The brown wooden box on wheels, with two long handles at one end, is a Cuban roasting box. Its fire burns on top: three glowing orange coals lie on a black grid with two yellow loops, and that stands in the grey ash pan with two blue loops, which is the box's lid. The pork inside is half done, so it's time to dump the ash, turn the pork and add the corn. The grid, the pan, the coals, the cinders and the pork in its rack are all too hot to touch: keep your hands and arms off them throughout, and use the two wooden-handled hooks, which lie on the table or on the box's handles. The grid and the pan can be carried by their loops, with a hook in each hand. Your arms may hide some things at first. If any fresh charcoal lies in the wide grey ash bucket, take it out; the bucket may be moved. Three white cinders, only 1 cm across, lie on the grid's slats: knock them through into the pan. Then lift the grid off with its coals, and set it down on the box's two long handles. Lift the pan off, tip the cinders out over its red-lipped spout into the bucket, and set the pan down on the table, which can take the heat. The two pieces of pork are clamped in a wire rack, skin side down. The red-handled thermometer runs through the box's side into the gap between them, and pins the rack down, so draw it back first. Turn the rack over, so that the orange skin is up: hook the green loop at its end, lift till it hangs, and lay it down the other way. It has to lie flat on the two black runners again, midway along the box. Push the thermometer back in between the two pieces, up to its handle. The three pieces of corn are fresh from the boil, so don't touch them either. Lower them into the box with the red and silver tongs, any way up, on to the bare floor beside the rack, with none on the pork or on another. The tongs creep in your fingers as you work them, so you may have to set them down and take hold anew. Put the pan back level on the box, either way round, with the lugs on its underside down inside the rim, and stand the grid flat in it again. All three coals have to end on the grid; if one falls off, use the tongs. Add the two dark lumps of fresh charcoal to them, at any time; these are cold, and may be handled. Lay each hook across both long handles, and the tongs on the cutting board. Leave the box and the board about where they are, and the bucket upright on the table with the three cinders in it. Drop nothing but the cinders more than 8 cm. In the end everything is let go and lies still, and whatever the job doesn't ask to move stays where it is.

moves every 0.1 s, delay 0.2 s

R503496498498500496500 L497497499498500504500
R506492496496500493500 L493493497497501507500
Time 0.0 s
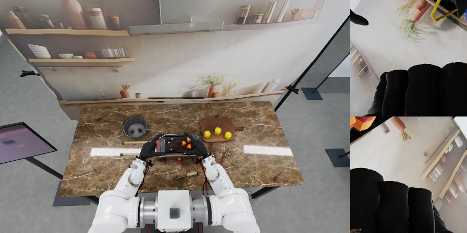C557 R517776373400499508492510401099e584756260 L482770367599498515485497599096e415755251

R511485494495500489500 L488485495496501511500
R513482492493500485500 L485483494494501515500
R514478491493499484500 L485479494494502516500
R513477490494498484500 L485479494494503516500
R513477491494498484500 L485479494494503516500
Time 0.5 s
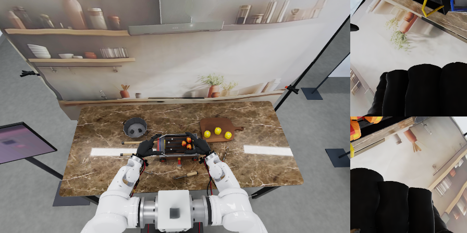C557 R522770370403522506494500400099e592752258 L477765365597522512487505599096e407751251

R513477491493498484500 L484479494494503516500
R514477492493497483500 L485478495495504516500
R513477493494497483500 L485478495495504516500
R513476494495497484500 L485478496495504516500
R513476493495496484500 L485478496495505516500
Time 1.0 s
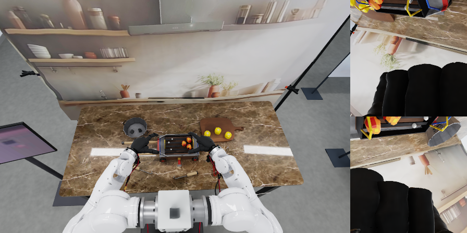C557 R529761366414551497496488401099e604743262 L469758361587549501490517598096e394742256

R514476494494495483500 L485478496496505517500
R514476494494495483500 L484478497496505517500
R513476495495495484500 L485479496495506516500
R512478494495495484500 L485480496495506516500
R513478495495494484500 L486480496496507516500
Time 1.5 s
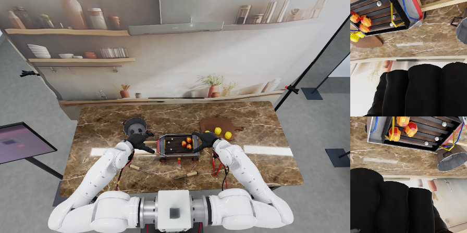C557 R537751361433572483499476403099e614733275 L461749357568572486493526596096e384731270

R513478494495494484500 L486480497496507516500
R513478495495494484500 L485481497495507516500
R513478495495493484500 L485481497495507515500
R513478496495493485500 L486482497496507515500
R512479496495493485500 L486482497496507515500
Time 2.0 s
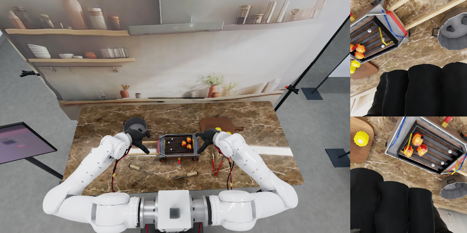C557 R544741357459586468501465406099e617722290 L453740354543585469496536593096e380720284

R509484497496494489500e502475521 L490485498497506511500e499479520
R506487499498495492500e505474513 L493488500498505508500e497477513
R506493501499499495500 L494495501499502505500
R502498500 L498498501
R501500500
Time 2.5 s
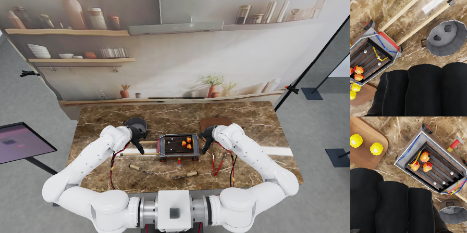C557 R548734355478589460503460409099e617714300 L448734352524589461498540591096e380713293

hold
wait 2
L498509508501499500460
L496518516502497500460
L495526520502496500480
L495528522502496500500e499500497
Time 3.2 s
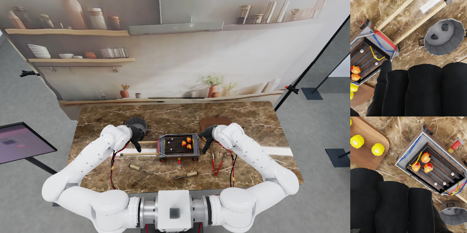C557 R548734355478589460502459409099e617713301 L447737356525590464496538592053e380713293

L495529522502496500500e500500499
L495518514501497501500
L496518513501497500500
L496523520503497500500
L495529523502496500500
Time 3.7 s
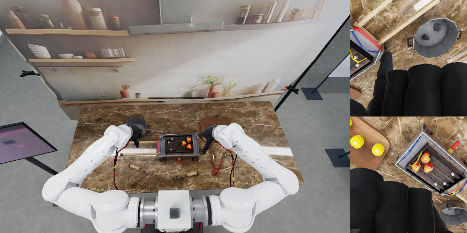C557 R548734355478589460502459409099e617713301 L444748366526592470490534594050e380715292

L498519513
L497519513501497500500
L496523520503496501500
L495530522502496500500
L498519514
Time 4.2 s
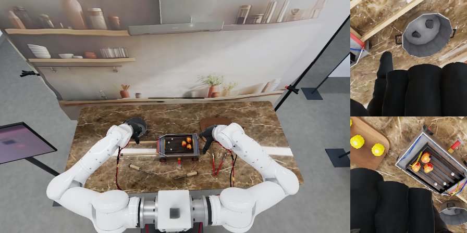C557 R548734355478589460502459409099e617713301 L441759376527593476483529594050e382719293

L496520514501497500500
L496523521503496501500
L495530522502495501500
L498519513
L497519513501497500500
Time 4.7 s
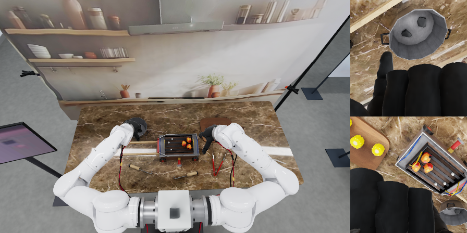C557 R548734355478589460502459409099e617713301 L439770386527594482477525594050e386724296

L496523521503497500500
L494530523502496501500
L496520513
L497519514501497500500
L496522521503496500500
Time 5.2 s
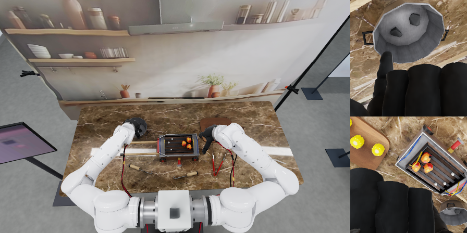C557 R548734355478589460502459409099e617713301 L436780394527595486472522593050e391729299

L495528524503495501500
L496518515502497501500
L497517514501498501500
L496518517502497501500
L497520516502497500500
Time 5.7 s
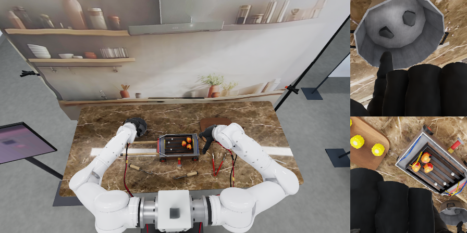C557 R548734355478589460502459409099e617713301 L434790404527596492466517592050e396733303

L497515514502497500500
L497511511
L499509509501499501500
L498508507
L500507506501499500500
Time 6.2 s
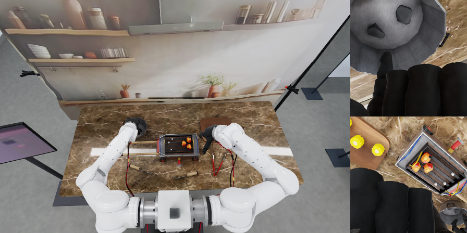C557 R548734355478589460502459409099e617713301 L432797410526597496462514591050e401736306

L499505506
L500505506
L500505506501499500500
L500505505
L501503503
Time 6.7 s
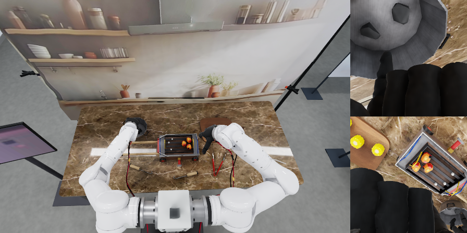C557 R548734355478589460502459409099e617713301 L431800413526597497460513591050e404736308

hold
hold
hold
hold
hold
hold
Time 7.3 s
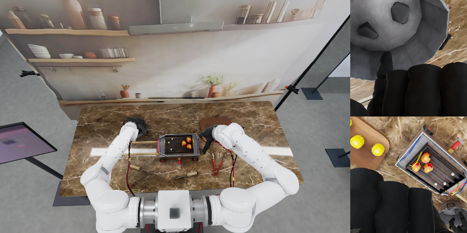C557 R548734355478589460502459409099e617713301 L431801414526597497460513591050e405737309

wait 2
L504505509504501501491
L507509518507502501491
L509518518507502501500
L506522517507501501500
L503517508503500500500
L500516504501500500500
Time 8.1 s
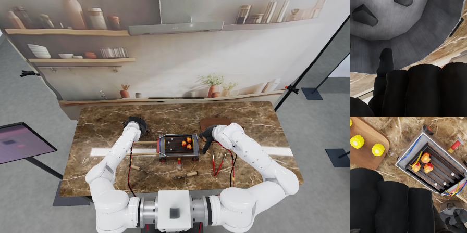C557 R548734355478589460502459409099e617713301 L435806422524597508463502593040e411739311

L499516505
L500514502
L499511501
L499510501501500501500
L500511500
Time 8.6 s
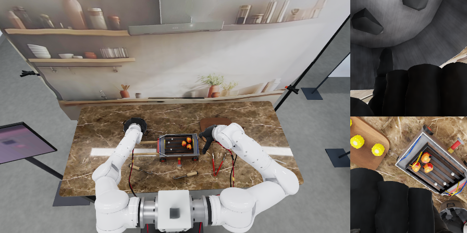C557 R548734355478589460502459409099e617713301 L435813423524597509463501593040e416741313

L499508499
L499507498
L499507499
L500509499
L499510499
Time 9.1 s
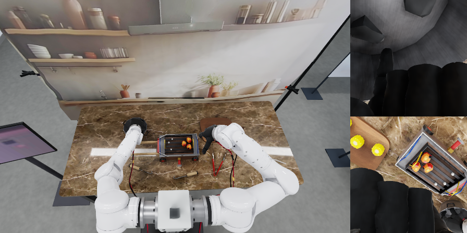C557 R548734355478589460502459409099e617713301 L435816424524597510464499593040e419741314

L500506499
L499502499
hold
hold
hold
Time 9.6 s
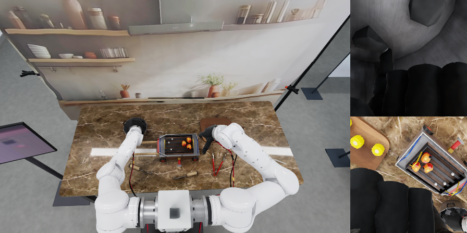C557 R548734355478589460502459409099e617713301 L435819423524597510464500593040e420742314

L500500500500500499461
L499500500500500500461
L499500500500499500479
L499500500500499500479
L500501500500500500479
hold
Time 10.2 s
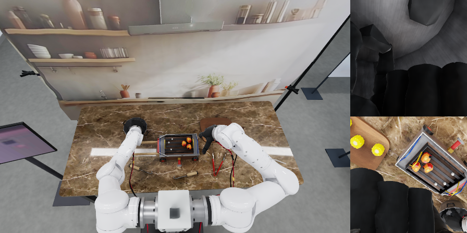C557 R548734355478589460502459409099e617713301 L435819423524597510463500593024e419741314

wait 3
L500488500
L500475499
L503462501
L508456501
L526460502501499498490
L540464503502498497490
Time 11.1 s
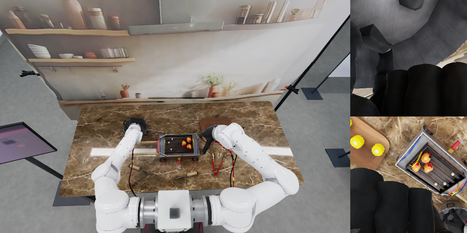C557 R548734355478589460502459409099e617713301 L436807422523597508463501593024e415740313

L546475497502499497490
L540482493502499498490
L536487490501498499490
L525492493
L524493490501500499490
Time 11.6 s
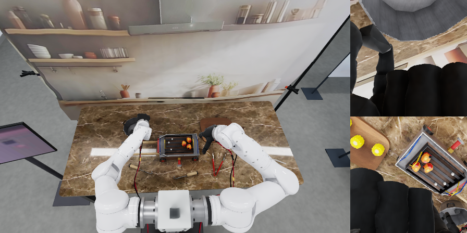C557 R548734355478589460502459409099e617713301 L453795421526596512458500591024e416740314

L525491486501498499490
L535490482
L525493488500500498490
L523494488
L525493483501498499490
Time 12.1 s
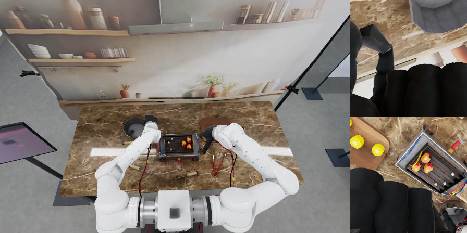C557 R548734355478589460502459409099e617713301 L466791416528595514457500590024e419741314

L535491479501499498490e513509496
L524495485e512509495
L522495485500499498490
L523493482
L534491477501499498490
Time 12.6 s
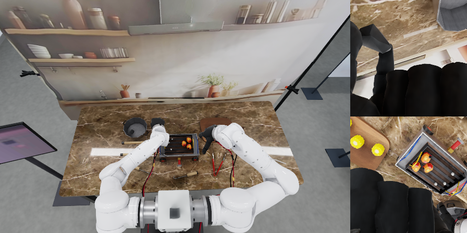C557 R548734355478589460502459409099e617713301 L477788409528595516453500588024e424744313

L523494485e515510493
L521494484e516513489
L522495478499498498490
L529492474500498497490
L520494483
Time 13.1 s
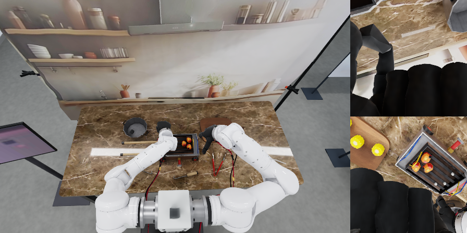C557 R548734355478589460502459409099e617713301 L489785400530594517451500587024e430748310

L519496481e518514483
L520494476500499499490e523518477
L527495468499498497490
L516496481
L518500480e519512479
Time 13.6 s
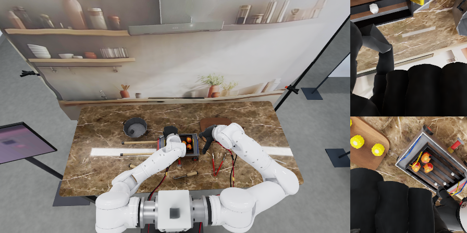C557 R548734355478589460502459409099e617713301 L500781389530593519448499586024e439753304

L518503476500499499490e524515471
L518506476498499497490
L508513489
L503517496e511508479
L502519496e514509475
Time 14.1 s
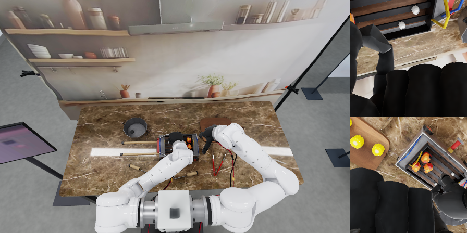C557 R548734355478589460502459409099e617713301 L507783381532593520448500585024e447758296

L501517495
L499513499
L499510500
L499508500e510503484
L499508500e513504481
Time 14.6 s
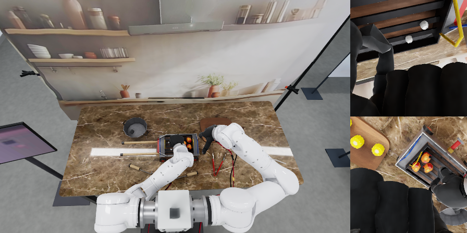C557 R548734355478589460502459409099e617713301 L508790380532593520448500585024e451760290

L500510497
L498509499
L500506500
L500503500e506501492
Le506501492
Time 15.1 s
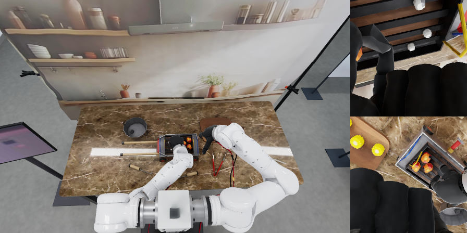C557 R548734355478589460502459409099e617713301 L508794380532593520448500585024e454761285

hold
hold
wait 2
L499500501501500500518
L499500500500500500518
L500500499500500500515
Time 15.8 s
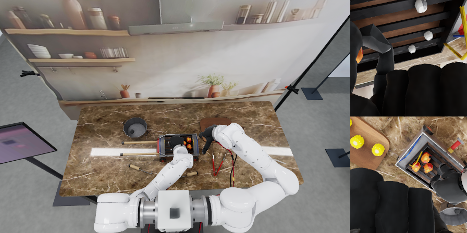C557 R548734355478589460502459409099e617713301 L508794380532593520448499585024e455761284

hold
hold
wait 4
L500488500
L500475500
L498465504
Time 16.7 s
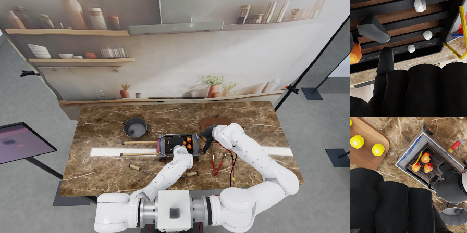C557 R548734355478589460502459409099e617713301 L508793380531593520448500585036e455760285

L496461508500500500500
L486476518498499501500
L479492526497498501500
L475501525497498502500
L474504524497498502500
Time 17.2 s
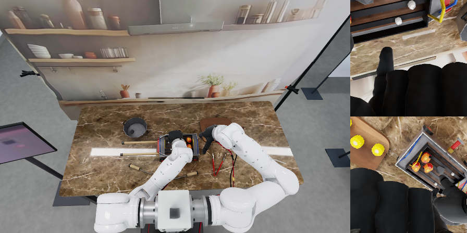C557 R548734355478589460502459409099e617713301 L503780385531594517447502585036e455759289

L473506525497498502500
L470507527497498503500
L479504519498498503500
L478503517498498502500
L474505518496499502500
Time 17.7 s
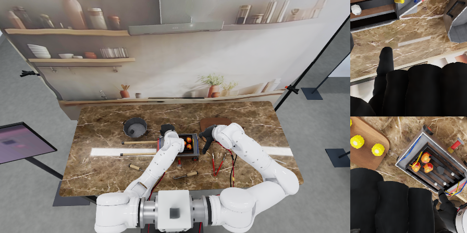C557 R548734355478589460502459409099e617713301 L491783396527595513445504583036e451757297

L466505522496498503500
L477502515497498502500
L476503514497498502500
L472505515496498503500
L464505519496497503500
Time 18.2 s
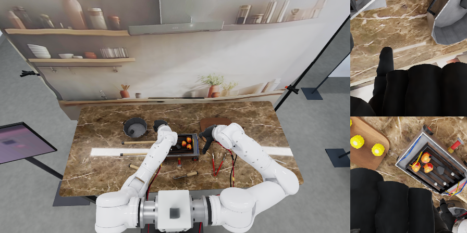C557 R548734355478589460502459409099e617713301 L480785403524597508443507582036e448755302

L476502513497499502500
L475503511497499502500
L471505512496499502500
L462506515495497503500
L474503510497498502500
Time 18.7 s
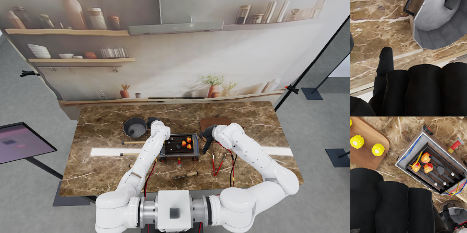C557 R548734355478589460502459409099e617713301 L465788409520598502441510580036e444752307

L475505508497498502500
L471510507495499502500
L463511508495498503500
L474507506497498502500
L477509503497499502500
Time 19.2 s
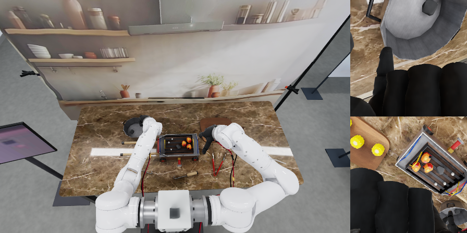C557 R548734355478589460502459409099e617713301 L450792413516599495438514577036e439749311

L476511502496499501500
L473511501496498502500
L478508501497499502500
L484506501
L486506500498499500500
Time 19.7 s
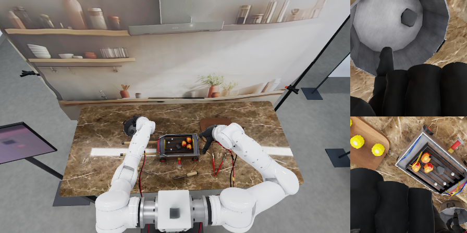C557 R548734355478589460502459409099e617713301 L439797413513599489437516576036e436748312

L489505500
L491504500
L492503500499500501500
L493504499
L492504499498499501500
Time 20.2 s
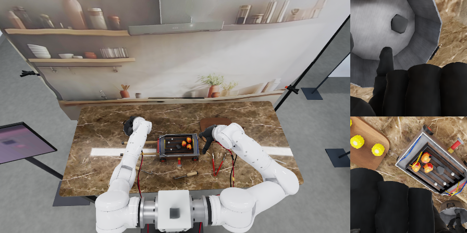C557 R548734355478589460502459409099e617713301 L434799413512598488436517575036e434747313

L492504500
L495502500
L497500500
hold
hold
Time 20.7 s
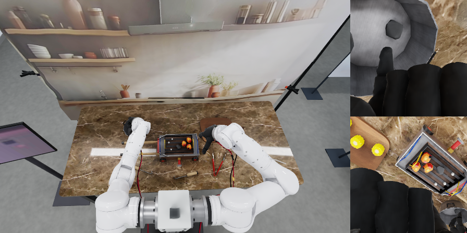C557 R548734355478589460502459409099e617713300 L432801412511598486435518574036e433747313

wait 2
R499512503502498501460 L495501504501502502500
R498525506503496502460 L490503507502504504500
R498535502502494502478 L487505508503505505500
R498538498502493503500e511493475 L487505508503505505500
R498539495502493503500e511490475 L488506507503505505500
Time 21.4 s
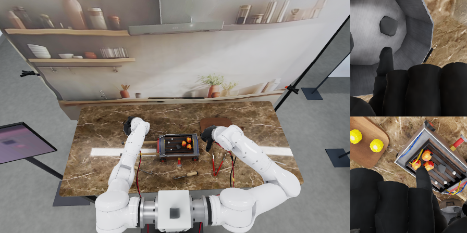C557 R547741358477590463508464407055e619713296 L429801415507599489438513577036e432747313

R500527495501496501500 L492505504501504503500
R498525489501495502500 L493506503501503503500
R496529485503493504500 L491508505502504504500
R498536479502493503500 L488510506503504505500
R499525484500495502500 L491507504501503503500
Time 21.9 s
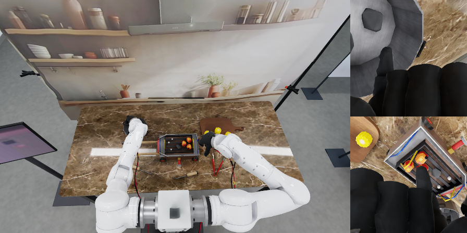C557 R546756355475591466520470407054e623709286 L424804418500600493444506582036e430746313

R499524482500495502500 L495509502500502502500
R498527481502495503500 L496510504501502502500
R498534474500495502500 L495514503501502503500
R498523481499496501500 L498510502
R498523481499497502500 L499509500
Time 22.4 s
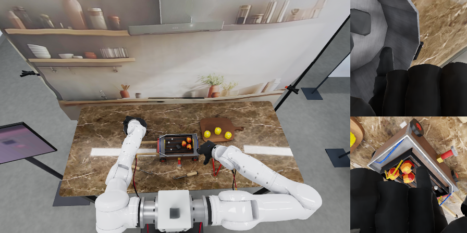C557 R545769347474591468529475408054e626701279 L420808420495600496447501585036e430746313

R498527480501496503500 L500509501
R499533474500496502500 L499511501501500500500
R500523482 L500507501
R500522483499498502500 L501507500
R499523485501498502500 L501506500
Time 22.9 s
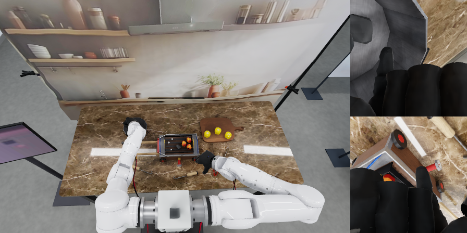C557 R544781338473591467536477409053e626699277 L419813420494600496447500585036e431745314

R501525482499498501500 L501507500
R499520485 L501506500
R499515488499499501500 L501504500
R499512490500499501500 L501504500
R500510493 L501504501
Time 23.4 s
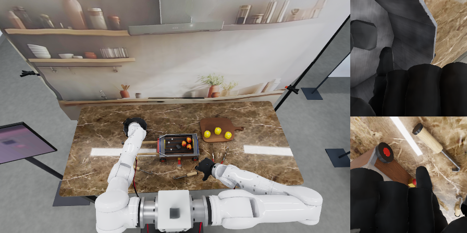C557 R544790332472590467539479410053e626700276 L420816420494600496447500585036e433745315

R499509494500499501500 L501504500
R499508495 L501504500
R500508494 L501504500
R499507494 L501504500
R499507494500500501500 L501503501
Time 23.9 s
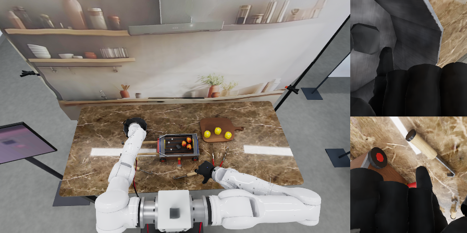C557 R544794330472590467541480411053e626701275 L420818420494600497447500585036e433744316

R499504496 L501502501
R500503498
hold
hold
hold
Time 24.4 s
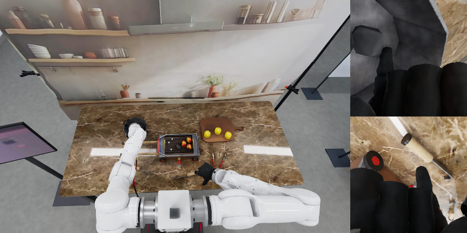C557 R544796328471590467541481411053e626703275 L420818421494600497447500585036e434744316

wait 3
R496504504501501500479 L500500500500501501463
R493509508503503500479 L500500500500501501463
R489515513505505501492 L500500499500500500490
R487519516506506501500 L500500500500500500490
R485521516506506500500 L499500499500500500490
R485521516506507500500
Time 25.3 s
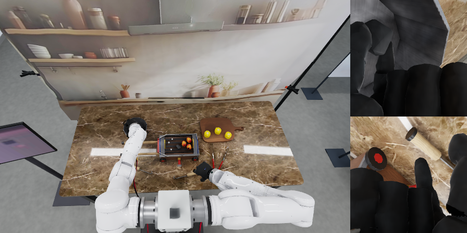C557 R540801334469592476536488407030e623713274 L420818421494600497448500585014e434744316

R485520516506507501500 L500488499
R486520517506506500500 L500476500
R490519513505504500500 L503465503501501500490
R494517508503503500500 L506462503501502500490
R498512505 L506471502
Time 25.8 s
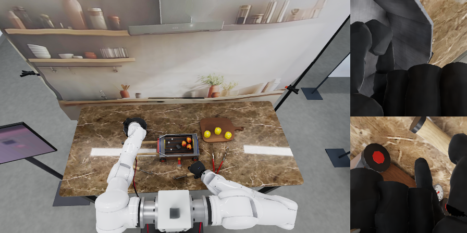C557 R533811341467594489526498404030e616729273 L420811420494600496448501585014e431745314

R498509504501501500500 L516480504501507500490
R499510504 L528485504500512500490
R499509502 L528487504501511499490
R500507501 L529490503501511499490
R500506502 L532492501500513499490
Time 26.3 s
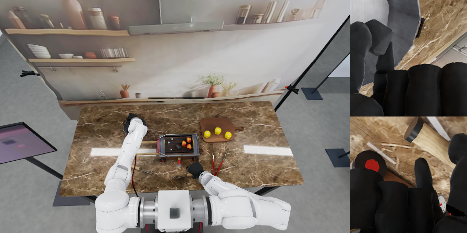C557 R532817342467594491524500403030e613734273 L429800422494600498459500591014e429746312

R500507501 L534491501500513499490
R500504501 L535490499501513499490
L537490496501514499490
L536491494500514499490
L534491492500514500490
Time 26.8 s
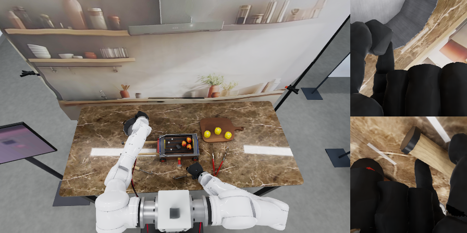C557 R532820342467594491524500403030e612736273 L445795423495600499480500598014e429747311

L534490491501514500490
L534491490501513499490
L534491489500513499490
L534491488500514499490
L535490488500514499490
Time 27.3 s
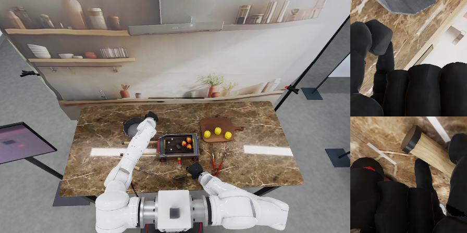C557 R532820342467594491525500403030e612736273 L462791419496600500504500600014e429748310

L534491486500513499490
L535491486501513499490
L536491485500514499490
L523494490500509499490
L522493490501508499490
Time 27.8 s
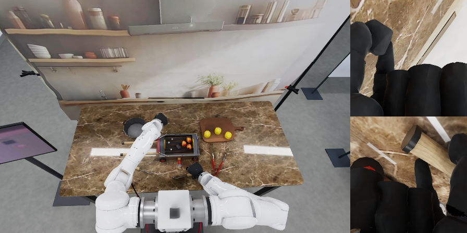C557 R532820342467594491525500403030e612736273 L479787412498600500527501596014e429749309

L527492485500510500490
L534491481500513499490
L523493487500509499490
L521494485500508499490
L526493480500510500490
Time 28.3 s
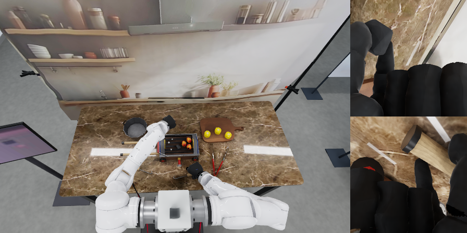C557 R532820342467594491525500403030e612736273 L491783407499600501542500591014e430749309

L531492476500512500490
L521495484500508499490
L520499483500507499490
L524503479499509500490
L522502481499509500490
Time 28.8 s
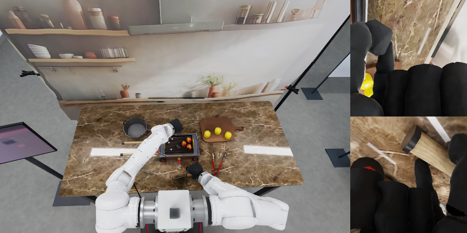C557 R532820342467594491525500403030e612736273 L501781399500600501555500583014e431750308

L512510490500505499490
L505517496
L502521496
L502516496
L501512498
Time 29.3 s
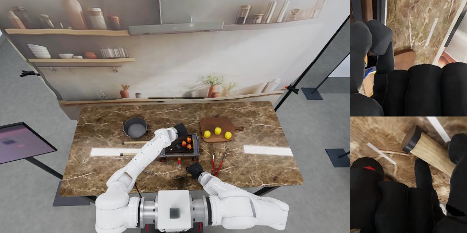C557 R532820342467594491525500403030e612736273 L508786394500600500562499579014e432751307

L501511498
L500510499
L501509498
L500508499
L500509499
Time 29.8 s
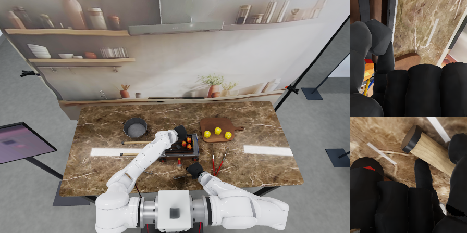C557 R532820343467594491525500403030e612736273 L508791393500600500562500579014e432751306

L500507499
L500504499
L501502499
hold
hold
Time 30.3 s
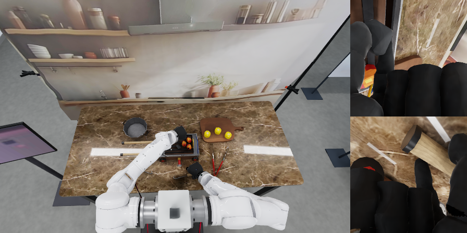C557 R532820343467594491525500403030e612736273 L508793393500600500562500579014e432751306

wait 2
R500500500500501500469 L500500499500501500529
R500500500500501500469 L500500500500501500529
R500500500500500500486 L500500500500500500520
R500500500500500500486
R500500499500500500486
hold
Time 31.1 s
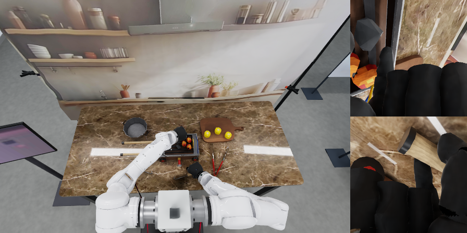C557 R532819343467594492524500403017e612736273 L508793393500600500562500578036e432751306

hold
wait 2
L500492500
L500485500
R500488500 L500476501
R500475500 L500470502
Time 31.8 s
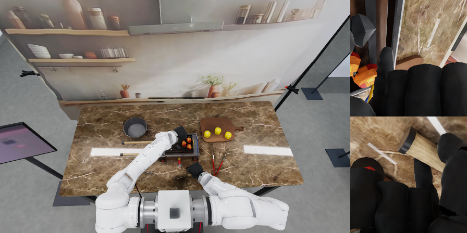C557 R532820343467594492524500403017e613734273 L508791393500600500562500578036e431751306

R497466495501498498490 L498473500
R495464489501497497490 L496478497
R494469487501497498490 L495484495500499500500
R493473489502494495490 L490492487499498499500
R491475490502492492490 L485498479498497499500
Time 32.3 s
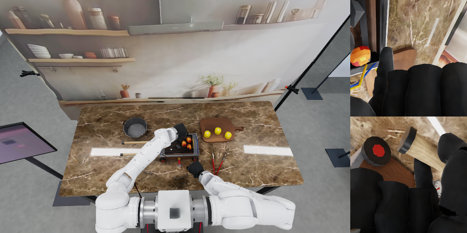C557 R531805339470595492527500404017e616729274 L507780391500600500562500579036e430751305

R487475497503490491490 L479505473497496499500
R485476502505488490490 L480506471497496498500
R489484503504492493490 L486505480498497499500
R488486504504492493490 L485505480498497499500
R487485506505489490490 L481505476498496499500
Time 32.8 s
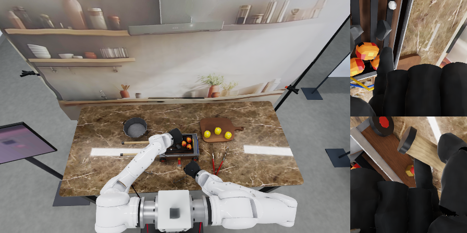C557 R527795337487599495541500409017e617728276 L499782380502600496557503582036e423754296

R488486505504492494490 L484506481498497500500
R489487506505492494490 L485505481498497499500
R488486507506489490490 L479506478498495498500
R488488506505492493490 L482507482498496499500
R488488506505492494490 L482506482498497499500
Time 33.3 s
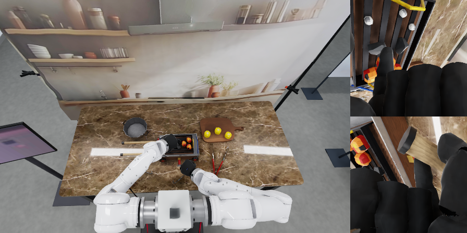C557 R523789340505600502556499417017e614731281 L491784369504600493552504586036e416755286

R488487507507489491490 L478507479498496498500
R489488507506492494490 L482507484498497499500
R489489506506492494490 L482506483497496499500
R488488508508489491490 L477506480497495498500
R490490506506492494490 L481507484498496499500
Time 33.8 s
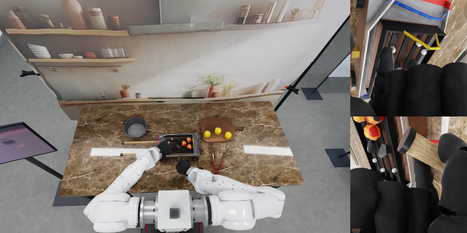C557 R518784343516598514568500426017e610735286 L482787360507599489546506588036e408754275

R490490507506492495490 L481507485498496499500
R488488508509489492490 L477507481498495498500
R490490507507492495490 L480507485498496499500
R490491507507492495490 L481507485498496498500
R489488509509489493490 L476508483498495497500
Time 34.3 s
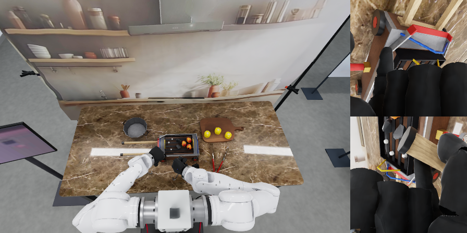C557 R513779346523593530578500438017e607737291 L472791351510598486540509591036e400749264

R490491507507492495490 L479508485498496499500
R491492508508492495490e496503505 L479507486497496499500
R489490509510489493490e496501507 L475507484497495498500
R492493507506492496490 L478507488498496499500
R491492508507492496490 L478508488498496499500
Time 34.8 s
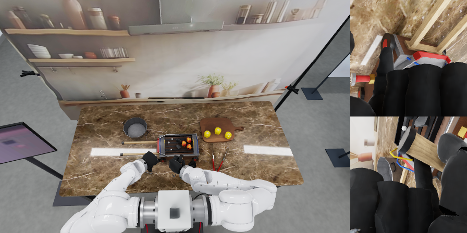C557 R508774350526584548588500452017e605737294 L461795343515597483533512594036e394741255

R489489511511490494490 L473509486498494498500
R491492508508492496490 L477508488498495499500
R492492509508492497490 L477508490497495499500
R490490512511489495490 L471510490497494498500
R494493509508492496490 L475509492498496499500
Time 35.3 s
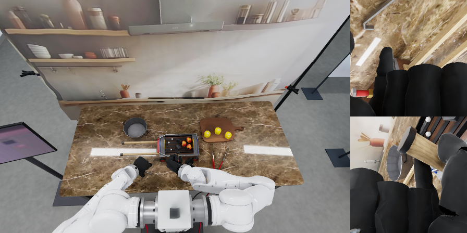C557 R503770353522574563594501466017e605736298 L452798337521596481526514596036e389733247

R493492511509492497490 L476509493498495499500
R489489515512489496490 L472509493498494498500
R488487519514488496490 L472510493498495499500
R488486520515488497490 L479508496498496499500
R491488521513489498490 L489504498
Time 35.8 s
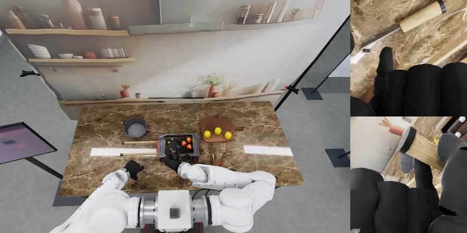C557 R497764359512558580599501485017e605732303 L439803333526594479518517597036e386726242

R493491519510491499490 L495502500
R495493517508494499490
R496495513506496499490
R497496511504497499490
R498497510503498500490
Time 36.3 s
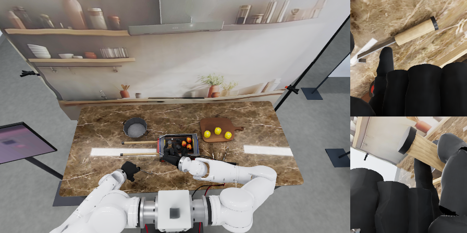C557 R493759367500543590600501500017e605728307 L436804333527594479516518597036e386725240

R498497509502498500490
R498497508502498500490
R498496508503498500490
R498497509
R498498507502499500490
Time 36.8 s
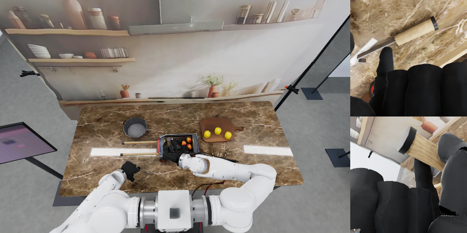C557 R492758371496540592600500504017e605727309 L436804333527594479516518597036e386725240

R498498504
R499498502
hold
hold
R500508502498501502490 L499502506501501499494
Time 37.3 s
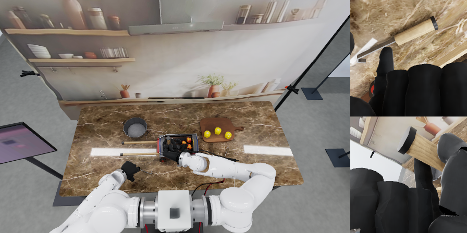C557 R491758373496538592600500505017e604727310 L436804333527594479516518597036e386725241

R500518503497501504490 L498504512503503499494
R502522501497501503490 L496508519505504498500
R502521500 L495510523505506498500
R505512497 L494511525505506498500
R509506494 L494511527506506497500
R513501496 L494513525505505497500
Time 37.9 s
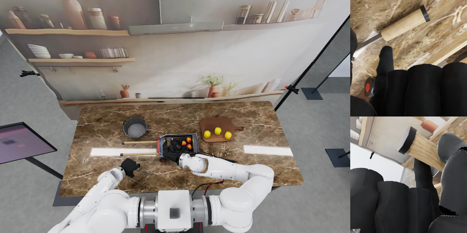C557 R492765373495541591600505504017e604729308 L435807342529594484525509596032e386729246

R513500498 L494513524504505497500
R508500504 L496514518503504498500
R502500508 L496516513503502499500
R500499512 L499516506
R500498513 L499515502
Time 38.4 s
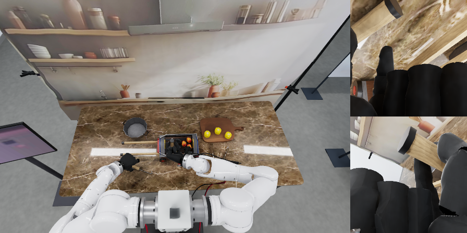C557 R496766373495541591600504504017e606727307 L433814352532594489533500594032e389736254

R497498517 L500512501
R493498520 L500511500
R491498522 L500507500
R492498523 L500503499
R495498520
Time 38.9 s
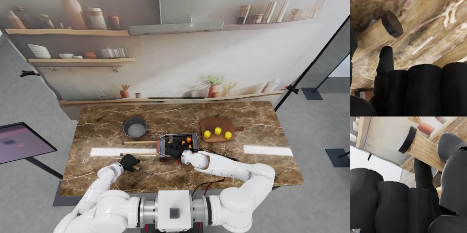C557 R494766381495541591600504504017e603728310 L432820353532594489533500594032e391739256

R498498517
R499499514
R500498514
R501498517
R502498521
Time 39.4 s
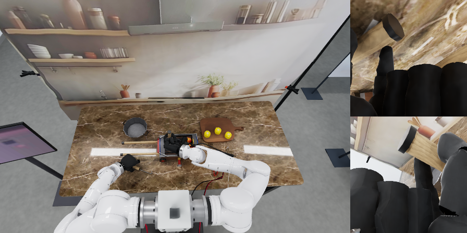C557 R492767388495541591600504504017e599729314 L432820353532594489533500594032e391739256

R504497524
R504497524
R507497518
R510498511
R512499506
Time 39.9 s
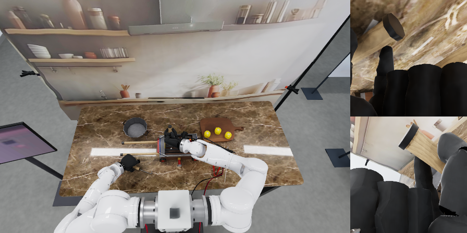C557 R493766397495541591600504504017e597728316 L432820353532594489533500594032e391739256

R514499504
R509498498
R504498494e505503493
R500499490e503504493
R500500490
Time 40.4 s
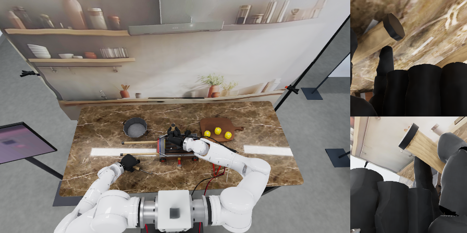C557 R498766398495541591600504504017e600727315 L432820353532594489533500594032e391739256

R500489494
R500479498
R509469500
R516465498
R513477499
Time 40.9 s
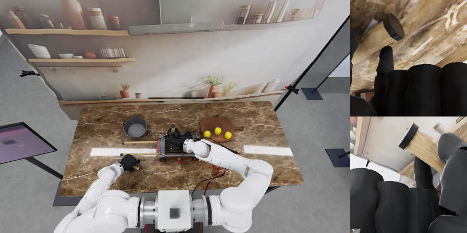C557 R499760395495542591600504504017e603725313 L432820353532594489533500594032e391739256

R518487497
R529494493
R535493494
R534494492
R535493492
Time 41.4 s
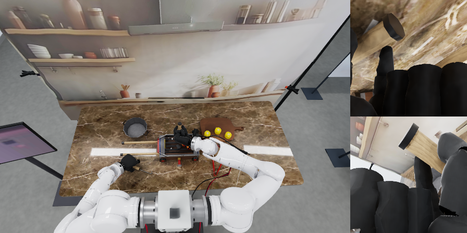C557 R511753393495541591600504504017e611718306 L432820353532594489533500594032e391739256

R536494493
R533494493
R528495494
R523496495
R519497496
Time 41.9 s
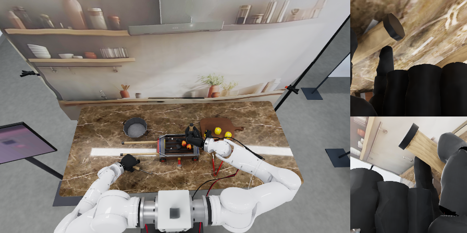C557 R528750390495541591600504504017e620710297 L432820353532594489533500594032e391739256

R515497497
R512498497
R510498497
R508498498
R507498498
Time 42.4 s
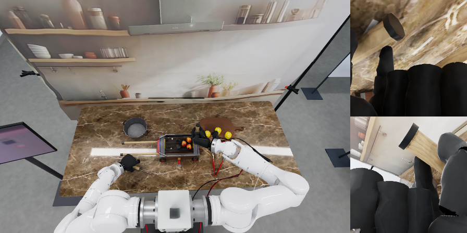C557 R535749388495541591600504503017e622706291 L432820353532594489533500594032e391739256

R507498498
R507498498
R505498499
R503499499
R501499500
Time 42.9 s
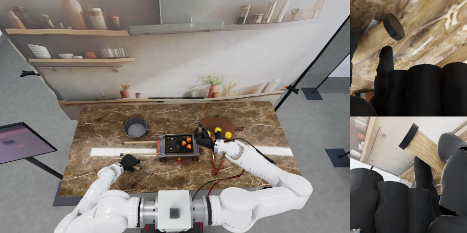C557 R539749388495541591600504503017e623704289 L432820353532594489533500594032e391739256

hold
hold
L500500500500500500469
L500500500500500500469
L500500500500500500488
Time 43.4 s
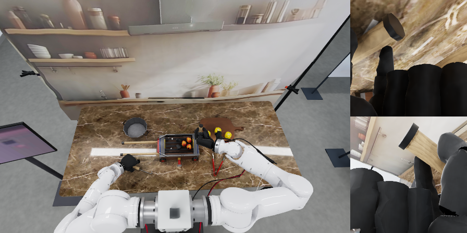C557 R539749388495541591600504504017e624704289 L432820353532594489533500594016e391739256

L500500500500500500488
L500500500500500500488
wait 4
L500489500
L500477500
L505471502501503503490
L510473502502506506490
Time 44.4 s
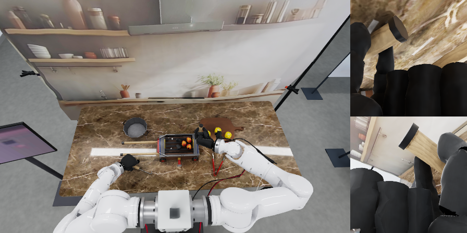C557 R539748388495541591600504504017e624704289 L432816353532594489533500594016e390737256

L518476502503509509490
L521479502504511512490
L525479503505513512490
L525480503505513512490
L524480503506513512490
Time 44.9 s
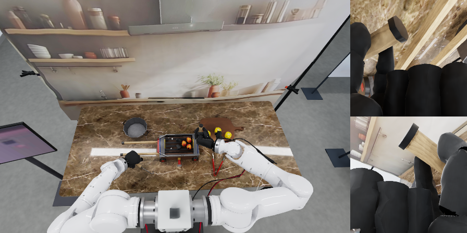C557 R539748388495541591600504504017e624704289 L440805353513599489547503588016e386734258

L525480503506513511490
L524480502507512511490
L525480503507512511490
L526480502507513510490
L525480503508513510490
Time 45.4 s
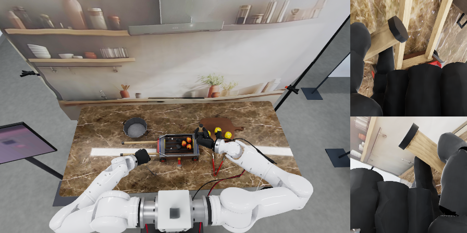C557 R539748388495541591600504504017e624704289 L450796355488599499564508577016e386735264

L524481502508513509490
L525481501508513509490
L524481502509513509490
L525481502510513508490
L523482501510513508490
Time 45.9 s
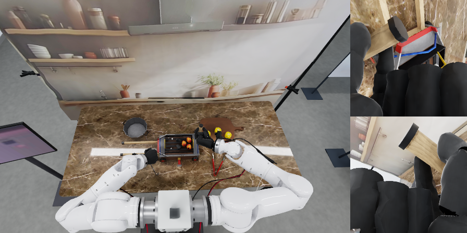C557 R539748388495541591600504504017e624704289 L461787356472594518578511562016e389738271

L523483501509513508490
L519486501507510506490
L515489500505507504490
L507494500503504502490e498496509
L503497500e496495506
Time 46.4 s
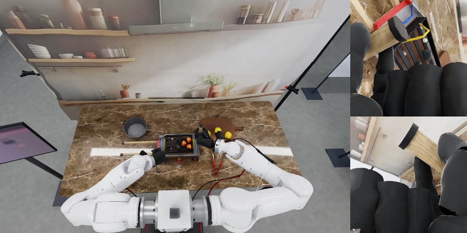C557 R539748388495541591600504504017e624704289 L470780357465586536586515548016e390739277

hold
hold
hold
hold
R490500502501500500490
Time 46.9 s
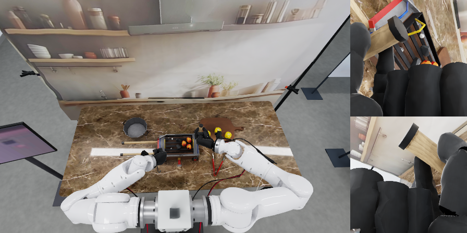C557 R539748388495541591600504504017e623705290 L471779357465586538587514547016e390738278

R480500505502500500490
R468499506503500501490
R464498507503500501490
R466499506503499500490
R467499507504499500490
R466500509504500500490
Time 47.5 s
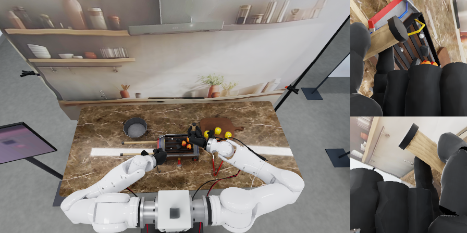C557 R525748390495537593600504503017e619711297 L471779357465586538587514547016e390738279

R467500508
R467503508503500501490
R467507509504500500490
R469510507
R473513506502500500490
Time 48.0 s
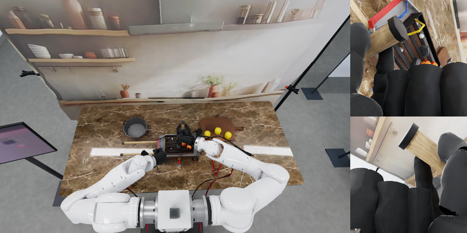C557 R508749394495531595600505504017e611720307 L471779357465586538587514547016e390738279

R478513506e482518510
R482514504501500500490e484516507
R486511504
R489508503501500500490
R494506501
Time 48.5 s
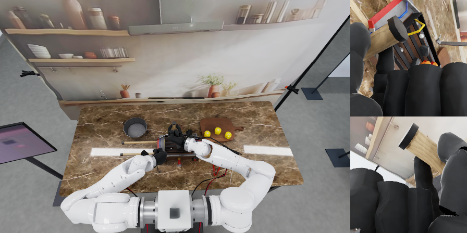C557 R498755396495528596600505504017e602727312 L471779357465586538587514547016e390738279

R495506501
R494505501501500500490
R493506501
R494506501
R494506501
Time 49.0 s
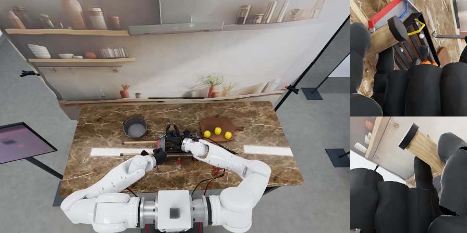C557 R495757397495527596600504504017e599729314 L471779357465586538587514547016e390738279

R494506501501500500490
R496504500
R498503500
hold
hold
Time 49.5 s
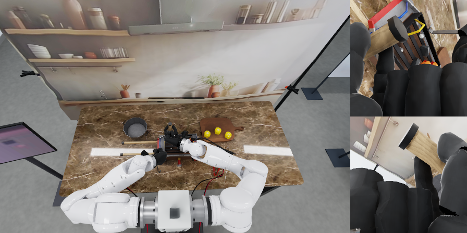C557 R493759398495527596600504504017e597730315 L471779357465586538587514547016e390738279

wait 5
R499506500
R497513501500501501490
R499515502
R502512502
R507506504
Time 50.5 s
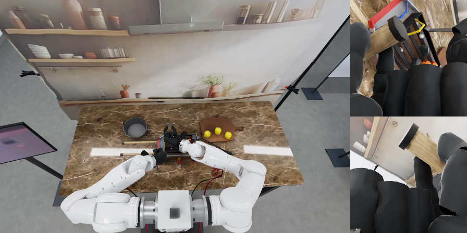C557 R492763398495526596600505503017e596732315 L471779357465586538587514547016e390738279

R509502505
R511501504
R513500503
R509498498e508492500
R504498493e507493500
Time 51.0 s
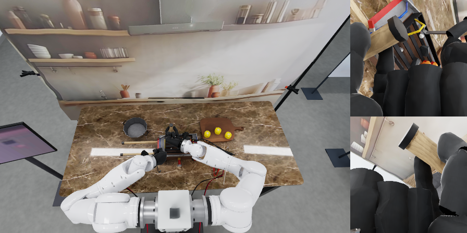C557 R496765399495527596600505503017e597731314 L471779357465586538587514547016e390738279

R499497490
R500499490
R501489494
R500480497
R508468499
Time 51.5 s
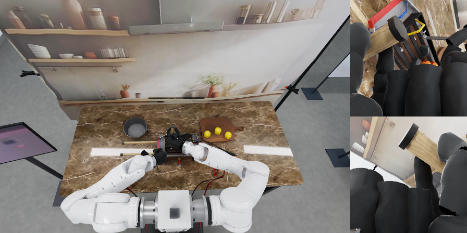C557 R497763396496527596600505503017e601728312 L471779357465586538587514547016e390738279

R516464498
R527474496
R532484493
R535492493
R534493493
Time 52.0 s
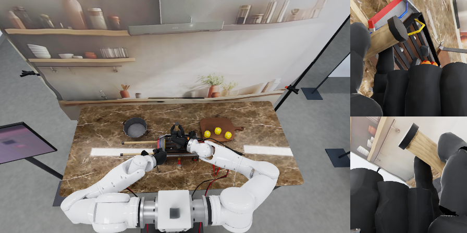C557 R507752394496527596600505503017e608722308 L471779357465586538587514547016e390738279

R535493492
R535493492
R533494493
R529494494
R524495495
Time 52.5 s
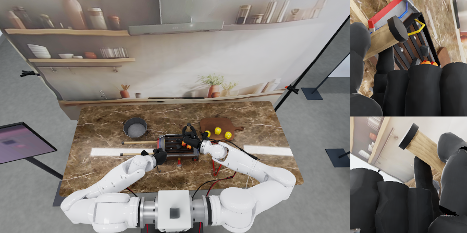C557 R524750391495527596600505503017e618714299 L471779357465586538587514547016e390738279

R519496495
R514497496
R511497497
R509497498
R508497498
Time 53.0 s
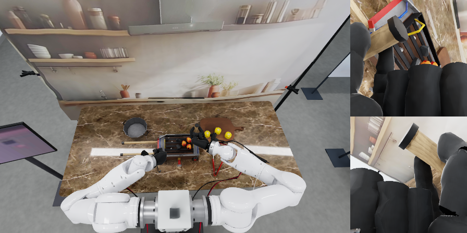C557 R533748389496527596600505503017e622709293 L471779357465586538587514547016e390738279

R507497498
R507497498
R507497498
R506498498
R503498499
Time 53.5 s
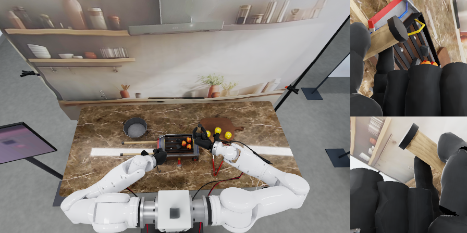C557 R537748388496527596600505503017e623707290 L471779357465586538587514547016e390738279

hold
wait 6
R500500500 L501495505503503500490
R499501499500498500490 L502490510506506501490
L503483516511509502490
R501501501 L505478519513511502490
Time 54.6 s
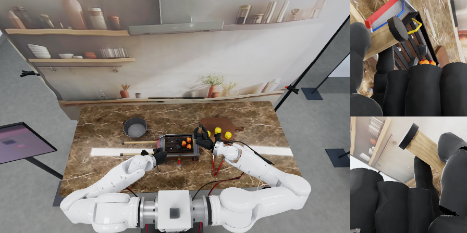C557 R537747388494527596600505505017e623706290 L472777359467584543589513544016e389736280

L505476521514512502490
L505476522515512501490
L504477522515512501490
L504477522515512500490
L504476523515511499490
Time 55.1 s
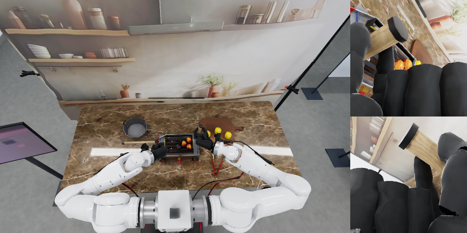C557 R538747388494527596600505505017e623706290 L475764370477568570596506526016e385730284

L503479521514510499490
L501487514509506500490
L500491512506504500490
L502489511507505499490
L501489512507505499490
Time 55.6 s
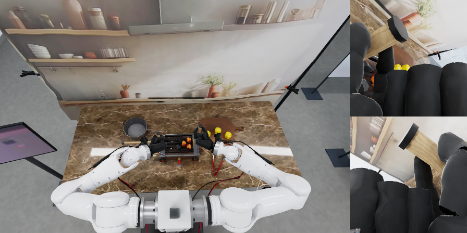C557 R538747388494527596600505505017e623706290 L477755378490552585599500512016e383726286

L501492509505504499490
L500494508504503500490
L500495506504502500490
L500495506503502499490
L501496505503503499490
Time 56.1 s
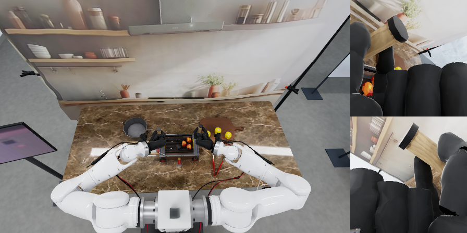C557 R538747388494527596600505505017e623706290 L477750382496543590600498505016e383725288

L501495506503502499490
L501495505503502499490
L501497503
L499500502
hold
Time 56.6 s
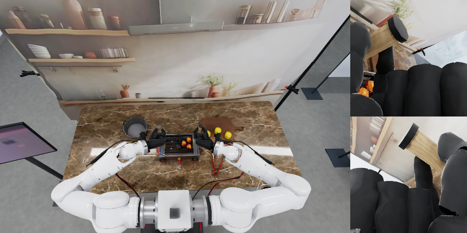C557 R538747388494527596600505505017e623706290 L478748384501539592600497501016e383725288

hold
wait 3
R500510500 L500508500
R500519500 L500518499500499501490
R501524499 L500524498
R501522499 L501523498
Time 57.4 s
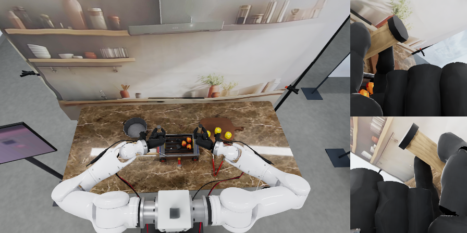C557 R537750388493526596600505505017e623707290 L477751385500538592600497501016e384726288

R499520499 L501520499
R498518499 L502519499
R494513499 L507513499
R490509499 L511509499
R489502499 L511501499
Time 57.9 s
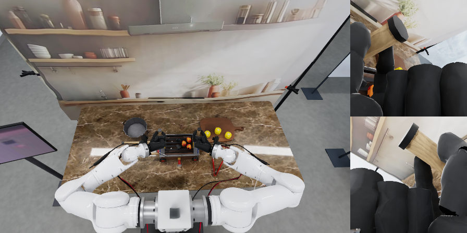C557 R536758388494526596600505505017e621711293 L479759384500539592600498502016e386729288

R490496499 L510495500
R493490499 L507489500
R495485500 L506486499
R498482500 L503483500
R499481500 L501480501
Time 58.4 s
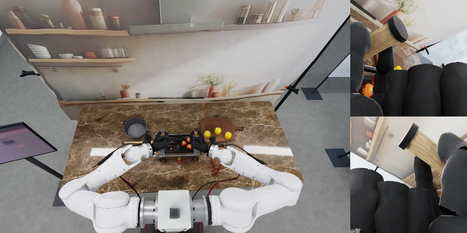C557 R532757388494527596600505505017e620711294 L483757384499539592600498502016e387731290

R500476500 L500476501
R500472500 L500472501
R498468501 L498469500
R496468500 L496467500
R489474500 L490474500
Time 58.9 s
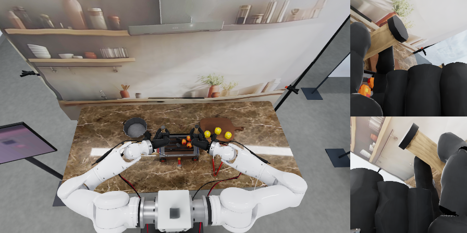C557 R532744387494528596600505505017e622708293 L483745384499540592600498502016e385727290

R484481500 L485481500
R473488499 L473490500
R466491499 L466493499
R473494498 L473498500
R474496498 L474499500
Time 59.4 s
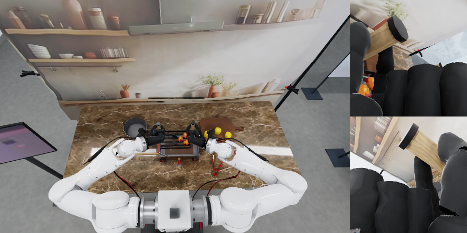C557 R522738387494527596600505504017e620709295 L473738384500539592600497501016e381720287

R469498499 L469499498
R470497497e488518513 L470500500
R471497497e486519513 L471500500
R467498498 L467500499
R471498497 L470501500
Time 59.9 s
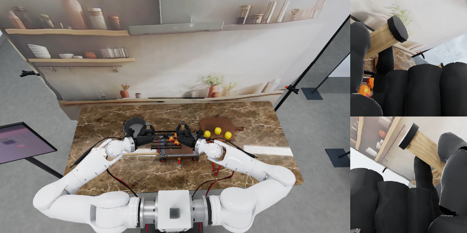C557 R509738387495527596600504504017e614716304 L460737383500539592600497501016e375710279

R471499498 L471501500
R468499500 L468500499
R471498498 L471501500
R472499498 L472502499
R468501500 L468502498
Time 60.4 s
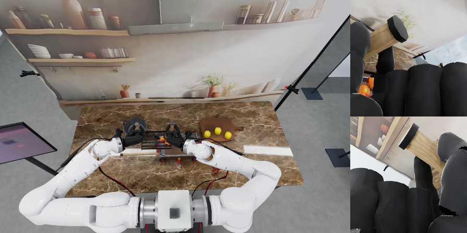C557 R493737385493527596600505505017e605723312 L445737382499539592600498502016e372698273

R471500498 L470504500
R472501498 L471505499
R468503500 L467506498
R471502498 L470506499
R473506498 L472510499
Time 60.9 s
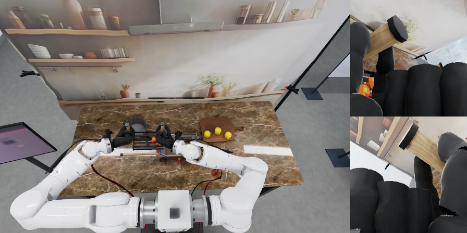C557 R478738384494527596600505505017e594729318 L430738381500538592600497501016e372691270

R470510500 L469512499
R474510498 L473512499
R482518498 L481519499
R486527500 L485527499
R489534498 L488534499
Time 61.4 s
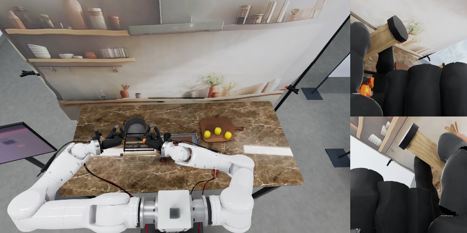C557 R466742384494526596600505505017e582734322 L418743381500538592600498501016e372690269

R493534499 L491533499
R497529499 L496528500
R499523499 L498523500
R500516499 L499516500
R500513499e499497503 L499513500
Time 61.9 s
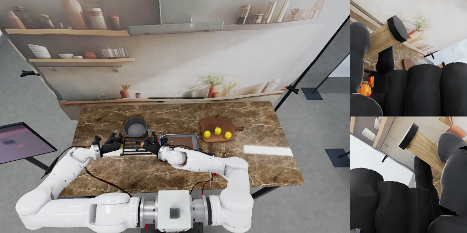C557 R463757384494526596600505505017e578737321 L414757380500539592600498501016e372697271

R501512499e500496504 L498512500
R501512500 L498513500
R504512501 L495513500
R506513500 L493513499
R510509500 L490509498
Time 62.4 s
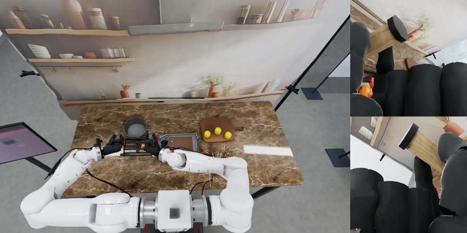C557 R463763384493526596600506505017e578737322 L414763381500538592600497501016e372702272

R514505500e511493501 L488505498
R515498500e514490502 L486499499
R514493499 L485495499
R508484500 L489486500
R503478499 L495478501
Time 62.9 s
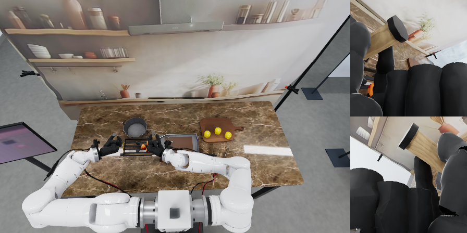C557 R469764384494526596600505505017e582735322 L408764380500539592600497501016e372701272

R501473500 L500474501
R501475500 L501476500
R501485500 L501486500
R500493500 L501495500
hold
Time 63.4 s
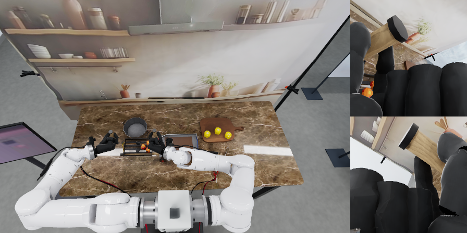C557 R470754384494526596600505505017e585732322 L407754380499539592600498502016e372696271

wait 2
R512500500 L509500500
R524500501 L517500500
R533500502 L526500500
R535499501 L530499501
R535499501 L531498501
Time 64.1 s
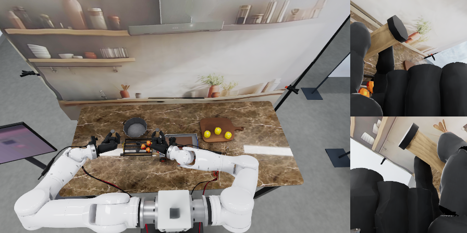C557 R478754384494527596600505505017e591729320 L412755380499539592600498502016e372696271

R535499501 L531498501
R536499501 L532498501
R536500501 L532498501
R536500501 L532497501
R537500501 L533498501
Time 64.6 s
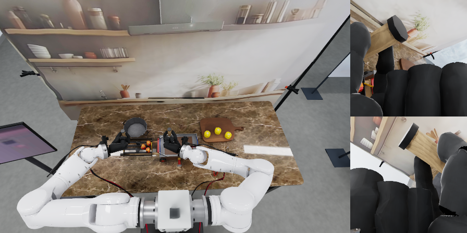C557 R496754385494526596600505505017e604723312 L427755381499539592600498502016e372699272

R537500501 L533497501
R537500501 L533497501
R536500501 L532497502
R536501501 L532498501
R537501501 L532498501
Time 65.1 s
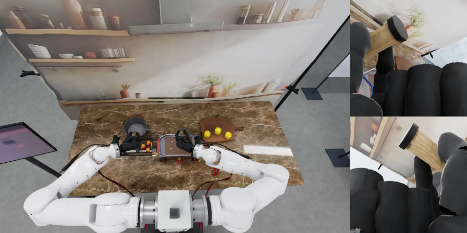C557 R514754386493526596600505505017e614716303 L443755382499540592600498502016e374706275

R539502502 L533498501
R539502502 L532498500
R536502502 L529498500
R531502502 L525499500
R526502501 L521499500
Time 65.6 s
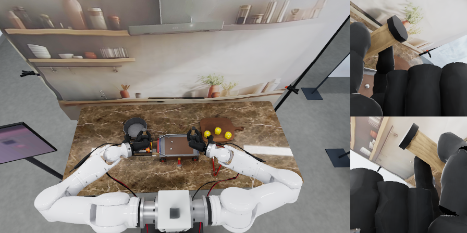C557 R531753387493526596600506506017e620709295 L458754383499539592600498502016e377715279

R521502501 L517500500
R517502501 L513500500
R514502501 L510500500
R512502500 L509499500
R510501500 L508499500
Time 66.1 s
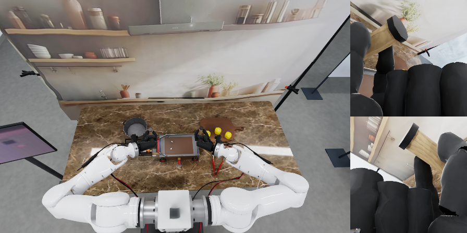C557 R541753388493526596600505505017e623706291 L465755384499539592600498502016e379721282

R509501500 L507499500
R509501501 L506500500
R510501501 L507500500
R508501501 L506500500
R505501500 L503500500
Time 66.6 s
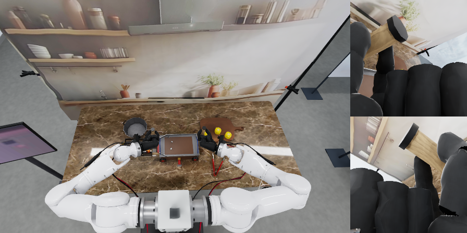C557 R545754388493527596600505505017e623705290 L469754384499539592600498502016e380722283

R502501500
hold
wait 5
R500509500 L500509500
R499518500 L500518500
R499523499 L499524499498501500490
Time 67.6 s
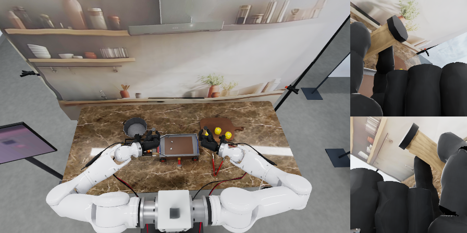C557 R546754388494526596600505505017e623705290 L470755384500538592600497501016e381724284

R499523498 L499524499
R499520499 L500521500
R497518499 L502520499
R493512499 L506513499
R489507499 L509508499
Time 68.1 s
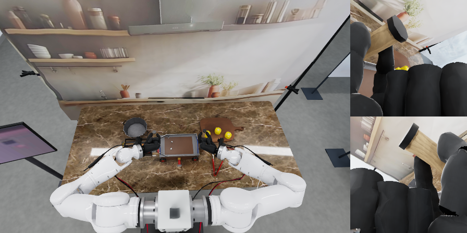C557 R546764388494526596600505505017e622709292 L470765384501539592600497500016e383727284

R489500499 L510499500
R489494499 L509494500
R491489499 L507488500
R493485500 L506486500
R496482500 L503482501
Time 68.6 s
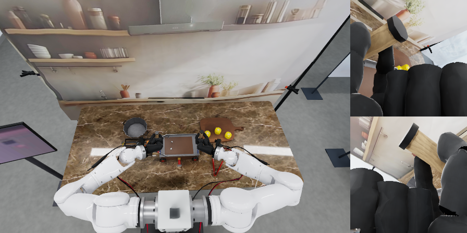C557 R541764388494527596600505505017e621710293 L474765384500540592600498501016e385729285

R497479500 L501479500
R494472505 L495472505
R490466509 L491467509
R483461514 L484462515
R480461517 L480462518
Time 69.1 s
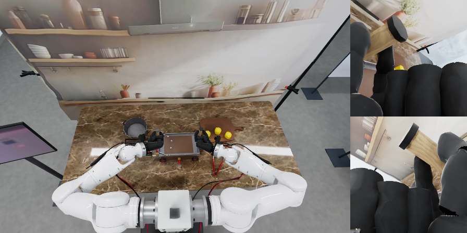C557 R539754389494528596600505504017e621707294 L473754385501541591600497501016e383726286

R474463521 L474465523
R471466523 L471469526
R470475524 L470477527
R472482524e485514525 L471483526
R478488518e487512518 L478490519
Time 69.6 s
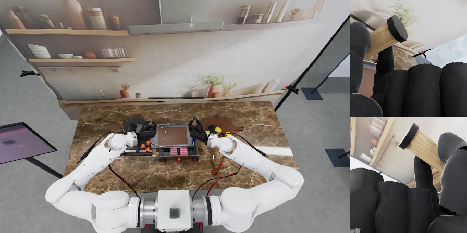C557 R527739399494527596600505505017e618708301 L462740395501540592600498500016e381720288

R478493518 L477493520
R475497522 L475495522
R478496519 L477496520
R479498519 L478499520
R476503523 L475503523
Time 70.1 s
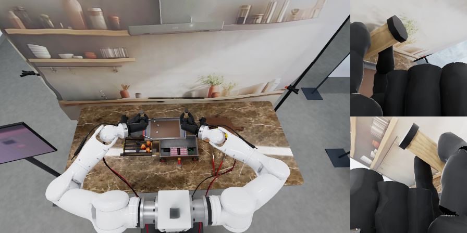C557 R515737408494527596600506505017e610714312 L450737405500540592600498501016e381719291

R478502518 L477503520
R480508517 L479508518
R478514520 L478514519
R480512516 L480514517
R483515514 L482517516
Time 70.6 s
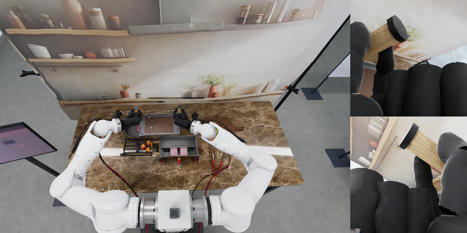C557 R504741418494527596600505505017e600718321 L439741414501540592600498500016e384721296

R483521516 L482522516
R484520512 L484521513
R487513510 L486517511
R487507511 L487516511
R488491507 L491515507
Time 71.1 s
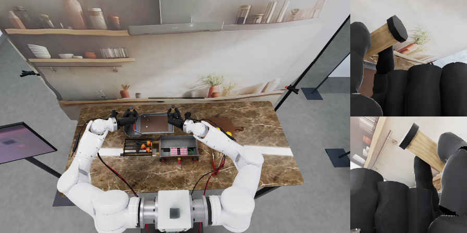C557 R496749424494527596600505505017e590721326 L431750421501540592600498500016e388723301

R491475503 L495510503
R491461501 L499507501
R489458500 L499507500
R486459500 L500508500
R483460499 L500509500
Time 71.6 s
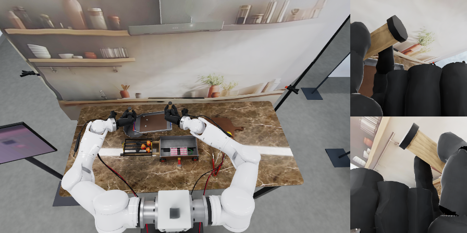C557 R492740426495528596600505504017e586719329 L429756422500540592600498501016e390725303

R479462499 L500509499
R476463498 L499509499
R474465498 L500507500
R472466498 L500507500
R471468498e480494510 L500505500
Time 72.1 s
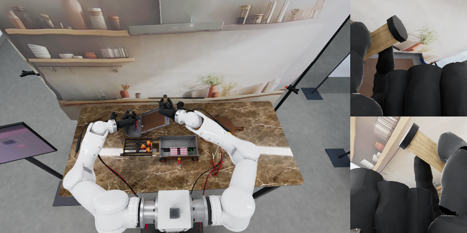C557 R483724426495528596600505504017e583714333 L429760422500540592600498501016e391726303

R472471499e479495510 L501504500
R482481500 L501502500
R484484500 L501502500
R484487500
R482485498 L500501500
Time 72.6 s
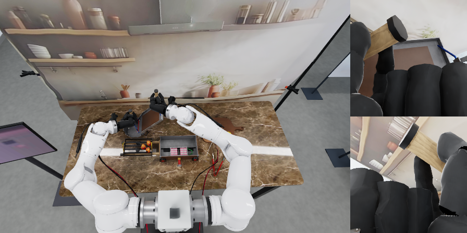C557 R472714425494527596600505504017e575711337 L429762422500540592600498501016e392727304

R486488499 L501501500
R492492500
R493493500
R493493500
R492492499
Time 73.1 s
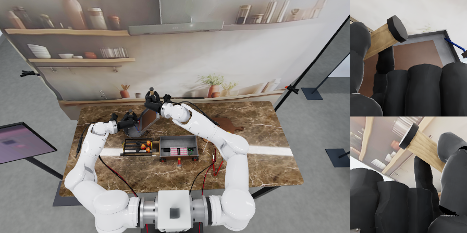C557 R466710425494527596600505505017e570710339 L429762422500540592600498501016e392727304

R493492500 L500500500
R493492500
R492493500
R494494500
R497496500
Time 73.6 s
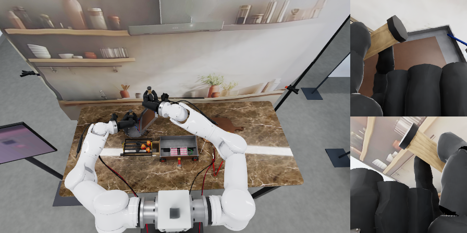C557 R463708425494527596600505505017e568709340 L429763422501540592600498500016e392727304

R499497500
R499497499
R499497499
R499497499
R499498499
R499498499
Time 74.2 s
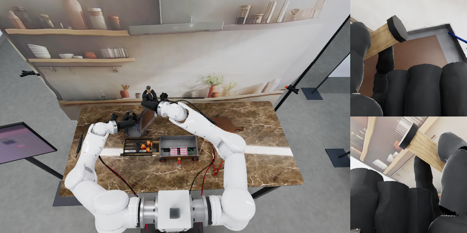C557 R462707424494527596600505505017e568709339 L429762422501540592600497501016e392727304

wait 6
R510506501
R519511501 L500499500
R527520502 L500498500
R529525500 L500496500
R529526500 L499496500
R527528500 L499494500
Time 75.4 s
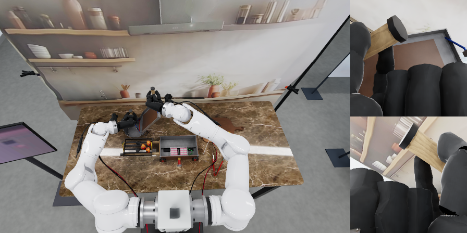C557 R471711425494526596600506505017e574711337 L429762422501540592600497500016e392727304

R526530500 L500493500
R526533500 L499492500
R518524499 L499494501
R515525499 L499493501
R516530499 L499492501
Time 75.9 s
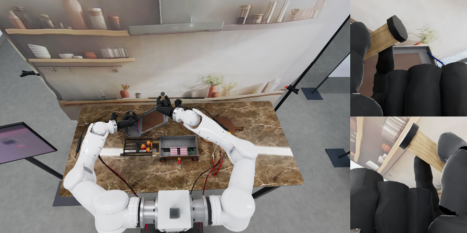C557 R483723426494526596600505504017e583715333 L429760422501540592600497500016e391726303

R521539500 L500490500
R516529500 L500492500
R512529500 L500492501
R511534500 L499491501
R514544500 L500489501
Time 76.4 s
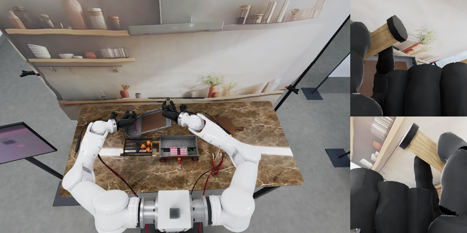C557 R489734426493525597600506506017e586719330 L429758422500540592600498501016e391725303

R509531499 L501491500
R510530500 L505494501
R512533502 L508495502
R511532501 L508496502
R518523503 L517502504
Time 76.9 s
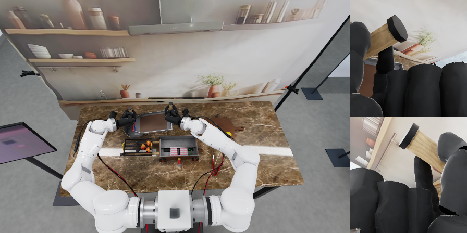C557 R495748427493525596600506505017e587722327 L430755423500540592600497501016e391725303

R528517506 L527508507
R528516506 L528506506
R529513506 L528505506
R531511506 L530504509
R530511507 L529504506
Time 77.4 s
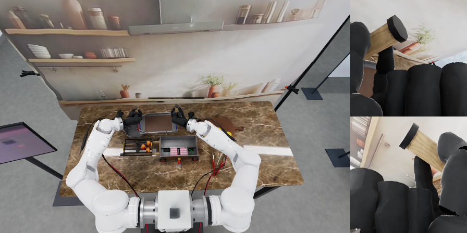C557 R504755429493526596600506506017e589724326 L440758426500540592600498501016e395727307

R529511506 L528505506
R531512506 L530507508
R530512507 L529505506
R527516506 L526509506
R527520505 L526515508
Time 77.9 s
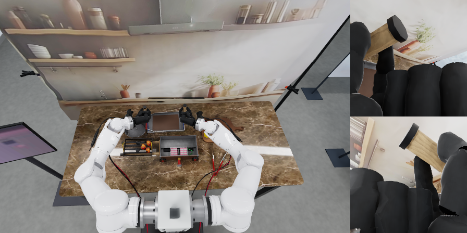C557 R520759434494526596600505505017e591724324 L455761429501540592600497500016e401730312

R526520505 L525514505
R518523503 L517517504
R513526502 L512521505
R509530500 L508524502
R505527499 L504521500
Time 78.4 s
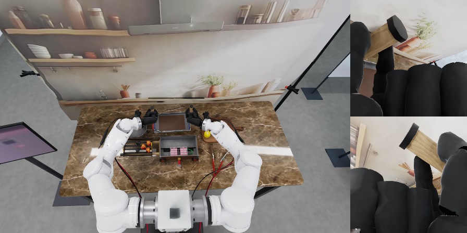C557 R529767436493526596600506505017e588726325 L464769432500540592600498501016e409733316

R500522498 L499518500
R501520498 L500515499
R502518498 L500513499
R502518498 L499512500
R505517498 L496513500
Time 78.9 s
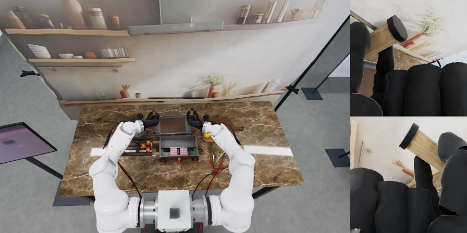C557 R530775437494526596600506505017e582729326 L465777433501540592600497501016e413735317

R508517498 L494513499
R511515498 L491511499e499496502
R514513498 L489508499e497496502
R516505498 L485501500
R516498498 L485494500
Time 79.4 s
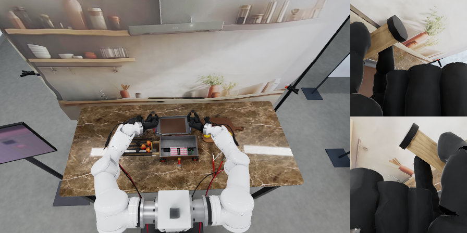C557 R533780437493526596600506505017e579730327 L462782432501540592600497501016e414734318

R511488498 L491483500
R504481498 L497475500
R500477498 L501473500
R499479498 L501475501
R500489499 L501485501
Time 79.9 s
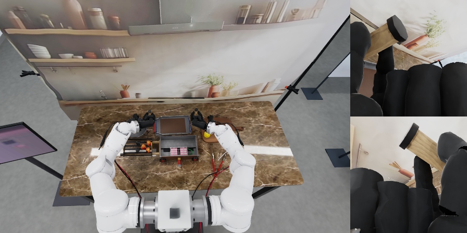C557 R537773437494527596600506504017e585728325 L458775432500540592600498501016e409732316

R501497499 L500493500
R502503498
R502504498e500505497
R501504499e499505497
R501505498
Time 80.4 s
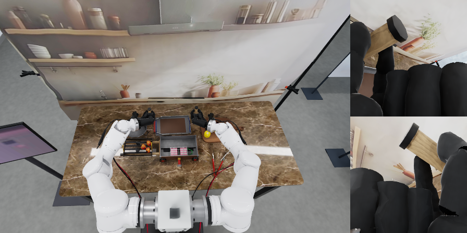C557 R537769437494526596600505505017e589726324 L458771432500540592600497501016e407731316

R501504498
R501503499
R501503499
hold
hold
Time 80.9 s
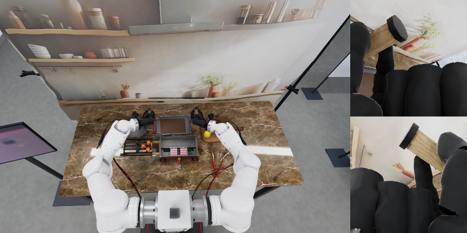C557 R537770437494527596600505505017e588727324 L458771432500540592600497501016e407731316

hold
hold
R506503493496502500490
R511507485492503500490
R517508477489505500490
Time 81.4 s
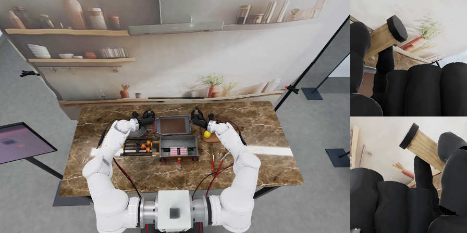C557 R538771436495529596600505504017e591727322 L458771432500540592600497501016e407731316

R518509473487506500490
R514507478490504501490
R513507478490504501490
R517508474487505501490
R516506478490504501490
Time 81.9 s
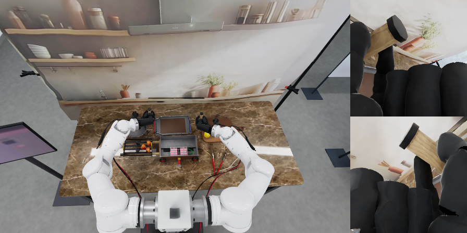C557 R547776425504548588600504493017e603724313 L458771432500540592600497501016e407731316

R515506478490505502490
R517508474487506502490
R515506478490505501490
R515505478490505502490
R518507474487506503490
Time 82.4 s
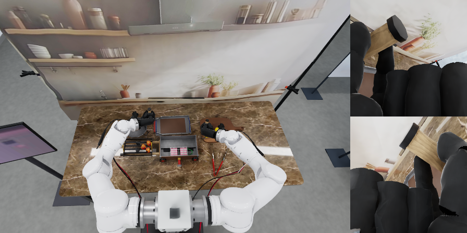C557 R557780414511565575598503482017e612720305 L458771432500540592600497501016e407731316

R517505479490504502490
R515504479490504503490
R518506474487506504490
R516505478490505502490
R515505478490505503490
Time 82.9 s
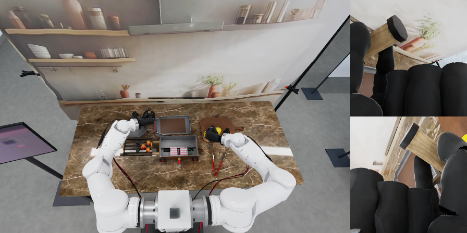C557 R566784402514581557596504471017e617715298 L458771432500540592600497501016e407731316

R518506475488506505490
R517505479490505503490
R516506479490505503490
R518507475488506505490
R518507478490505504490
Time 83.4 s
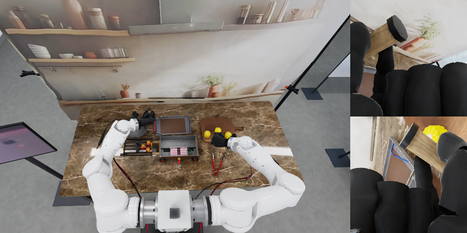C557 R574787391513591540592503462017e621710292 L458771432500540592600497501016e407731316

R516509478491505504490
R518512475489506505490
R518511477490505504490
R518512478490505505490
R520515475488506506490
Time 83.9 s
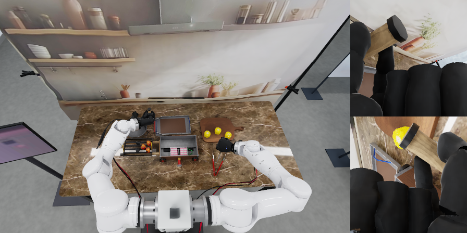C557 R583791380509597521588502453017e624707287 L458771432500540592600497501016e407731316

R520515477489506505490
R520515477490506505490
R520517475490506506490
R520518476490506505490
R518517479491505505490
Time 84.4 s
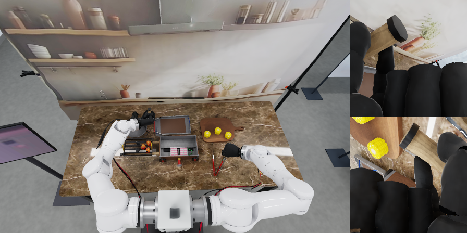C557 R592798369498600502583502444017e624706285 L458771432500540592600497501016e407731316

R516516481492505505490
R514515483493505504490
R511512486495503504490
R508509490496502503490
R507508491496502502490
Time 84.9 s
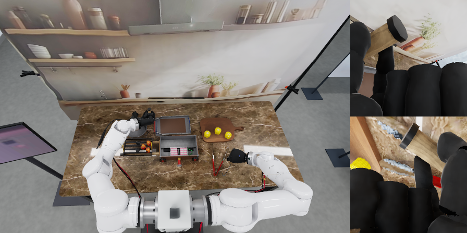C557 R600805360489599489578501437017e624707284 L458771432500540592600497501016e407731316

R504507493497502502490
R504507493497502502490
R504506494498501502490
R504505494498501501490
R504505494498502501490
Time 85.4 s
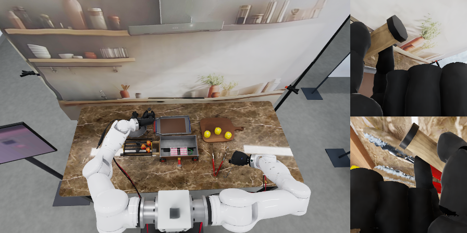C557 R602808358486598485576501435017e624709285 L458771432500540592600497501016e407731316

R503505495
R502503496
R500501498
hold
hold
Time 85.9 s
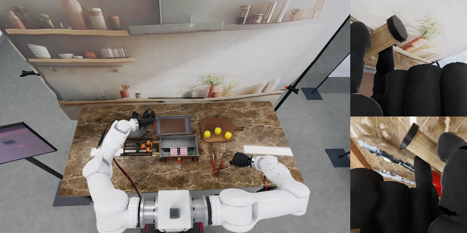C557 R603809356485597484575501434017e623710285 L458771432500540592600497501016e407731316

R500509499499500500490
R500515499
R499514499
R500511500
R500510500
R500510500499501499490
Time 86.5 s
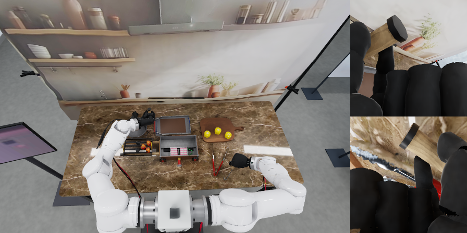C557 R603814356485597483575500434017e622713286 L458771432500540592600497501016e407731316

R500509499
R500506500
R501507500
R501507500
R500508499
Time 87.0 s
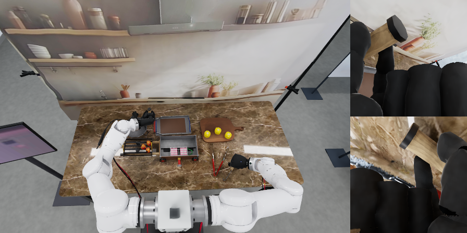C557 R603817356485597482574499433017e621715288 L458771432500540592600497501016e407731316

R500505499
R500502499
hold
hold
R500501500500500500523
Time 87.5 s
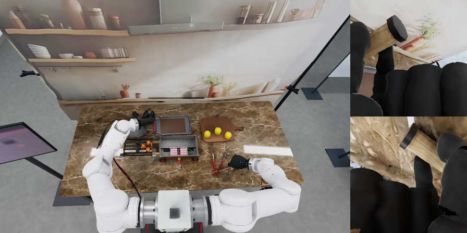C557 R603819356485597482574499433017e620717288 L458771432500540592600497501016e407731316

R500501500500500500523
R500501500500500500518
hold
hold
hold
hold
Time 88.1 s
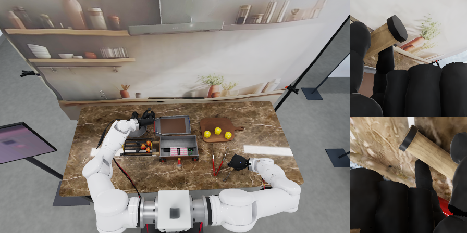C557 R603819356485597482574499433033e621715288 L458771432500540592600497501016e407731316

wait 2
R500489500
R499478500
R489469506500497500500
R477465512501494500500
R469469516502493500500
R469476516501493499500
R469480515501493499500
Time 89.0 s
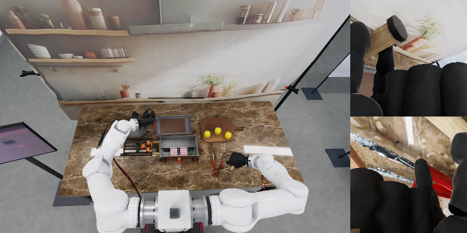C557 R596808358487597481578498438033e623710286 L458771432500540592600497501016e407731316

R469479516502494499500
R468479515501493499500
R468479515501493500500
R469479516502493500500
R469480515502493499500
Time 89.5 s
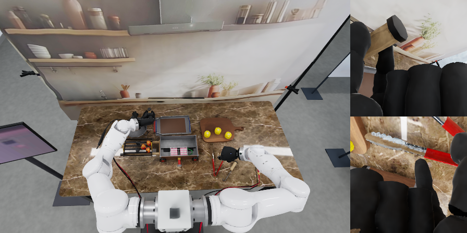C557 R581799364492598480585496447033e623709289 L458771432500540592600497501016e407731316

R469480515501493499500
R469479514501493500500
R469479515502493500500
R470480515502494499500
R471481514501494499500
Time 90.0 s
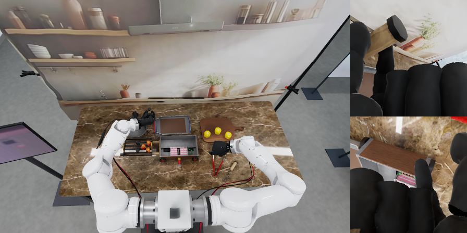C557 R566791369496598480590495458033e620710294 L458771432500540592600497501016e407731316

R474482512501494500500
R479485510502495500500
R484488508501497499500
R487490507501497499500
R489490506
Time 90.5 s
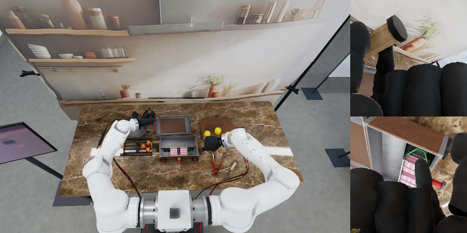C557 R555785374499598481594494465033e618712300 L458771432500540592600497501016e407731316

R491492505501498500500
R492493504e499493508
R493493504500498500500e499491508
R495494504
R494495503
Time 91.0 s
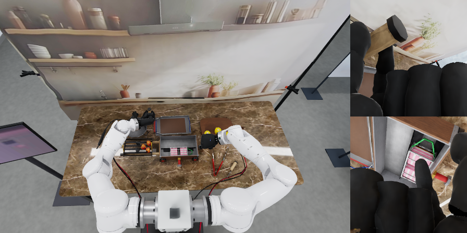C557 R550782376500598481595494468033e616712303 L458771432500540592600497501016e407731316

R496496502501499500500
R498497501
R499497501
R499498501
R499498501
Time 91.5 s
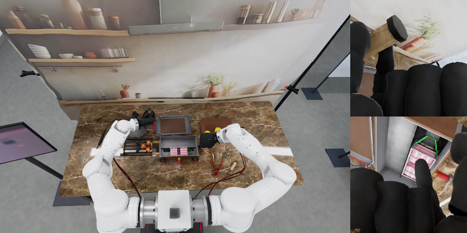C557 R549781376500598482595494469033e615711305 L458771432500540592600497501016e407731316

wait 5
R490506496501497500500
R481512491502495500500
R472517486502493500500
R471520485503493500500
R478515488502494500500
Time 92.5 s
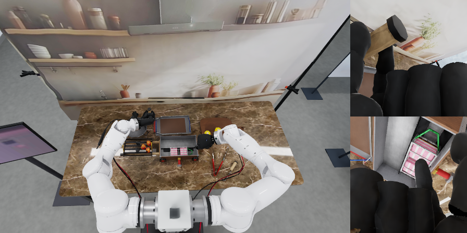C557 R543784374501599485597495475033e614713306 L458771432500540592600497501016e407731316

R479516487502494500500
R475517487503494501500e494504508
R478515487501495501500e494503507
R479515489502494500500
R475516489504493500500
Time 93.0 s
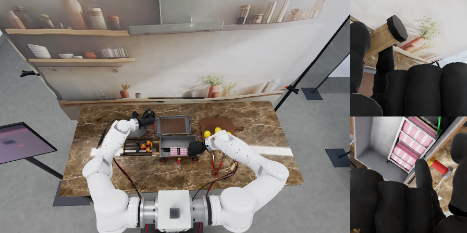C557 R531791368501599490599497486033e611716309 L458771432500540592600497501016e407731316

R478515487502495500500
R478515487502495500500
R475518488503493501500
R478515488501494501500
R483517490501496501500
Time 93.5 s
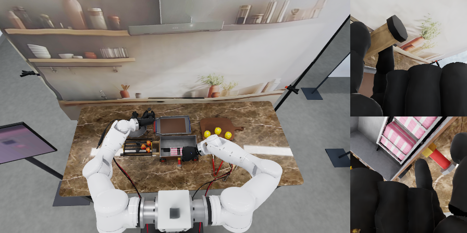C557 R518798363501600497600499497033e607720312 L458771432500540592600497501016e407731316

R484518492502496500500
R484518489501496500500
R492510494
R497511497
R499514499
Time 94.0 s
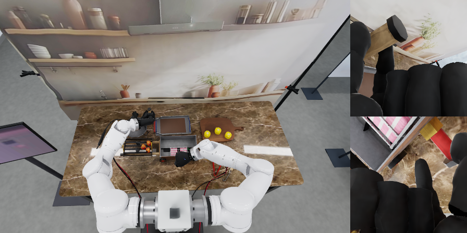C557 R510804358500600500600500504033e602725314 L458771432500540592600497501016e407731316

R498515498500499500500
R499513498
R500508498
R501507498
R501508499
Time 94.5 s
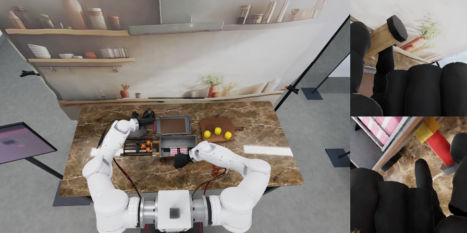C557 R509809358500600500600500505033e600727315 L458771432500540592600497501016e407731316

R501510499
R502510499
R502508499
R501505499
R501503499
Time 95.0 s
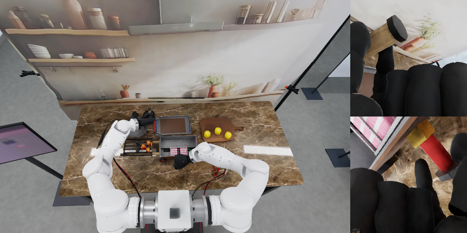C557 R509812358500600501600500505033e599728315 L458771432500540592600497501016e407731316

R501502499
R501502500
R501503500
R501502500
hold
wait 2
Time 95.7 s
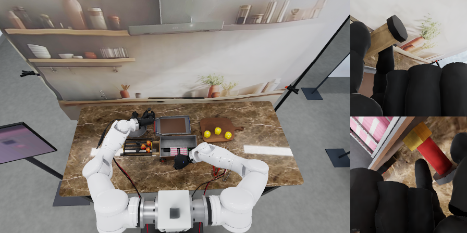C557 R509813358500600500600500505033e599728315 L458771432500540592600497501016e407731316

R500500500500500500465
R500500500500500500465
R501500500500500500490
R501500500500500500490
R500500500500500500490
hold
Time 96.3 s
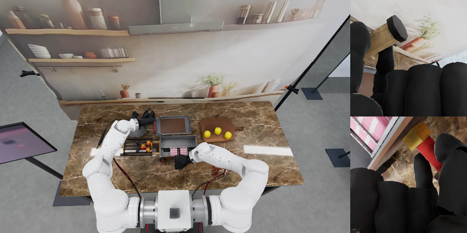C557 R509813358500600500600500505014e599728314 L458771432500540592600497501016e407731316

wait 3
R501500489
R501500479
R500501473
R500501476
R499501480
R499500487
R499500489
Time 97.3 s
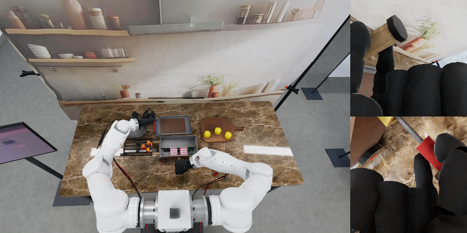C557 R510813348500600500600500505014e603728311 L458771432500540592600497501016e407731316

R499501490
R499501490
R499501491
R499501491
R499501491
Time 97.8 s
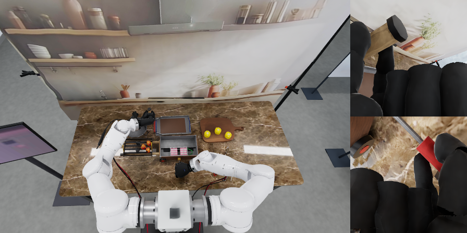C557 R511814344500600500600500505014e604728309 L458771432500540592600497501016e407731316

R499501492
R499500495
R499500498
hold
hold
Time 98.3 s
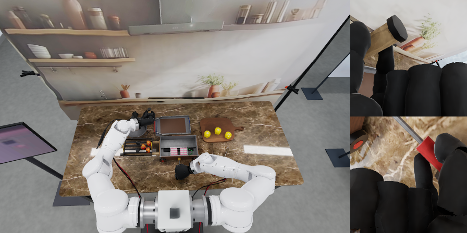C557 R511814342500600500600500505014e605728308 L458771432500540592600497501016e407731315

hold
R499500499500500500538 L509496493
R499500499500500500538 L517492486
R499499499500500500526 L526493479
L529495476
L530497474
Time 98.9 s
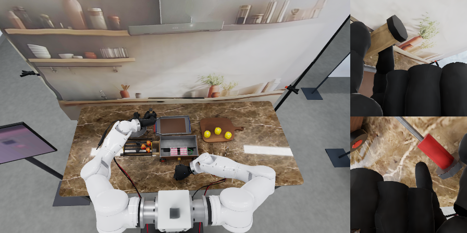C557 R510814342500600500600500505045e605728307 L463768428500540592600497502016e404732313

R500494501 L529497474
R500488501 L530498474
R501484502 L530499474
R504480502500501500500 L530499474
R507476501500502500500 L529500474
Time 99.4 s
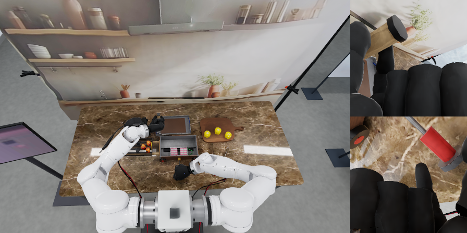C557 R510811341500600500600500505045e607726307 L477767417500540592600497501016e402735308

R509475502500503501500 L530500474
R516477500499505502500 L530500474
R523480498498507501500 L531499474
R525481498498508501500 L531500474e502502501
R525481497498508502500 L531500473e503501502
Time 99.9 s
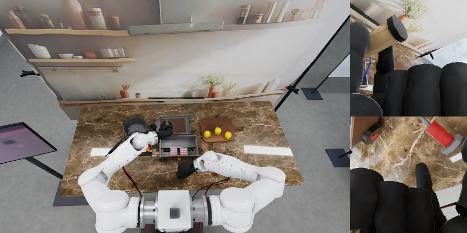C557 R517800340499600497600501497045e613720302 L491766405500540592600498501016e402737305

R526482497498508502500 L531499473
R526482496498508502500 L531498474
R525482496498508502500 L531500474
R525482496498508502500 L530500474
R525482496498508502500 L530500474e510502506
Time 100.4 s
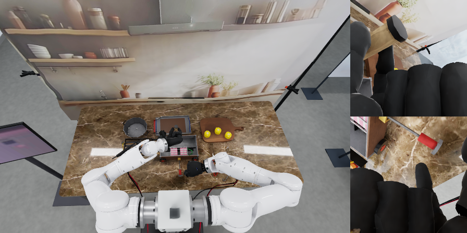C557 R530791339495600493598504483045e621709291 L506766393500540592600498501016e405740306

R524483496498507502500 L529500475e509500508
R520486497499506502500 L525499478
R516488498499505502500 L521498482
R513490498499504501500 L516499486
R511492499500503501500 L513500488
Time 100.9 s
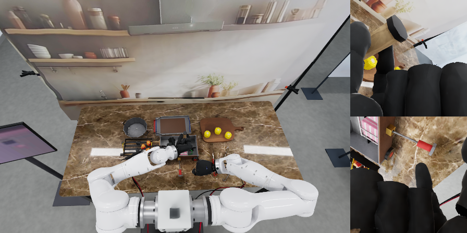C557 R541784337490599490596507471045e626700282 L518766383500540592600498501016e410741307

R508493499500502501500 L511500490e504496508
R506495499500502501500 L509500492e503494510
R505495499 L508498494
R505496499499502500500 L508499494
R505496500 L508499494
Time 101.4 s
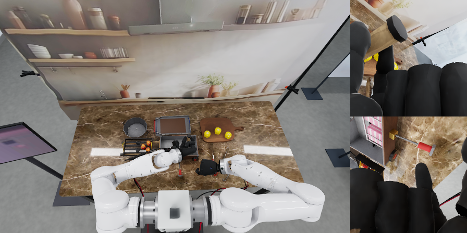C557 R545781336488599490594508468045e627696278 L523766379500540592600498501016e412742309

R505496500500501500500 L507499494
R504496500 L506499495e502496506
R502497501 L503500497e501495506
R500498501 L502499499
R500498502
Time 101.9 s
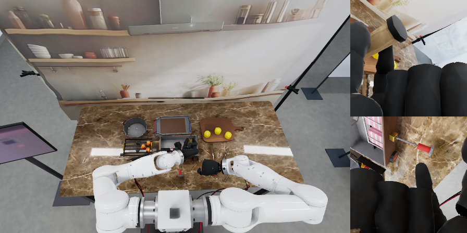C557 R547780336488599489594507466045e627694276 L526766377500540592600497501016e414741310

R500498502
R500498502
hold
hold
hold
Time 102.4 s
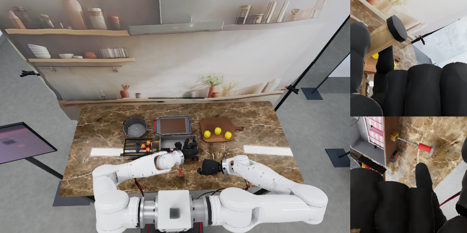C557 R547780336488599490594508466045e627694276 L526766377500540592600497501016e414741311

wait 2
L500500499500499501490
L500508499
L501516499
L499525500
L499528500
L499525499e503499503
L499522499e502497505
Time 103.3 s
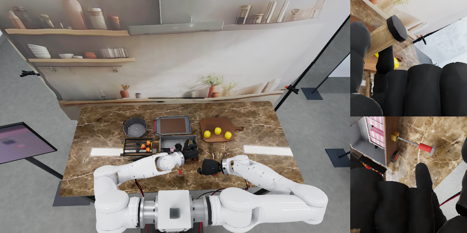C557 R547780336488599490594508466045e627694276 L526773377500539592600498501016e415742311

L499518500
L499518500
L499518500
L499519500
L504512500
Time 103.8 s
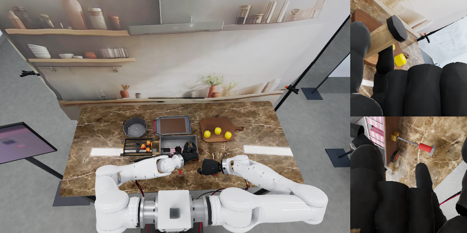C557 R547780336488599490594508466045e627694276 L526783377500539592600498501016e417742312

L508506500e509498507
L512502499e510497509
L511501501
L506496501
L500491501
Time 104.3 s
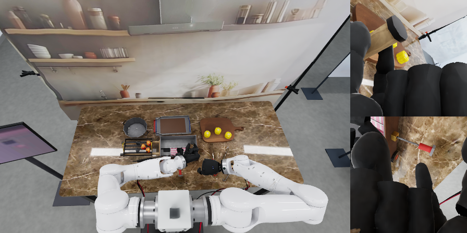C557 R547780336488599490594508466045e627694276 L531785377500540592600498501016e420743313

L499486501
L499484501
L499478502
L500472502
L502465502
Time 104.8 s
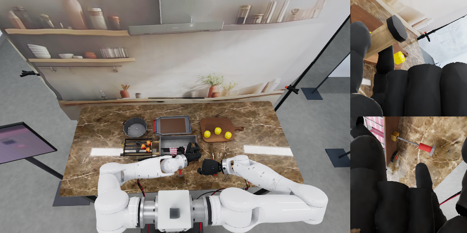C557 R547780336488599490594508466045e627694276 L531779377499540592600499501016e420741315

L502464501
L502464501
L501465502
L501466501
L500467501
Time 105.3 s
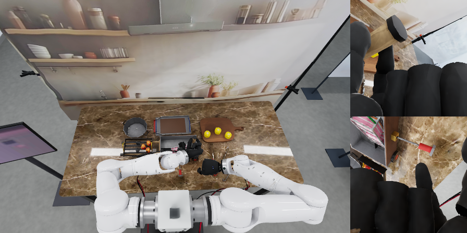C557 R547780336488599490594508466045e627694276 L531763377499540591600499501016e418737317

L501469501
L500470501
L500474501
L501477501
L500487501
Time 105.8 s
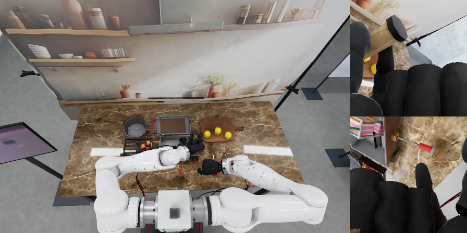C557 R547780336488599490594508466045e627694276 L532749377499540592600498501016e418734320

L500493500
L500498500
L500498501
L499498501
L499498501
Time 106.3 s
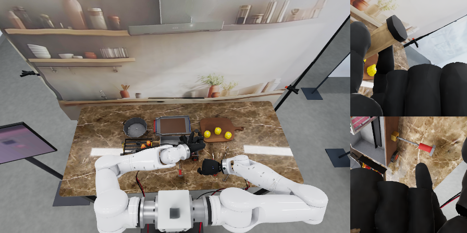C557 R547780336488599490594508466045e627694276 L532746377500540592600498501016e418733321

hold
hold
hold
L498504500
L496508500
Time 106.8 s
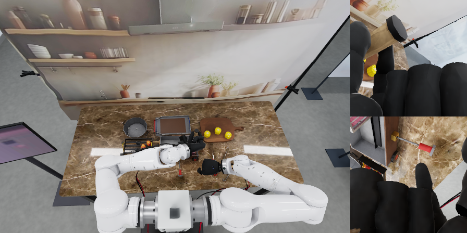C557 R547780336488599490594508466045e627694276 L532745377499540592600498501016e417733320

L486507499
L476504498
L470504499
L469504499
L468507498
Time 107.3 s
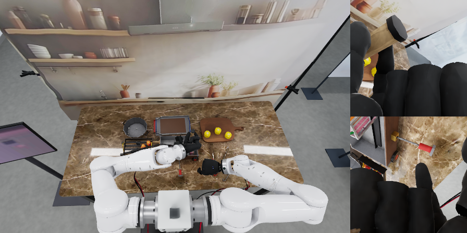C557 R547780336488599490594508466045e627694276 L523747377499539592600498501016e410731317

L468508498
L469511498
L470514498
L471517498
L472519497
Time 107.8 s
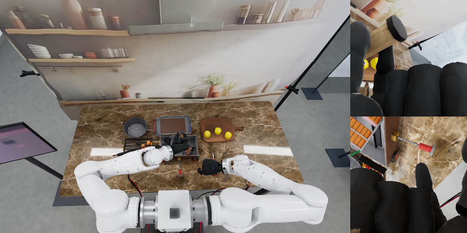C557 R547780336488599490594508466045e627694276 L507750377499539592600498502016e397727309

L473522497
L474524497
L475527498
L476529498
L479531498
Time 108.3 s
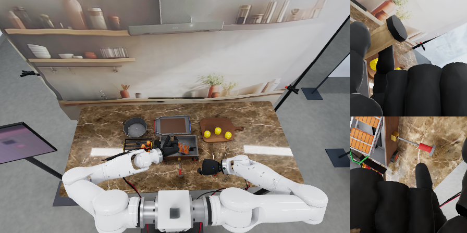C557 R547780336488599490594508466045e627694276 L494759376500539592600498501016e388724301

L481533498
L485534498
L487534498
L490530498
L493526498
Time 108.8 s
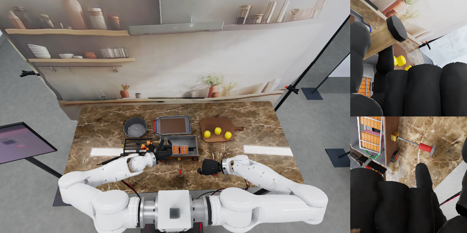C557 R547780336488599490594508466045e627694276 L486772376500539592600498501016e386724297

L496522498
L497521498
L498520498
L499519498
L494513498
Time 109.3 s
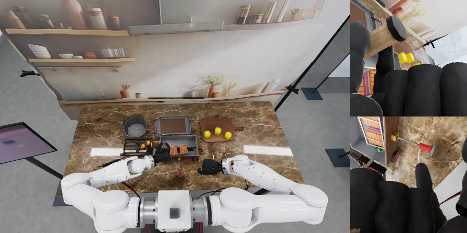C557 R547780336488599490594508466045e627694276 L484782376500539592600498501016e387727296

L490508498
L487505498
L487504498
L492498498
L497492498
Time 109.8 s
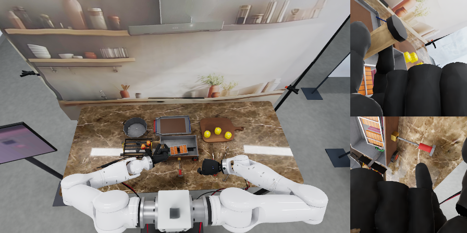C557 R547780336488599490594508466045e627694276 L480784376499539592600498501016e387726295

L500485498
L500483500
L500482500
L500481500
L500476499
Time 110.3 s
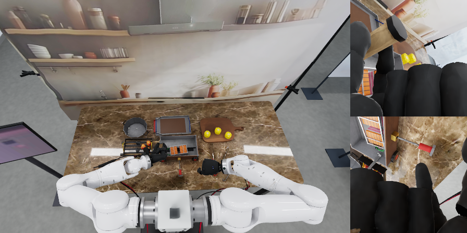C557 R547780336488599490594508466045e627694276 L479777375499540592600498501016e384723294

L500472499
L500474500
L500479500
L500490499
L500497499
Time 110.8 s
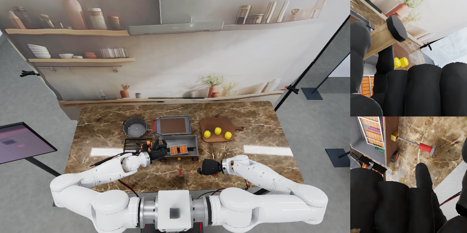C557 R547780336488599490594508466045e627694276 L479765375499540592600498502016e381718293

hold
L499502500
L499502500
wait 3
R506498509498500500500 L500504502
R512496518497500500500 L501506505
R517493529497500500500 L502514503
R519493532496499500500 L501521501
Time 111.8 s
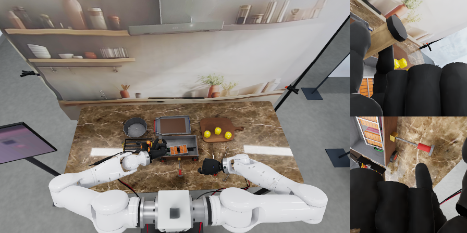C557 R549779339488598487594507466046e627695278 L479766376499540592600499502016e382718293

R520492534496499500500 L500526499
R520492534496499499500 L500526499
R520493534496500499500 L501522499
R519492534496500500500 L501519499
R518493530497500500500 L501516499
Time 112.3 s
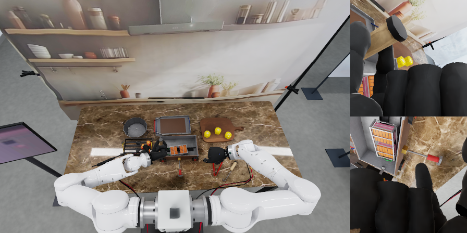C557 R558776354489597477595503468046e625700285 L479776376499540592600499501016e384722294

R515494527497500500500 L500517499
R509497516 L500517499
R503498508 L501516499
L505510499
L510504499
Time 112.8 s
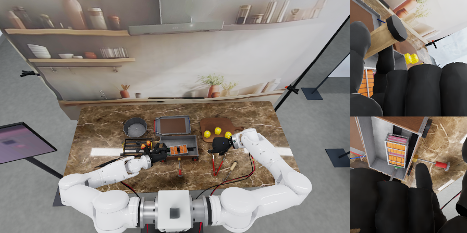C557 R564773363489596472595502468046e623703292 L479784376499540592600499502016e386726295

L512500499
L512500499
L507494499
L503489500
L501484500
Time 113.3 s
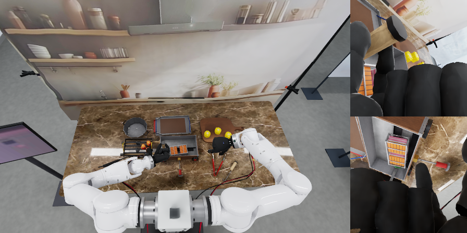C557 R564773364489596473595502468046e623703293 L484785376499540592600499502016e388727296

Re500494502 L501482501
Re500493502 L504477500
L506473500
L509469499
L510468499
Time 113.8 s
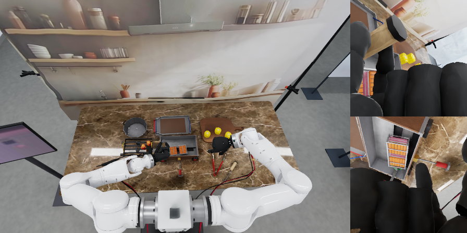C557 R563773364489596473595502468046e623702293 L484776376499541591600499502016e386725296

L513467499
L515468499
L518469499
L520470499
L522472499
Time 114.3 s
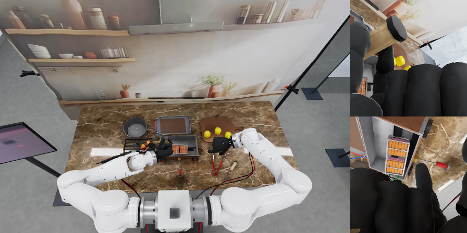C557 R564773364489596473595502468046e623702293 L490763375498541591600499502016e386722298

L522474500
L522478500
Re500494502 L521480501
Re500493502 L520484500
L518486501
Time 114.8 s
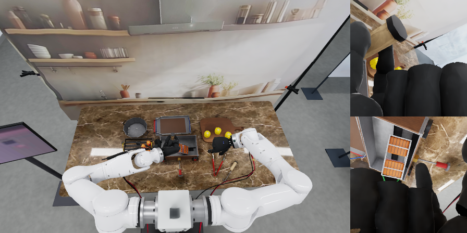C557 R563773364489596473595502468046e623702293 L499753376499541591600499502016e390724304

L516489501
L514491501
L513492501
L512493501
L512493502
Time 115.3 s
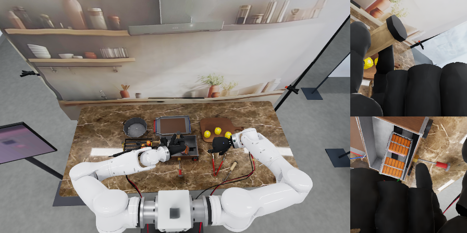C557 R564773364489596472595501468046e623700294 L507749375499541591600499501016e396726309

L512493502
L511492502
L511492502
L511492502
L511493501
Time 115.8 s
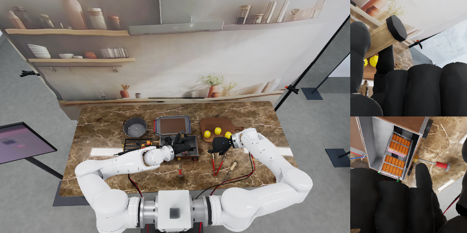C557 R564773364489596473595502468046e623700294 L513747376499541591600499501016e400728312

L513494502
Re500494502 L515494502
Re500494502 L515495501
L513495501
L511497501
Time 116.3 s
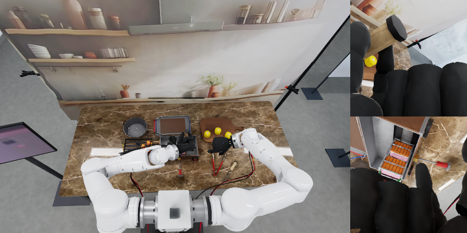C557 R564773364489596473595502468046e623699294 L519745376499540591600499501016e405729316

L507497501
L506498501
L507497501
L508497500
L508497500
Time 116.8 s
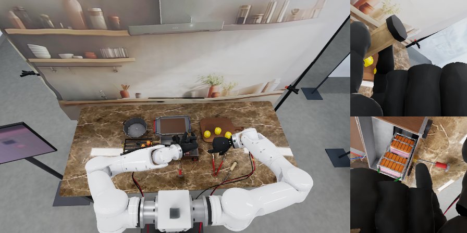C557 R564773364489596472595501468046e623699294 L523745377499540591600499501016e409730318

L506498500
L503498501
L501498501
L501497500
L501497500
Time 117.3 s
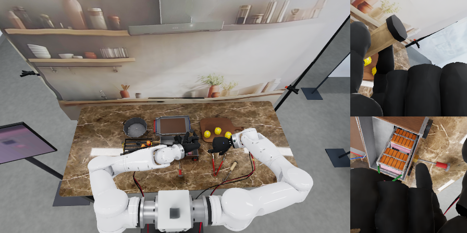C557 R564773364489596473595501468046e623699295 L524745377499540591600499501016e411731319

L501497500
L502498500
L501498500
hold
hold
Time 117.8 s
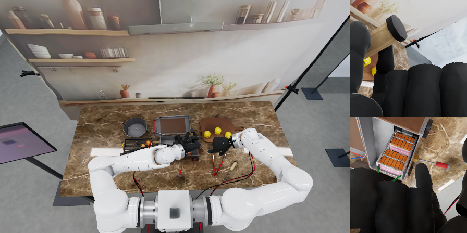C557 R564773364489596473595502468046e623699295 L525745377499540592600498501016e411731319

hold
hold
hold
hold
hold
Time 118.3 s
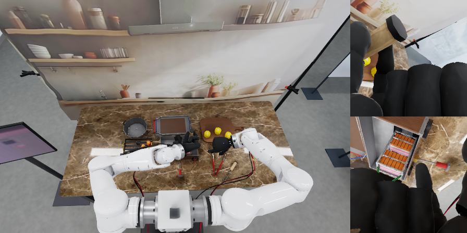C557 R564773364489596473595502468046e623699295 L525745377499540592600498501016e411731319

hold
hold
hold
hold
hold
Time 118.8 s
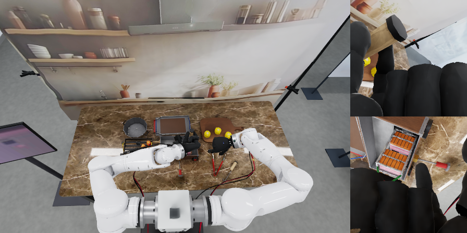C557 R564773364489596473595502468046e623699295 L525744377499540592600498501016e411731319

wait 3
L504503499
L508507499
L512508499
L514506499
L510506499
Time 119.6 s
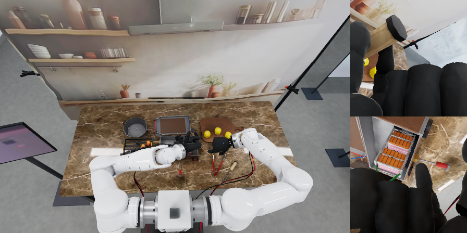C557 R564773364489596473595502468046e623699295 L527745377499539592600498501016e413732319

L506509499
L492508500
L482504498
L474503498
L473503498
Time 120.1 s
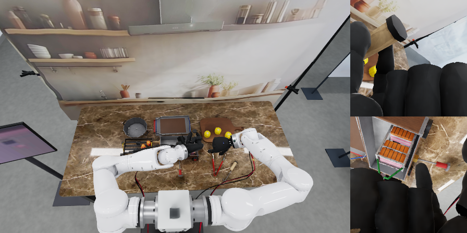C557 R564773364489596473595502468046e623699295 L526747377499539592600498502016e412732319

L472506498
L472507498
L473510497
L473512497
L473515497
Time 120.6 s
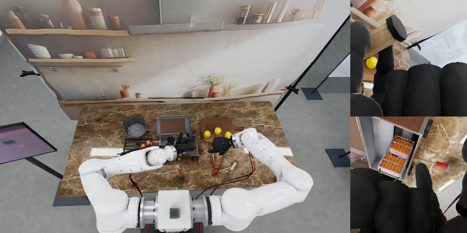C557 R564773364489596473595502468046e623699295 L512748377499539592600498502016e400728312

L474517497
L475520497
L476522497
L477524497
L476526498
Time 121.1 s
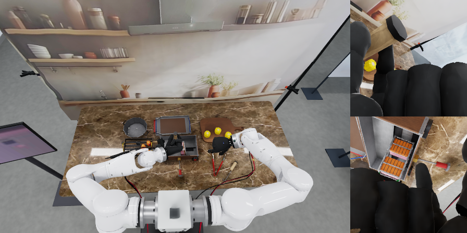C557 R564773364489596473595502468046e623699295 L500754376500538592600497501016e391725304

L478528497
L480530498
L483531497
L484532498
L487533498
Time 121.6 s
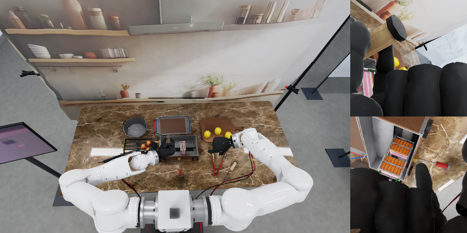C557 R564773364489596473595502468046e623699295 L490764376500538592600497501016e387723298

L488533498
L491529497
L494526497
L496523498
L497523498
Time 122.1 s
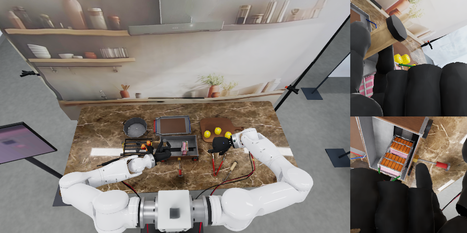C557 R564773364489596473595502468046e623699295 L485776375500539592600498501016e387725296

L498521498
L499520497
L494514497
L490508497
L487505498
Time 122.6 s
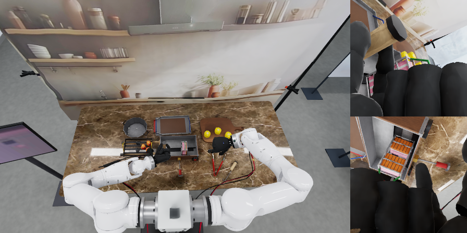C557 R564773364489596473595502468046e623699295 L484783375500539592600497501016e388727296

L488505497
L493499497
L497493497
L500486498
L500484500
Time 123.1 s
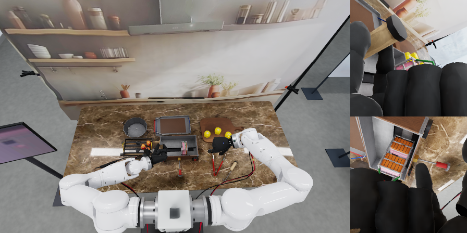C557 R564773364489596473595502468046e623699295 L480782375499539592600498501016e385725295

L501483499
L500483499
L500477499
L500473499
L501475499
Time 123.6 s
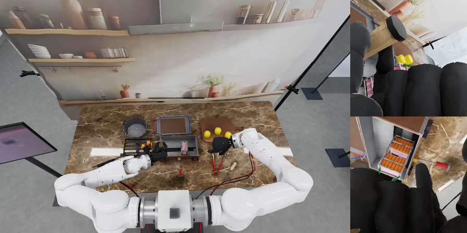C557 R564773364489596473595502468046e623699295 L480773375499540592600498502016e383721293

L500481499
L500491499
L500498500
L500502499
L500503499
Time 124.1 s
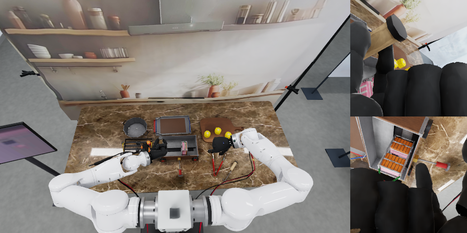C557 R564773364489596473595502468046e623699295 L480764375499539592600498501016e381717293

L500503499
L499503499
L500502499
L500502499
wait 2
L507495500
L515489501
L526478502
L530472504
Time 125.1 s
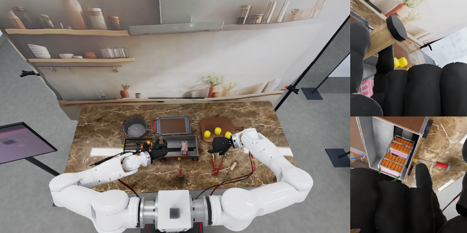C557 R564773364489596473595502468046e623699295 L482764374499541591600499502016e382718295

L533471503
L533473503
L532481502
L530486502502500500490
L527493502
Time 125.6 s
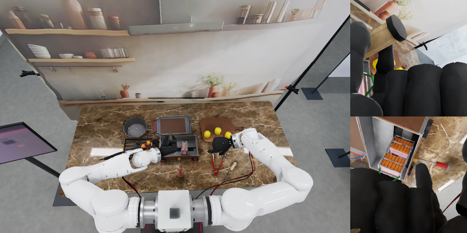C557 R564773364489596473595502468046e623699295 L498753376499540592600499501016e389722303

L525496502
L522499502
L521500502
L518499502
L515499502
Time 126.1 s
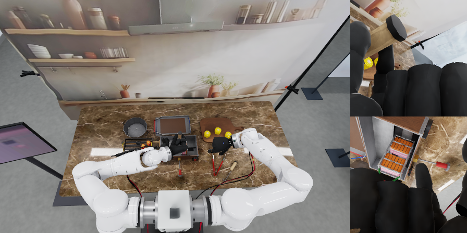C557 R564773364489596473595502468046e623699295 L510751377499540592600499501016e398727311

L513499502
L512500501
L507494501e507505501
L502489501
L501486500
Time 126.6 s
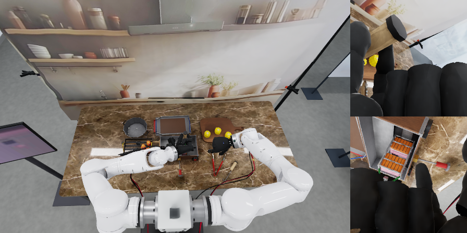C557 R564773364489596473595502468046e623699295 L516751377499540592600500501016e404730314

L502485499
L507488500
L513492500
L515495500
L515497501
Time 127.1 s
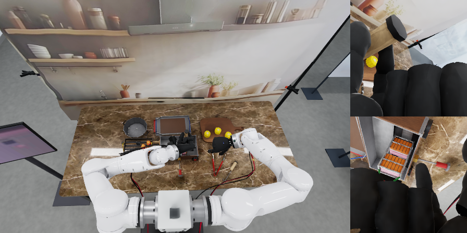C557 R564773364489596473595502468046e623699295 L519747376499540592600499501016e406730315

L515498501
L515498501
L515498502
L513498502
L509497502
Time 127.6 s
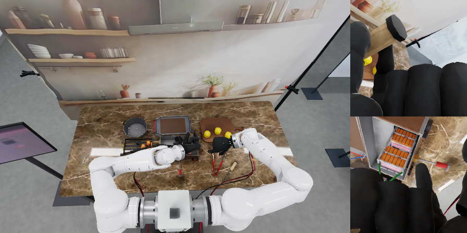C557 R564773364489596473595502468046e623699295 L527746377499540592600499501016e413732318

L507498502
L507499502
L507500502
L504500502
L501502501
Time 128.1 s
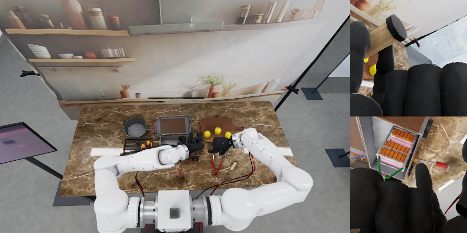C557 R564773364489596473595502468046e623699295 L531747377499540592600499501016e417733320

L500504501
L500503501
hold
hold
hold
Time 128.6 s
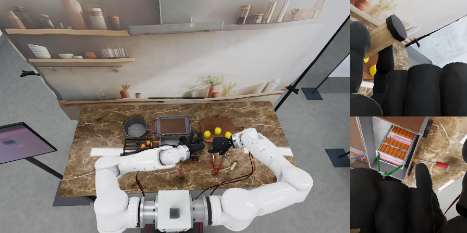C557 R564773364489596473595502468046e623699295 L531748377499539592600499501016e417734320

hold
L494500499
L489501499
L483501499
L481500499
L479499499
L479498499
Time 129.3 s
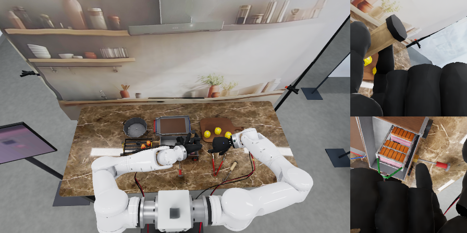C557 R564773364489596473595502468046e623699295 L525749377499539592600499502016e412733318

L477500499
L476502499
L474505499
L473506499
L473509499
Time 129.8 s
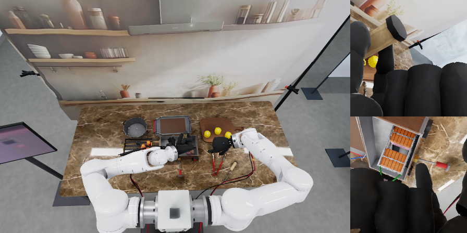C557 R564773364489596473595502468046e623699295 L513750376499539592600499502016e401729312

L473511499
L475513498
L475515498
L477517498
L477519499
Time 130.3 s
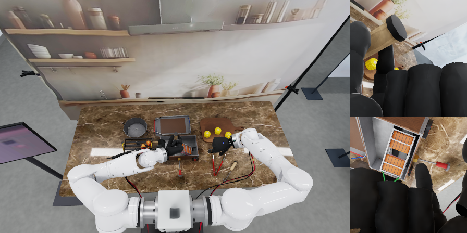C557 R564773364489596473595502468046e623699295 L500756376499539592600499502016e392726304

L478521500
L479523500
L482525499
L484526499
L486527499
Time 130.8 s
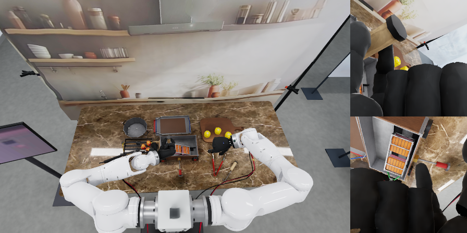C557 R564773364489596473595502468046e623699295 L490766375499539592600499502016e387724298

L488527500
L491524500
L494521500
L496518500
L497517500
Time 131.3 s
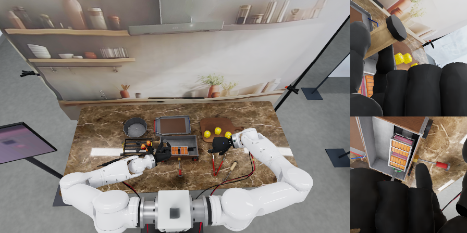C557 R564773364489596473595502468046e623699295 L485778375499539592600499502016e387726296

L498516500
L499515500
L495509500
L490503500
L487501501
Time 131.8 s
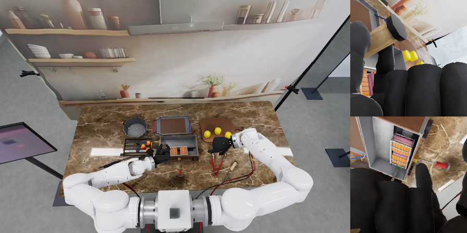C557 R564773364489596473595502468046e623699295 L484785375499539592600499502016e388728296

L488501500
L493494500
L497488500
L501481501
L500479502
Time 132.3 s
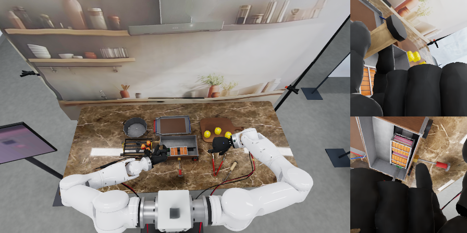C557 R564773364489596473595502468046e623699295 L480784374499540592600499502016e386725294

L500478501
L501477501
L501472501
L501468502
L501470502
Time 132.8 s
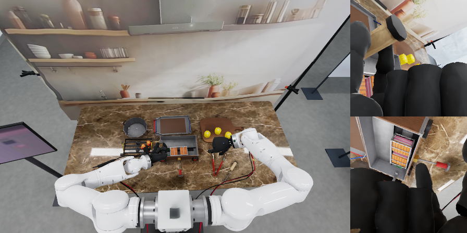C557 R564773364489596473595502468046e623699295 L480774374499540592600499502016e383721293

L501475501
L500486501
L500493501
L500498501
L500498501
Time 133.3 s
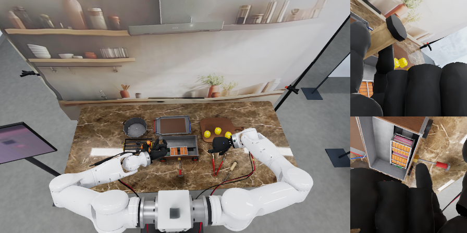C557 R564773364489596473595502468046e623699295 L480765375499539592600499502016e381718292

L500498501
L500498501
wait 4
R490506496502498499487 L494497495499501502490
R480512492503496498487 L489495491498503503490
R471517487503494499495 L481492490498504505490
R469519486504494499500 L476491490498505507490
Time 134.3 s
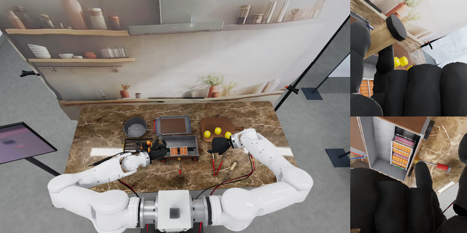C557 R560775363491597475595501470035e622699295 L478764373500541591600502500016e379715290

R477515489502495499500 L480493493498503506490
R477515488502495499500 L478495499498503507490
R473518489504495499500 L474496502497505508490
R476515488502495500500 L476495506498504507490
R477515488502495499500 L476497512499503507490
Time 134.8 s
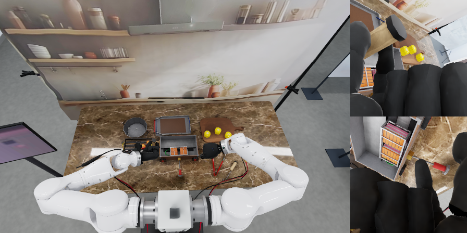C557 R548783358495598482598501478035e621702298 L466762369502546589599514491016e375706284

R474518489504495499500 L473500517498504508490
R476514488502495500500 L475500517499502507490
R477514488502495499500 L478500521500502506490
R474517489504495499500 L478504524499504507490
R477514488502495500500 L481502523499502505490
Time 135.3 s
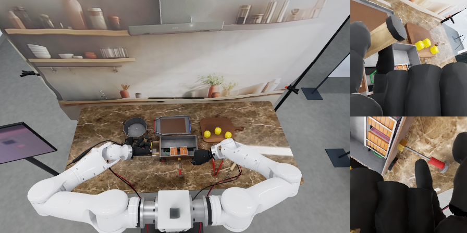C557 R537790354498599487599500486035e618706302 L455762375502550587595525483016e374703283

R478515488502495500500 L483502522500501504490
R473518489504495499500 L484504523500502505490
R477515488502496500500 L486503521500501504490
R477514488502495500500 L491501516500501503490
R474517489504495499500 L493502513
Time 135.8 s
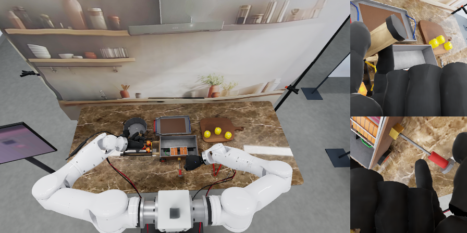C557 R524798348499600492600501495035e614712307 L446763385501551586592533479016e376704288

R478515489503496500500e490516506 L494502511500500501490
R481515489502496500500e491516504 L496501506
R482516492502497500500
R482515493502497500500
R490516496
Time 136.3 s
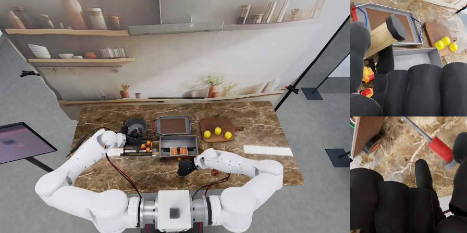C557 R513805344500600498600500502035e609718311 L444764389501552585591535478016e377705291

R495515497
R498514498501499500500
R498511498
R499507497
R500506498
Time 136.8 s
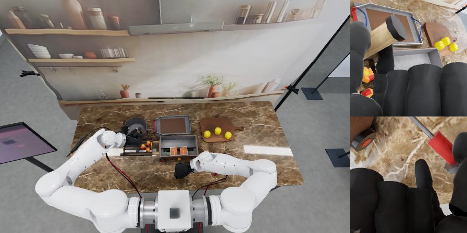C557 R510812343500600501600500504035e605722313 L444764389501552586591535478016e377705291

R500507499
R500508499
R501509499
R501507499
R501504498
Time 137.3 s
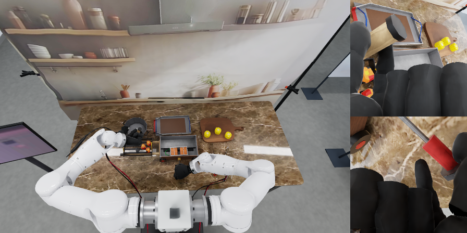C557 R510815343500600501600500505035e604723313 L444764389501552586591535478016e377705291

R500502498
R500501499
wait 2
R500501499500500500465
R500501499500500500465
R500500500500500500490
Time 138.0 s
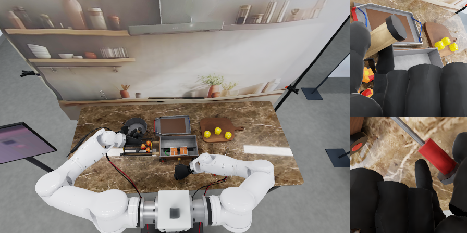C557 R510816342500600500600500505013e604724313 L444764389501552586591535478016e377705291

R500500500500500500490
R500500500500500500490
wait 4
R500497502
R500494505
R500493510
R500492514
R500494517
R500495519
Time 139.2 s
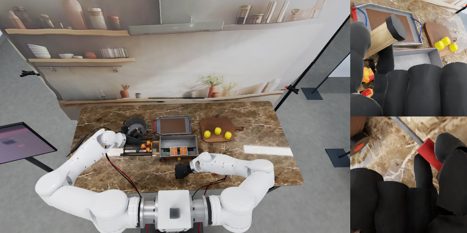C557 R510814344500600500600500505013e603723314 L444764389501552586591535478016e377705291

R499496521
R500497521
R500498515
R500498513
R500498512
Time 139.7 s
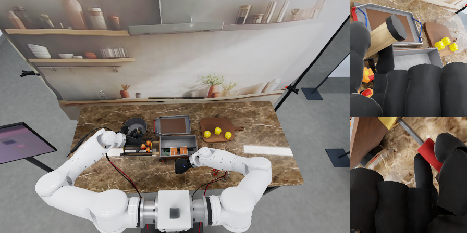C557 R510813352500600500600500505013e601723317 L444764389501552586591535478016e377705291

R500498512
R500498511
R500498507
R501498508
R501498509
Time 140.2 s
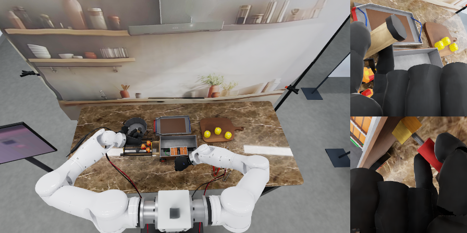C557 R510813356500600500600500505013e599723318 L444764389501552586591535478016e377705291

R500498510
R501498507
R501498504
R501498503
R501498503
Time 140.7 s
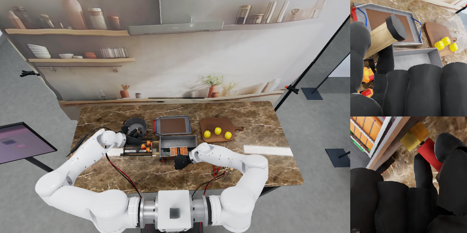C557 R509813358500600500600500505013e598723319 L444764389501552586591535478016e377705291

R501498503
R501499502
R501499502
R501499502
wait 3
R500500501500500500538
R500500501500500500538
R500501500500500500527
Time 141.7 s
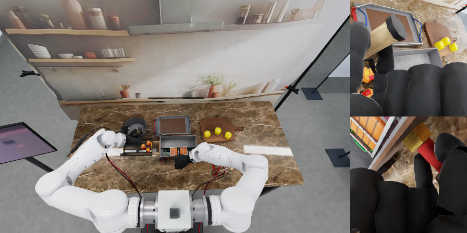C557 R510813358500600500600500505018e598723319 L444764389501552586591535478016e377705291

R499501497
R499501497
R499501497
R499501498
R499501498
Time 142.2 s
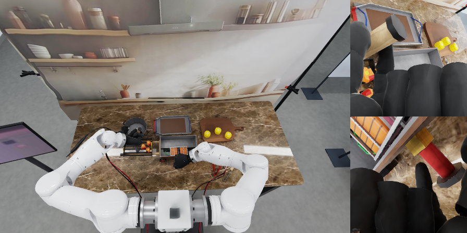C557 R510813359500600501600500504045e599722319 L444764389501552586591535478015e377705291

R499501498
R499488499
R499475499
R501469502500503500500
R502471502500505500500
R505482499500510500500
R507491498500515499500
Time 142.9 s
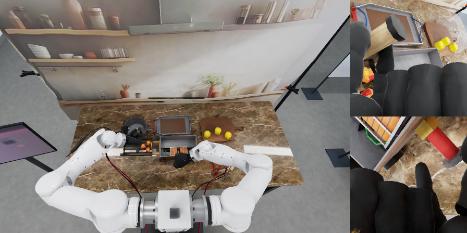C557 R510804358500600499600500501045e602720317 L444764389501552586591535478015e377705291

R508497494499518499500
R508497493498519500500
R508497493498519501500
R508497493498519501500
R508497493498519500500
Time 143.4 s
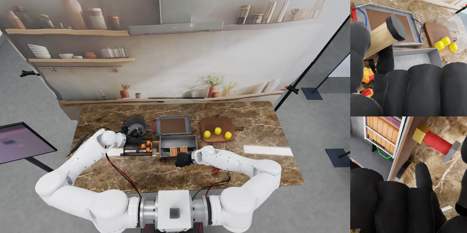C557 R515801356501600497595498469045e609719310 L444764389501552586591535478015e377705291

R509497493498519500500
R508497493499518501500
R509498493499518501500
R508498493498519501500e504507485
R508498493498519500500e503507487
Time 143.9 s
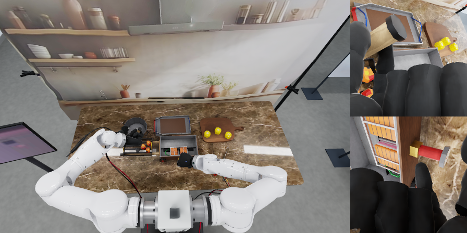C557 R520800354499600494579498438045e613720303 L444764389501552586591535478015e377705291

R508498493498519501500
R508498493498519501500
R509498494498519501500
R508497494498518502500
R508497494498519502500
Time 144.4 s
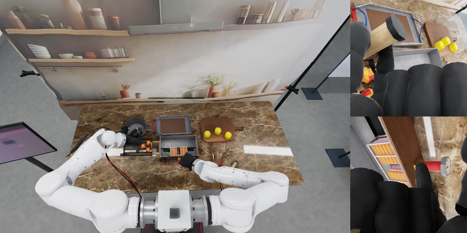C557 R525800351495600492552496415045e614723298 L444764389501552586591535478015e377705291

R508498493499519501500
R507498493499519502500
R506498493498519502500
R507498494499519502500
R506497495499518502500
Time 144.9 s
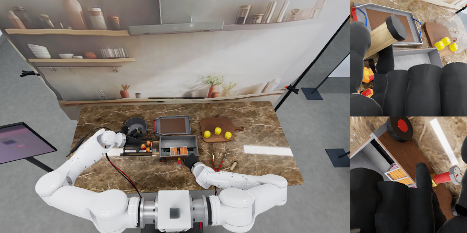C557 R530799348490599492519494402045e613726296 L444764389501552586591535478015e377705291

R507498494499518502500
R507497495500519502500e493517489
R507498494499519502500e492520486
R507500493499520503500
R507499494500519503500
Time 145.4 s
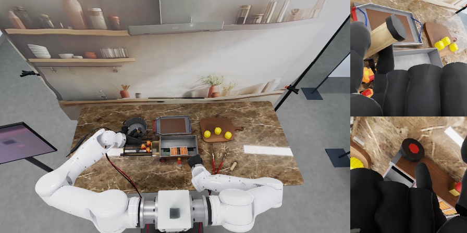C557 R535798345486599495485493401045e610732293 L444764389501552586591535478015e377705291

R506498494499519503500
R507498495499519503500e484528470
R508500493499520503500
R509501492499520502500
R508500493500520502500e477524470
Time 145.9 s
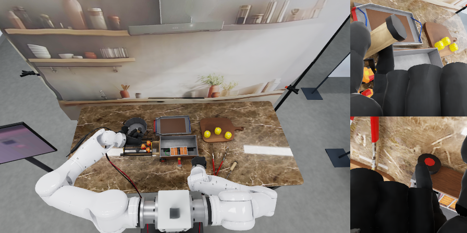C557 R539797343481598501453492412045e603743283 L444764389501552586591535478015e377705291

R509500493500520503500e469527460
R510502492499520503500
R511502492499521502500
R511502492499521502500e446520454
R511502491499521503500
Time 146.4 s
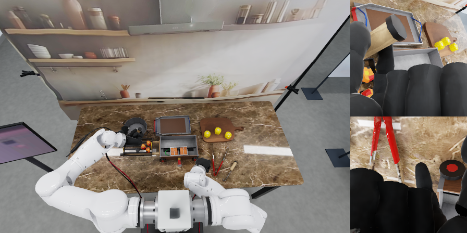C557 R543795341480597510426492433045e588754266 L444764389501552586591535478015e377705291

R510502492499519502500
R506502495499512501500e463504480
R505502495499510501500
R508501495500513501500
R507501496500513501500e460499485
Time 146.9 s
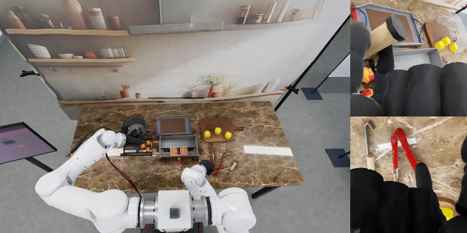C557 R547795338481597516411489456045e567759251 L444764389501552586591535478015e377705291

R505501496500511501500e457497484
R505502494500511502500
R504502497500507501500
R502502499e490499498
Re493499498
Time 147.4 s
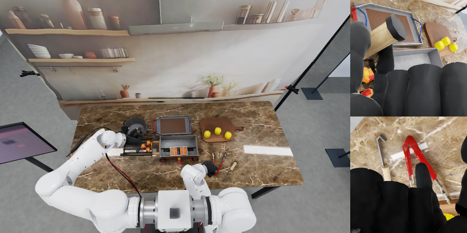C557 R550795337482596521405488472045e553759246 L444764389501552586591535478015e377705291

hold
hold
hold
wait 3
R507503494498503498530
R514507488496507497530
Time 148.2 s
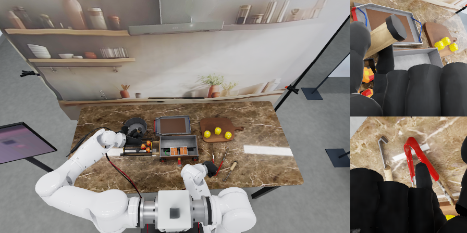C557 R550795337482596520404488473045e549758245 L444764389501552586591535478015e377705291

R519512488495510497515e470494494
R522513491495512497500e461494499
R522515497493514497500
R524514505493514496500
R523513516494513497500
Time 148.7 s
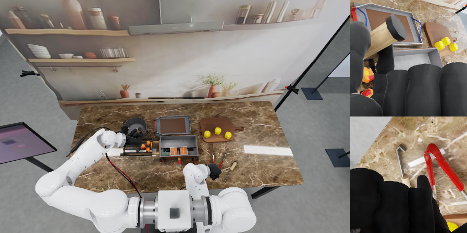C557 R560801333491599514401493491074e539757248 L444764389501552586591535478015e377705291

R524512522494513497500e472501545
R522510528495512498500e472499552
R517511530495511499500
R514507524497508499500
R510507524498506499500
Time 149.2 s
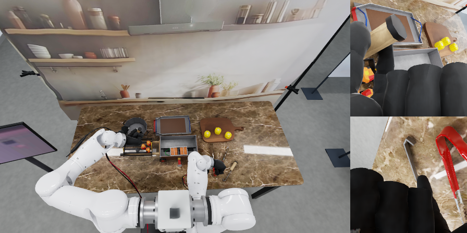C557 R570807343499600504401498513074e529758266 L444764389501552586591535478015e377705291

R510508524498506499500e498496537
R509507524498505499500e497494536
R504504514
R503507508
R503510505
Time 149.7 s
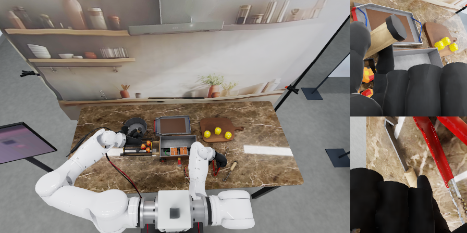C557 R574811353500600500402500521074e529758282 L444764389501552586591535478015e377705291

R503510505500501500500
R503508505e497497509
R502506504e496497507
R499506501
R500506501
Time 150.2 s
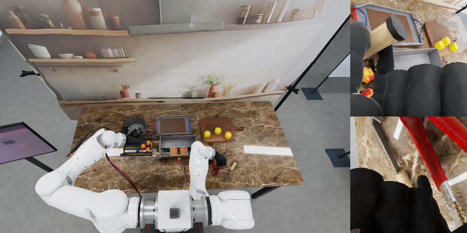C557 R575816354500600500402500522074e530757286 L444764389501552586591535478015e377705291

R501506501
R501505501
R501503501
R501503501
R501502500
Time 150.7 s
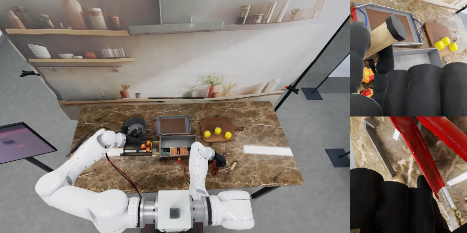C557 R574818355500600501402500522074e529757286 L444764389501552586591535478015e377705291

R500502500
R500502500
R500502500
R500502500
R500502500
R500502500
R500502500
R500502500
R500502500
R500502500
R500502500499501500470
R500502500499501500470
R499502499500500500490
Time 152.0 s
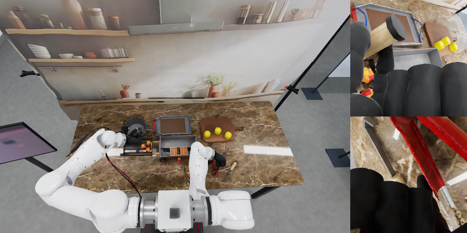C557 R575818355501600500402500522059e530757286 L444764389501552586591535478015e377705291

hold
hold
hold
hold
hold
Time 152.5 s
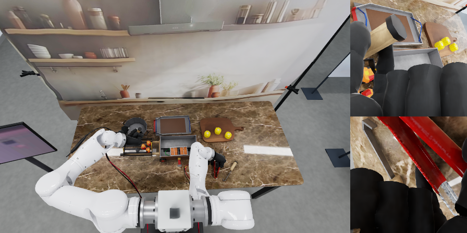C557 R575819354500600500402500522045e529757286 L444764389501552586591535478015e377705291

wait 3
R500488501
R500477501
R499468501
R499465500
R499464501
R499465501
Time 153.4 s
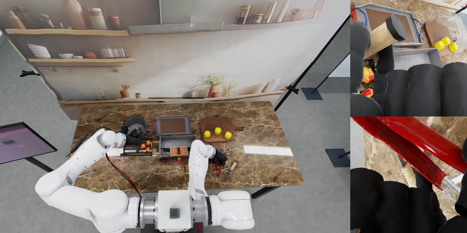C557 R575807354501600499402501522045e527756286 L444764389501552586591535478015e377705291

R500500500500500500500
R500500500500500500500
R498497499
hold
R499502500
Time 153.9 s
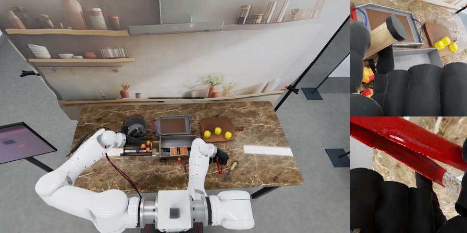C557 R576804354502600498402503522045e526756286 L444764389501552586591535478015e377705291

hold
hold
R501499501501497500500
R502498501502494500500
R503497500502492500500
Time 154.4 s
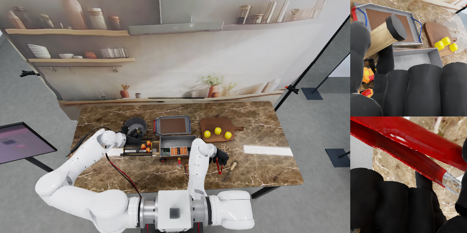C557 R576805354502600499402502520045e527756285 L444764389501552586591535478015e377705291

R503497500501492500500
R503497500501492500500e514508486
R503497501502492501500e517508485
R504497500502492500500
R503497501502492500500
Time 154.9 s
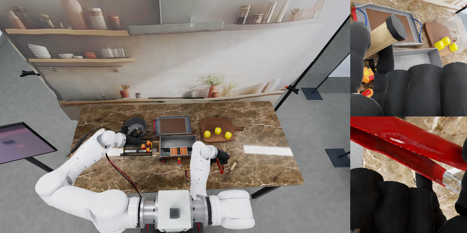C557 R577804354500600502400500507045e530758279 L444764389501552586591535478015e377705291

R503497500502492500500
R503496500502491500500
R502494501500490500500e518506486
R501493502500489500500e521506487
R502491503500488499500
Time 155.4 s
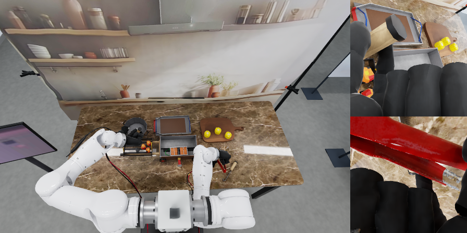C557 R578803355499600504400499491045e535761272 L444764389501552586591535478015e377705291

R501491502499487499500
R501491503499487500500
R501491503500488500500
R501490503500488499500
R500490502499487499500
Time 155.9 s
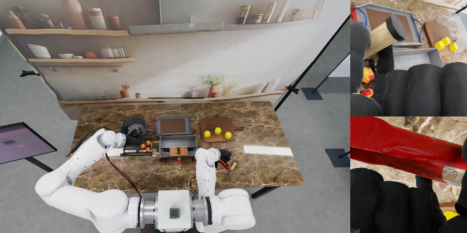C557 R579798357498600503405499470045e543762267 L444764389501552586591535478015e377705291

R499489504499487499500
R499488505499486499500
R498487506498486499500
R498487506498486498500
R497487507498486498500
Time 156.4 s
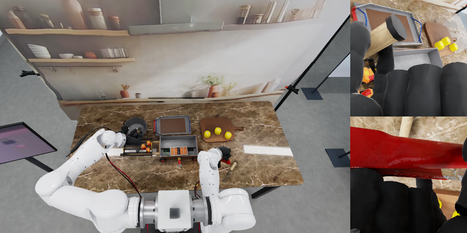C557 R578793359499600500415499448045e549763263 L444764389501552586591535478015e377705291

R498487507498485498500
R498488506499487499500
R499490505500490499500
R499494503500495499500
R500497501
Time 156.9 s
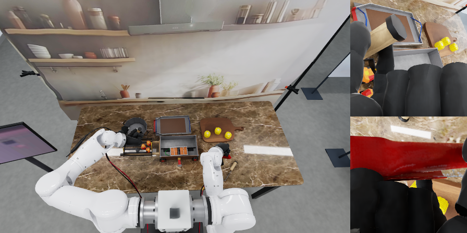C557 R577788362502600497429499430045e554763262 L444764389501552586591535478015e377705291

hold
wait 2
R499498504499495499500
R498497508499491499500
R498494514499486498500
R498493517498483497500
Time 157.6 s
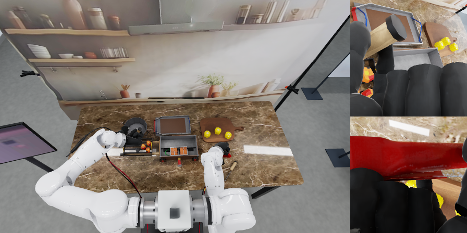C557 R576787363503600496434499424045e557763263 L444764389501552586591535478015e377705291

R498492519499482497500
R497492519499481497500
R499493518499481496500
R499493519499482496500
R499494518499482496500
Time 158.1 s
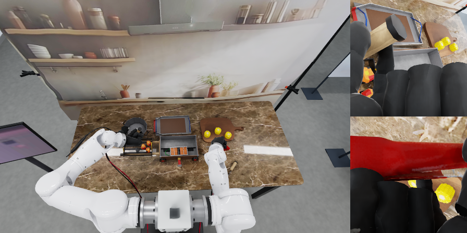C557 R574784372510599496464500407045e566762266 L444764389501552586591535478015e377705291

R499493519500482496500
R499493518500482496500
R499493519499482496500
R500493519500481496500
R499493519500481496500
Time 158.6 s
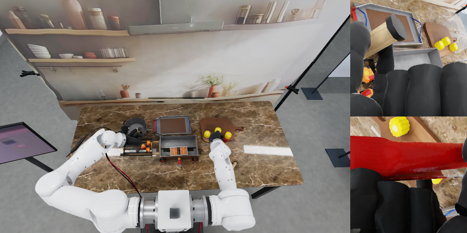C557 R571781381518598499497499400045e577760272 L444764389501552586591535478015e377705291

R500494518500482496500
R498494519501482497500
R498494518501482496500e537479515
R498494518501481496500e540474517
R500494519501481496500
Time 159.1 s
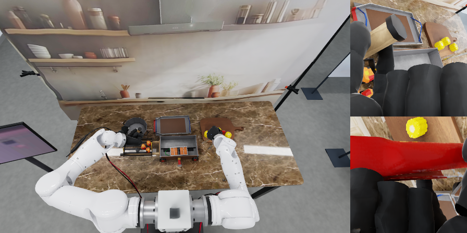C557 R569777390523597508531500405045e589754279 L444764389501552586591535478015e377705291

R499495519501481496500
R499494519502482496500
R499494518502482496500e528468520
R499494519502482497500e527465521
R501494519502482496500
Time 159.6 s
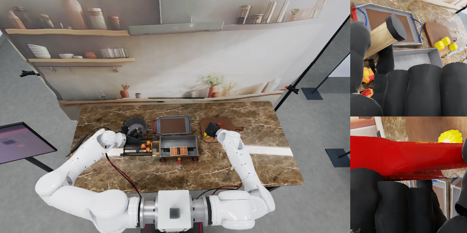C557 R567774399524595519562500422045e603742288 L444764389501552586591535478015e377705291

R500494519503482497500
R499494519503482497500
R500493520503482497500
R499492521503482498500
R500492521503482498500
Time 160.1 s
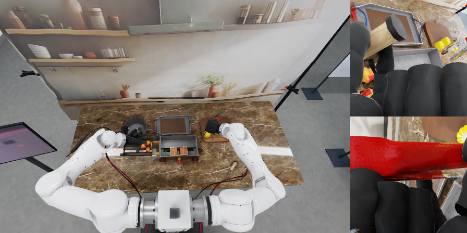C557 R565771408520593532586500448045e609729299 L444764389501552586591535478015e377705291

R499493521503482499500
R498493521504482499500
R499493519504484499500
R499495513502490500500
R499495511501492500500
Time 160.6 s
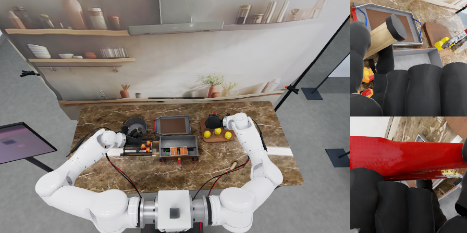C557 R563768417509590543598500479045e606722311 L444764389501552586591535478015e377705291

R498496510502491500500
R499495511502492500500
R500497509501493500500
R499497507501495500500
R499497507501495500500
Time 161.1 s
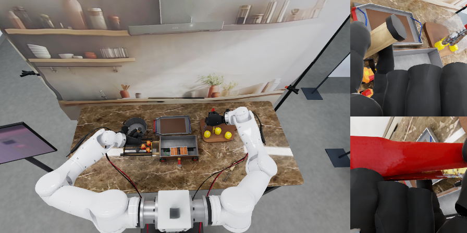C557 R562766421503589546600500494045e601719320 L444764389501552586591535478015e377705291

R498497507502494500500
R499497508502495500500e490488514
R500498504e495491508
R502500502
hold
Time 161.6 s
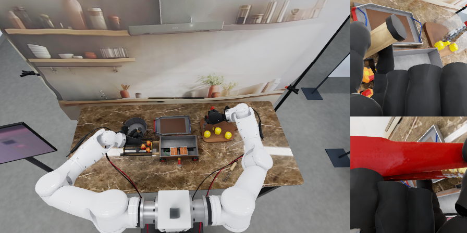C557 R562765424499588548600500502045e596716325 L444764389501552586591535478015e377705291

hold
hold
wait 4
R500508500
R500516499
R500522498498500500500
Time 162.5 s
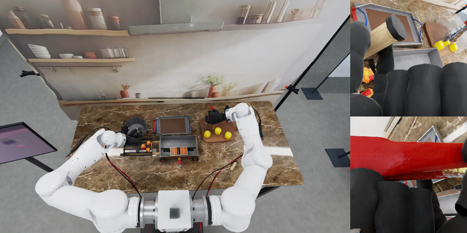C557 R562766425499588548600500502045e595715325 L444764389501552586591535478015e377705291

R500523498
R500517499
R501514499
R501512499
R500512498
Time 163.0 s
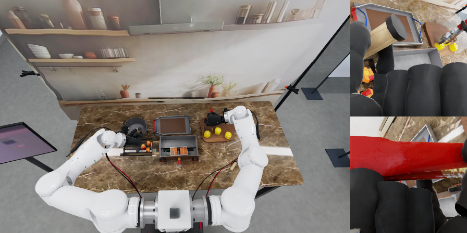C557 R562774425499588547600500503045e592717327 L444764389501552586591535478015e377705291

R500511498
R500507499e498496503
R501507499e498496503
R504508500
R502508500
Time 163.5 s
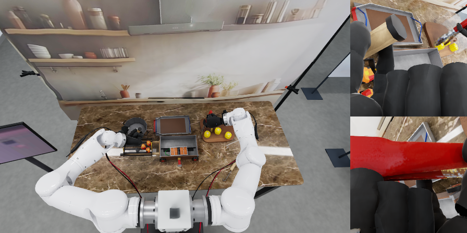C557 R561778424498588547600500503045e590718328 L444764389501552586591535478015e377705291

R499504500
R500502499
R501502499
R501502499
hold
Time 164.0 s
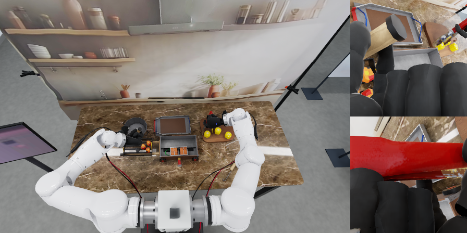C557 R562780424499588547600500502045e589717329 L444764389501552586591535478015e377705291

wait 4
R500501499499500500481
R500501500499500500481
R500500500500500500493
hold
hold
hold
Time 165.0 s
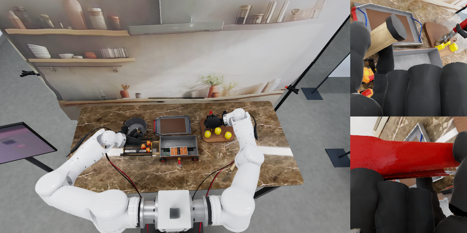C557 R562780424499589546600500503034e589717329 L444764389501552586591535478015e377705291

R500499501500500500506
hold
hold
hold
R500490500
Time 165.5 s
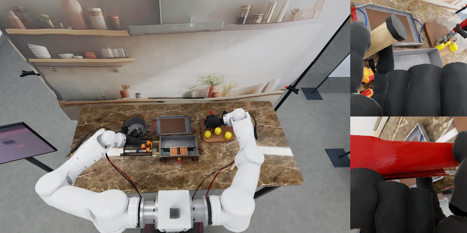C557 R562780424499589546600500503034e590717328 L444764389501552586591535478015e377705291

R500481500
R499472501
R497468501
R493465500
R491465499
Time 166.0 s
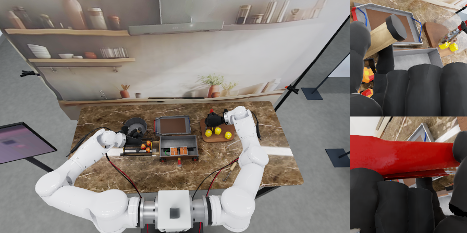C557 R562772424499589546600499503034e594715326 L444764389501552586591535478015e377705291

R479471497
R470478495501501501500
R476488494e508495495
R476495492e506496496
R473497492
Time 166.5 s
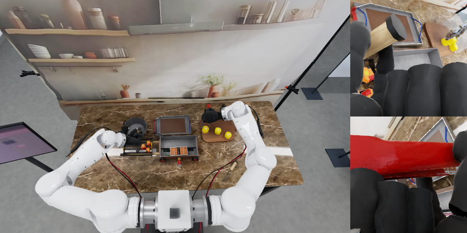C557 R552759422498589546600501502034e600712323 L444764389501552586591535478015e377705291

R466495491500500500500
R466497490
R465497490
R467498491
R465498491500500500500
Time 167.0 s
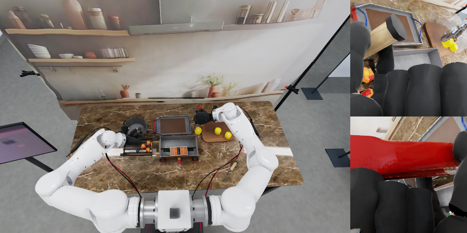C557 R538758418501589546600499500034e601713322 L444764389501552586591535478015e377705291

R464499490
R464499489500500501500
R466499490
R464499490500501501500
R465499491
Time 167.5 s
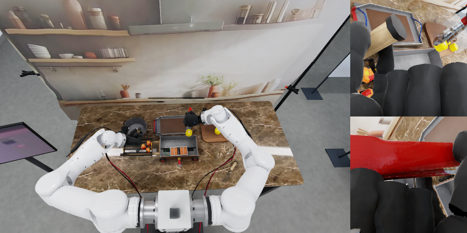C557 R522758413502589546600499498034e598716323 L444764389501552586591535478015e377705291

R465500490
R465500490
R466500490500500501500
R466500490
R464500490499501500500
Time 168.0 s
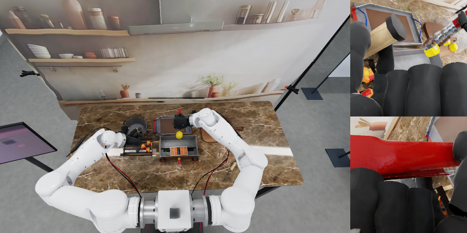C557 R505758409502588547600499497034e591720326 L444764389501552586591535478015e377705291

R467500491
R472502492
R477506493
R483517494e493503502
R491527496e496503500
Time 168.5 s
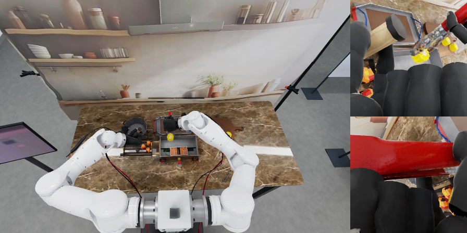C557 R491759405503588547600499496034e584724328 L444764389501552586591535478015e377705291

R499531500
R500527500
R499520498
R499516498
R499514499
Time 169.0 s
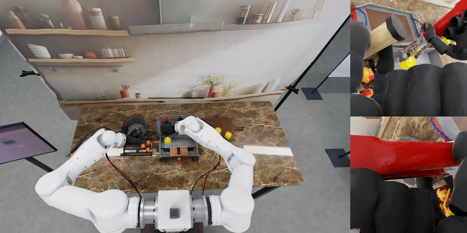C557 R488771404502589546600499496034e582727328 L444764389501552586591535478015e377705291

R500514499
R500511499
R499508499
R499508500
R499508499
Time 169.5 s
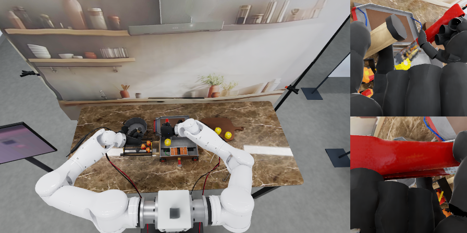C557 R488776404502589546600499496034e581728327 L444764389501552586591535478015e377705291

R500509499
R499507499
R499504499
R499502499
hold
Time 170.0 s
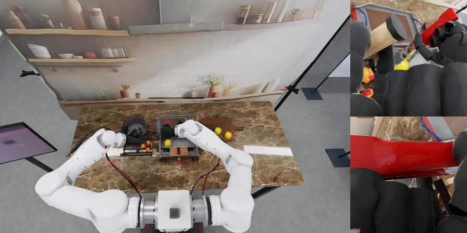C557 R488779404502589546600499496034e581729327 L444764389501552586591535478015e377705291

hold
R500501500500501500514
R500501500500501500513
R500500500500500500507
hold
hold
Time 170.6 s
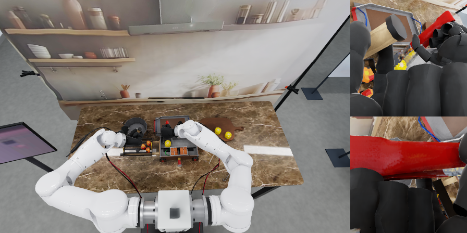C557 R488779404503589546600499496041e581729327 L444764389501552586591535478015e377705291

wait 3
R500488500
R500478500
R500468501
R500465501
R504465501
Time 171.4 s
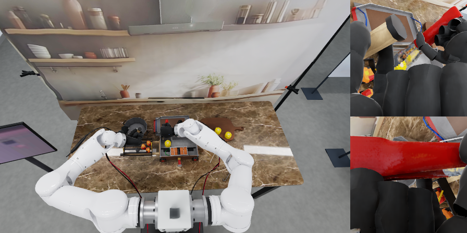C557 R488772403503589546600499496042e582727327 L444764389501552586591535478015e377705291

R508468502501501501500
R522482504
R532493504500502500500
R528500504
R526500503500502500500
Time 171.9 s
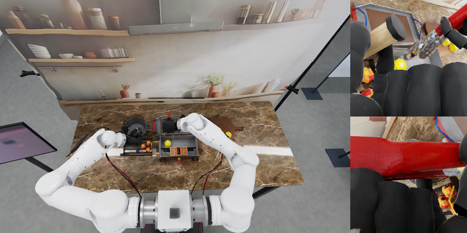C557 R496761405503589546600499494042e587723327 L444764389501552586591535478015e377705291

R531501503500502500500
R538502504500503500500
R537502504500503500500e521490489
R537502504e520489489
R538502504500502500500
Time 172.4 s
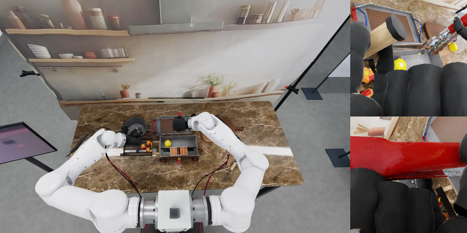C557 R511761408505589546599500490042e596721322 L444764389501552586591535478015e377705291

R539502505500503500500
R539503505499504499500
R538503505499503499500
R538502505500503500500
R540501505500503500500
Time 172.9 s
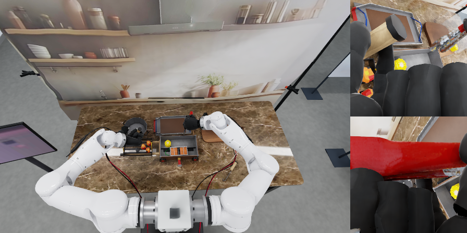C557 R529761410507589546599500486042e604716317 L444764389501552586591535478015e377705291

R540501505500503500500
R539501505500503500500
R539501506500503500500
R539501506500504499500
R540501505500504499500
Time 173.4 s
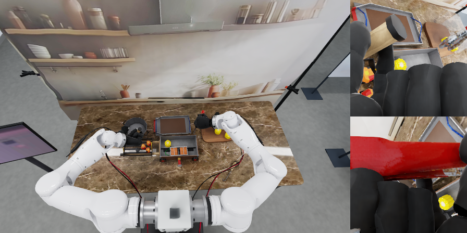C557 R547761413508589545598500482042e609713313 L444764389501552586591535478015e377705291

R539501505
R540502505500503500500
R540503505500504500500
R540503504500503500500
R539503505499503499500
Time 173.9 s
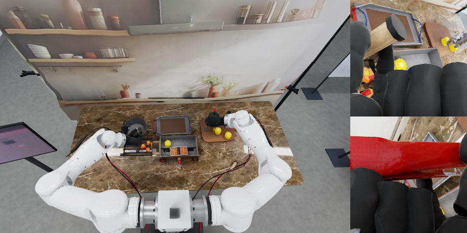C557 R566761416510588545597500477042e612711310 L444764389501552586591535478015e377705291

R540503505499504499500
R539502505500503500500
R540503504500503500500
R538504505500503500500
R531505504500503500500
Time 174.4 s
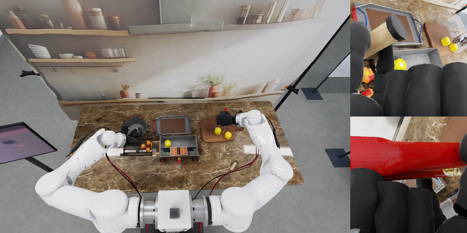C557 R585762419513589545596500473042e612710311 L444764389501552586591535478015e377705291

R525504503
R521503502
R517503502499502500500
R514504501
R510504501
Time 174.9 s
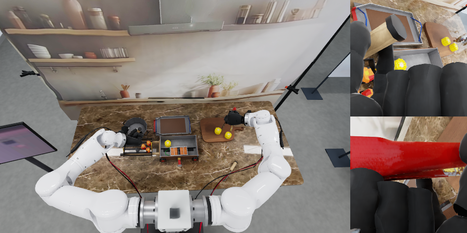C557 R597764421514589544595500470042e610709313 L444764389501552586591535478015e377705291

R509503501
R508503500
R508503500
R508504500500501499500
R506503501
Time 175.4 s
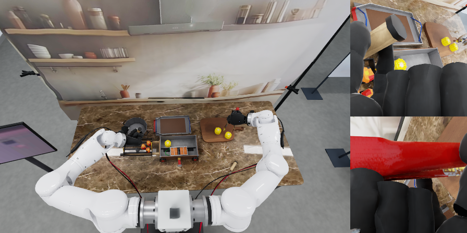C557 R601765422514589544595500469042e609709315 L444764389501552586591535478015e377705291

R504502500
R502501499
hold
hold
hold
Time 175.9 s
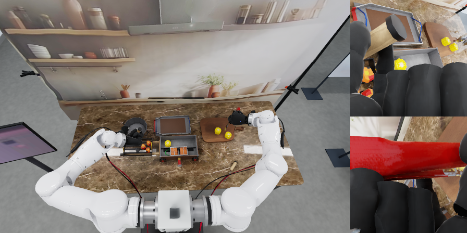C557 R602765422515589544595499468042e608710316 L444764389501552586591535478015e377705291

R501509499
R501517499
R500524498
R499522498498500501500
R500517498
R501514499
R501513499
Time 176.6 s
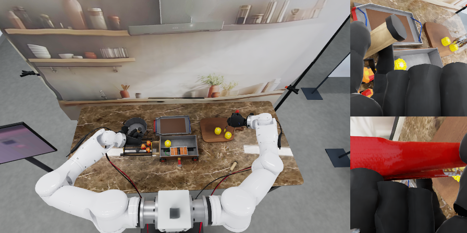C557 R603773422514589544595500469042e605712318 L444764389501552586591535478015e377705291

R500512498
R500510498
R500510499
R499510499
R500510499
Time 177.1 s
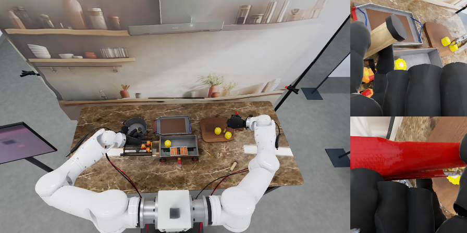C557 R603777422514589544595500468042e602714320 L444764389501552586591535478015e377705291

R500507498
R500504499
R500502499
hold
hold
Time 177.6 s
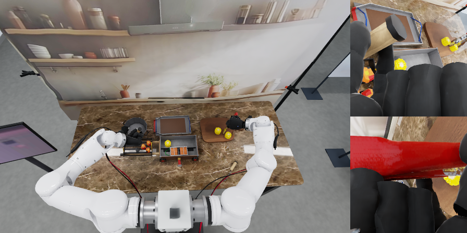C557 R603780422514589543595500468042e600715321 L444764389501552586591535478015e377705291

hold
R501501499499500500484
R501501499499500500484
R500500500500500500494
R499500501500500500495
R500500500500500500495
R500500500500500500495
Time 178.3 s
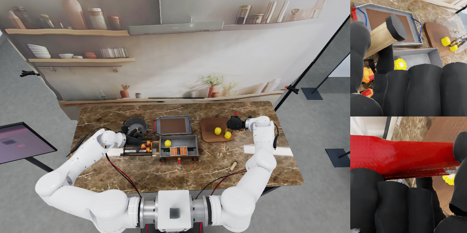C557 R603780421515589543595500468035e601715321 L444764389501552586591535478015e377705291

R500500500500500500505
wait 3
R500491500
R500481500
R498473500
R495468502
R481467500501498500500
R468467498501497500500
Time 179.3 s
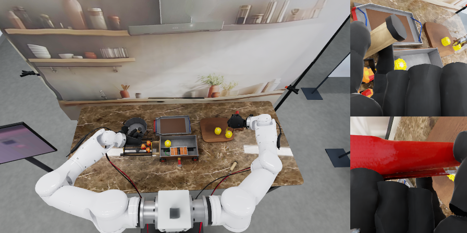C557 R602772421515590542595499468035e606712317 L444764389501552586591535478015e377705291

R462472496502496501500
R464477495502496501500
R470484495500497500500
R468486495500497500500
R466486496501497500500
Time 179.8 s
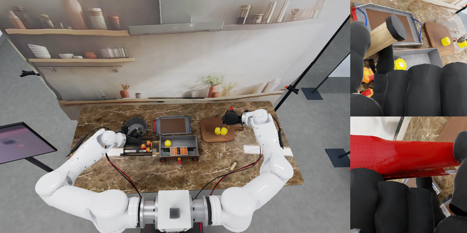C557 R587760418513589543596499472035e613708311 L444764389501552586591535478015e377705291

R468488496501496501500
R467492495500496501500
R466493495500497500500
R466493495501497500500
R464495495501497500500
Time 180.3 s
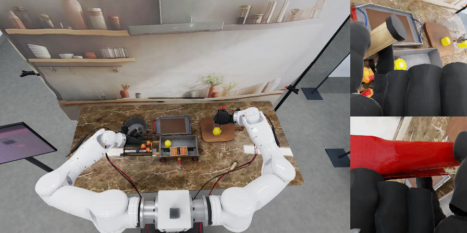C557 R572755416511589543597499477035e613708310 L444764389501552586591535478015e377705291

R463497494500497500500
R464498494500496501500
R465498495500496501500
R463499495500497501500
R464498495501497501500
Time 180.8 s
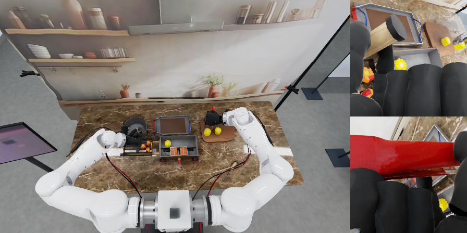C557 R555754413509589544598499481035e612710311 L444764389501552586591535478015e377705291

R465500494501496500500
R464500494500496500500
R465500494500497501500
R465502494500497501500
R464503494500497500500
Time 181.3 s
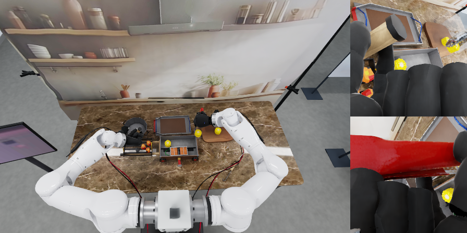C557 R538754410507589545599499486035e608712315 L444764389501552586591535478015e377705291

R465502494500497500500
R465504494500496501500
R464506494500496501500
R466506494
R467508494500497500500
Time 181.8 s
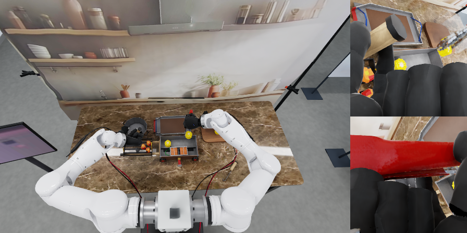C557 R521756407504589545600500491035e602716319 L444764389501552586591535478015e377705291

R465511493500497500500
R472510495
R484518497499498500500
R491526499
R495531498
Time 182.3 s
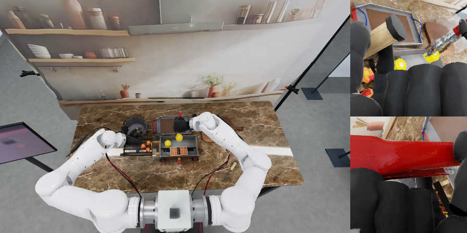C557 R508761405502589546600500495035e596720323 L444764389501552586591535478015e377705291

R497527498
R500519500
R500515500
R499513500
R499512499
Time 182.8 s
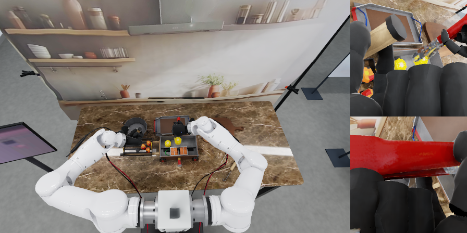C557 R507772405503589545600499496035e594723323 L444764389501552586591535478015e377705291

R499510499
R499507500
R499507500
R499507500
R499509499
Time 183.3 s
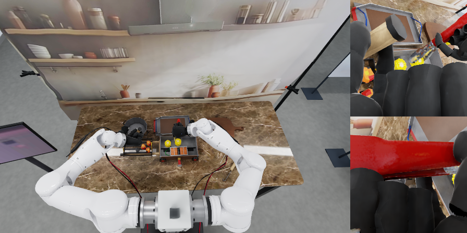C557 R507777404503589545600499495035e593725322 L444764389501552586591535478015e377705291

R499507499
R498503500
R498501500
hold
hold
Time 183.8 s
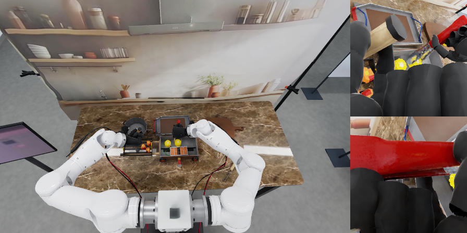C557 R507779404503589545600499495035e592725322 L444764389501552586591535478015e377705291

hold
R500500500500500500514
R500500500500500500513
R500500500500500500506
hold
hold
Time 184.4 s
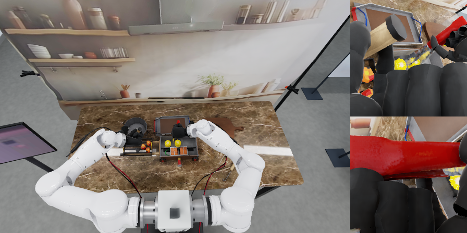C557 R506779404502589545600500496042e592725322 L444764389501552586591535478015e377705291

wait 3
R500489500
R500477500
R500465502
R500461503
R504463503
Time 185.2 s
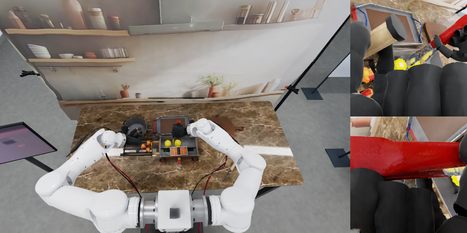C557 R506773404503590544600499496042e594723323 L444764389501552586591535478015e377705291

R507465504
R520479508501502500500
R530491511501503500500
R524498508501503500500
R525498509501503500500
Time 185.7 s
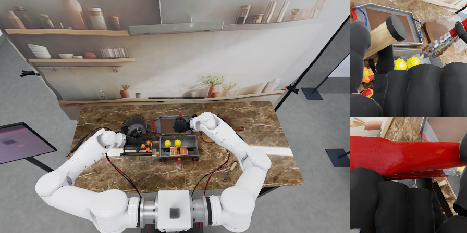C557 R513761406503590544600499494042e597719322 L444764389501552586591535478015e377705291

R530498510500503500500
R539499513500505500500
R524497510501504500500
R524498509501503500500
R530498510501503500500
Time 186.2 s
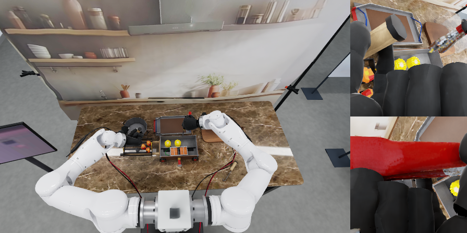C557 R526762410506589544599499489042e602717319 L444764389501552586591535478015e377705291

R540499513500505500500
R525498509
R524498509501503500500
R529497510501503500500
R540498513500504499500
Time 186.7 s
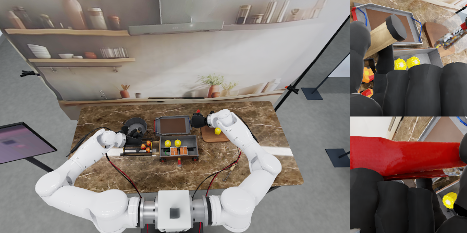C557 R538762414506589544599500485042e605715317 L444764389501552586591535478015e377705291

R525498509
R525499509501503500500
R530499509501503500500
R540499512500505499500
R525498508500503500500
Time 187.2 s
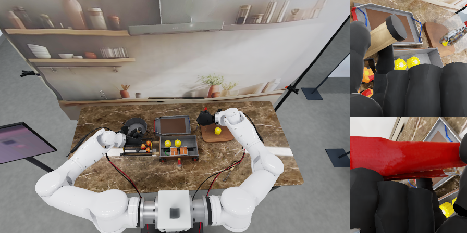C557 R553762419509589544598500480042e606713317 L444764389501552586591535478015e377705291

R524499508500503500500
R530500510500503500500
R538500513501505500500
R523499508501503500500
R521501507500503500500
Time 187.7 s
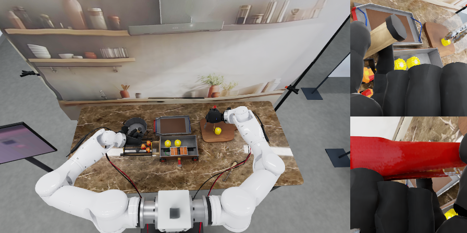C557 R568762424511589544597500475042e606712317 L444764389501552586591535478015e377705291

R523501508
R527502509500503499500
R521501507500503499500
R515500506
R513500505500502500500
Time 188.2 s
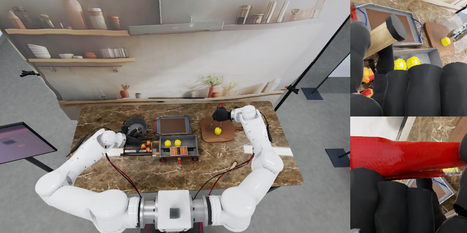C557 R578764428514589543596499471042e605711319 L444764389501552586591535478015e377705291

R511501504
R508501503
R507501503
R507500503
R508501503501501500500
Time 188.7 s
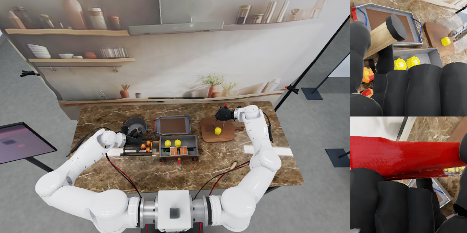C557 R583765429514589542595499469042e603711321 L444764389501552586591535478015e377705291

R507500503
R504500502
hold
R500498501
R500498501
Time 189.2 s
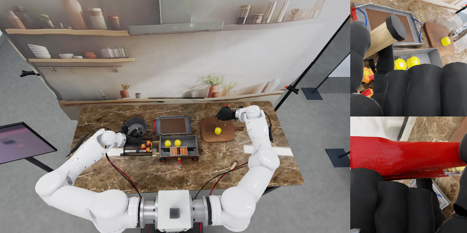C557 R585766430515589543595499469042e602711322 L444764389501552586591535478015e377705291

R500498501
hold
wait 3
R500508500
R500516500
R500523498
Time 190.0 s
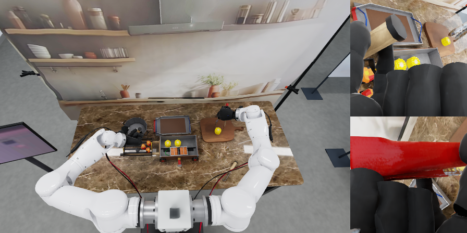C557 R585766431515589544595500469042e601711323 L444764389501552586591535478015e377705291

R500522498498501500500
R500518498
R500514499
R501513499
R501511499
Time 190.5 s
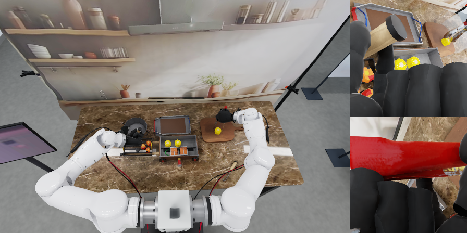C557 R585774431515589543595500468042e598714324 L444764389501552586591535478015e377705291

R500510498
R500510498
R500510499
R501510499
R501507499
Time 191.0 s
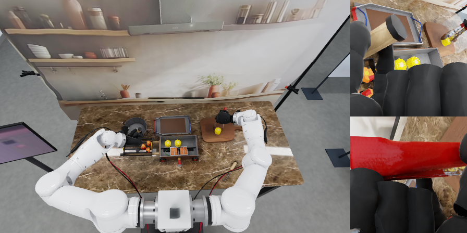C557 R585778431515589543595500468042e596715325 L444764389501552586591535478015e377705291

R501504498
R500502499
R500502499
R501502499
R500502499
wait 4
R500500500500500500484
R500500500500500500484
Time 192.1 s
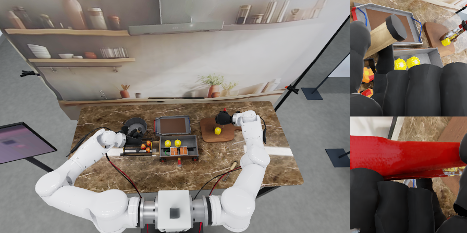C557 R585780431515589542595499468042e594716326 L444764389501552586591535478015e377705291

R500500500500500500494
R500499500500500500495
R500499500500500500495
R501500500500500500505
hold
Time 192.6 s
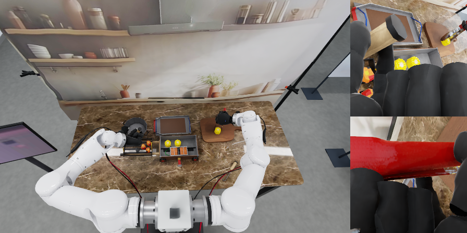C557 R585780430515589542595499468036e594716326 L444764389501552586591535478015e377705291

hold
hold
R500490500
R500481500
R498472501
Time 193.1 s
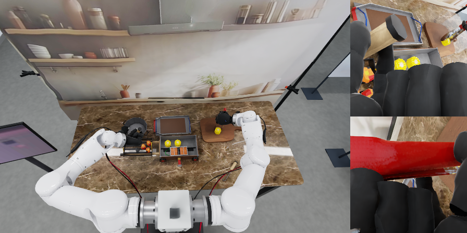C557 R585779430515590541595499468035e596715325 L444764389501552586591535478015e377705291

R495469501
R484467496501497501500
R473467492501496501500
R467472489501495501500
R466478488501495500500
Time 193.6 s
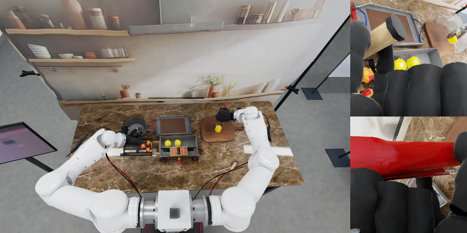C557 R580766428514590542595499470035e603711321 L444764389501552586591535478015e377705291

R472485489501496500500
R470490489501496501500
R468493487500496500500
R469494487500495500500
R469495488500495501500
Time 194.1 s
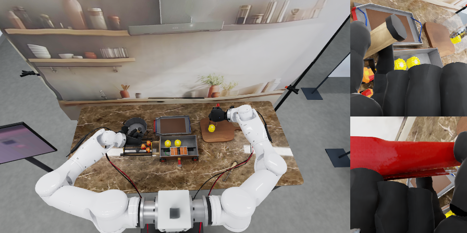C557 R565759422511589543597499476035e608710316 L444764389501552586591535478015e377705291

R468498487500496500500
R469499488500496500500
R469499487500495501500
R467500487500496501500
R467500487500496500500
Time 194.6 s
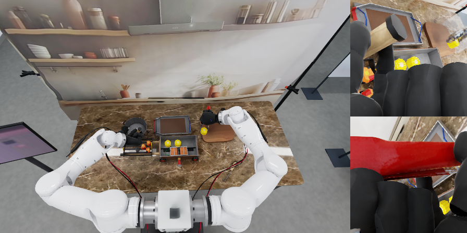C557 R550757416508589544599499484035e608711315 L444764389501552586591535478015e377705291

R467500487500495500500
R466500487500495501500
R468501488500496501500
R468505487500496500500
R467508487500495500500
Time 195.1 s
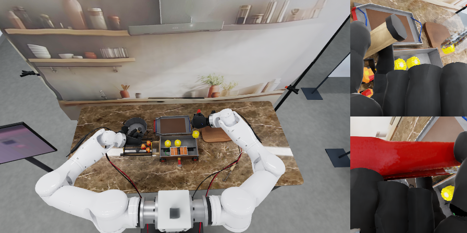C557 R535758409505589545600500491035e607713316 L444764389501552586591535478015e377705291

R476507489499496501500
R488516494
R493524497
R495530497
R499527498
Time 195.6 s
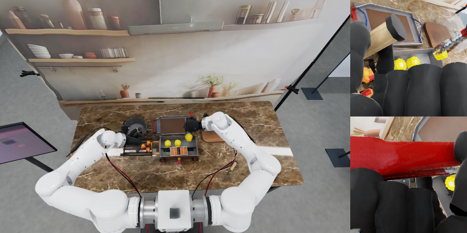C557 R525764405502589545600500495035e604716317 L444764389501552586591535478015e377705291

R501519500
R500515500
R499513500
R499513499
R499510499
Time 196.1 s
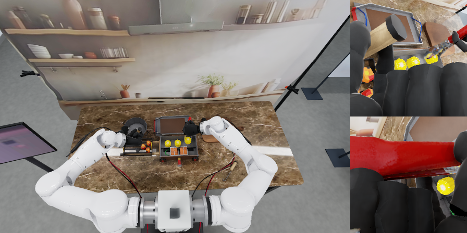C557 R525773405502589545600500495035e602720317 L444764389501552586591535478015e377705291

R499508499
R500507499
R500508499
R500509499
R499507499
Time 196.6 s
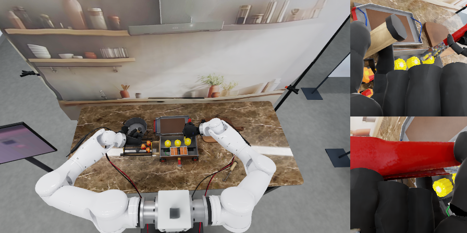C557 R525777405502589545600500495035e602721317 L444764389501552586591535478015e377705291

R499504499
hold
hold
hold
R499500500500499500514
R500500500500499500512
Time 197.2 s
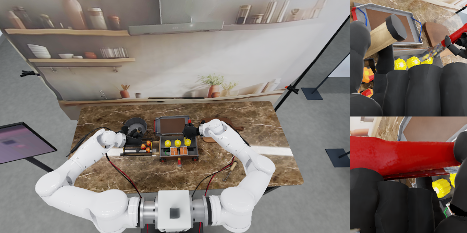C557 R525779405502590545600500495035e601722317 L444764389501552586591535478015e377705291

R500499501500500500506
hold
hold
hold
hold
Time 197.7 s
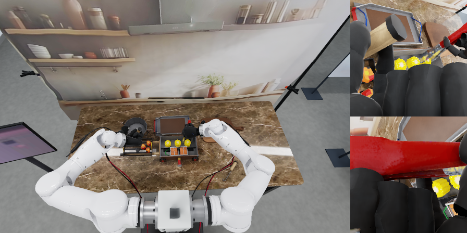C557 R524779405502590544600500496042e601721317 L444764389501552586591535478015e377705291

hold
R500489500
R500477500
R500466501
R500462501
R503465502500502500500
R505469502499503500500
R512483502496508500500
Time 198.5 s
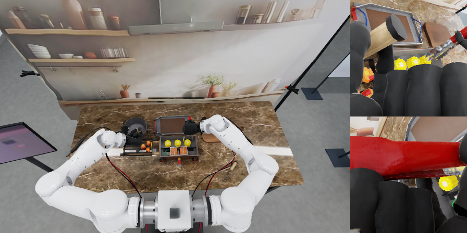C557 R525765405503590543600500494042e604718317 L444764389501552586591535478015e377705291

R518493503494512501500
R523501503492515502500
R524503503490516503500
R524503503490516503500
R526503504491516503500
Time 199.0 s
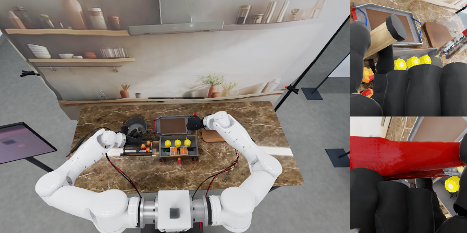C557 R533761407508595530596500473042e606717315 L444764389501552586591535478015e377705291

R527503503491516504500
R526502503491517505500e507495495
R526502504491517505500e507492495
R528502505492516504500
R527501504492516505500
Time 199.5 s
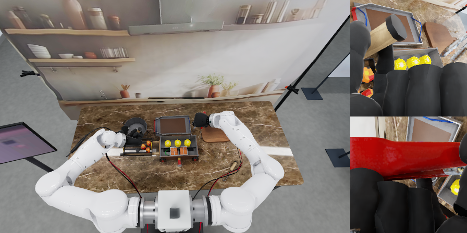C557 R545762408506599510584500446042e608717313 L444764389501552586591535478015e377705291

R527501504492517506500
R527501504493517507500
R527501504494517508500e507494493
R527502503494517508500e508493493
R528503503494517507500
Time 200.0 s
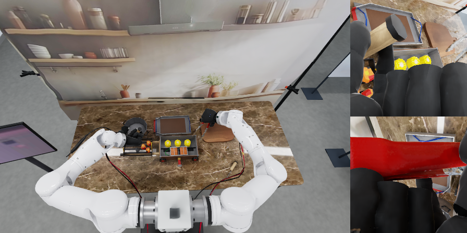C557 R557762411494600496565501424042e610716310 L444764389501552586591535478015e377705291

R527505503495516508500
R528507503495516508500
R528511503495517508500
R527512503496517509500
R527518502496517510500
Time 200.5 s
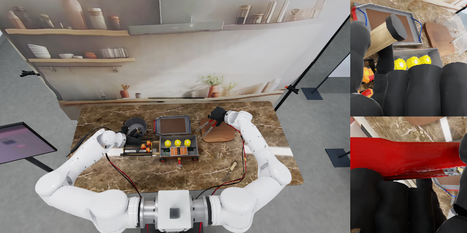C557 R569764413477597490541500409042e612716307 L444764389501552586591535478015e377705291

R528521502497517510500
R527526502498516509500
R526530502498516509500
R517523500498511506500
R514525500499509505500
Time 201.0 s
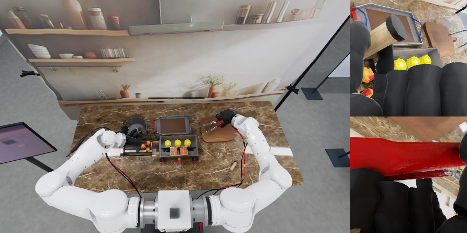C557 R582774415458591495513500401042e613719304 L444764389501552586591535478015e377705291

R514528502500510507500
R518534500499511507500
R517534500500511506500
R516534501500511506500
R514534500499509506500
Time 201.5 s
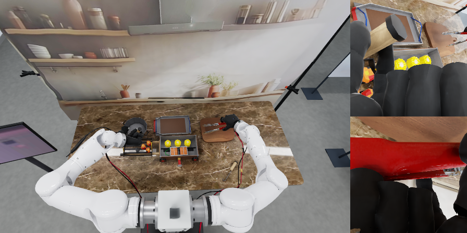C557 R589788416448585503496501400042e610724303 L444764389501552586591535478015e377705291

R511533500500506504500
R507532499500504502500
R503523498
R501520498
R501519499
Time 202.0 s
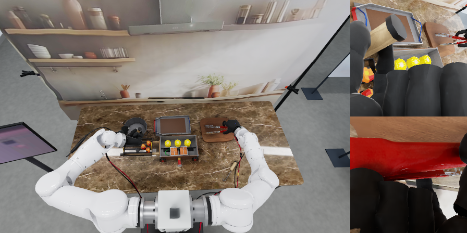C557 R593802416443582508486500401042e604730306 L444764389501552586591535478015e377705291

R500517499
R501514499
R501512500
R501511499
R501509500
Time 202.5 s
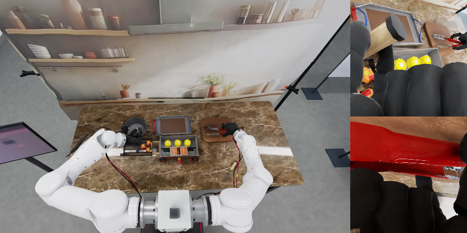C557 R593810416443582508486500401042e600733309 L444764389501552586591535478015e377705291

R501506500
R500506500
R500506500
R500508499
R501506499
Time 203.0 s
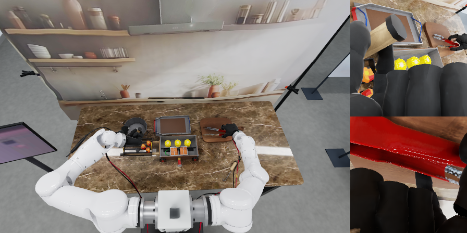C557 R593813416443582508486500401042e596734311 L444764389501552586591535478015e377705291

R501503499
R500502499
hold
hold
hold
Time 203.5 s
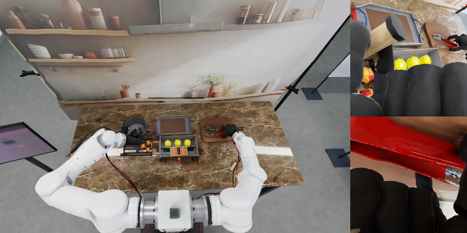C557 R593815417443582508486500401042e595735313 L444764389501552586591535478015e377705291

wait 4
R501501500500500500535
R501501500500500500535
R500498501500500500517
R500497501
R500498501
hold
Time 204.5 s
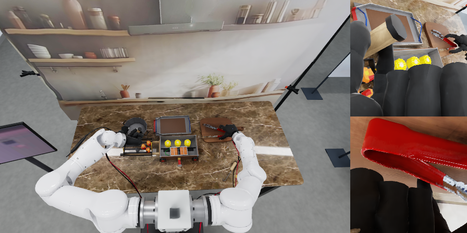C557 R593815416444582507486499401076e595734312 L444764389501552586591535478015e377705291

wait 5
R500488500
R500476500
R501471493501497499500
R501473486500494499500
R505486474499491497500
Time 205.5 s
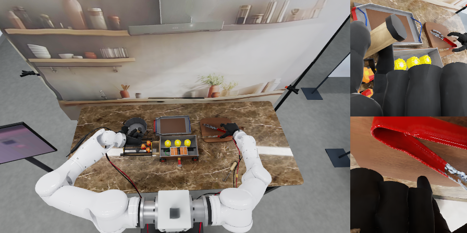C557 R594808416444582507486499401076e601732307 L444764389501552586591535478015e377705291

R506496467499488496500
R506503466498489496500
R506504467498489495500
R506503465499488495500
R507503463499488495500
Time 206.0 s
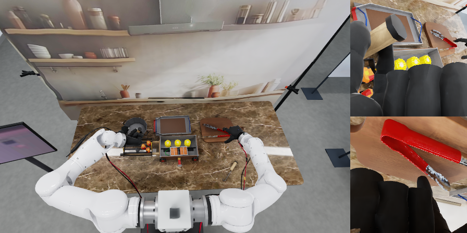C557 R598804401449586497504498400076e612726297 L444764389501552586591535478015e377705291

R507504463498488495500
R507504463498487495500
R507503463499488496500
R507503463499488496500
R507504462499488495500
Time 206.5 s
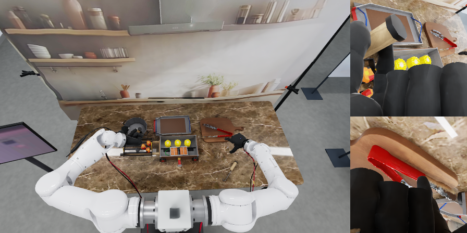C557 R603805384459590487524497403076e619719290 L444764389501552586591535478015e377705291

R507504464499488495500
R507504463500488495500
R507503462500488496500
R508504463500488496500
R507503466500489496500
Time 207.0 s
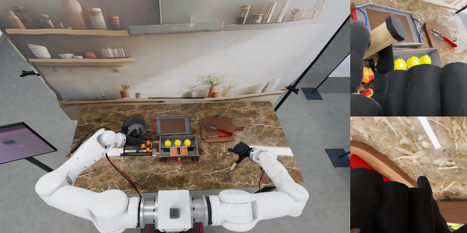C557 R607806366471593480544494411076e623711283 L444764389501552586591535478015e377705291

R506503470500491496500
R505503475500492497500
R503502479500494498500
R503502484500495498500
R502502486500496498500
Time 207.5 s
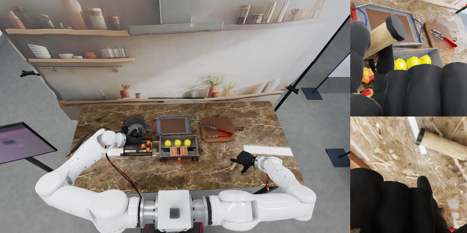C557 R610806353480595477557493418076e625705279 L444764389501552586591535478015e377705291

R501501489500497499500
R501501489500497499500
R501501491500497499500
R501501491500497499500
R501501491500497499500
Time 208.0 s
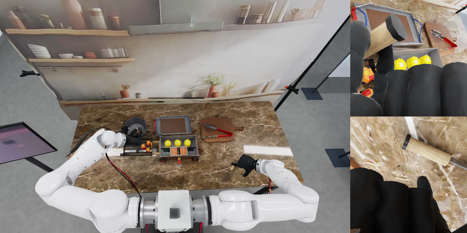C557 R612807348484596477562491422076e626702278 L444764389501552586591535478015e377705291

R501501492
R500501495
R500501498
hold
hold
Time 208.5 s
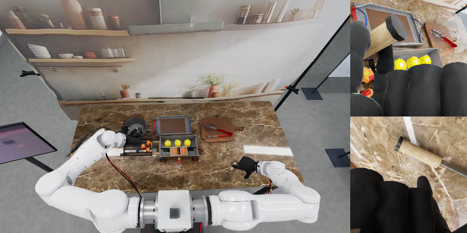C557 R612807346486596477563491423076e626702278 L444764389501552586591535478015e377705291

hold
R495503504500496502460
R491505510500493504460
R488506519501492505477
R487507523501491505500
R487508524501491506500
R489508522501492505500
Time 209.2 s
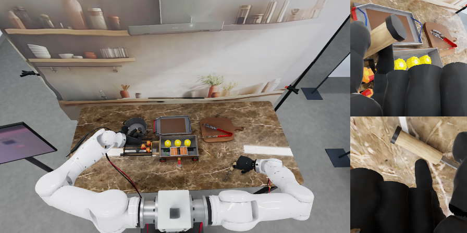C557 R607810350483595474574494433032e623710282 L444764389501552586591535478015e377705291

R494506516501496503500
R497508510501498502500
R500510505
R499510504
R499508503500499500500
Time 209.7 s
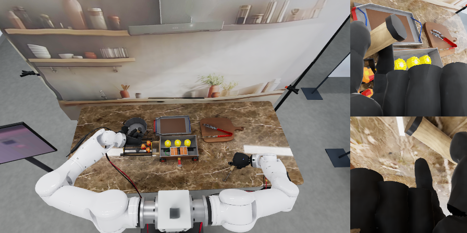C557 R603815356480594473579500439031e618720290 L444764389501552586591535478015e377705291

R499504502
R500504503
R501505502
R500507501
R501507501
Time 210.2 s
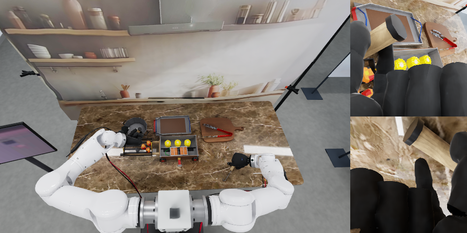C557 R603818356480594472580500440031e616723293 L444764389501552586591535478015e377705291

R500504501
hold
hold
hold
hold
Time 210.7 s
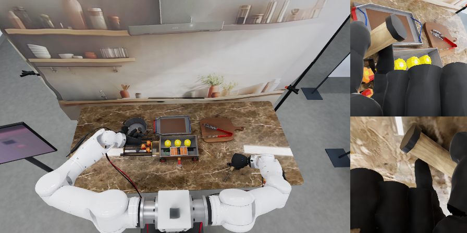C557 R603819356479594472580500440031e615725294 L444764389501552586591535478015e377706292

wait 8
R500501502500500500470 L503501506500500499490
R500501502500500500470 L505502513501499497490
R500500501500500500485 L509503524501497494490
R500500501500500500485 L510504532502496492490
R500500501500500500485 L512505535502496491490
L510506535502495491490
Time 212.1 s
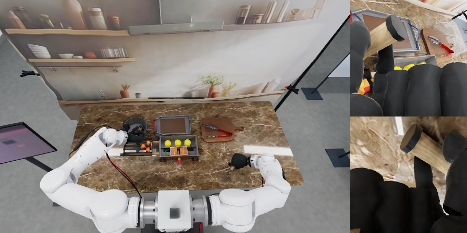C557 R603820357479594472580500440019e615725294 L448765398502550587594528481015e380709297

L506505525502497494490
R500489500 L506505524502497494490
R499478500 L508505531502495492490
R500479500 L508504524501496494490
R495477505503498498490 L505504521501497495490
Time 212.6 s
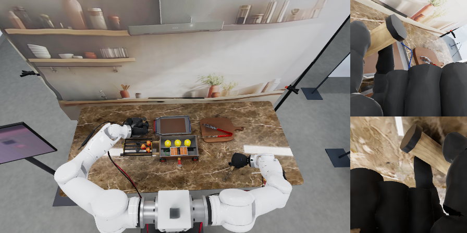C557 R603815357480594473580499440019e617721292 L453767414503546589598515489015e388716307

R490471510505497496490 L506503524502497494490
R488466512506497497490 L509504526503496494490
R486468513506496497490 L507504524502496494490
R485469515507495496490 L505505522502496495490
R483467518508495496490 L505504522502496495490
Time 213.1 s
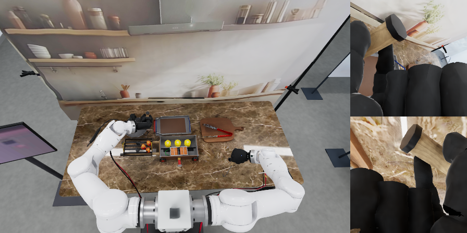C557 R599803361487597479582499443019e622713287 L456768424503542591600506494015e396721314

R489477512505497497490 L503503514501498497490
R489478513506497497490 L502502509501498498490
R486475516508496496490 L501501510501498498490
R482469521510495495490 L504501510501499497490
R489480514506497497490 L502501507
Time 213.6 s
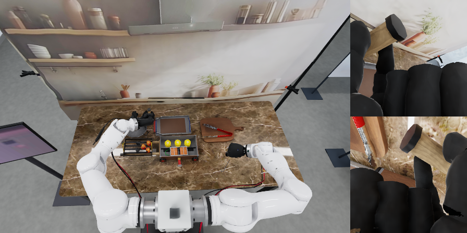C557 R592792369495599490586499448019e624708286 L458770431502540592600501498015e403723318

R487483515507496497490 L499499504
R484483520510495495490 L499498502
R479479523511494495490 L500498501
R478483524511494495490
R477485526513494495490
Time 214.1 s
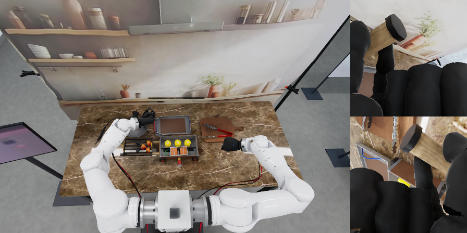C557 R585783378504600506589499455019e624707287 L458771433502540592600499498015e406724320

R480488521511495496490
R480491521511494496490
R478492526512493495490
R480494521510495497490
R481496521510495497490
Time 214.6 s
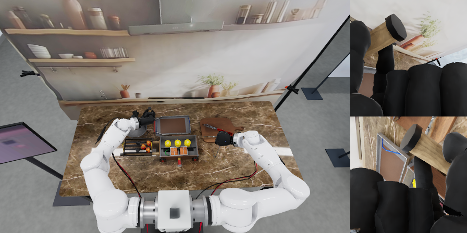C557 R575778390512595528593499464019e622710291 L459770433502539592600499498015e406724320

R479499524512494496490
R481498520510495497490
R483499519510495497490
R481498525513494496490
R483499520510495498490
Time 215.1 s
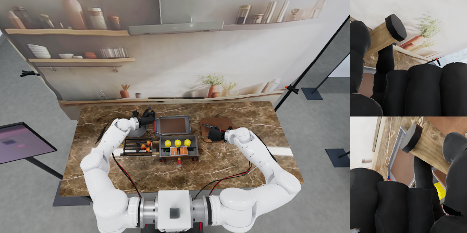C557 R565777401514587547596499473019e618716297 L459770433502539592600499498015e406724320

R484498520510496498490
R482497524513495497490
R482498519510495498490
R484498520510495498490
R482496525513494497490
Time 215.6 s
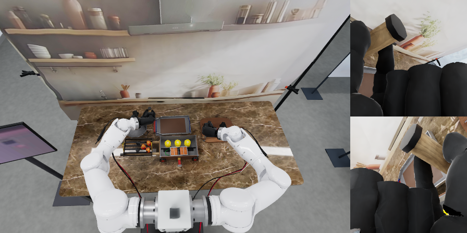C557 R555776411512575565598500482019e612721304 L459770433502539592600499498015e406724320

R483497520510495498490
R484496521510496499490e484512513
R483494525513495499490e480513516
R484495520510496500490
R488496518508496499490
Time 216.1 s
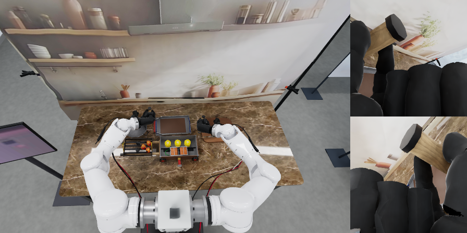C557 R545773423507557582600500492019e605725311 L459770433502539592600499498015e406724320

R489495517508496499490
R489496515507497499490
R492497512506498499490
R494498510505498500490
R496498508503498500490
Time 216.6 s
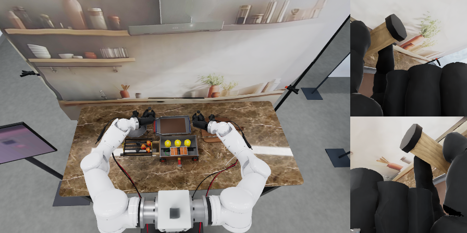C557 R538771431502545589600500498019e597728316 L459770433502539592600499498015e406724320

R497499506502499499490
R497498506503499499490
R496498505503499500490
R497498506503499500490
R497499505
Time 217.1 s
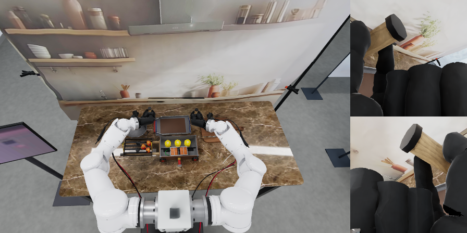C557 R536770434500540592600500500019e593729319 L459770433502539592600499498015e406724320

R500500503
hold
hold
hold
hold
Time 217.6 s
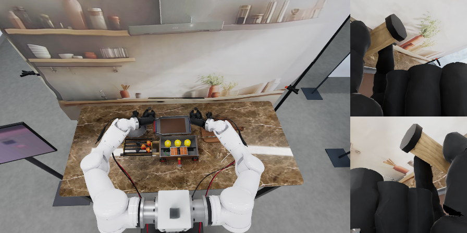C557 R535769435499539592600500501019e591729321 L459770433502539592600499498015e406725320

R502509502499499498490 L501508499499498500490
R503518504498499497490 L503517498499497501490
R502522504 L503524496498497501490
R502521503 L502525496
R501519501 L500522498
R500518500 L500521499
R495514499 L504516499
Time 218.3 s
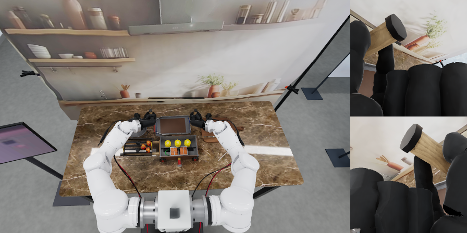C557 R536778437499540592600498502019e586730323 L460778433499540591600499502015e409727320

R492512499 L507512498
R490503499 L510504498
R490497499 L510499499
R491492499 L509493499
R493490499 L508489499
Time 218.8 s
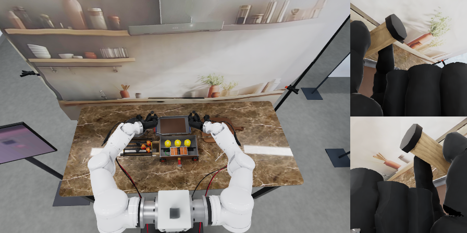C557 R532781437500540592600498502019e583731324 L463782433498541591600499503015e411728321

R497487499 L504486500
R498484500 L502484500
R500477501 L500479500
R500471501 L500472500
R501465495 L501466495
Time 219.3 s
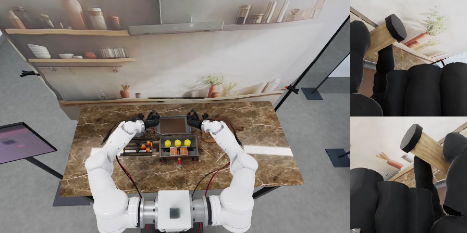C557 R530775436500541591600497502019e588729322 L465775432498542591600500502015e407726320

R502463489 L502464489
R504461483 L504462482
R505462478 L505461478
R505467472 L506465472
R506471468 L507470467
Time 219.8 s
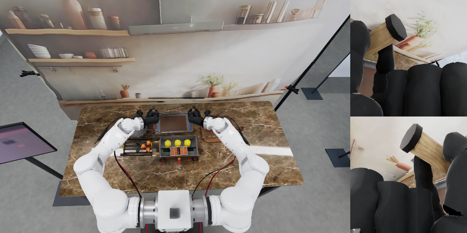C557 R532758430500541591600497502019e599725317 L466759426498542591600500502015e397721315

R506481465 L508480464
R506488464 L508489463
R504494473 L506495472
R504498473 L506498472
R506499468 L507500467
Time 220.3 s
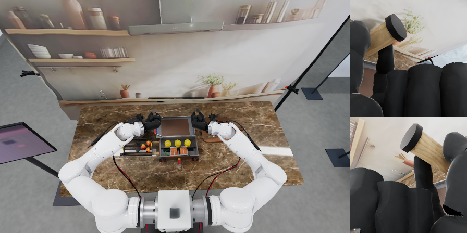C557 R535749414500540591600497502019e611720305 L470750410498541591600500502015e388717306

R504501472 L506502471
R504503473 L506506471
R505504468 L506507467
R504505473 L507508471
R503510474 L506512472499500500490
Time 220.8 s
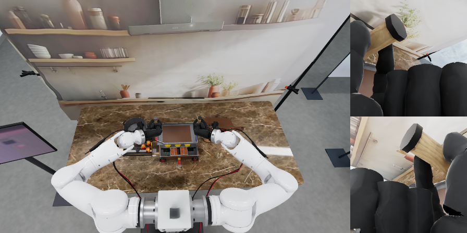C557 R538750400500540592600497501019e618715296 L473750396498540591600499503015e383716299

R504514470499499500490 L505516470
R503514475 L506515474
R501515486 L504516485
R500517492 L501518491e502510495
R500519494 L501519493e503510496
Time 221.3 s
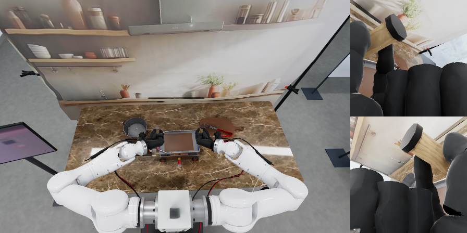C557 R540755390499540592600497502019e622711289 L475756386498541591600500503015e381716294

R500515497 L501515497
R500512499 L500511500
R501512500 L499513499
R505514500 L495514499
R507513499 L493514499
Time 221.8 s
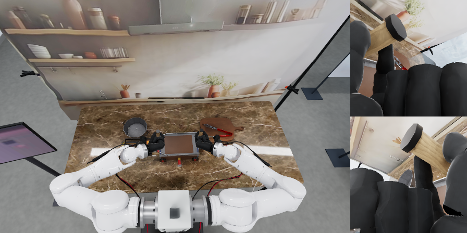C557 R540762388499540591600497503019e621713289 L475763384498541591600499502015e382719293

R510511499 L490512499
R511508499 L487510498
R514501500 L485502498
R515495500 L486496498
R510485500 L492485499
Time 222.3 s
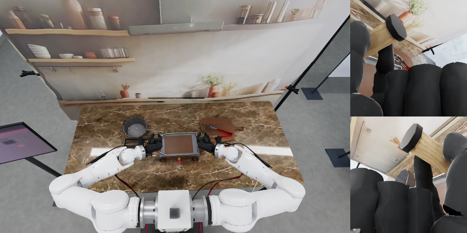C557 R545766388499541591600497503019e622713288 L470766384498541591600499503015e381718291

R505476501 L497476500
R500473500 L500473500
R500475500 L500476500
R499485500 L500486499
R499494500 L500495499
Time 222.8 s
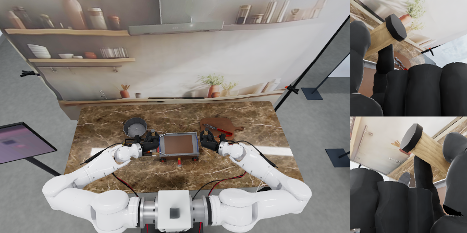C557 R548757389499541591600497502019e623708286 L468757384498542591600499503015e379714289

hold
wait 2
R497508503500499499490 L503508500500498501490
R495516506500499498490 L505516502
R497520505 L505522500
R499519502 L500522500
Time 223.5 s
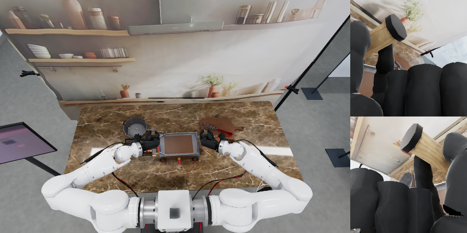C557 R546758390499540592600496503019e623709287 L470758384496540591600500504015e379714289

R498518500 L502519499
R496517499 L505517499
R492509499 L509509499
R489503499 L510503500
R489495499 L510496500
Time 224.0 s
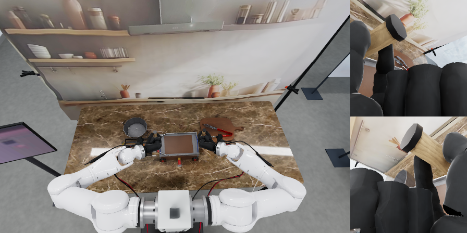C557 R545765390499541591600495503019e621713289 L471765384496541591600500504015e381718292

R489490499 L510491500
R493486500 L507486500
R496484500 L504483500
R499487498 L502487499
R499491495501501500490 L501491498
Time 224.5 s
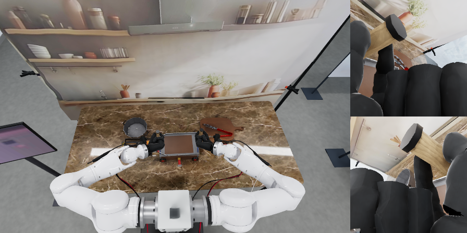C557 R541761390499541591600495503019e621713289 L475761384496541591600500505015e382719293

R500500496 L500499498
R500508497 L499506499
R501512498 L499512500
R502513499 L499514500
R504513500 L496513500
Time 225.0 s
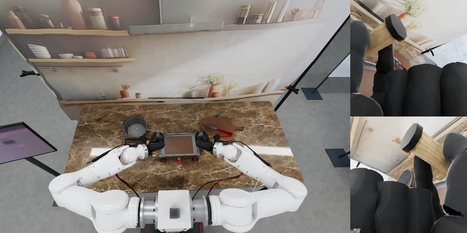C557 R540761388500540592600495502019e622712288 L475761383496541591600500504015e382719293

R506514500 L493514499
R509512500 L490513499
R512510500 L487510500
R514503500 L486503500
R516497499 L485497499
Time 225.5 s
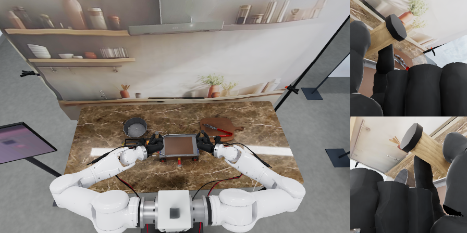C557 R543766388499540592600496502019e622713288 L472766384496541591600500504015e381719292

R510486500 L490486499
R505477501 L496476500
R500473501 L500472500
R500475500 L500474500
R499485500 L501485500
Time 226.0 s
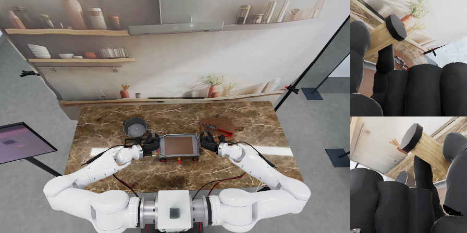C557 R548759388500541591600495502019e623709286 L468759383496541591600500505015e379715289

R500494500 L501494501
hold
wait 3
R488499500 L492498500
R476499500 L484496499
R464497499 L476495500
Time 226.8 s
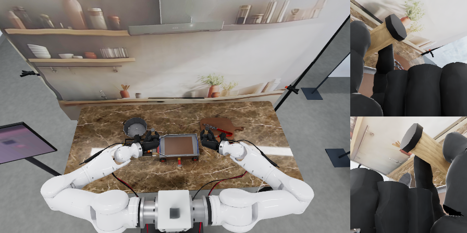C557 R547756388501541591600495502019e623708286 L468755383496541591600500504015e377712287

R462498499 L475495499
R460498498 L473495500
R476499498 L482497500
R476498498 L481498500
R470500500 L476498499
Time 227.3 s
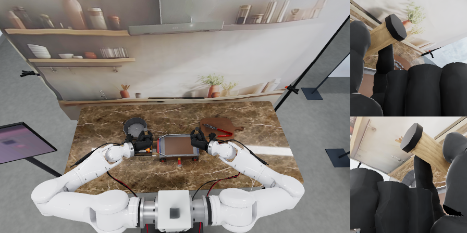C557 R530755387500540591600496502019e620715292 L456753383496541591600500505015e374706282

R460498498 L468499500
R475499498 L480500500
R475498499 L480500500
R469499500 L476500499
R460498498 L468501500
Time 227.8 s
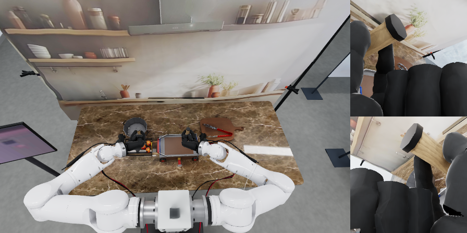C557 R518755387501540591600495502019e614722297 L447752382497541591600499503015e373701277

R475499498 L480501500
R475499499 L480502500
R470500500 L475501498
R461499498 L467503499
R477500500 L479503499
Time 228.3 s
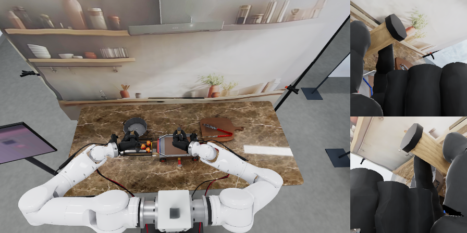C557 R502754386500540592600495502019e607729304 L435751381497541591600500504015e372697274

R476500500 L480504499
R471501501 L476503498
R461499498 L467505499
R477500500 L479504499
R478500500 L481504499
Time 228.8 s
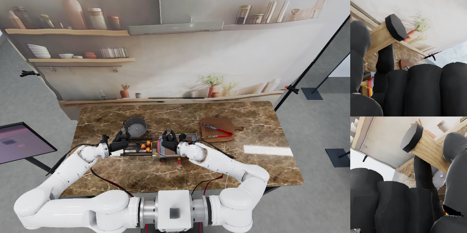C557 R487753385500540591600495502019e596735311 L423751381497540591600500504015e372694271

R476501501500500499490 L482504498
R473500499 L479505499
R480500500 L483504499
R484500500 L486503499
R487500500 L489503498
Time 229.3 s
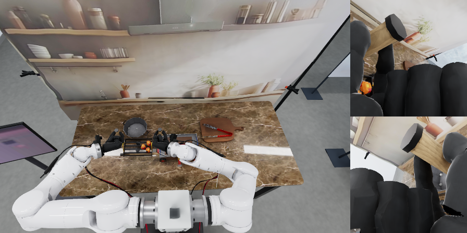C557 R476753384499541591600495503019e587738316 L415752381496541591600500504015e372693270

R490501501 L491503498
R491501501e493496508 L492503498
R492501501e494496508 L493503499
R492500500 L494503499
R492501500 L494503499
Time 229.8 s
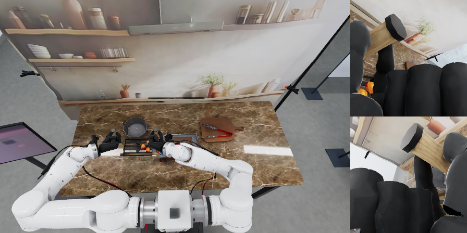C557 R470753384499541591600495503019e582739318 L411753380496541591600500504015e372693269

R493501500 L494503498
R496501501 L496503498
L498503499
L498502499
L499502499
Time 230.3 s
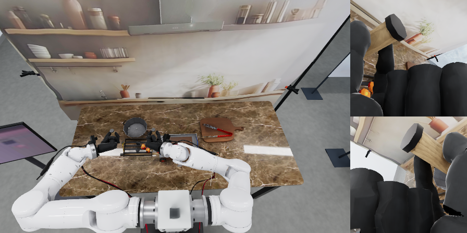C557 R468753384499541591600495503019e580739319 L409753380496541591600500504015e372693269

L499502499
L499502499
hold
hold
hold
hold
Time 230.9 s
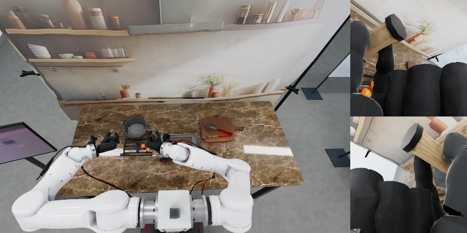C557 R468753384499540591600495503019e580739319 L409754380496541591600500504015e372694270

R500509500 L500509500
R500518499500500499490 L499518500
R500523498 L499523500
R500522498 L499521500
R499520499 L501518500
R498519499 L502516500
R493513498e494498505 L506511500
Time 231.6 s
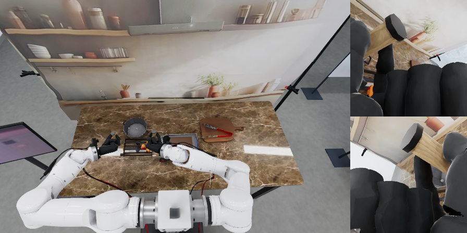C557 R468763384500540592600494503019e578740319 L409763380496541591600500504015e372697272

R489508498e492497507 L510507500
R488499499 L512500500
R489494500 L513495500
R493490500 L509489500
R495487500 L505484501
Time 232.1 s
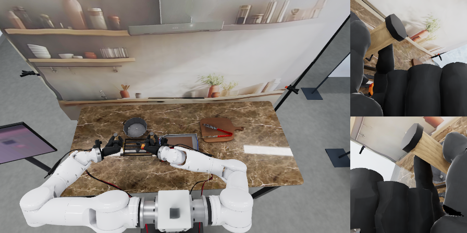C557 R463765384500540592600494503019e576740320 L413766380496542591600500505015e372698273

R498482500 L503481502
R498480500 L503480502
R499475500 L502474502
R500469501 L501469502
R504462501 L505463502
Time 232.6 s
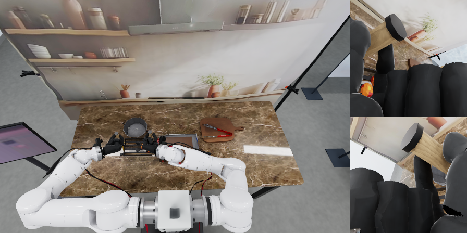C557 R462756384500541591600493503019e576738322 L414756380496542591600500505015e372694270

R508460501 L509460502
R518464502 L519463503
R526470502 L527469503
R534480502 L535478502
R536485501 L537484502
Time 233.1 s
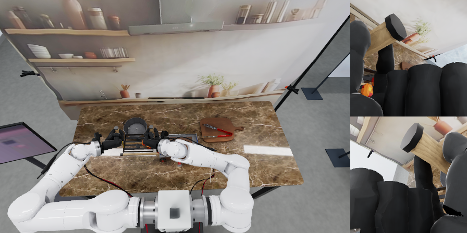C557 R469742384500541591600494503019e581734323 L421743380495542591600500505015e372690267

R528491501 L529490501
R528493501 L529491501
R532495500 L533493503
R529496502 L531493501
R528497501 L530494501
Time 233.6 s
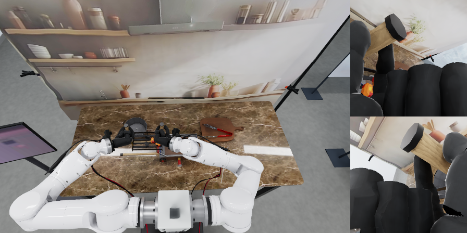C557 R485738385500541591600494503019e594729318 L436739381495542591600500505015e372693270

R531497499 L533494502
R529498501 L530494501
R528498500 L530495501
R532498499 L533496503
R529499501 L530495501
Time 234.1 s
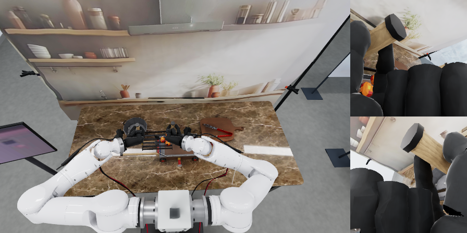C557 R498737386500541591600494503019e606723310 L450739382495542591600501505015e373699277

R528499501 L529495501
R531499500 L533496502
R529500501 L530496500e508522516
R528500500 L530497500e510524516
R532500499 L533499502
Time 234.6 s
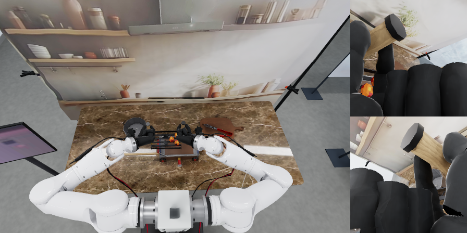C557 R514738387501540591600494502019e615716301 L466738383496541591600501504015e376707285

R529500501 L530497501
R525502501 L527498500
R526504500 L527501501
R523512501 L524509500
R514518500 L516516500
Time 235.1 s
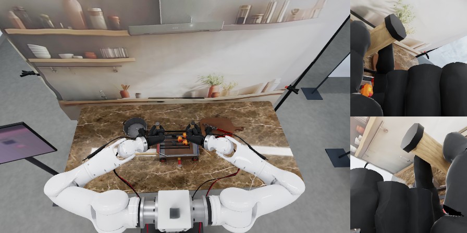C557 R528739388500540592600494503019e621711294 L479740384495541591600501505015e381716293

R506522498 L507520500
R503523499 L504521499
R500521499 L501520500
R499521499 L500520500
R499518499 L500516500
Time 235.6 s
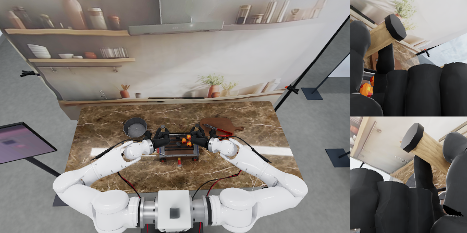C557 R532749388500540592600494503019e621710291 L483749384496541591600500504015e384721296

R499515499 L501514500
R500512499 L501511501
R500512499 L500510501
R501512499 L498510500
R503514499 L496513500
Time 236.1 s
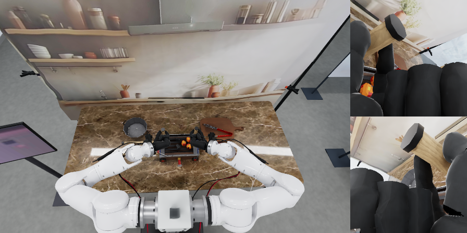C557 R532756388500540592600494503019e621713292 L483756384496541591600500504015e385723295

R507511499 L492511500
R510509499 L489507500
R512501499 L488499500
R513495499 L489494500
R508484499 L493482500
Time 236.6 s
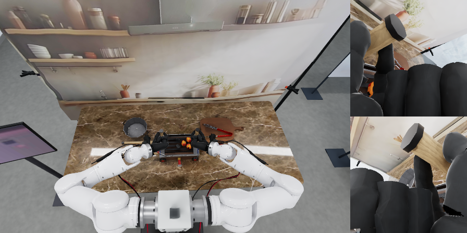C557 R535760388500540592600494503019e621713291 L479760384496541591600500505015e384723294

R502475500 L498474501
R499472500 L501470501
R499474500 L501472501
R499484500 L500482501
R499493499 L500491501
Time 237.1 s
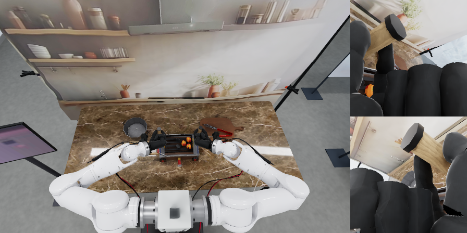C557 R537750388500541591600494502019e623709289 L478751384496542591600500505015e382719292

L500498500
L501498500
L501498500
L500498500
hold
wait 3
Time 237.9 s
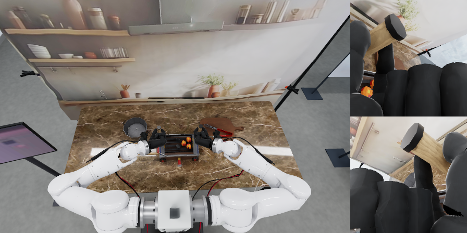C557 R537748388500540592600494503019e622708290 L478749384496541591600500504015e381718292

R490501496495501500490 L493504502496499501490
R480503491491502500490 L487509503492497501490
R468500488490502501490 L479512505489495500490
R465499489488503501490 L476515505487495499490
R468498491490503502490 L478512506490495500490
R468497493490503502490 L478513506489495500490
R465499493487503502490 L477515505487495498490
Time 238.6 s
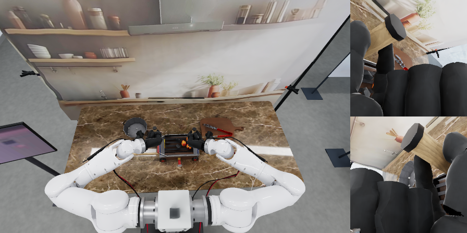C557 R525751383505558581600494498019e619713295 L469755385491557581599501511015e380716291

R468496494490502502490 L477512506489495499490
R468496497490502502490 L477513505489495499490
R465499498488504502490 L476515505487495498490
R470497500491503502490 L478513506489495499490
R470498502490503502490 L477512506490495498490
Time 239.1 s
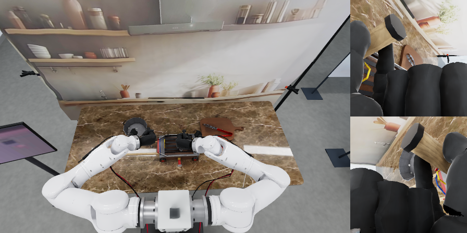C557 R509751379508576565600495493019e609722306 L459762386488575565598500518015e379714290

R467499504487504502490 L476515505488495497490
R470497504489503502490 L477514506489495499490
R471499506490503502490e474499526 L478513506489495498490
R468504508488504502490e471495528 L478514505487495496490
R471504508490503501490 L477514505489495497490
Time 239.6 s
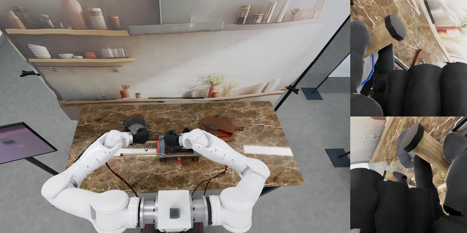C557 R494752378509588547599496488019e594729318 L449768388487587548597500526015e379714291

R473510508490503502490 L479512506490495497490
R472516509489504502490e474495519 L480513505489495497490
R471517509488504502490e475490520 L478514506489495497490
R474520512490503501490 L479514505489495496490
R474524512491503502490 L478514504489495496490
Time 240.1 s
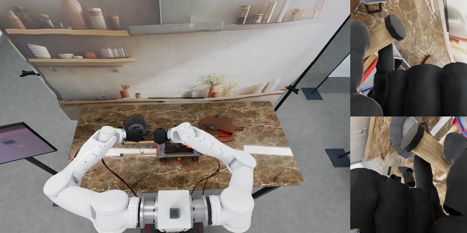C557 R478757381507596527599497484019e581728327 L438775389490595529594500534015e380715293

R475527511490503502490 L478515504489495496490
R484517507493502501490e485490511 L486510503493497498490
R486519507494502501490e487488511 L486511503493497498490
R484523512494502501490 L484513502490496496490
R480531512492503501490 L478516504488495496490
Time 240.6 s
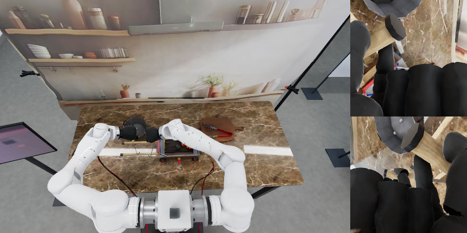C557 R467767385504599513598498480019e569727332 L430780391495599513592499539015e382716297

R487520508495502500490 L485510503493496497490
R490519507496502500490 L486509503494496497490
R488522508495502501490e480495504 L486511502492497496490
R488523508495502501490e478494505 L484512503492497497490
R492519509497501500490 L487509502494497498490
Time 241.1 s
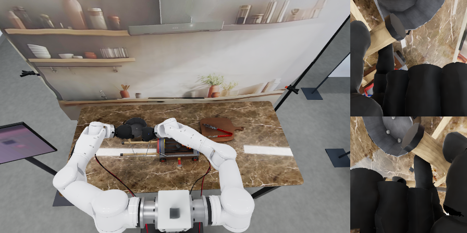C557 R459778388502600501597498478019e559726334 L422785392502600498589499545015e386718302

R493514507497501500490 L489507501495497498490
R494512506 L492506501496498498490
R496509505499501500490 L493506501497499499490
R497508504 L494505500497499499490
R497507503499501500490 L495505500497499499490
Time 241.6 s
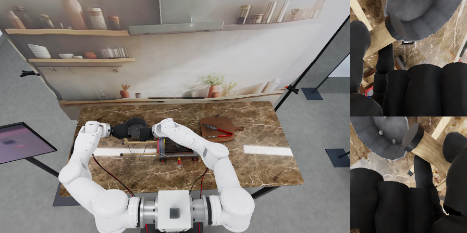C557 R456785391501600496597498476019e551724335 L417788393506599491588499548015e389719307

R496507502 L496505500497499499490
R497508503498500500490 L496504500497499499490
R497508503 L495504500
R499504503 L497503500
L499502500
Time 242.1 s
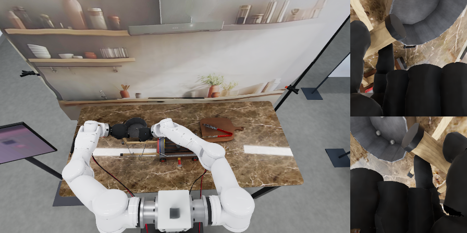C557 R454788392500600493597498476019e547724334 L415790393509599487587499550015e391719309

hold
hold
L500502499
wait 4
R500509500 L500509500499499500490
R500518500499500499490 L501516500
R500524499 L501521499
R500524499 L500521499499499501490
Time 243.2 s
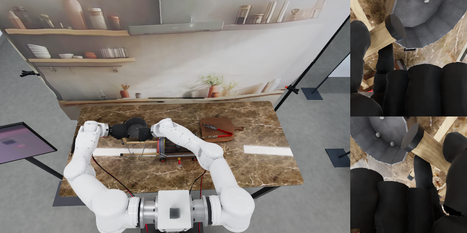C557 R453791393501600493597497476019e543724334 L415793393509599486587499550015e393720311

R501522499 L499519499
R501520499 L499516499
R501513499 L499510499
R501511499 L499508499
R501512500 L499509499
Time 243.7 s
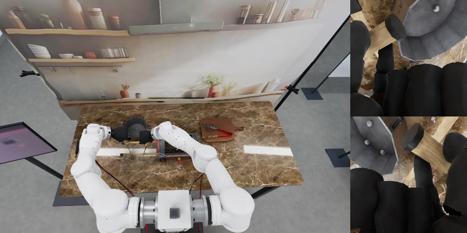C557 R453800393502600493597497476019e537725332 L415800393508599486586500551015e398723314

R501513499 L499510499
R501509499 L499507499
R501508499 L499505499
R501509499 L499506500
R501510498 L499507499
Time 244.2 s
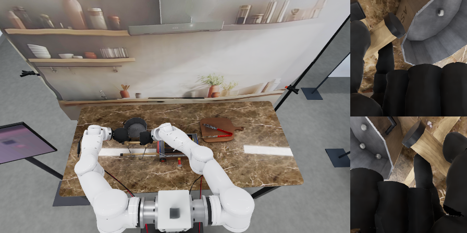C557 R453804393501600493597497476019e532725330 L415804393508599486586500551015e401724316

R501510498e474497491 L499507500
R501508499e475496491 L499505500
R502506499e480497493 L499502500
R502503500e487498495
R502501501e489498496
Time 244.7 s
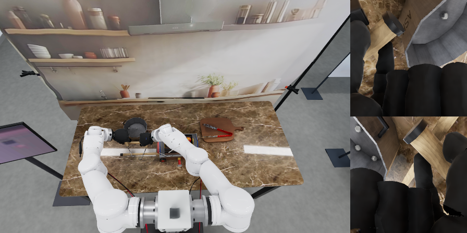C557 R453807392501600492597497476019e527725328 L415806393508599485586500551015e403725317

R502501501e489498496
Re489498496
Re489498496
Re489498496
Re489498495
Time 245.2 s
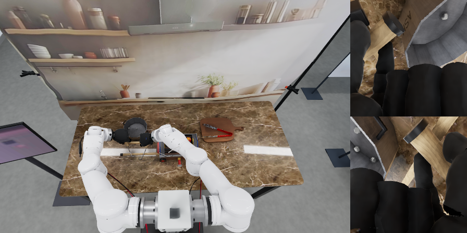C557 R453807392501600492597497476019e527725328 L415806393508599485586501551015e403725317

Re489499495
Re489499495
Re489499495
R499500500499500500521e489498496 L500500500500500500525
R499500500499500499521e489498496 L500500500500500500525
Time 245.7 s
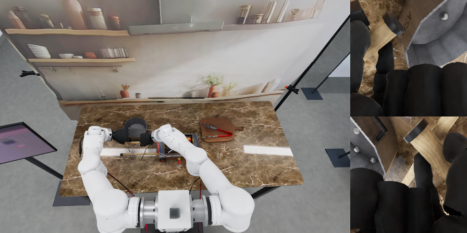C557 R453807393502600493597496476019e526725328 L415806393508599485586501551015e403725317

R500500500500500499516 L500500500500500500518
hold
R499502498
R499502498
R499502497
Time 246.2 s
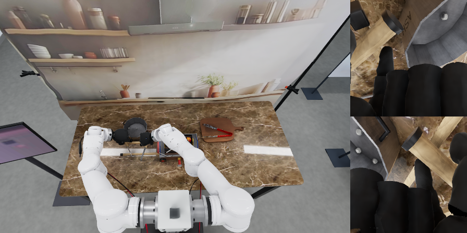C557 R454807393502600493597496476032e525724328 L415806393508599485586501551034e403725317

R499502497
R500502497
R500490497 L500493500
R500478497 L501485500
R505464492498500501500 L500476500500499501500
R507458487497502501500 L501472500500499503500
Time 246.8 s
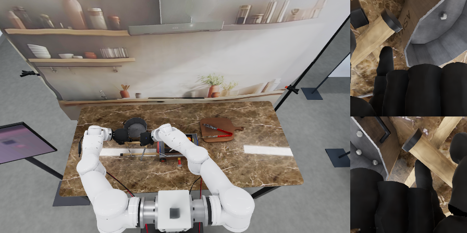C557 R455804393504600493597494474033e534724331 L414803393507599485586501551034e400724315

R514464484497504500500 L501476501500498504500
R516470481496504500500 L502482501499497505500
R518475481496504500500 L501486500499497505500
R519476482496505499500e533506494 L500485501499497506500
R519476482496506499500e531506493 L499485501498496507500
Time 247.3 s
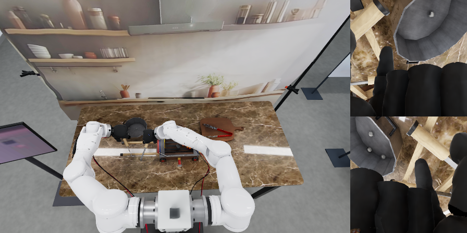C557 R464788387505599487594491467033e558722336 L413793393500599483582510556034e391719308

R519477479495506501500 L500483501498496506500e491488496
R511487487497503501500 L500489501500498503500e493488499
R511488487497503500500 L497491500499499505500
R517483483495505499500 L497489500497497507500
R521478482495506500500 L499483502498496507500
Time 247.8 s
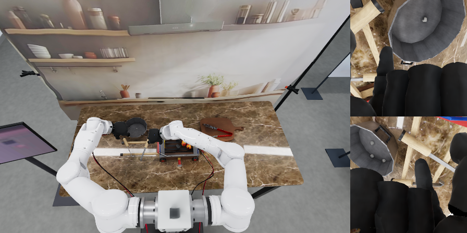C557 R473778380506598481590487459033e572722334 L412787393491597479577520560034e387715306

R511486489498503500500 L500487503500498504500
R511486489498503500500 L500489502500498503500e496488502
R517482485496506500500 L498489501498497505500e496485503
R522477484496507500500 L496486502498497507500
R512486490497503500500 L499492501499498504500
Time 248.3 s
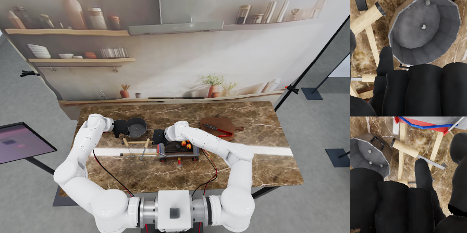C557 R483769374505596474585482451033e581720331 L411781394483595475571529564034e386712306

R512486490497503500500 L500494501500499502500
R518482485496506500500 L499494501499499502500e499488503
R522476484496507500500 L499492502499499503500e499485505
R511486490498504501500 L497495501499499503500
R511486491498504501500
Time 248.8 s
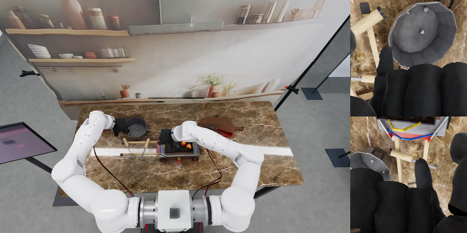C557 R493760367503594467579478444033e591717328 L411777394479594472567535565034e385709307

R517482485495505500500
R522477484496507500500
R512486491498504501500e511498492 Le499489502
R512487490498504501500e510499491 Le499486503
R518483484495506500500 L497500500
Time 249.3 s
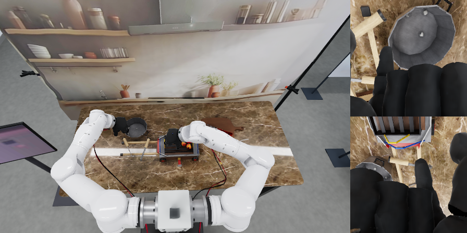C557 R501751362500593464574475437033e599713323 L411777394479594471567535565034e385706308

R522478483495507500500
R512486492498504501500
R512486492498504501500
R517482486496506501500 Le500488503
R522477485496507501500 Le500487503
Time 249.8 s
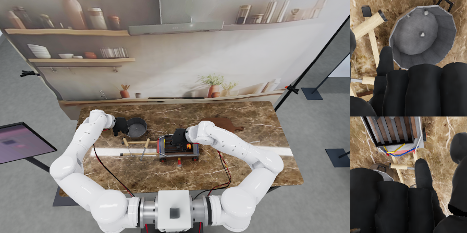C557 R510744355497590457568470433033e606709318 L410777394478593471567536565034e385704308

R513486491498504501500 L497500500
R513486492498504501500
R517481486496506501500
R522476486496508501500
R513486492498505501500 Le500489503
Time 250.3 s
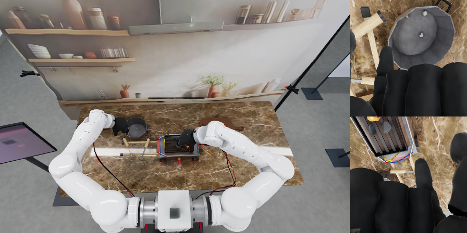C557 R520735349492588452560466428033e613705311 L410777394478593471567536565034e385701309

R513486492498505501500 Le501488503
R518481486496506501500
R523476486497508501500
R513485493499505501500
R511487493498504501500
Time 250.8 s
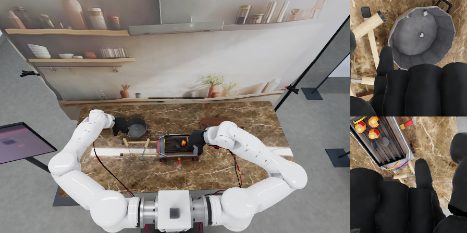C557 R530725342486585448552462424033e619699302 L410777394478593471567536565034e385698310

R513485490496505502500
R515484492498506501500 Le501490503
R512487493499504501500 Le501489503
R508490494499503501500
R507492496498503501500
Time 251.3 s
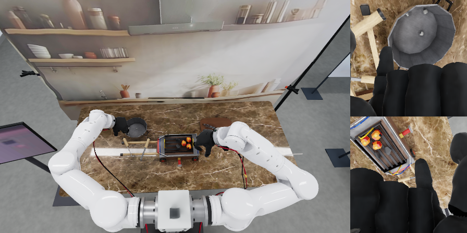C557 R537719338481583447546460421033e623695293 L410777394478593471567536565034e385697310

R505493497498502502500
R504493498
R504494499499502501500
R504494499 Le501491503
R503494498499502502500 Le502490503
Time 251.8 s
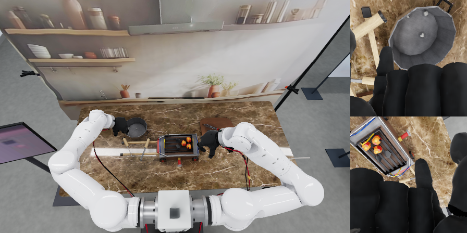C557 R540716335479581446544458420033e625693289 L410777394478593471567536565034e386695311

R503494499
R501497501
R499498501
R499499501
R499499501
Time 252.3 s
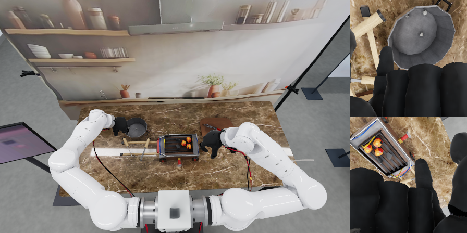C557 R542714335478581446542458420033e625692286 L410777394478593471567536565034e386694311

R498499501
R498499501
R499499501
hold
hold
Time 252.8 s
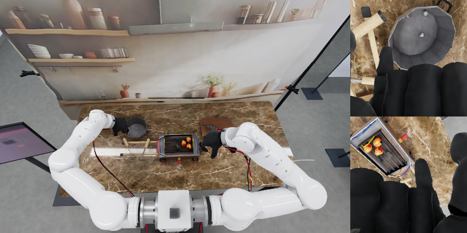C557 R542714335477581446543458420033e625692286 L410777394478593471567536565034e386693311

hold
hold
hold
hold
hold
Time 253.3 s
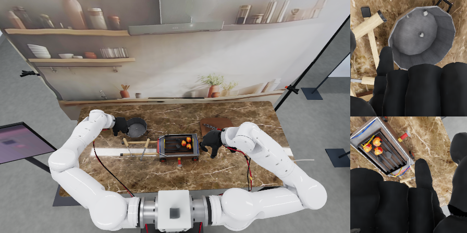C557 R542714335477581445543458420033e625692286 L410777394478593471567536565034e386693311

hold
hold
hold
hold
hold
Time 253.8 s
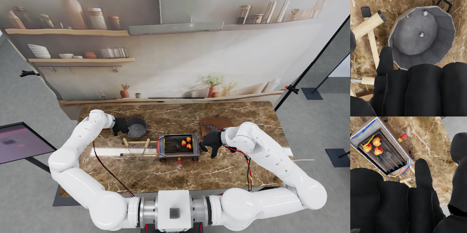C557 R542714335477581445543458420033e625692286 L410777394478593471567536565034e386693311

hold
hold
hold
hold
hold
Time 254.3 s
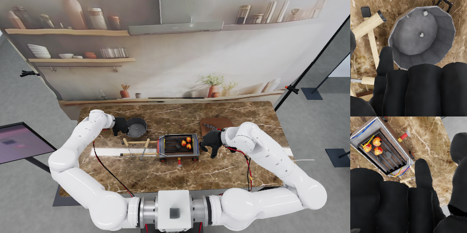C557 R542714335477581445543458420033e625692286 L410777394478593471567536565034e386693311

done
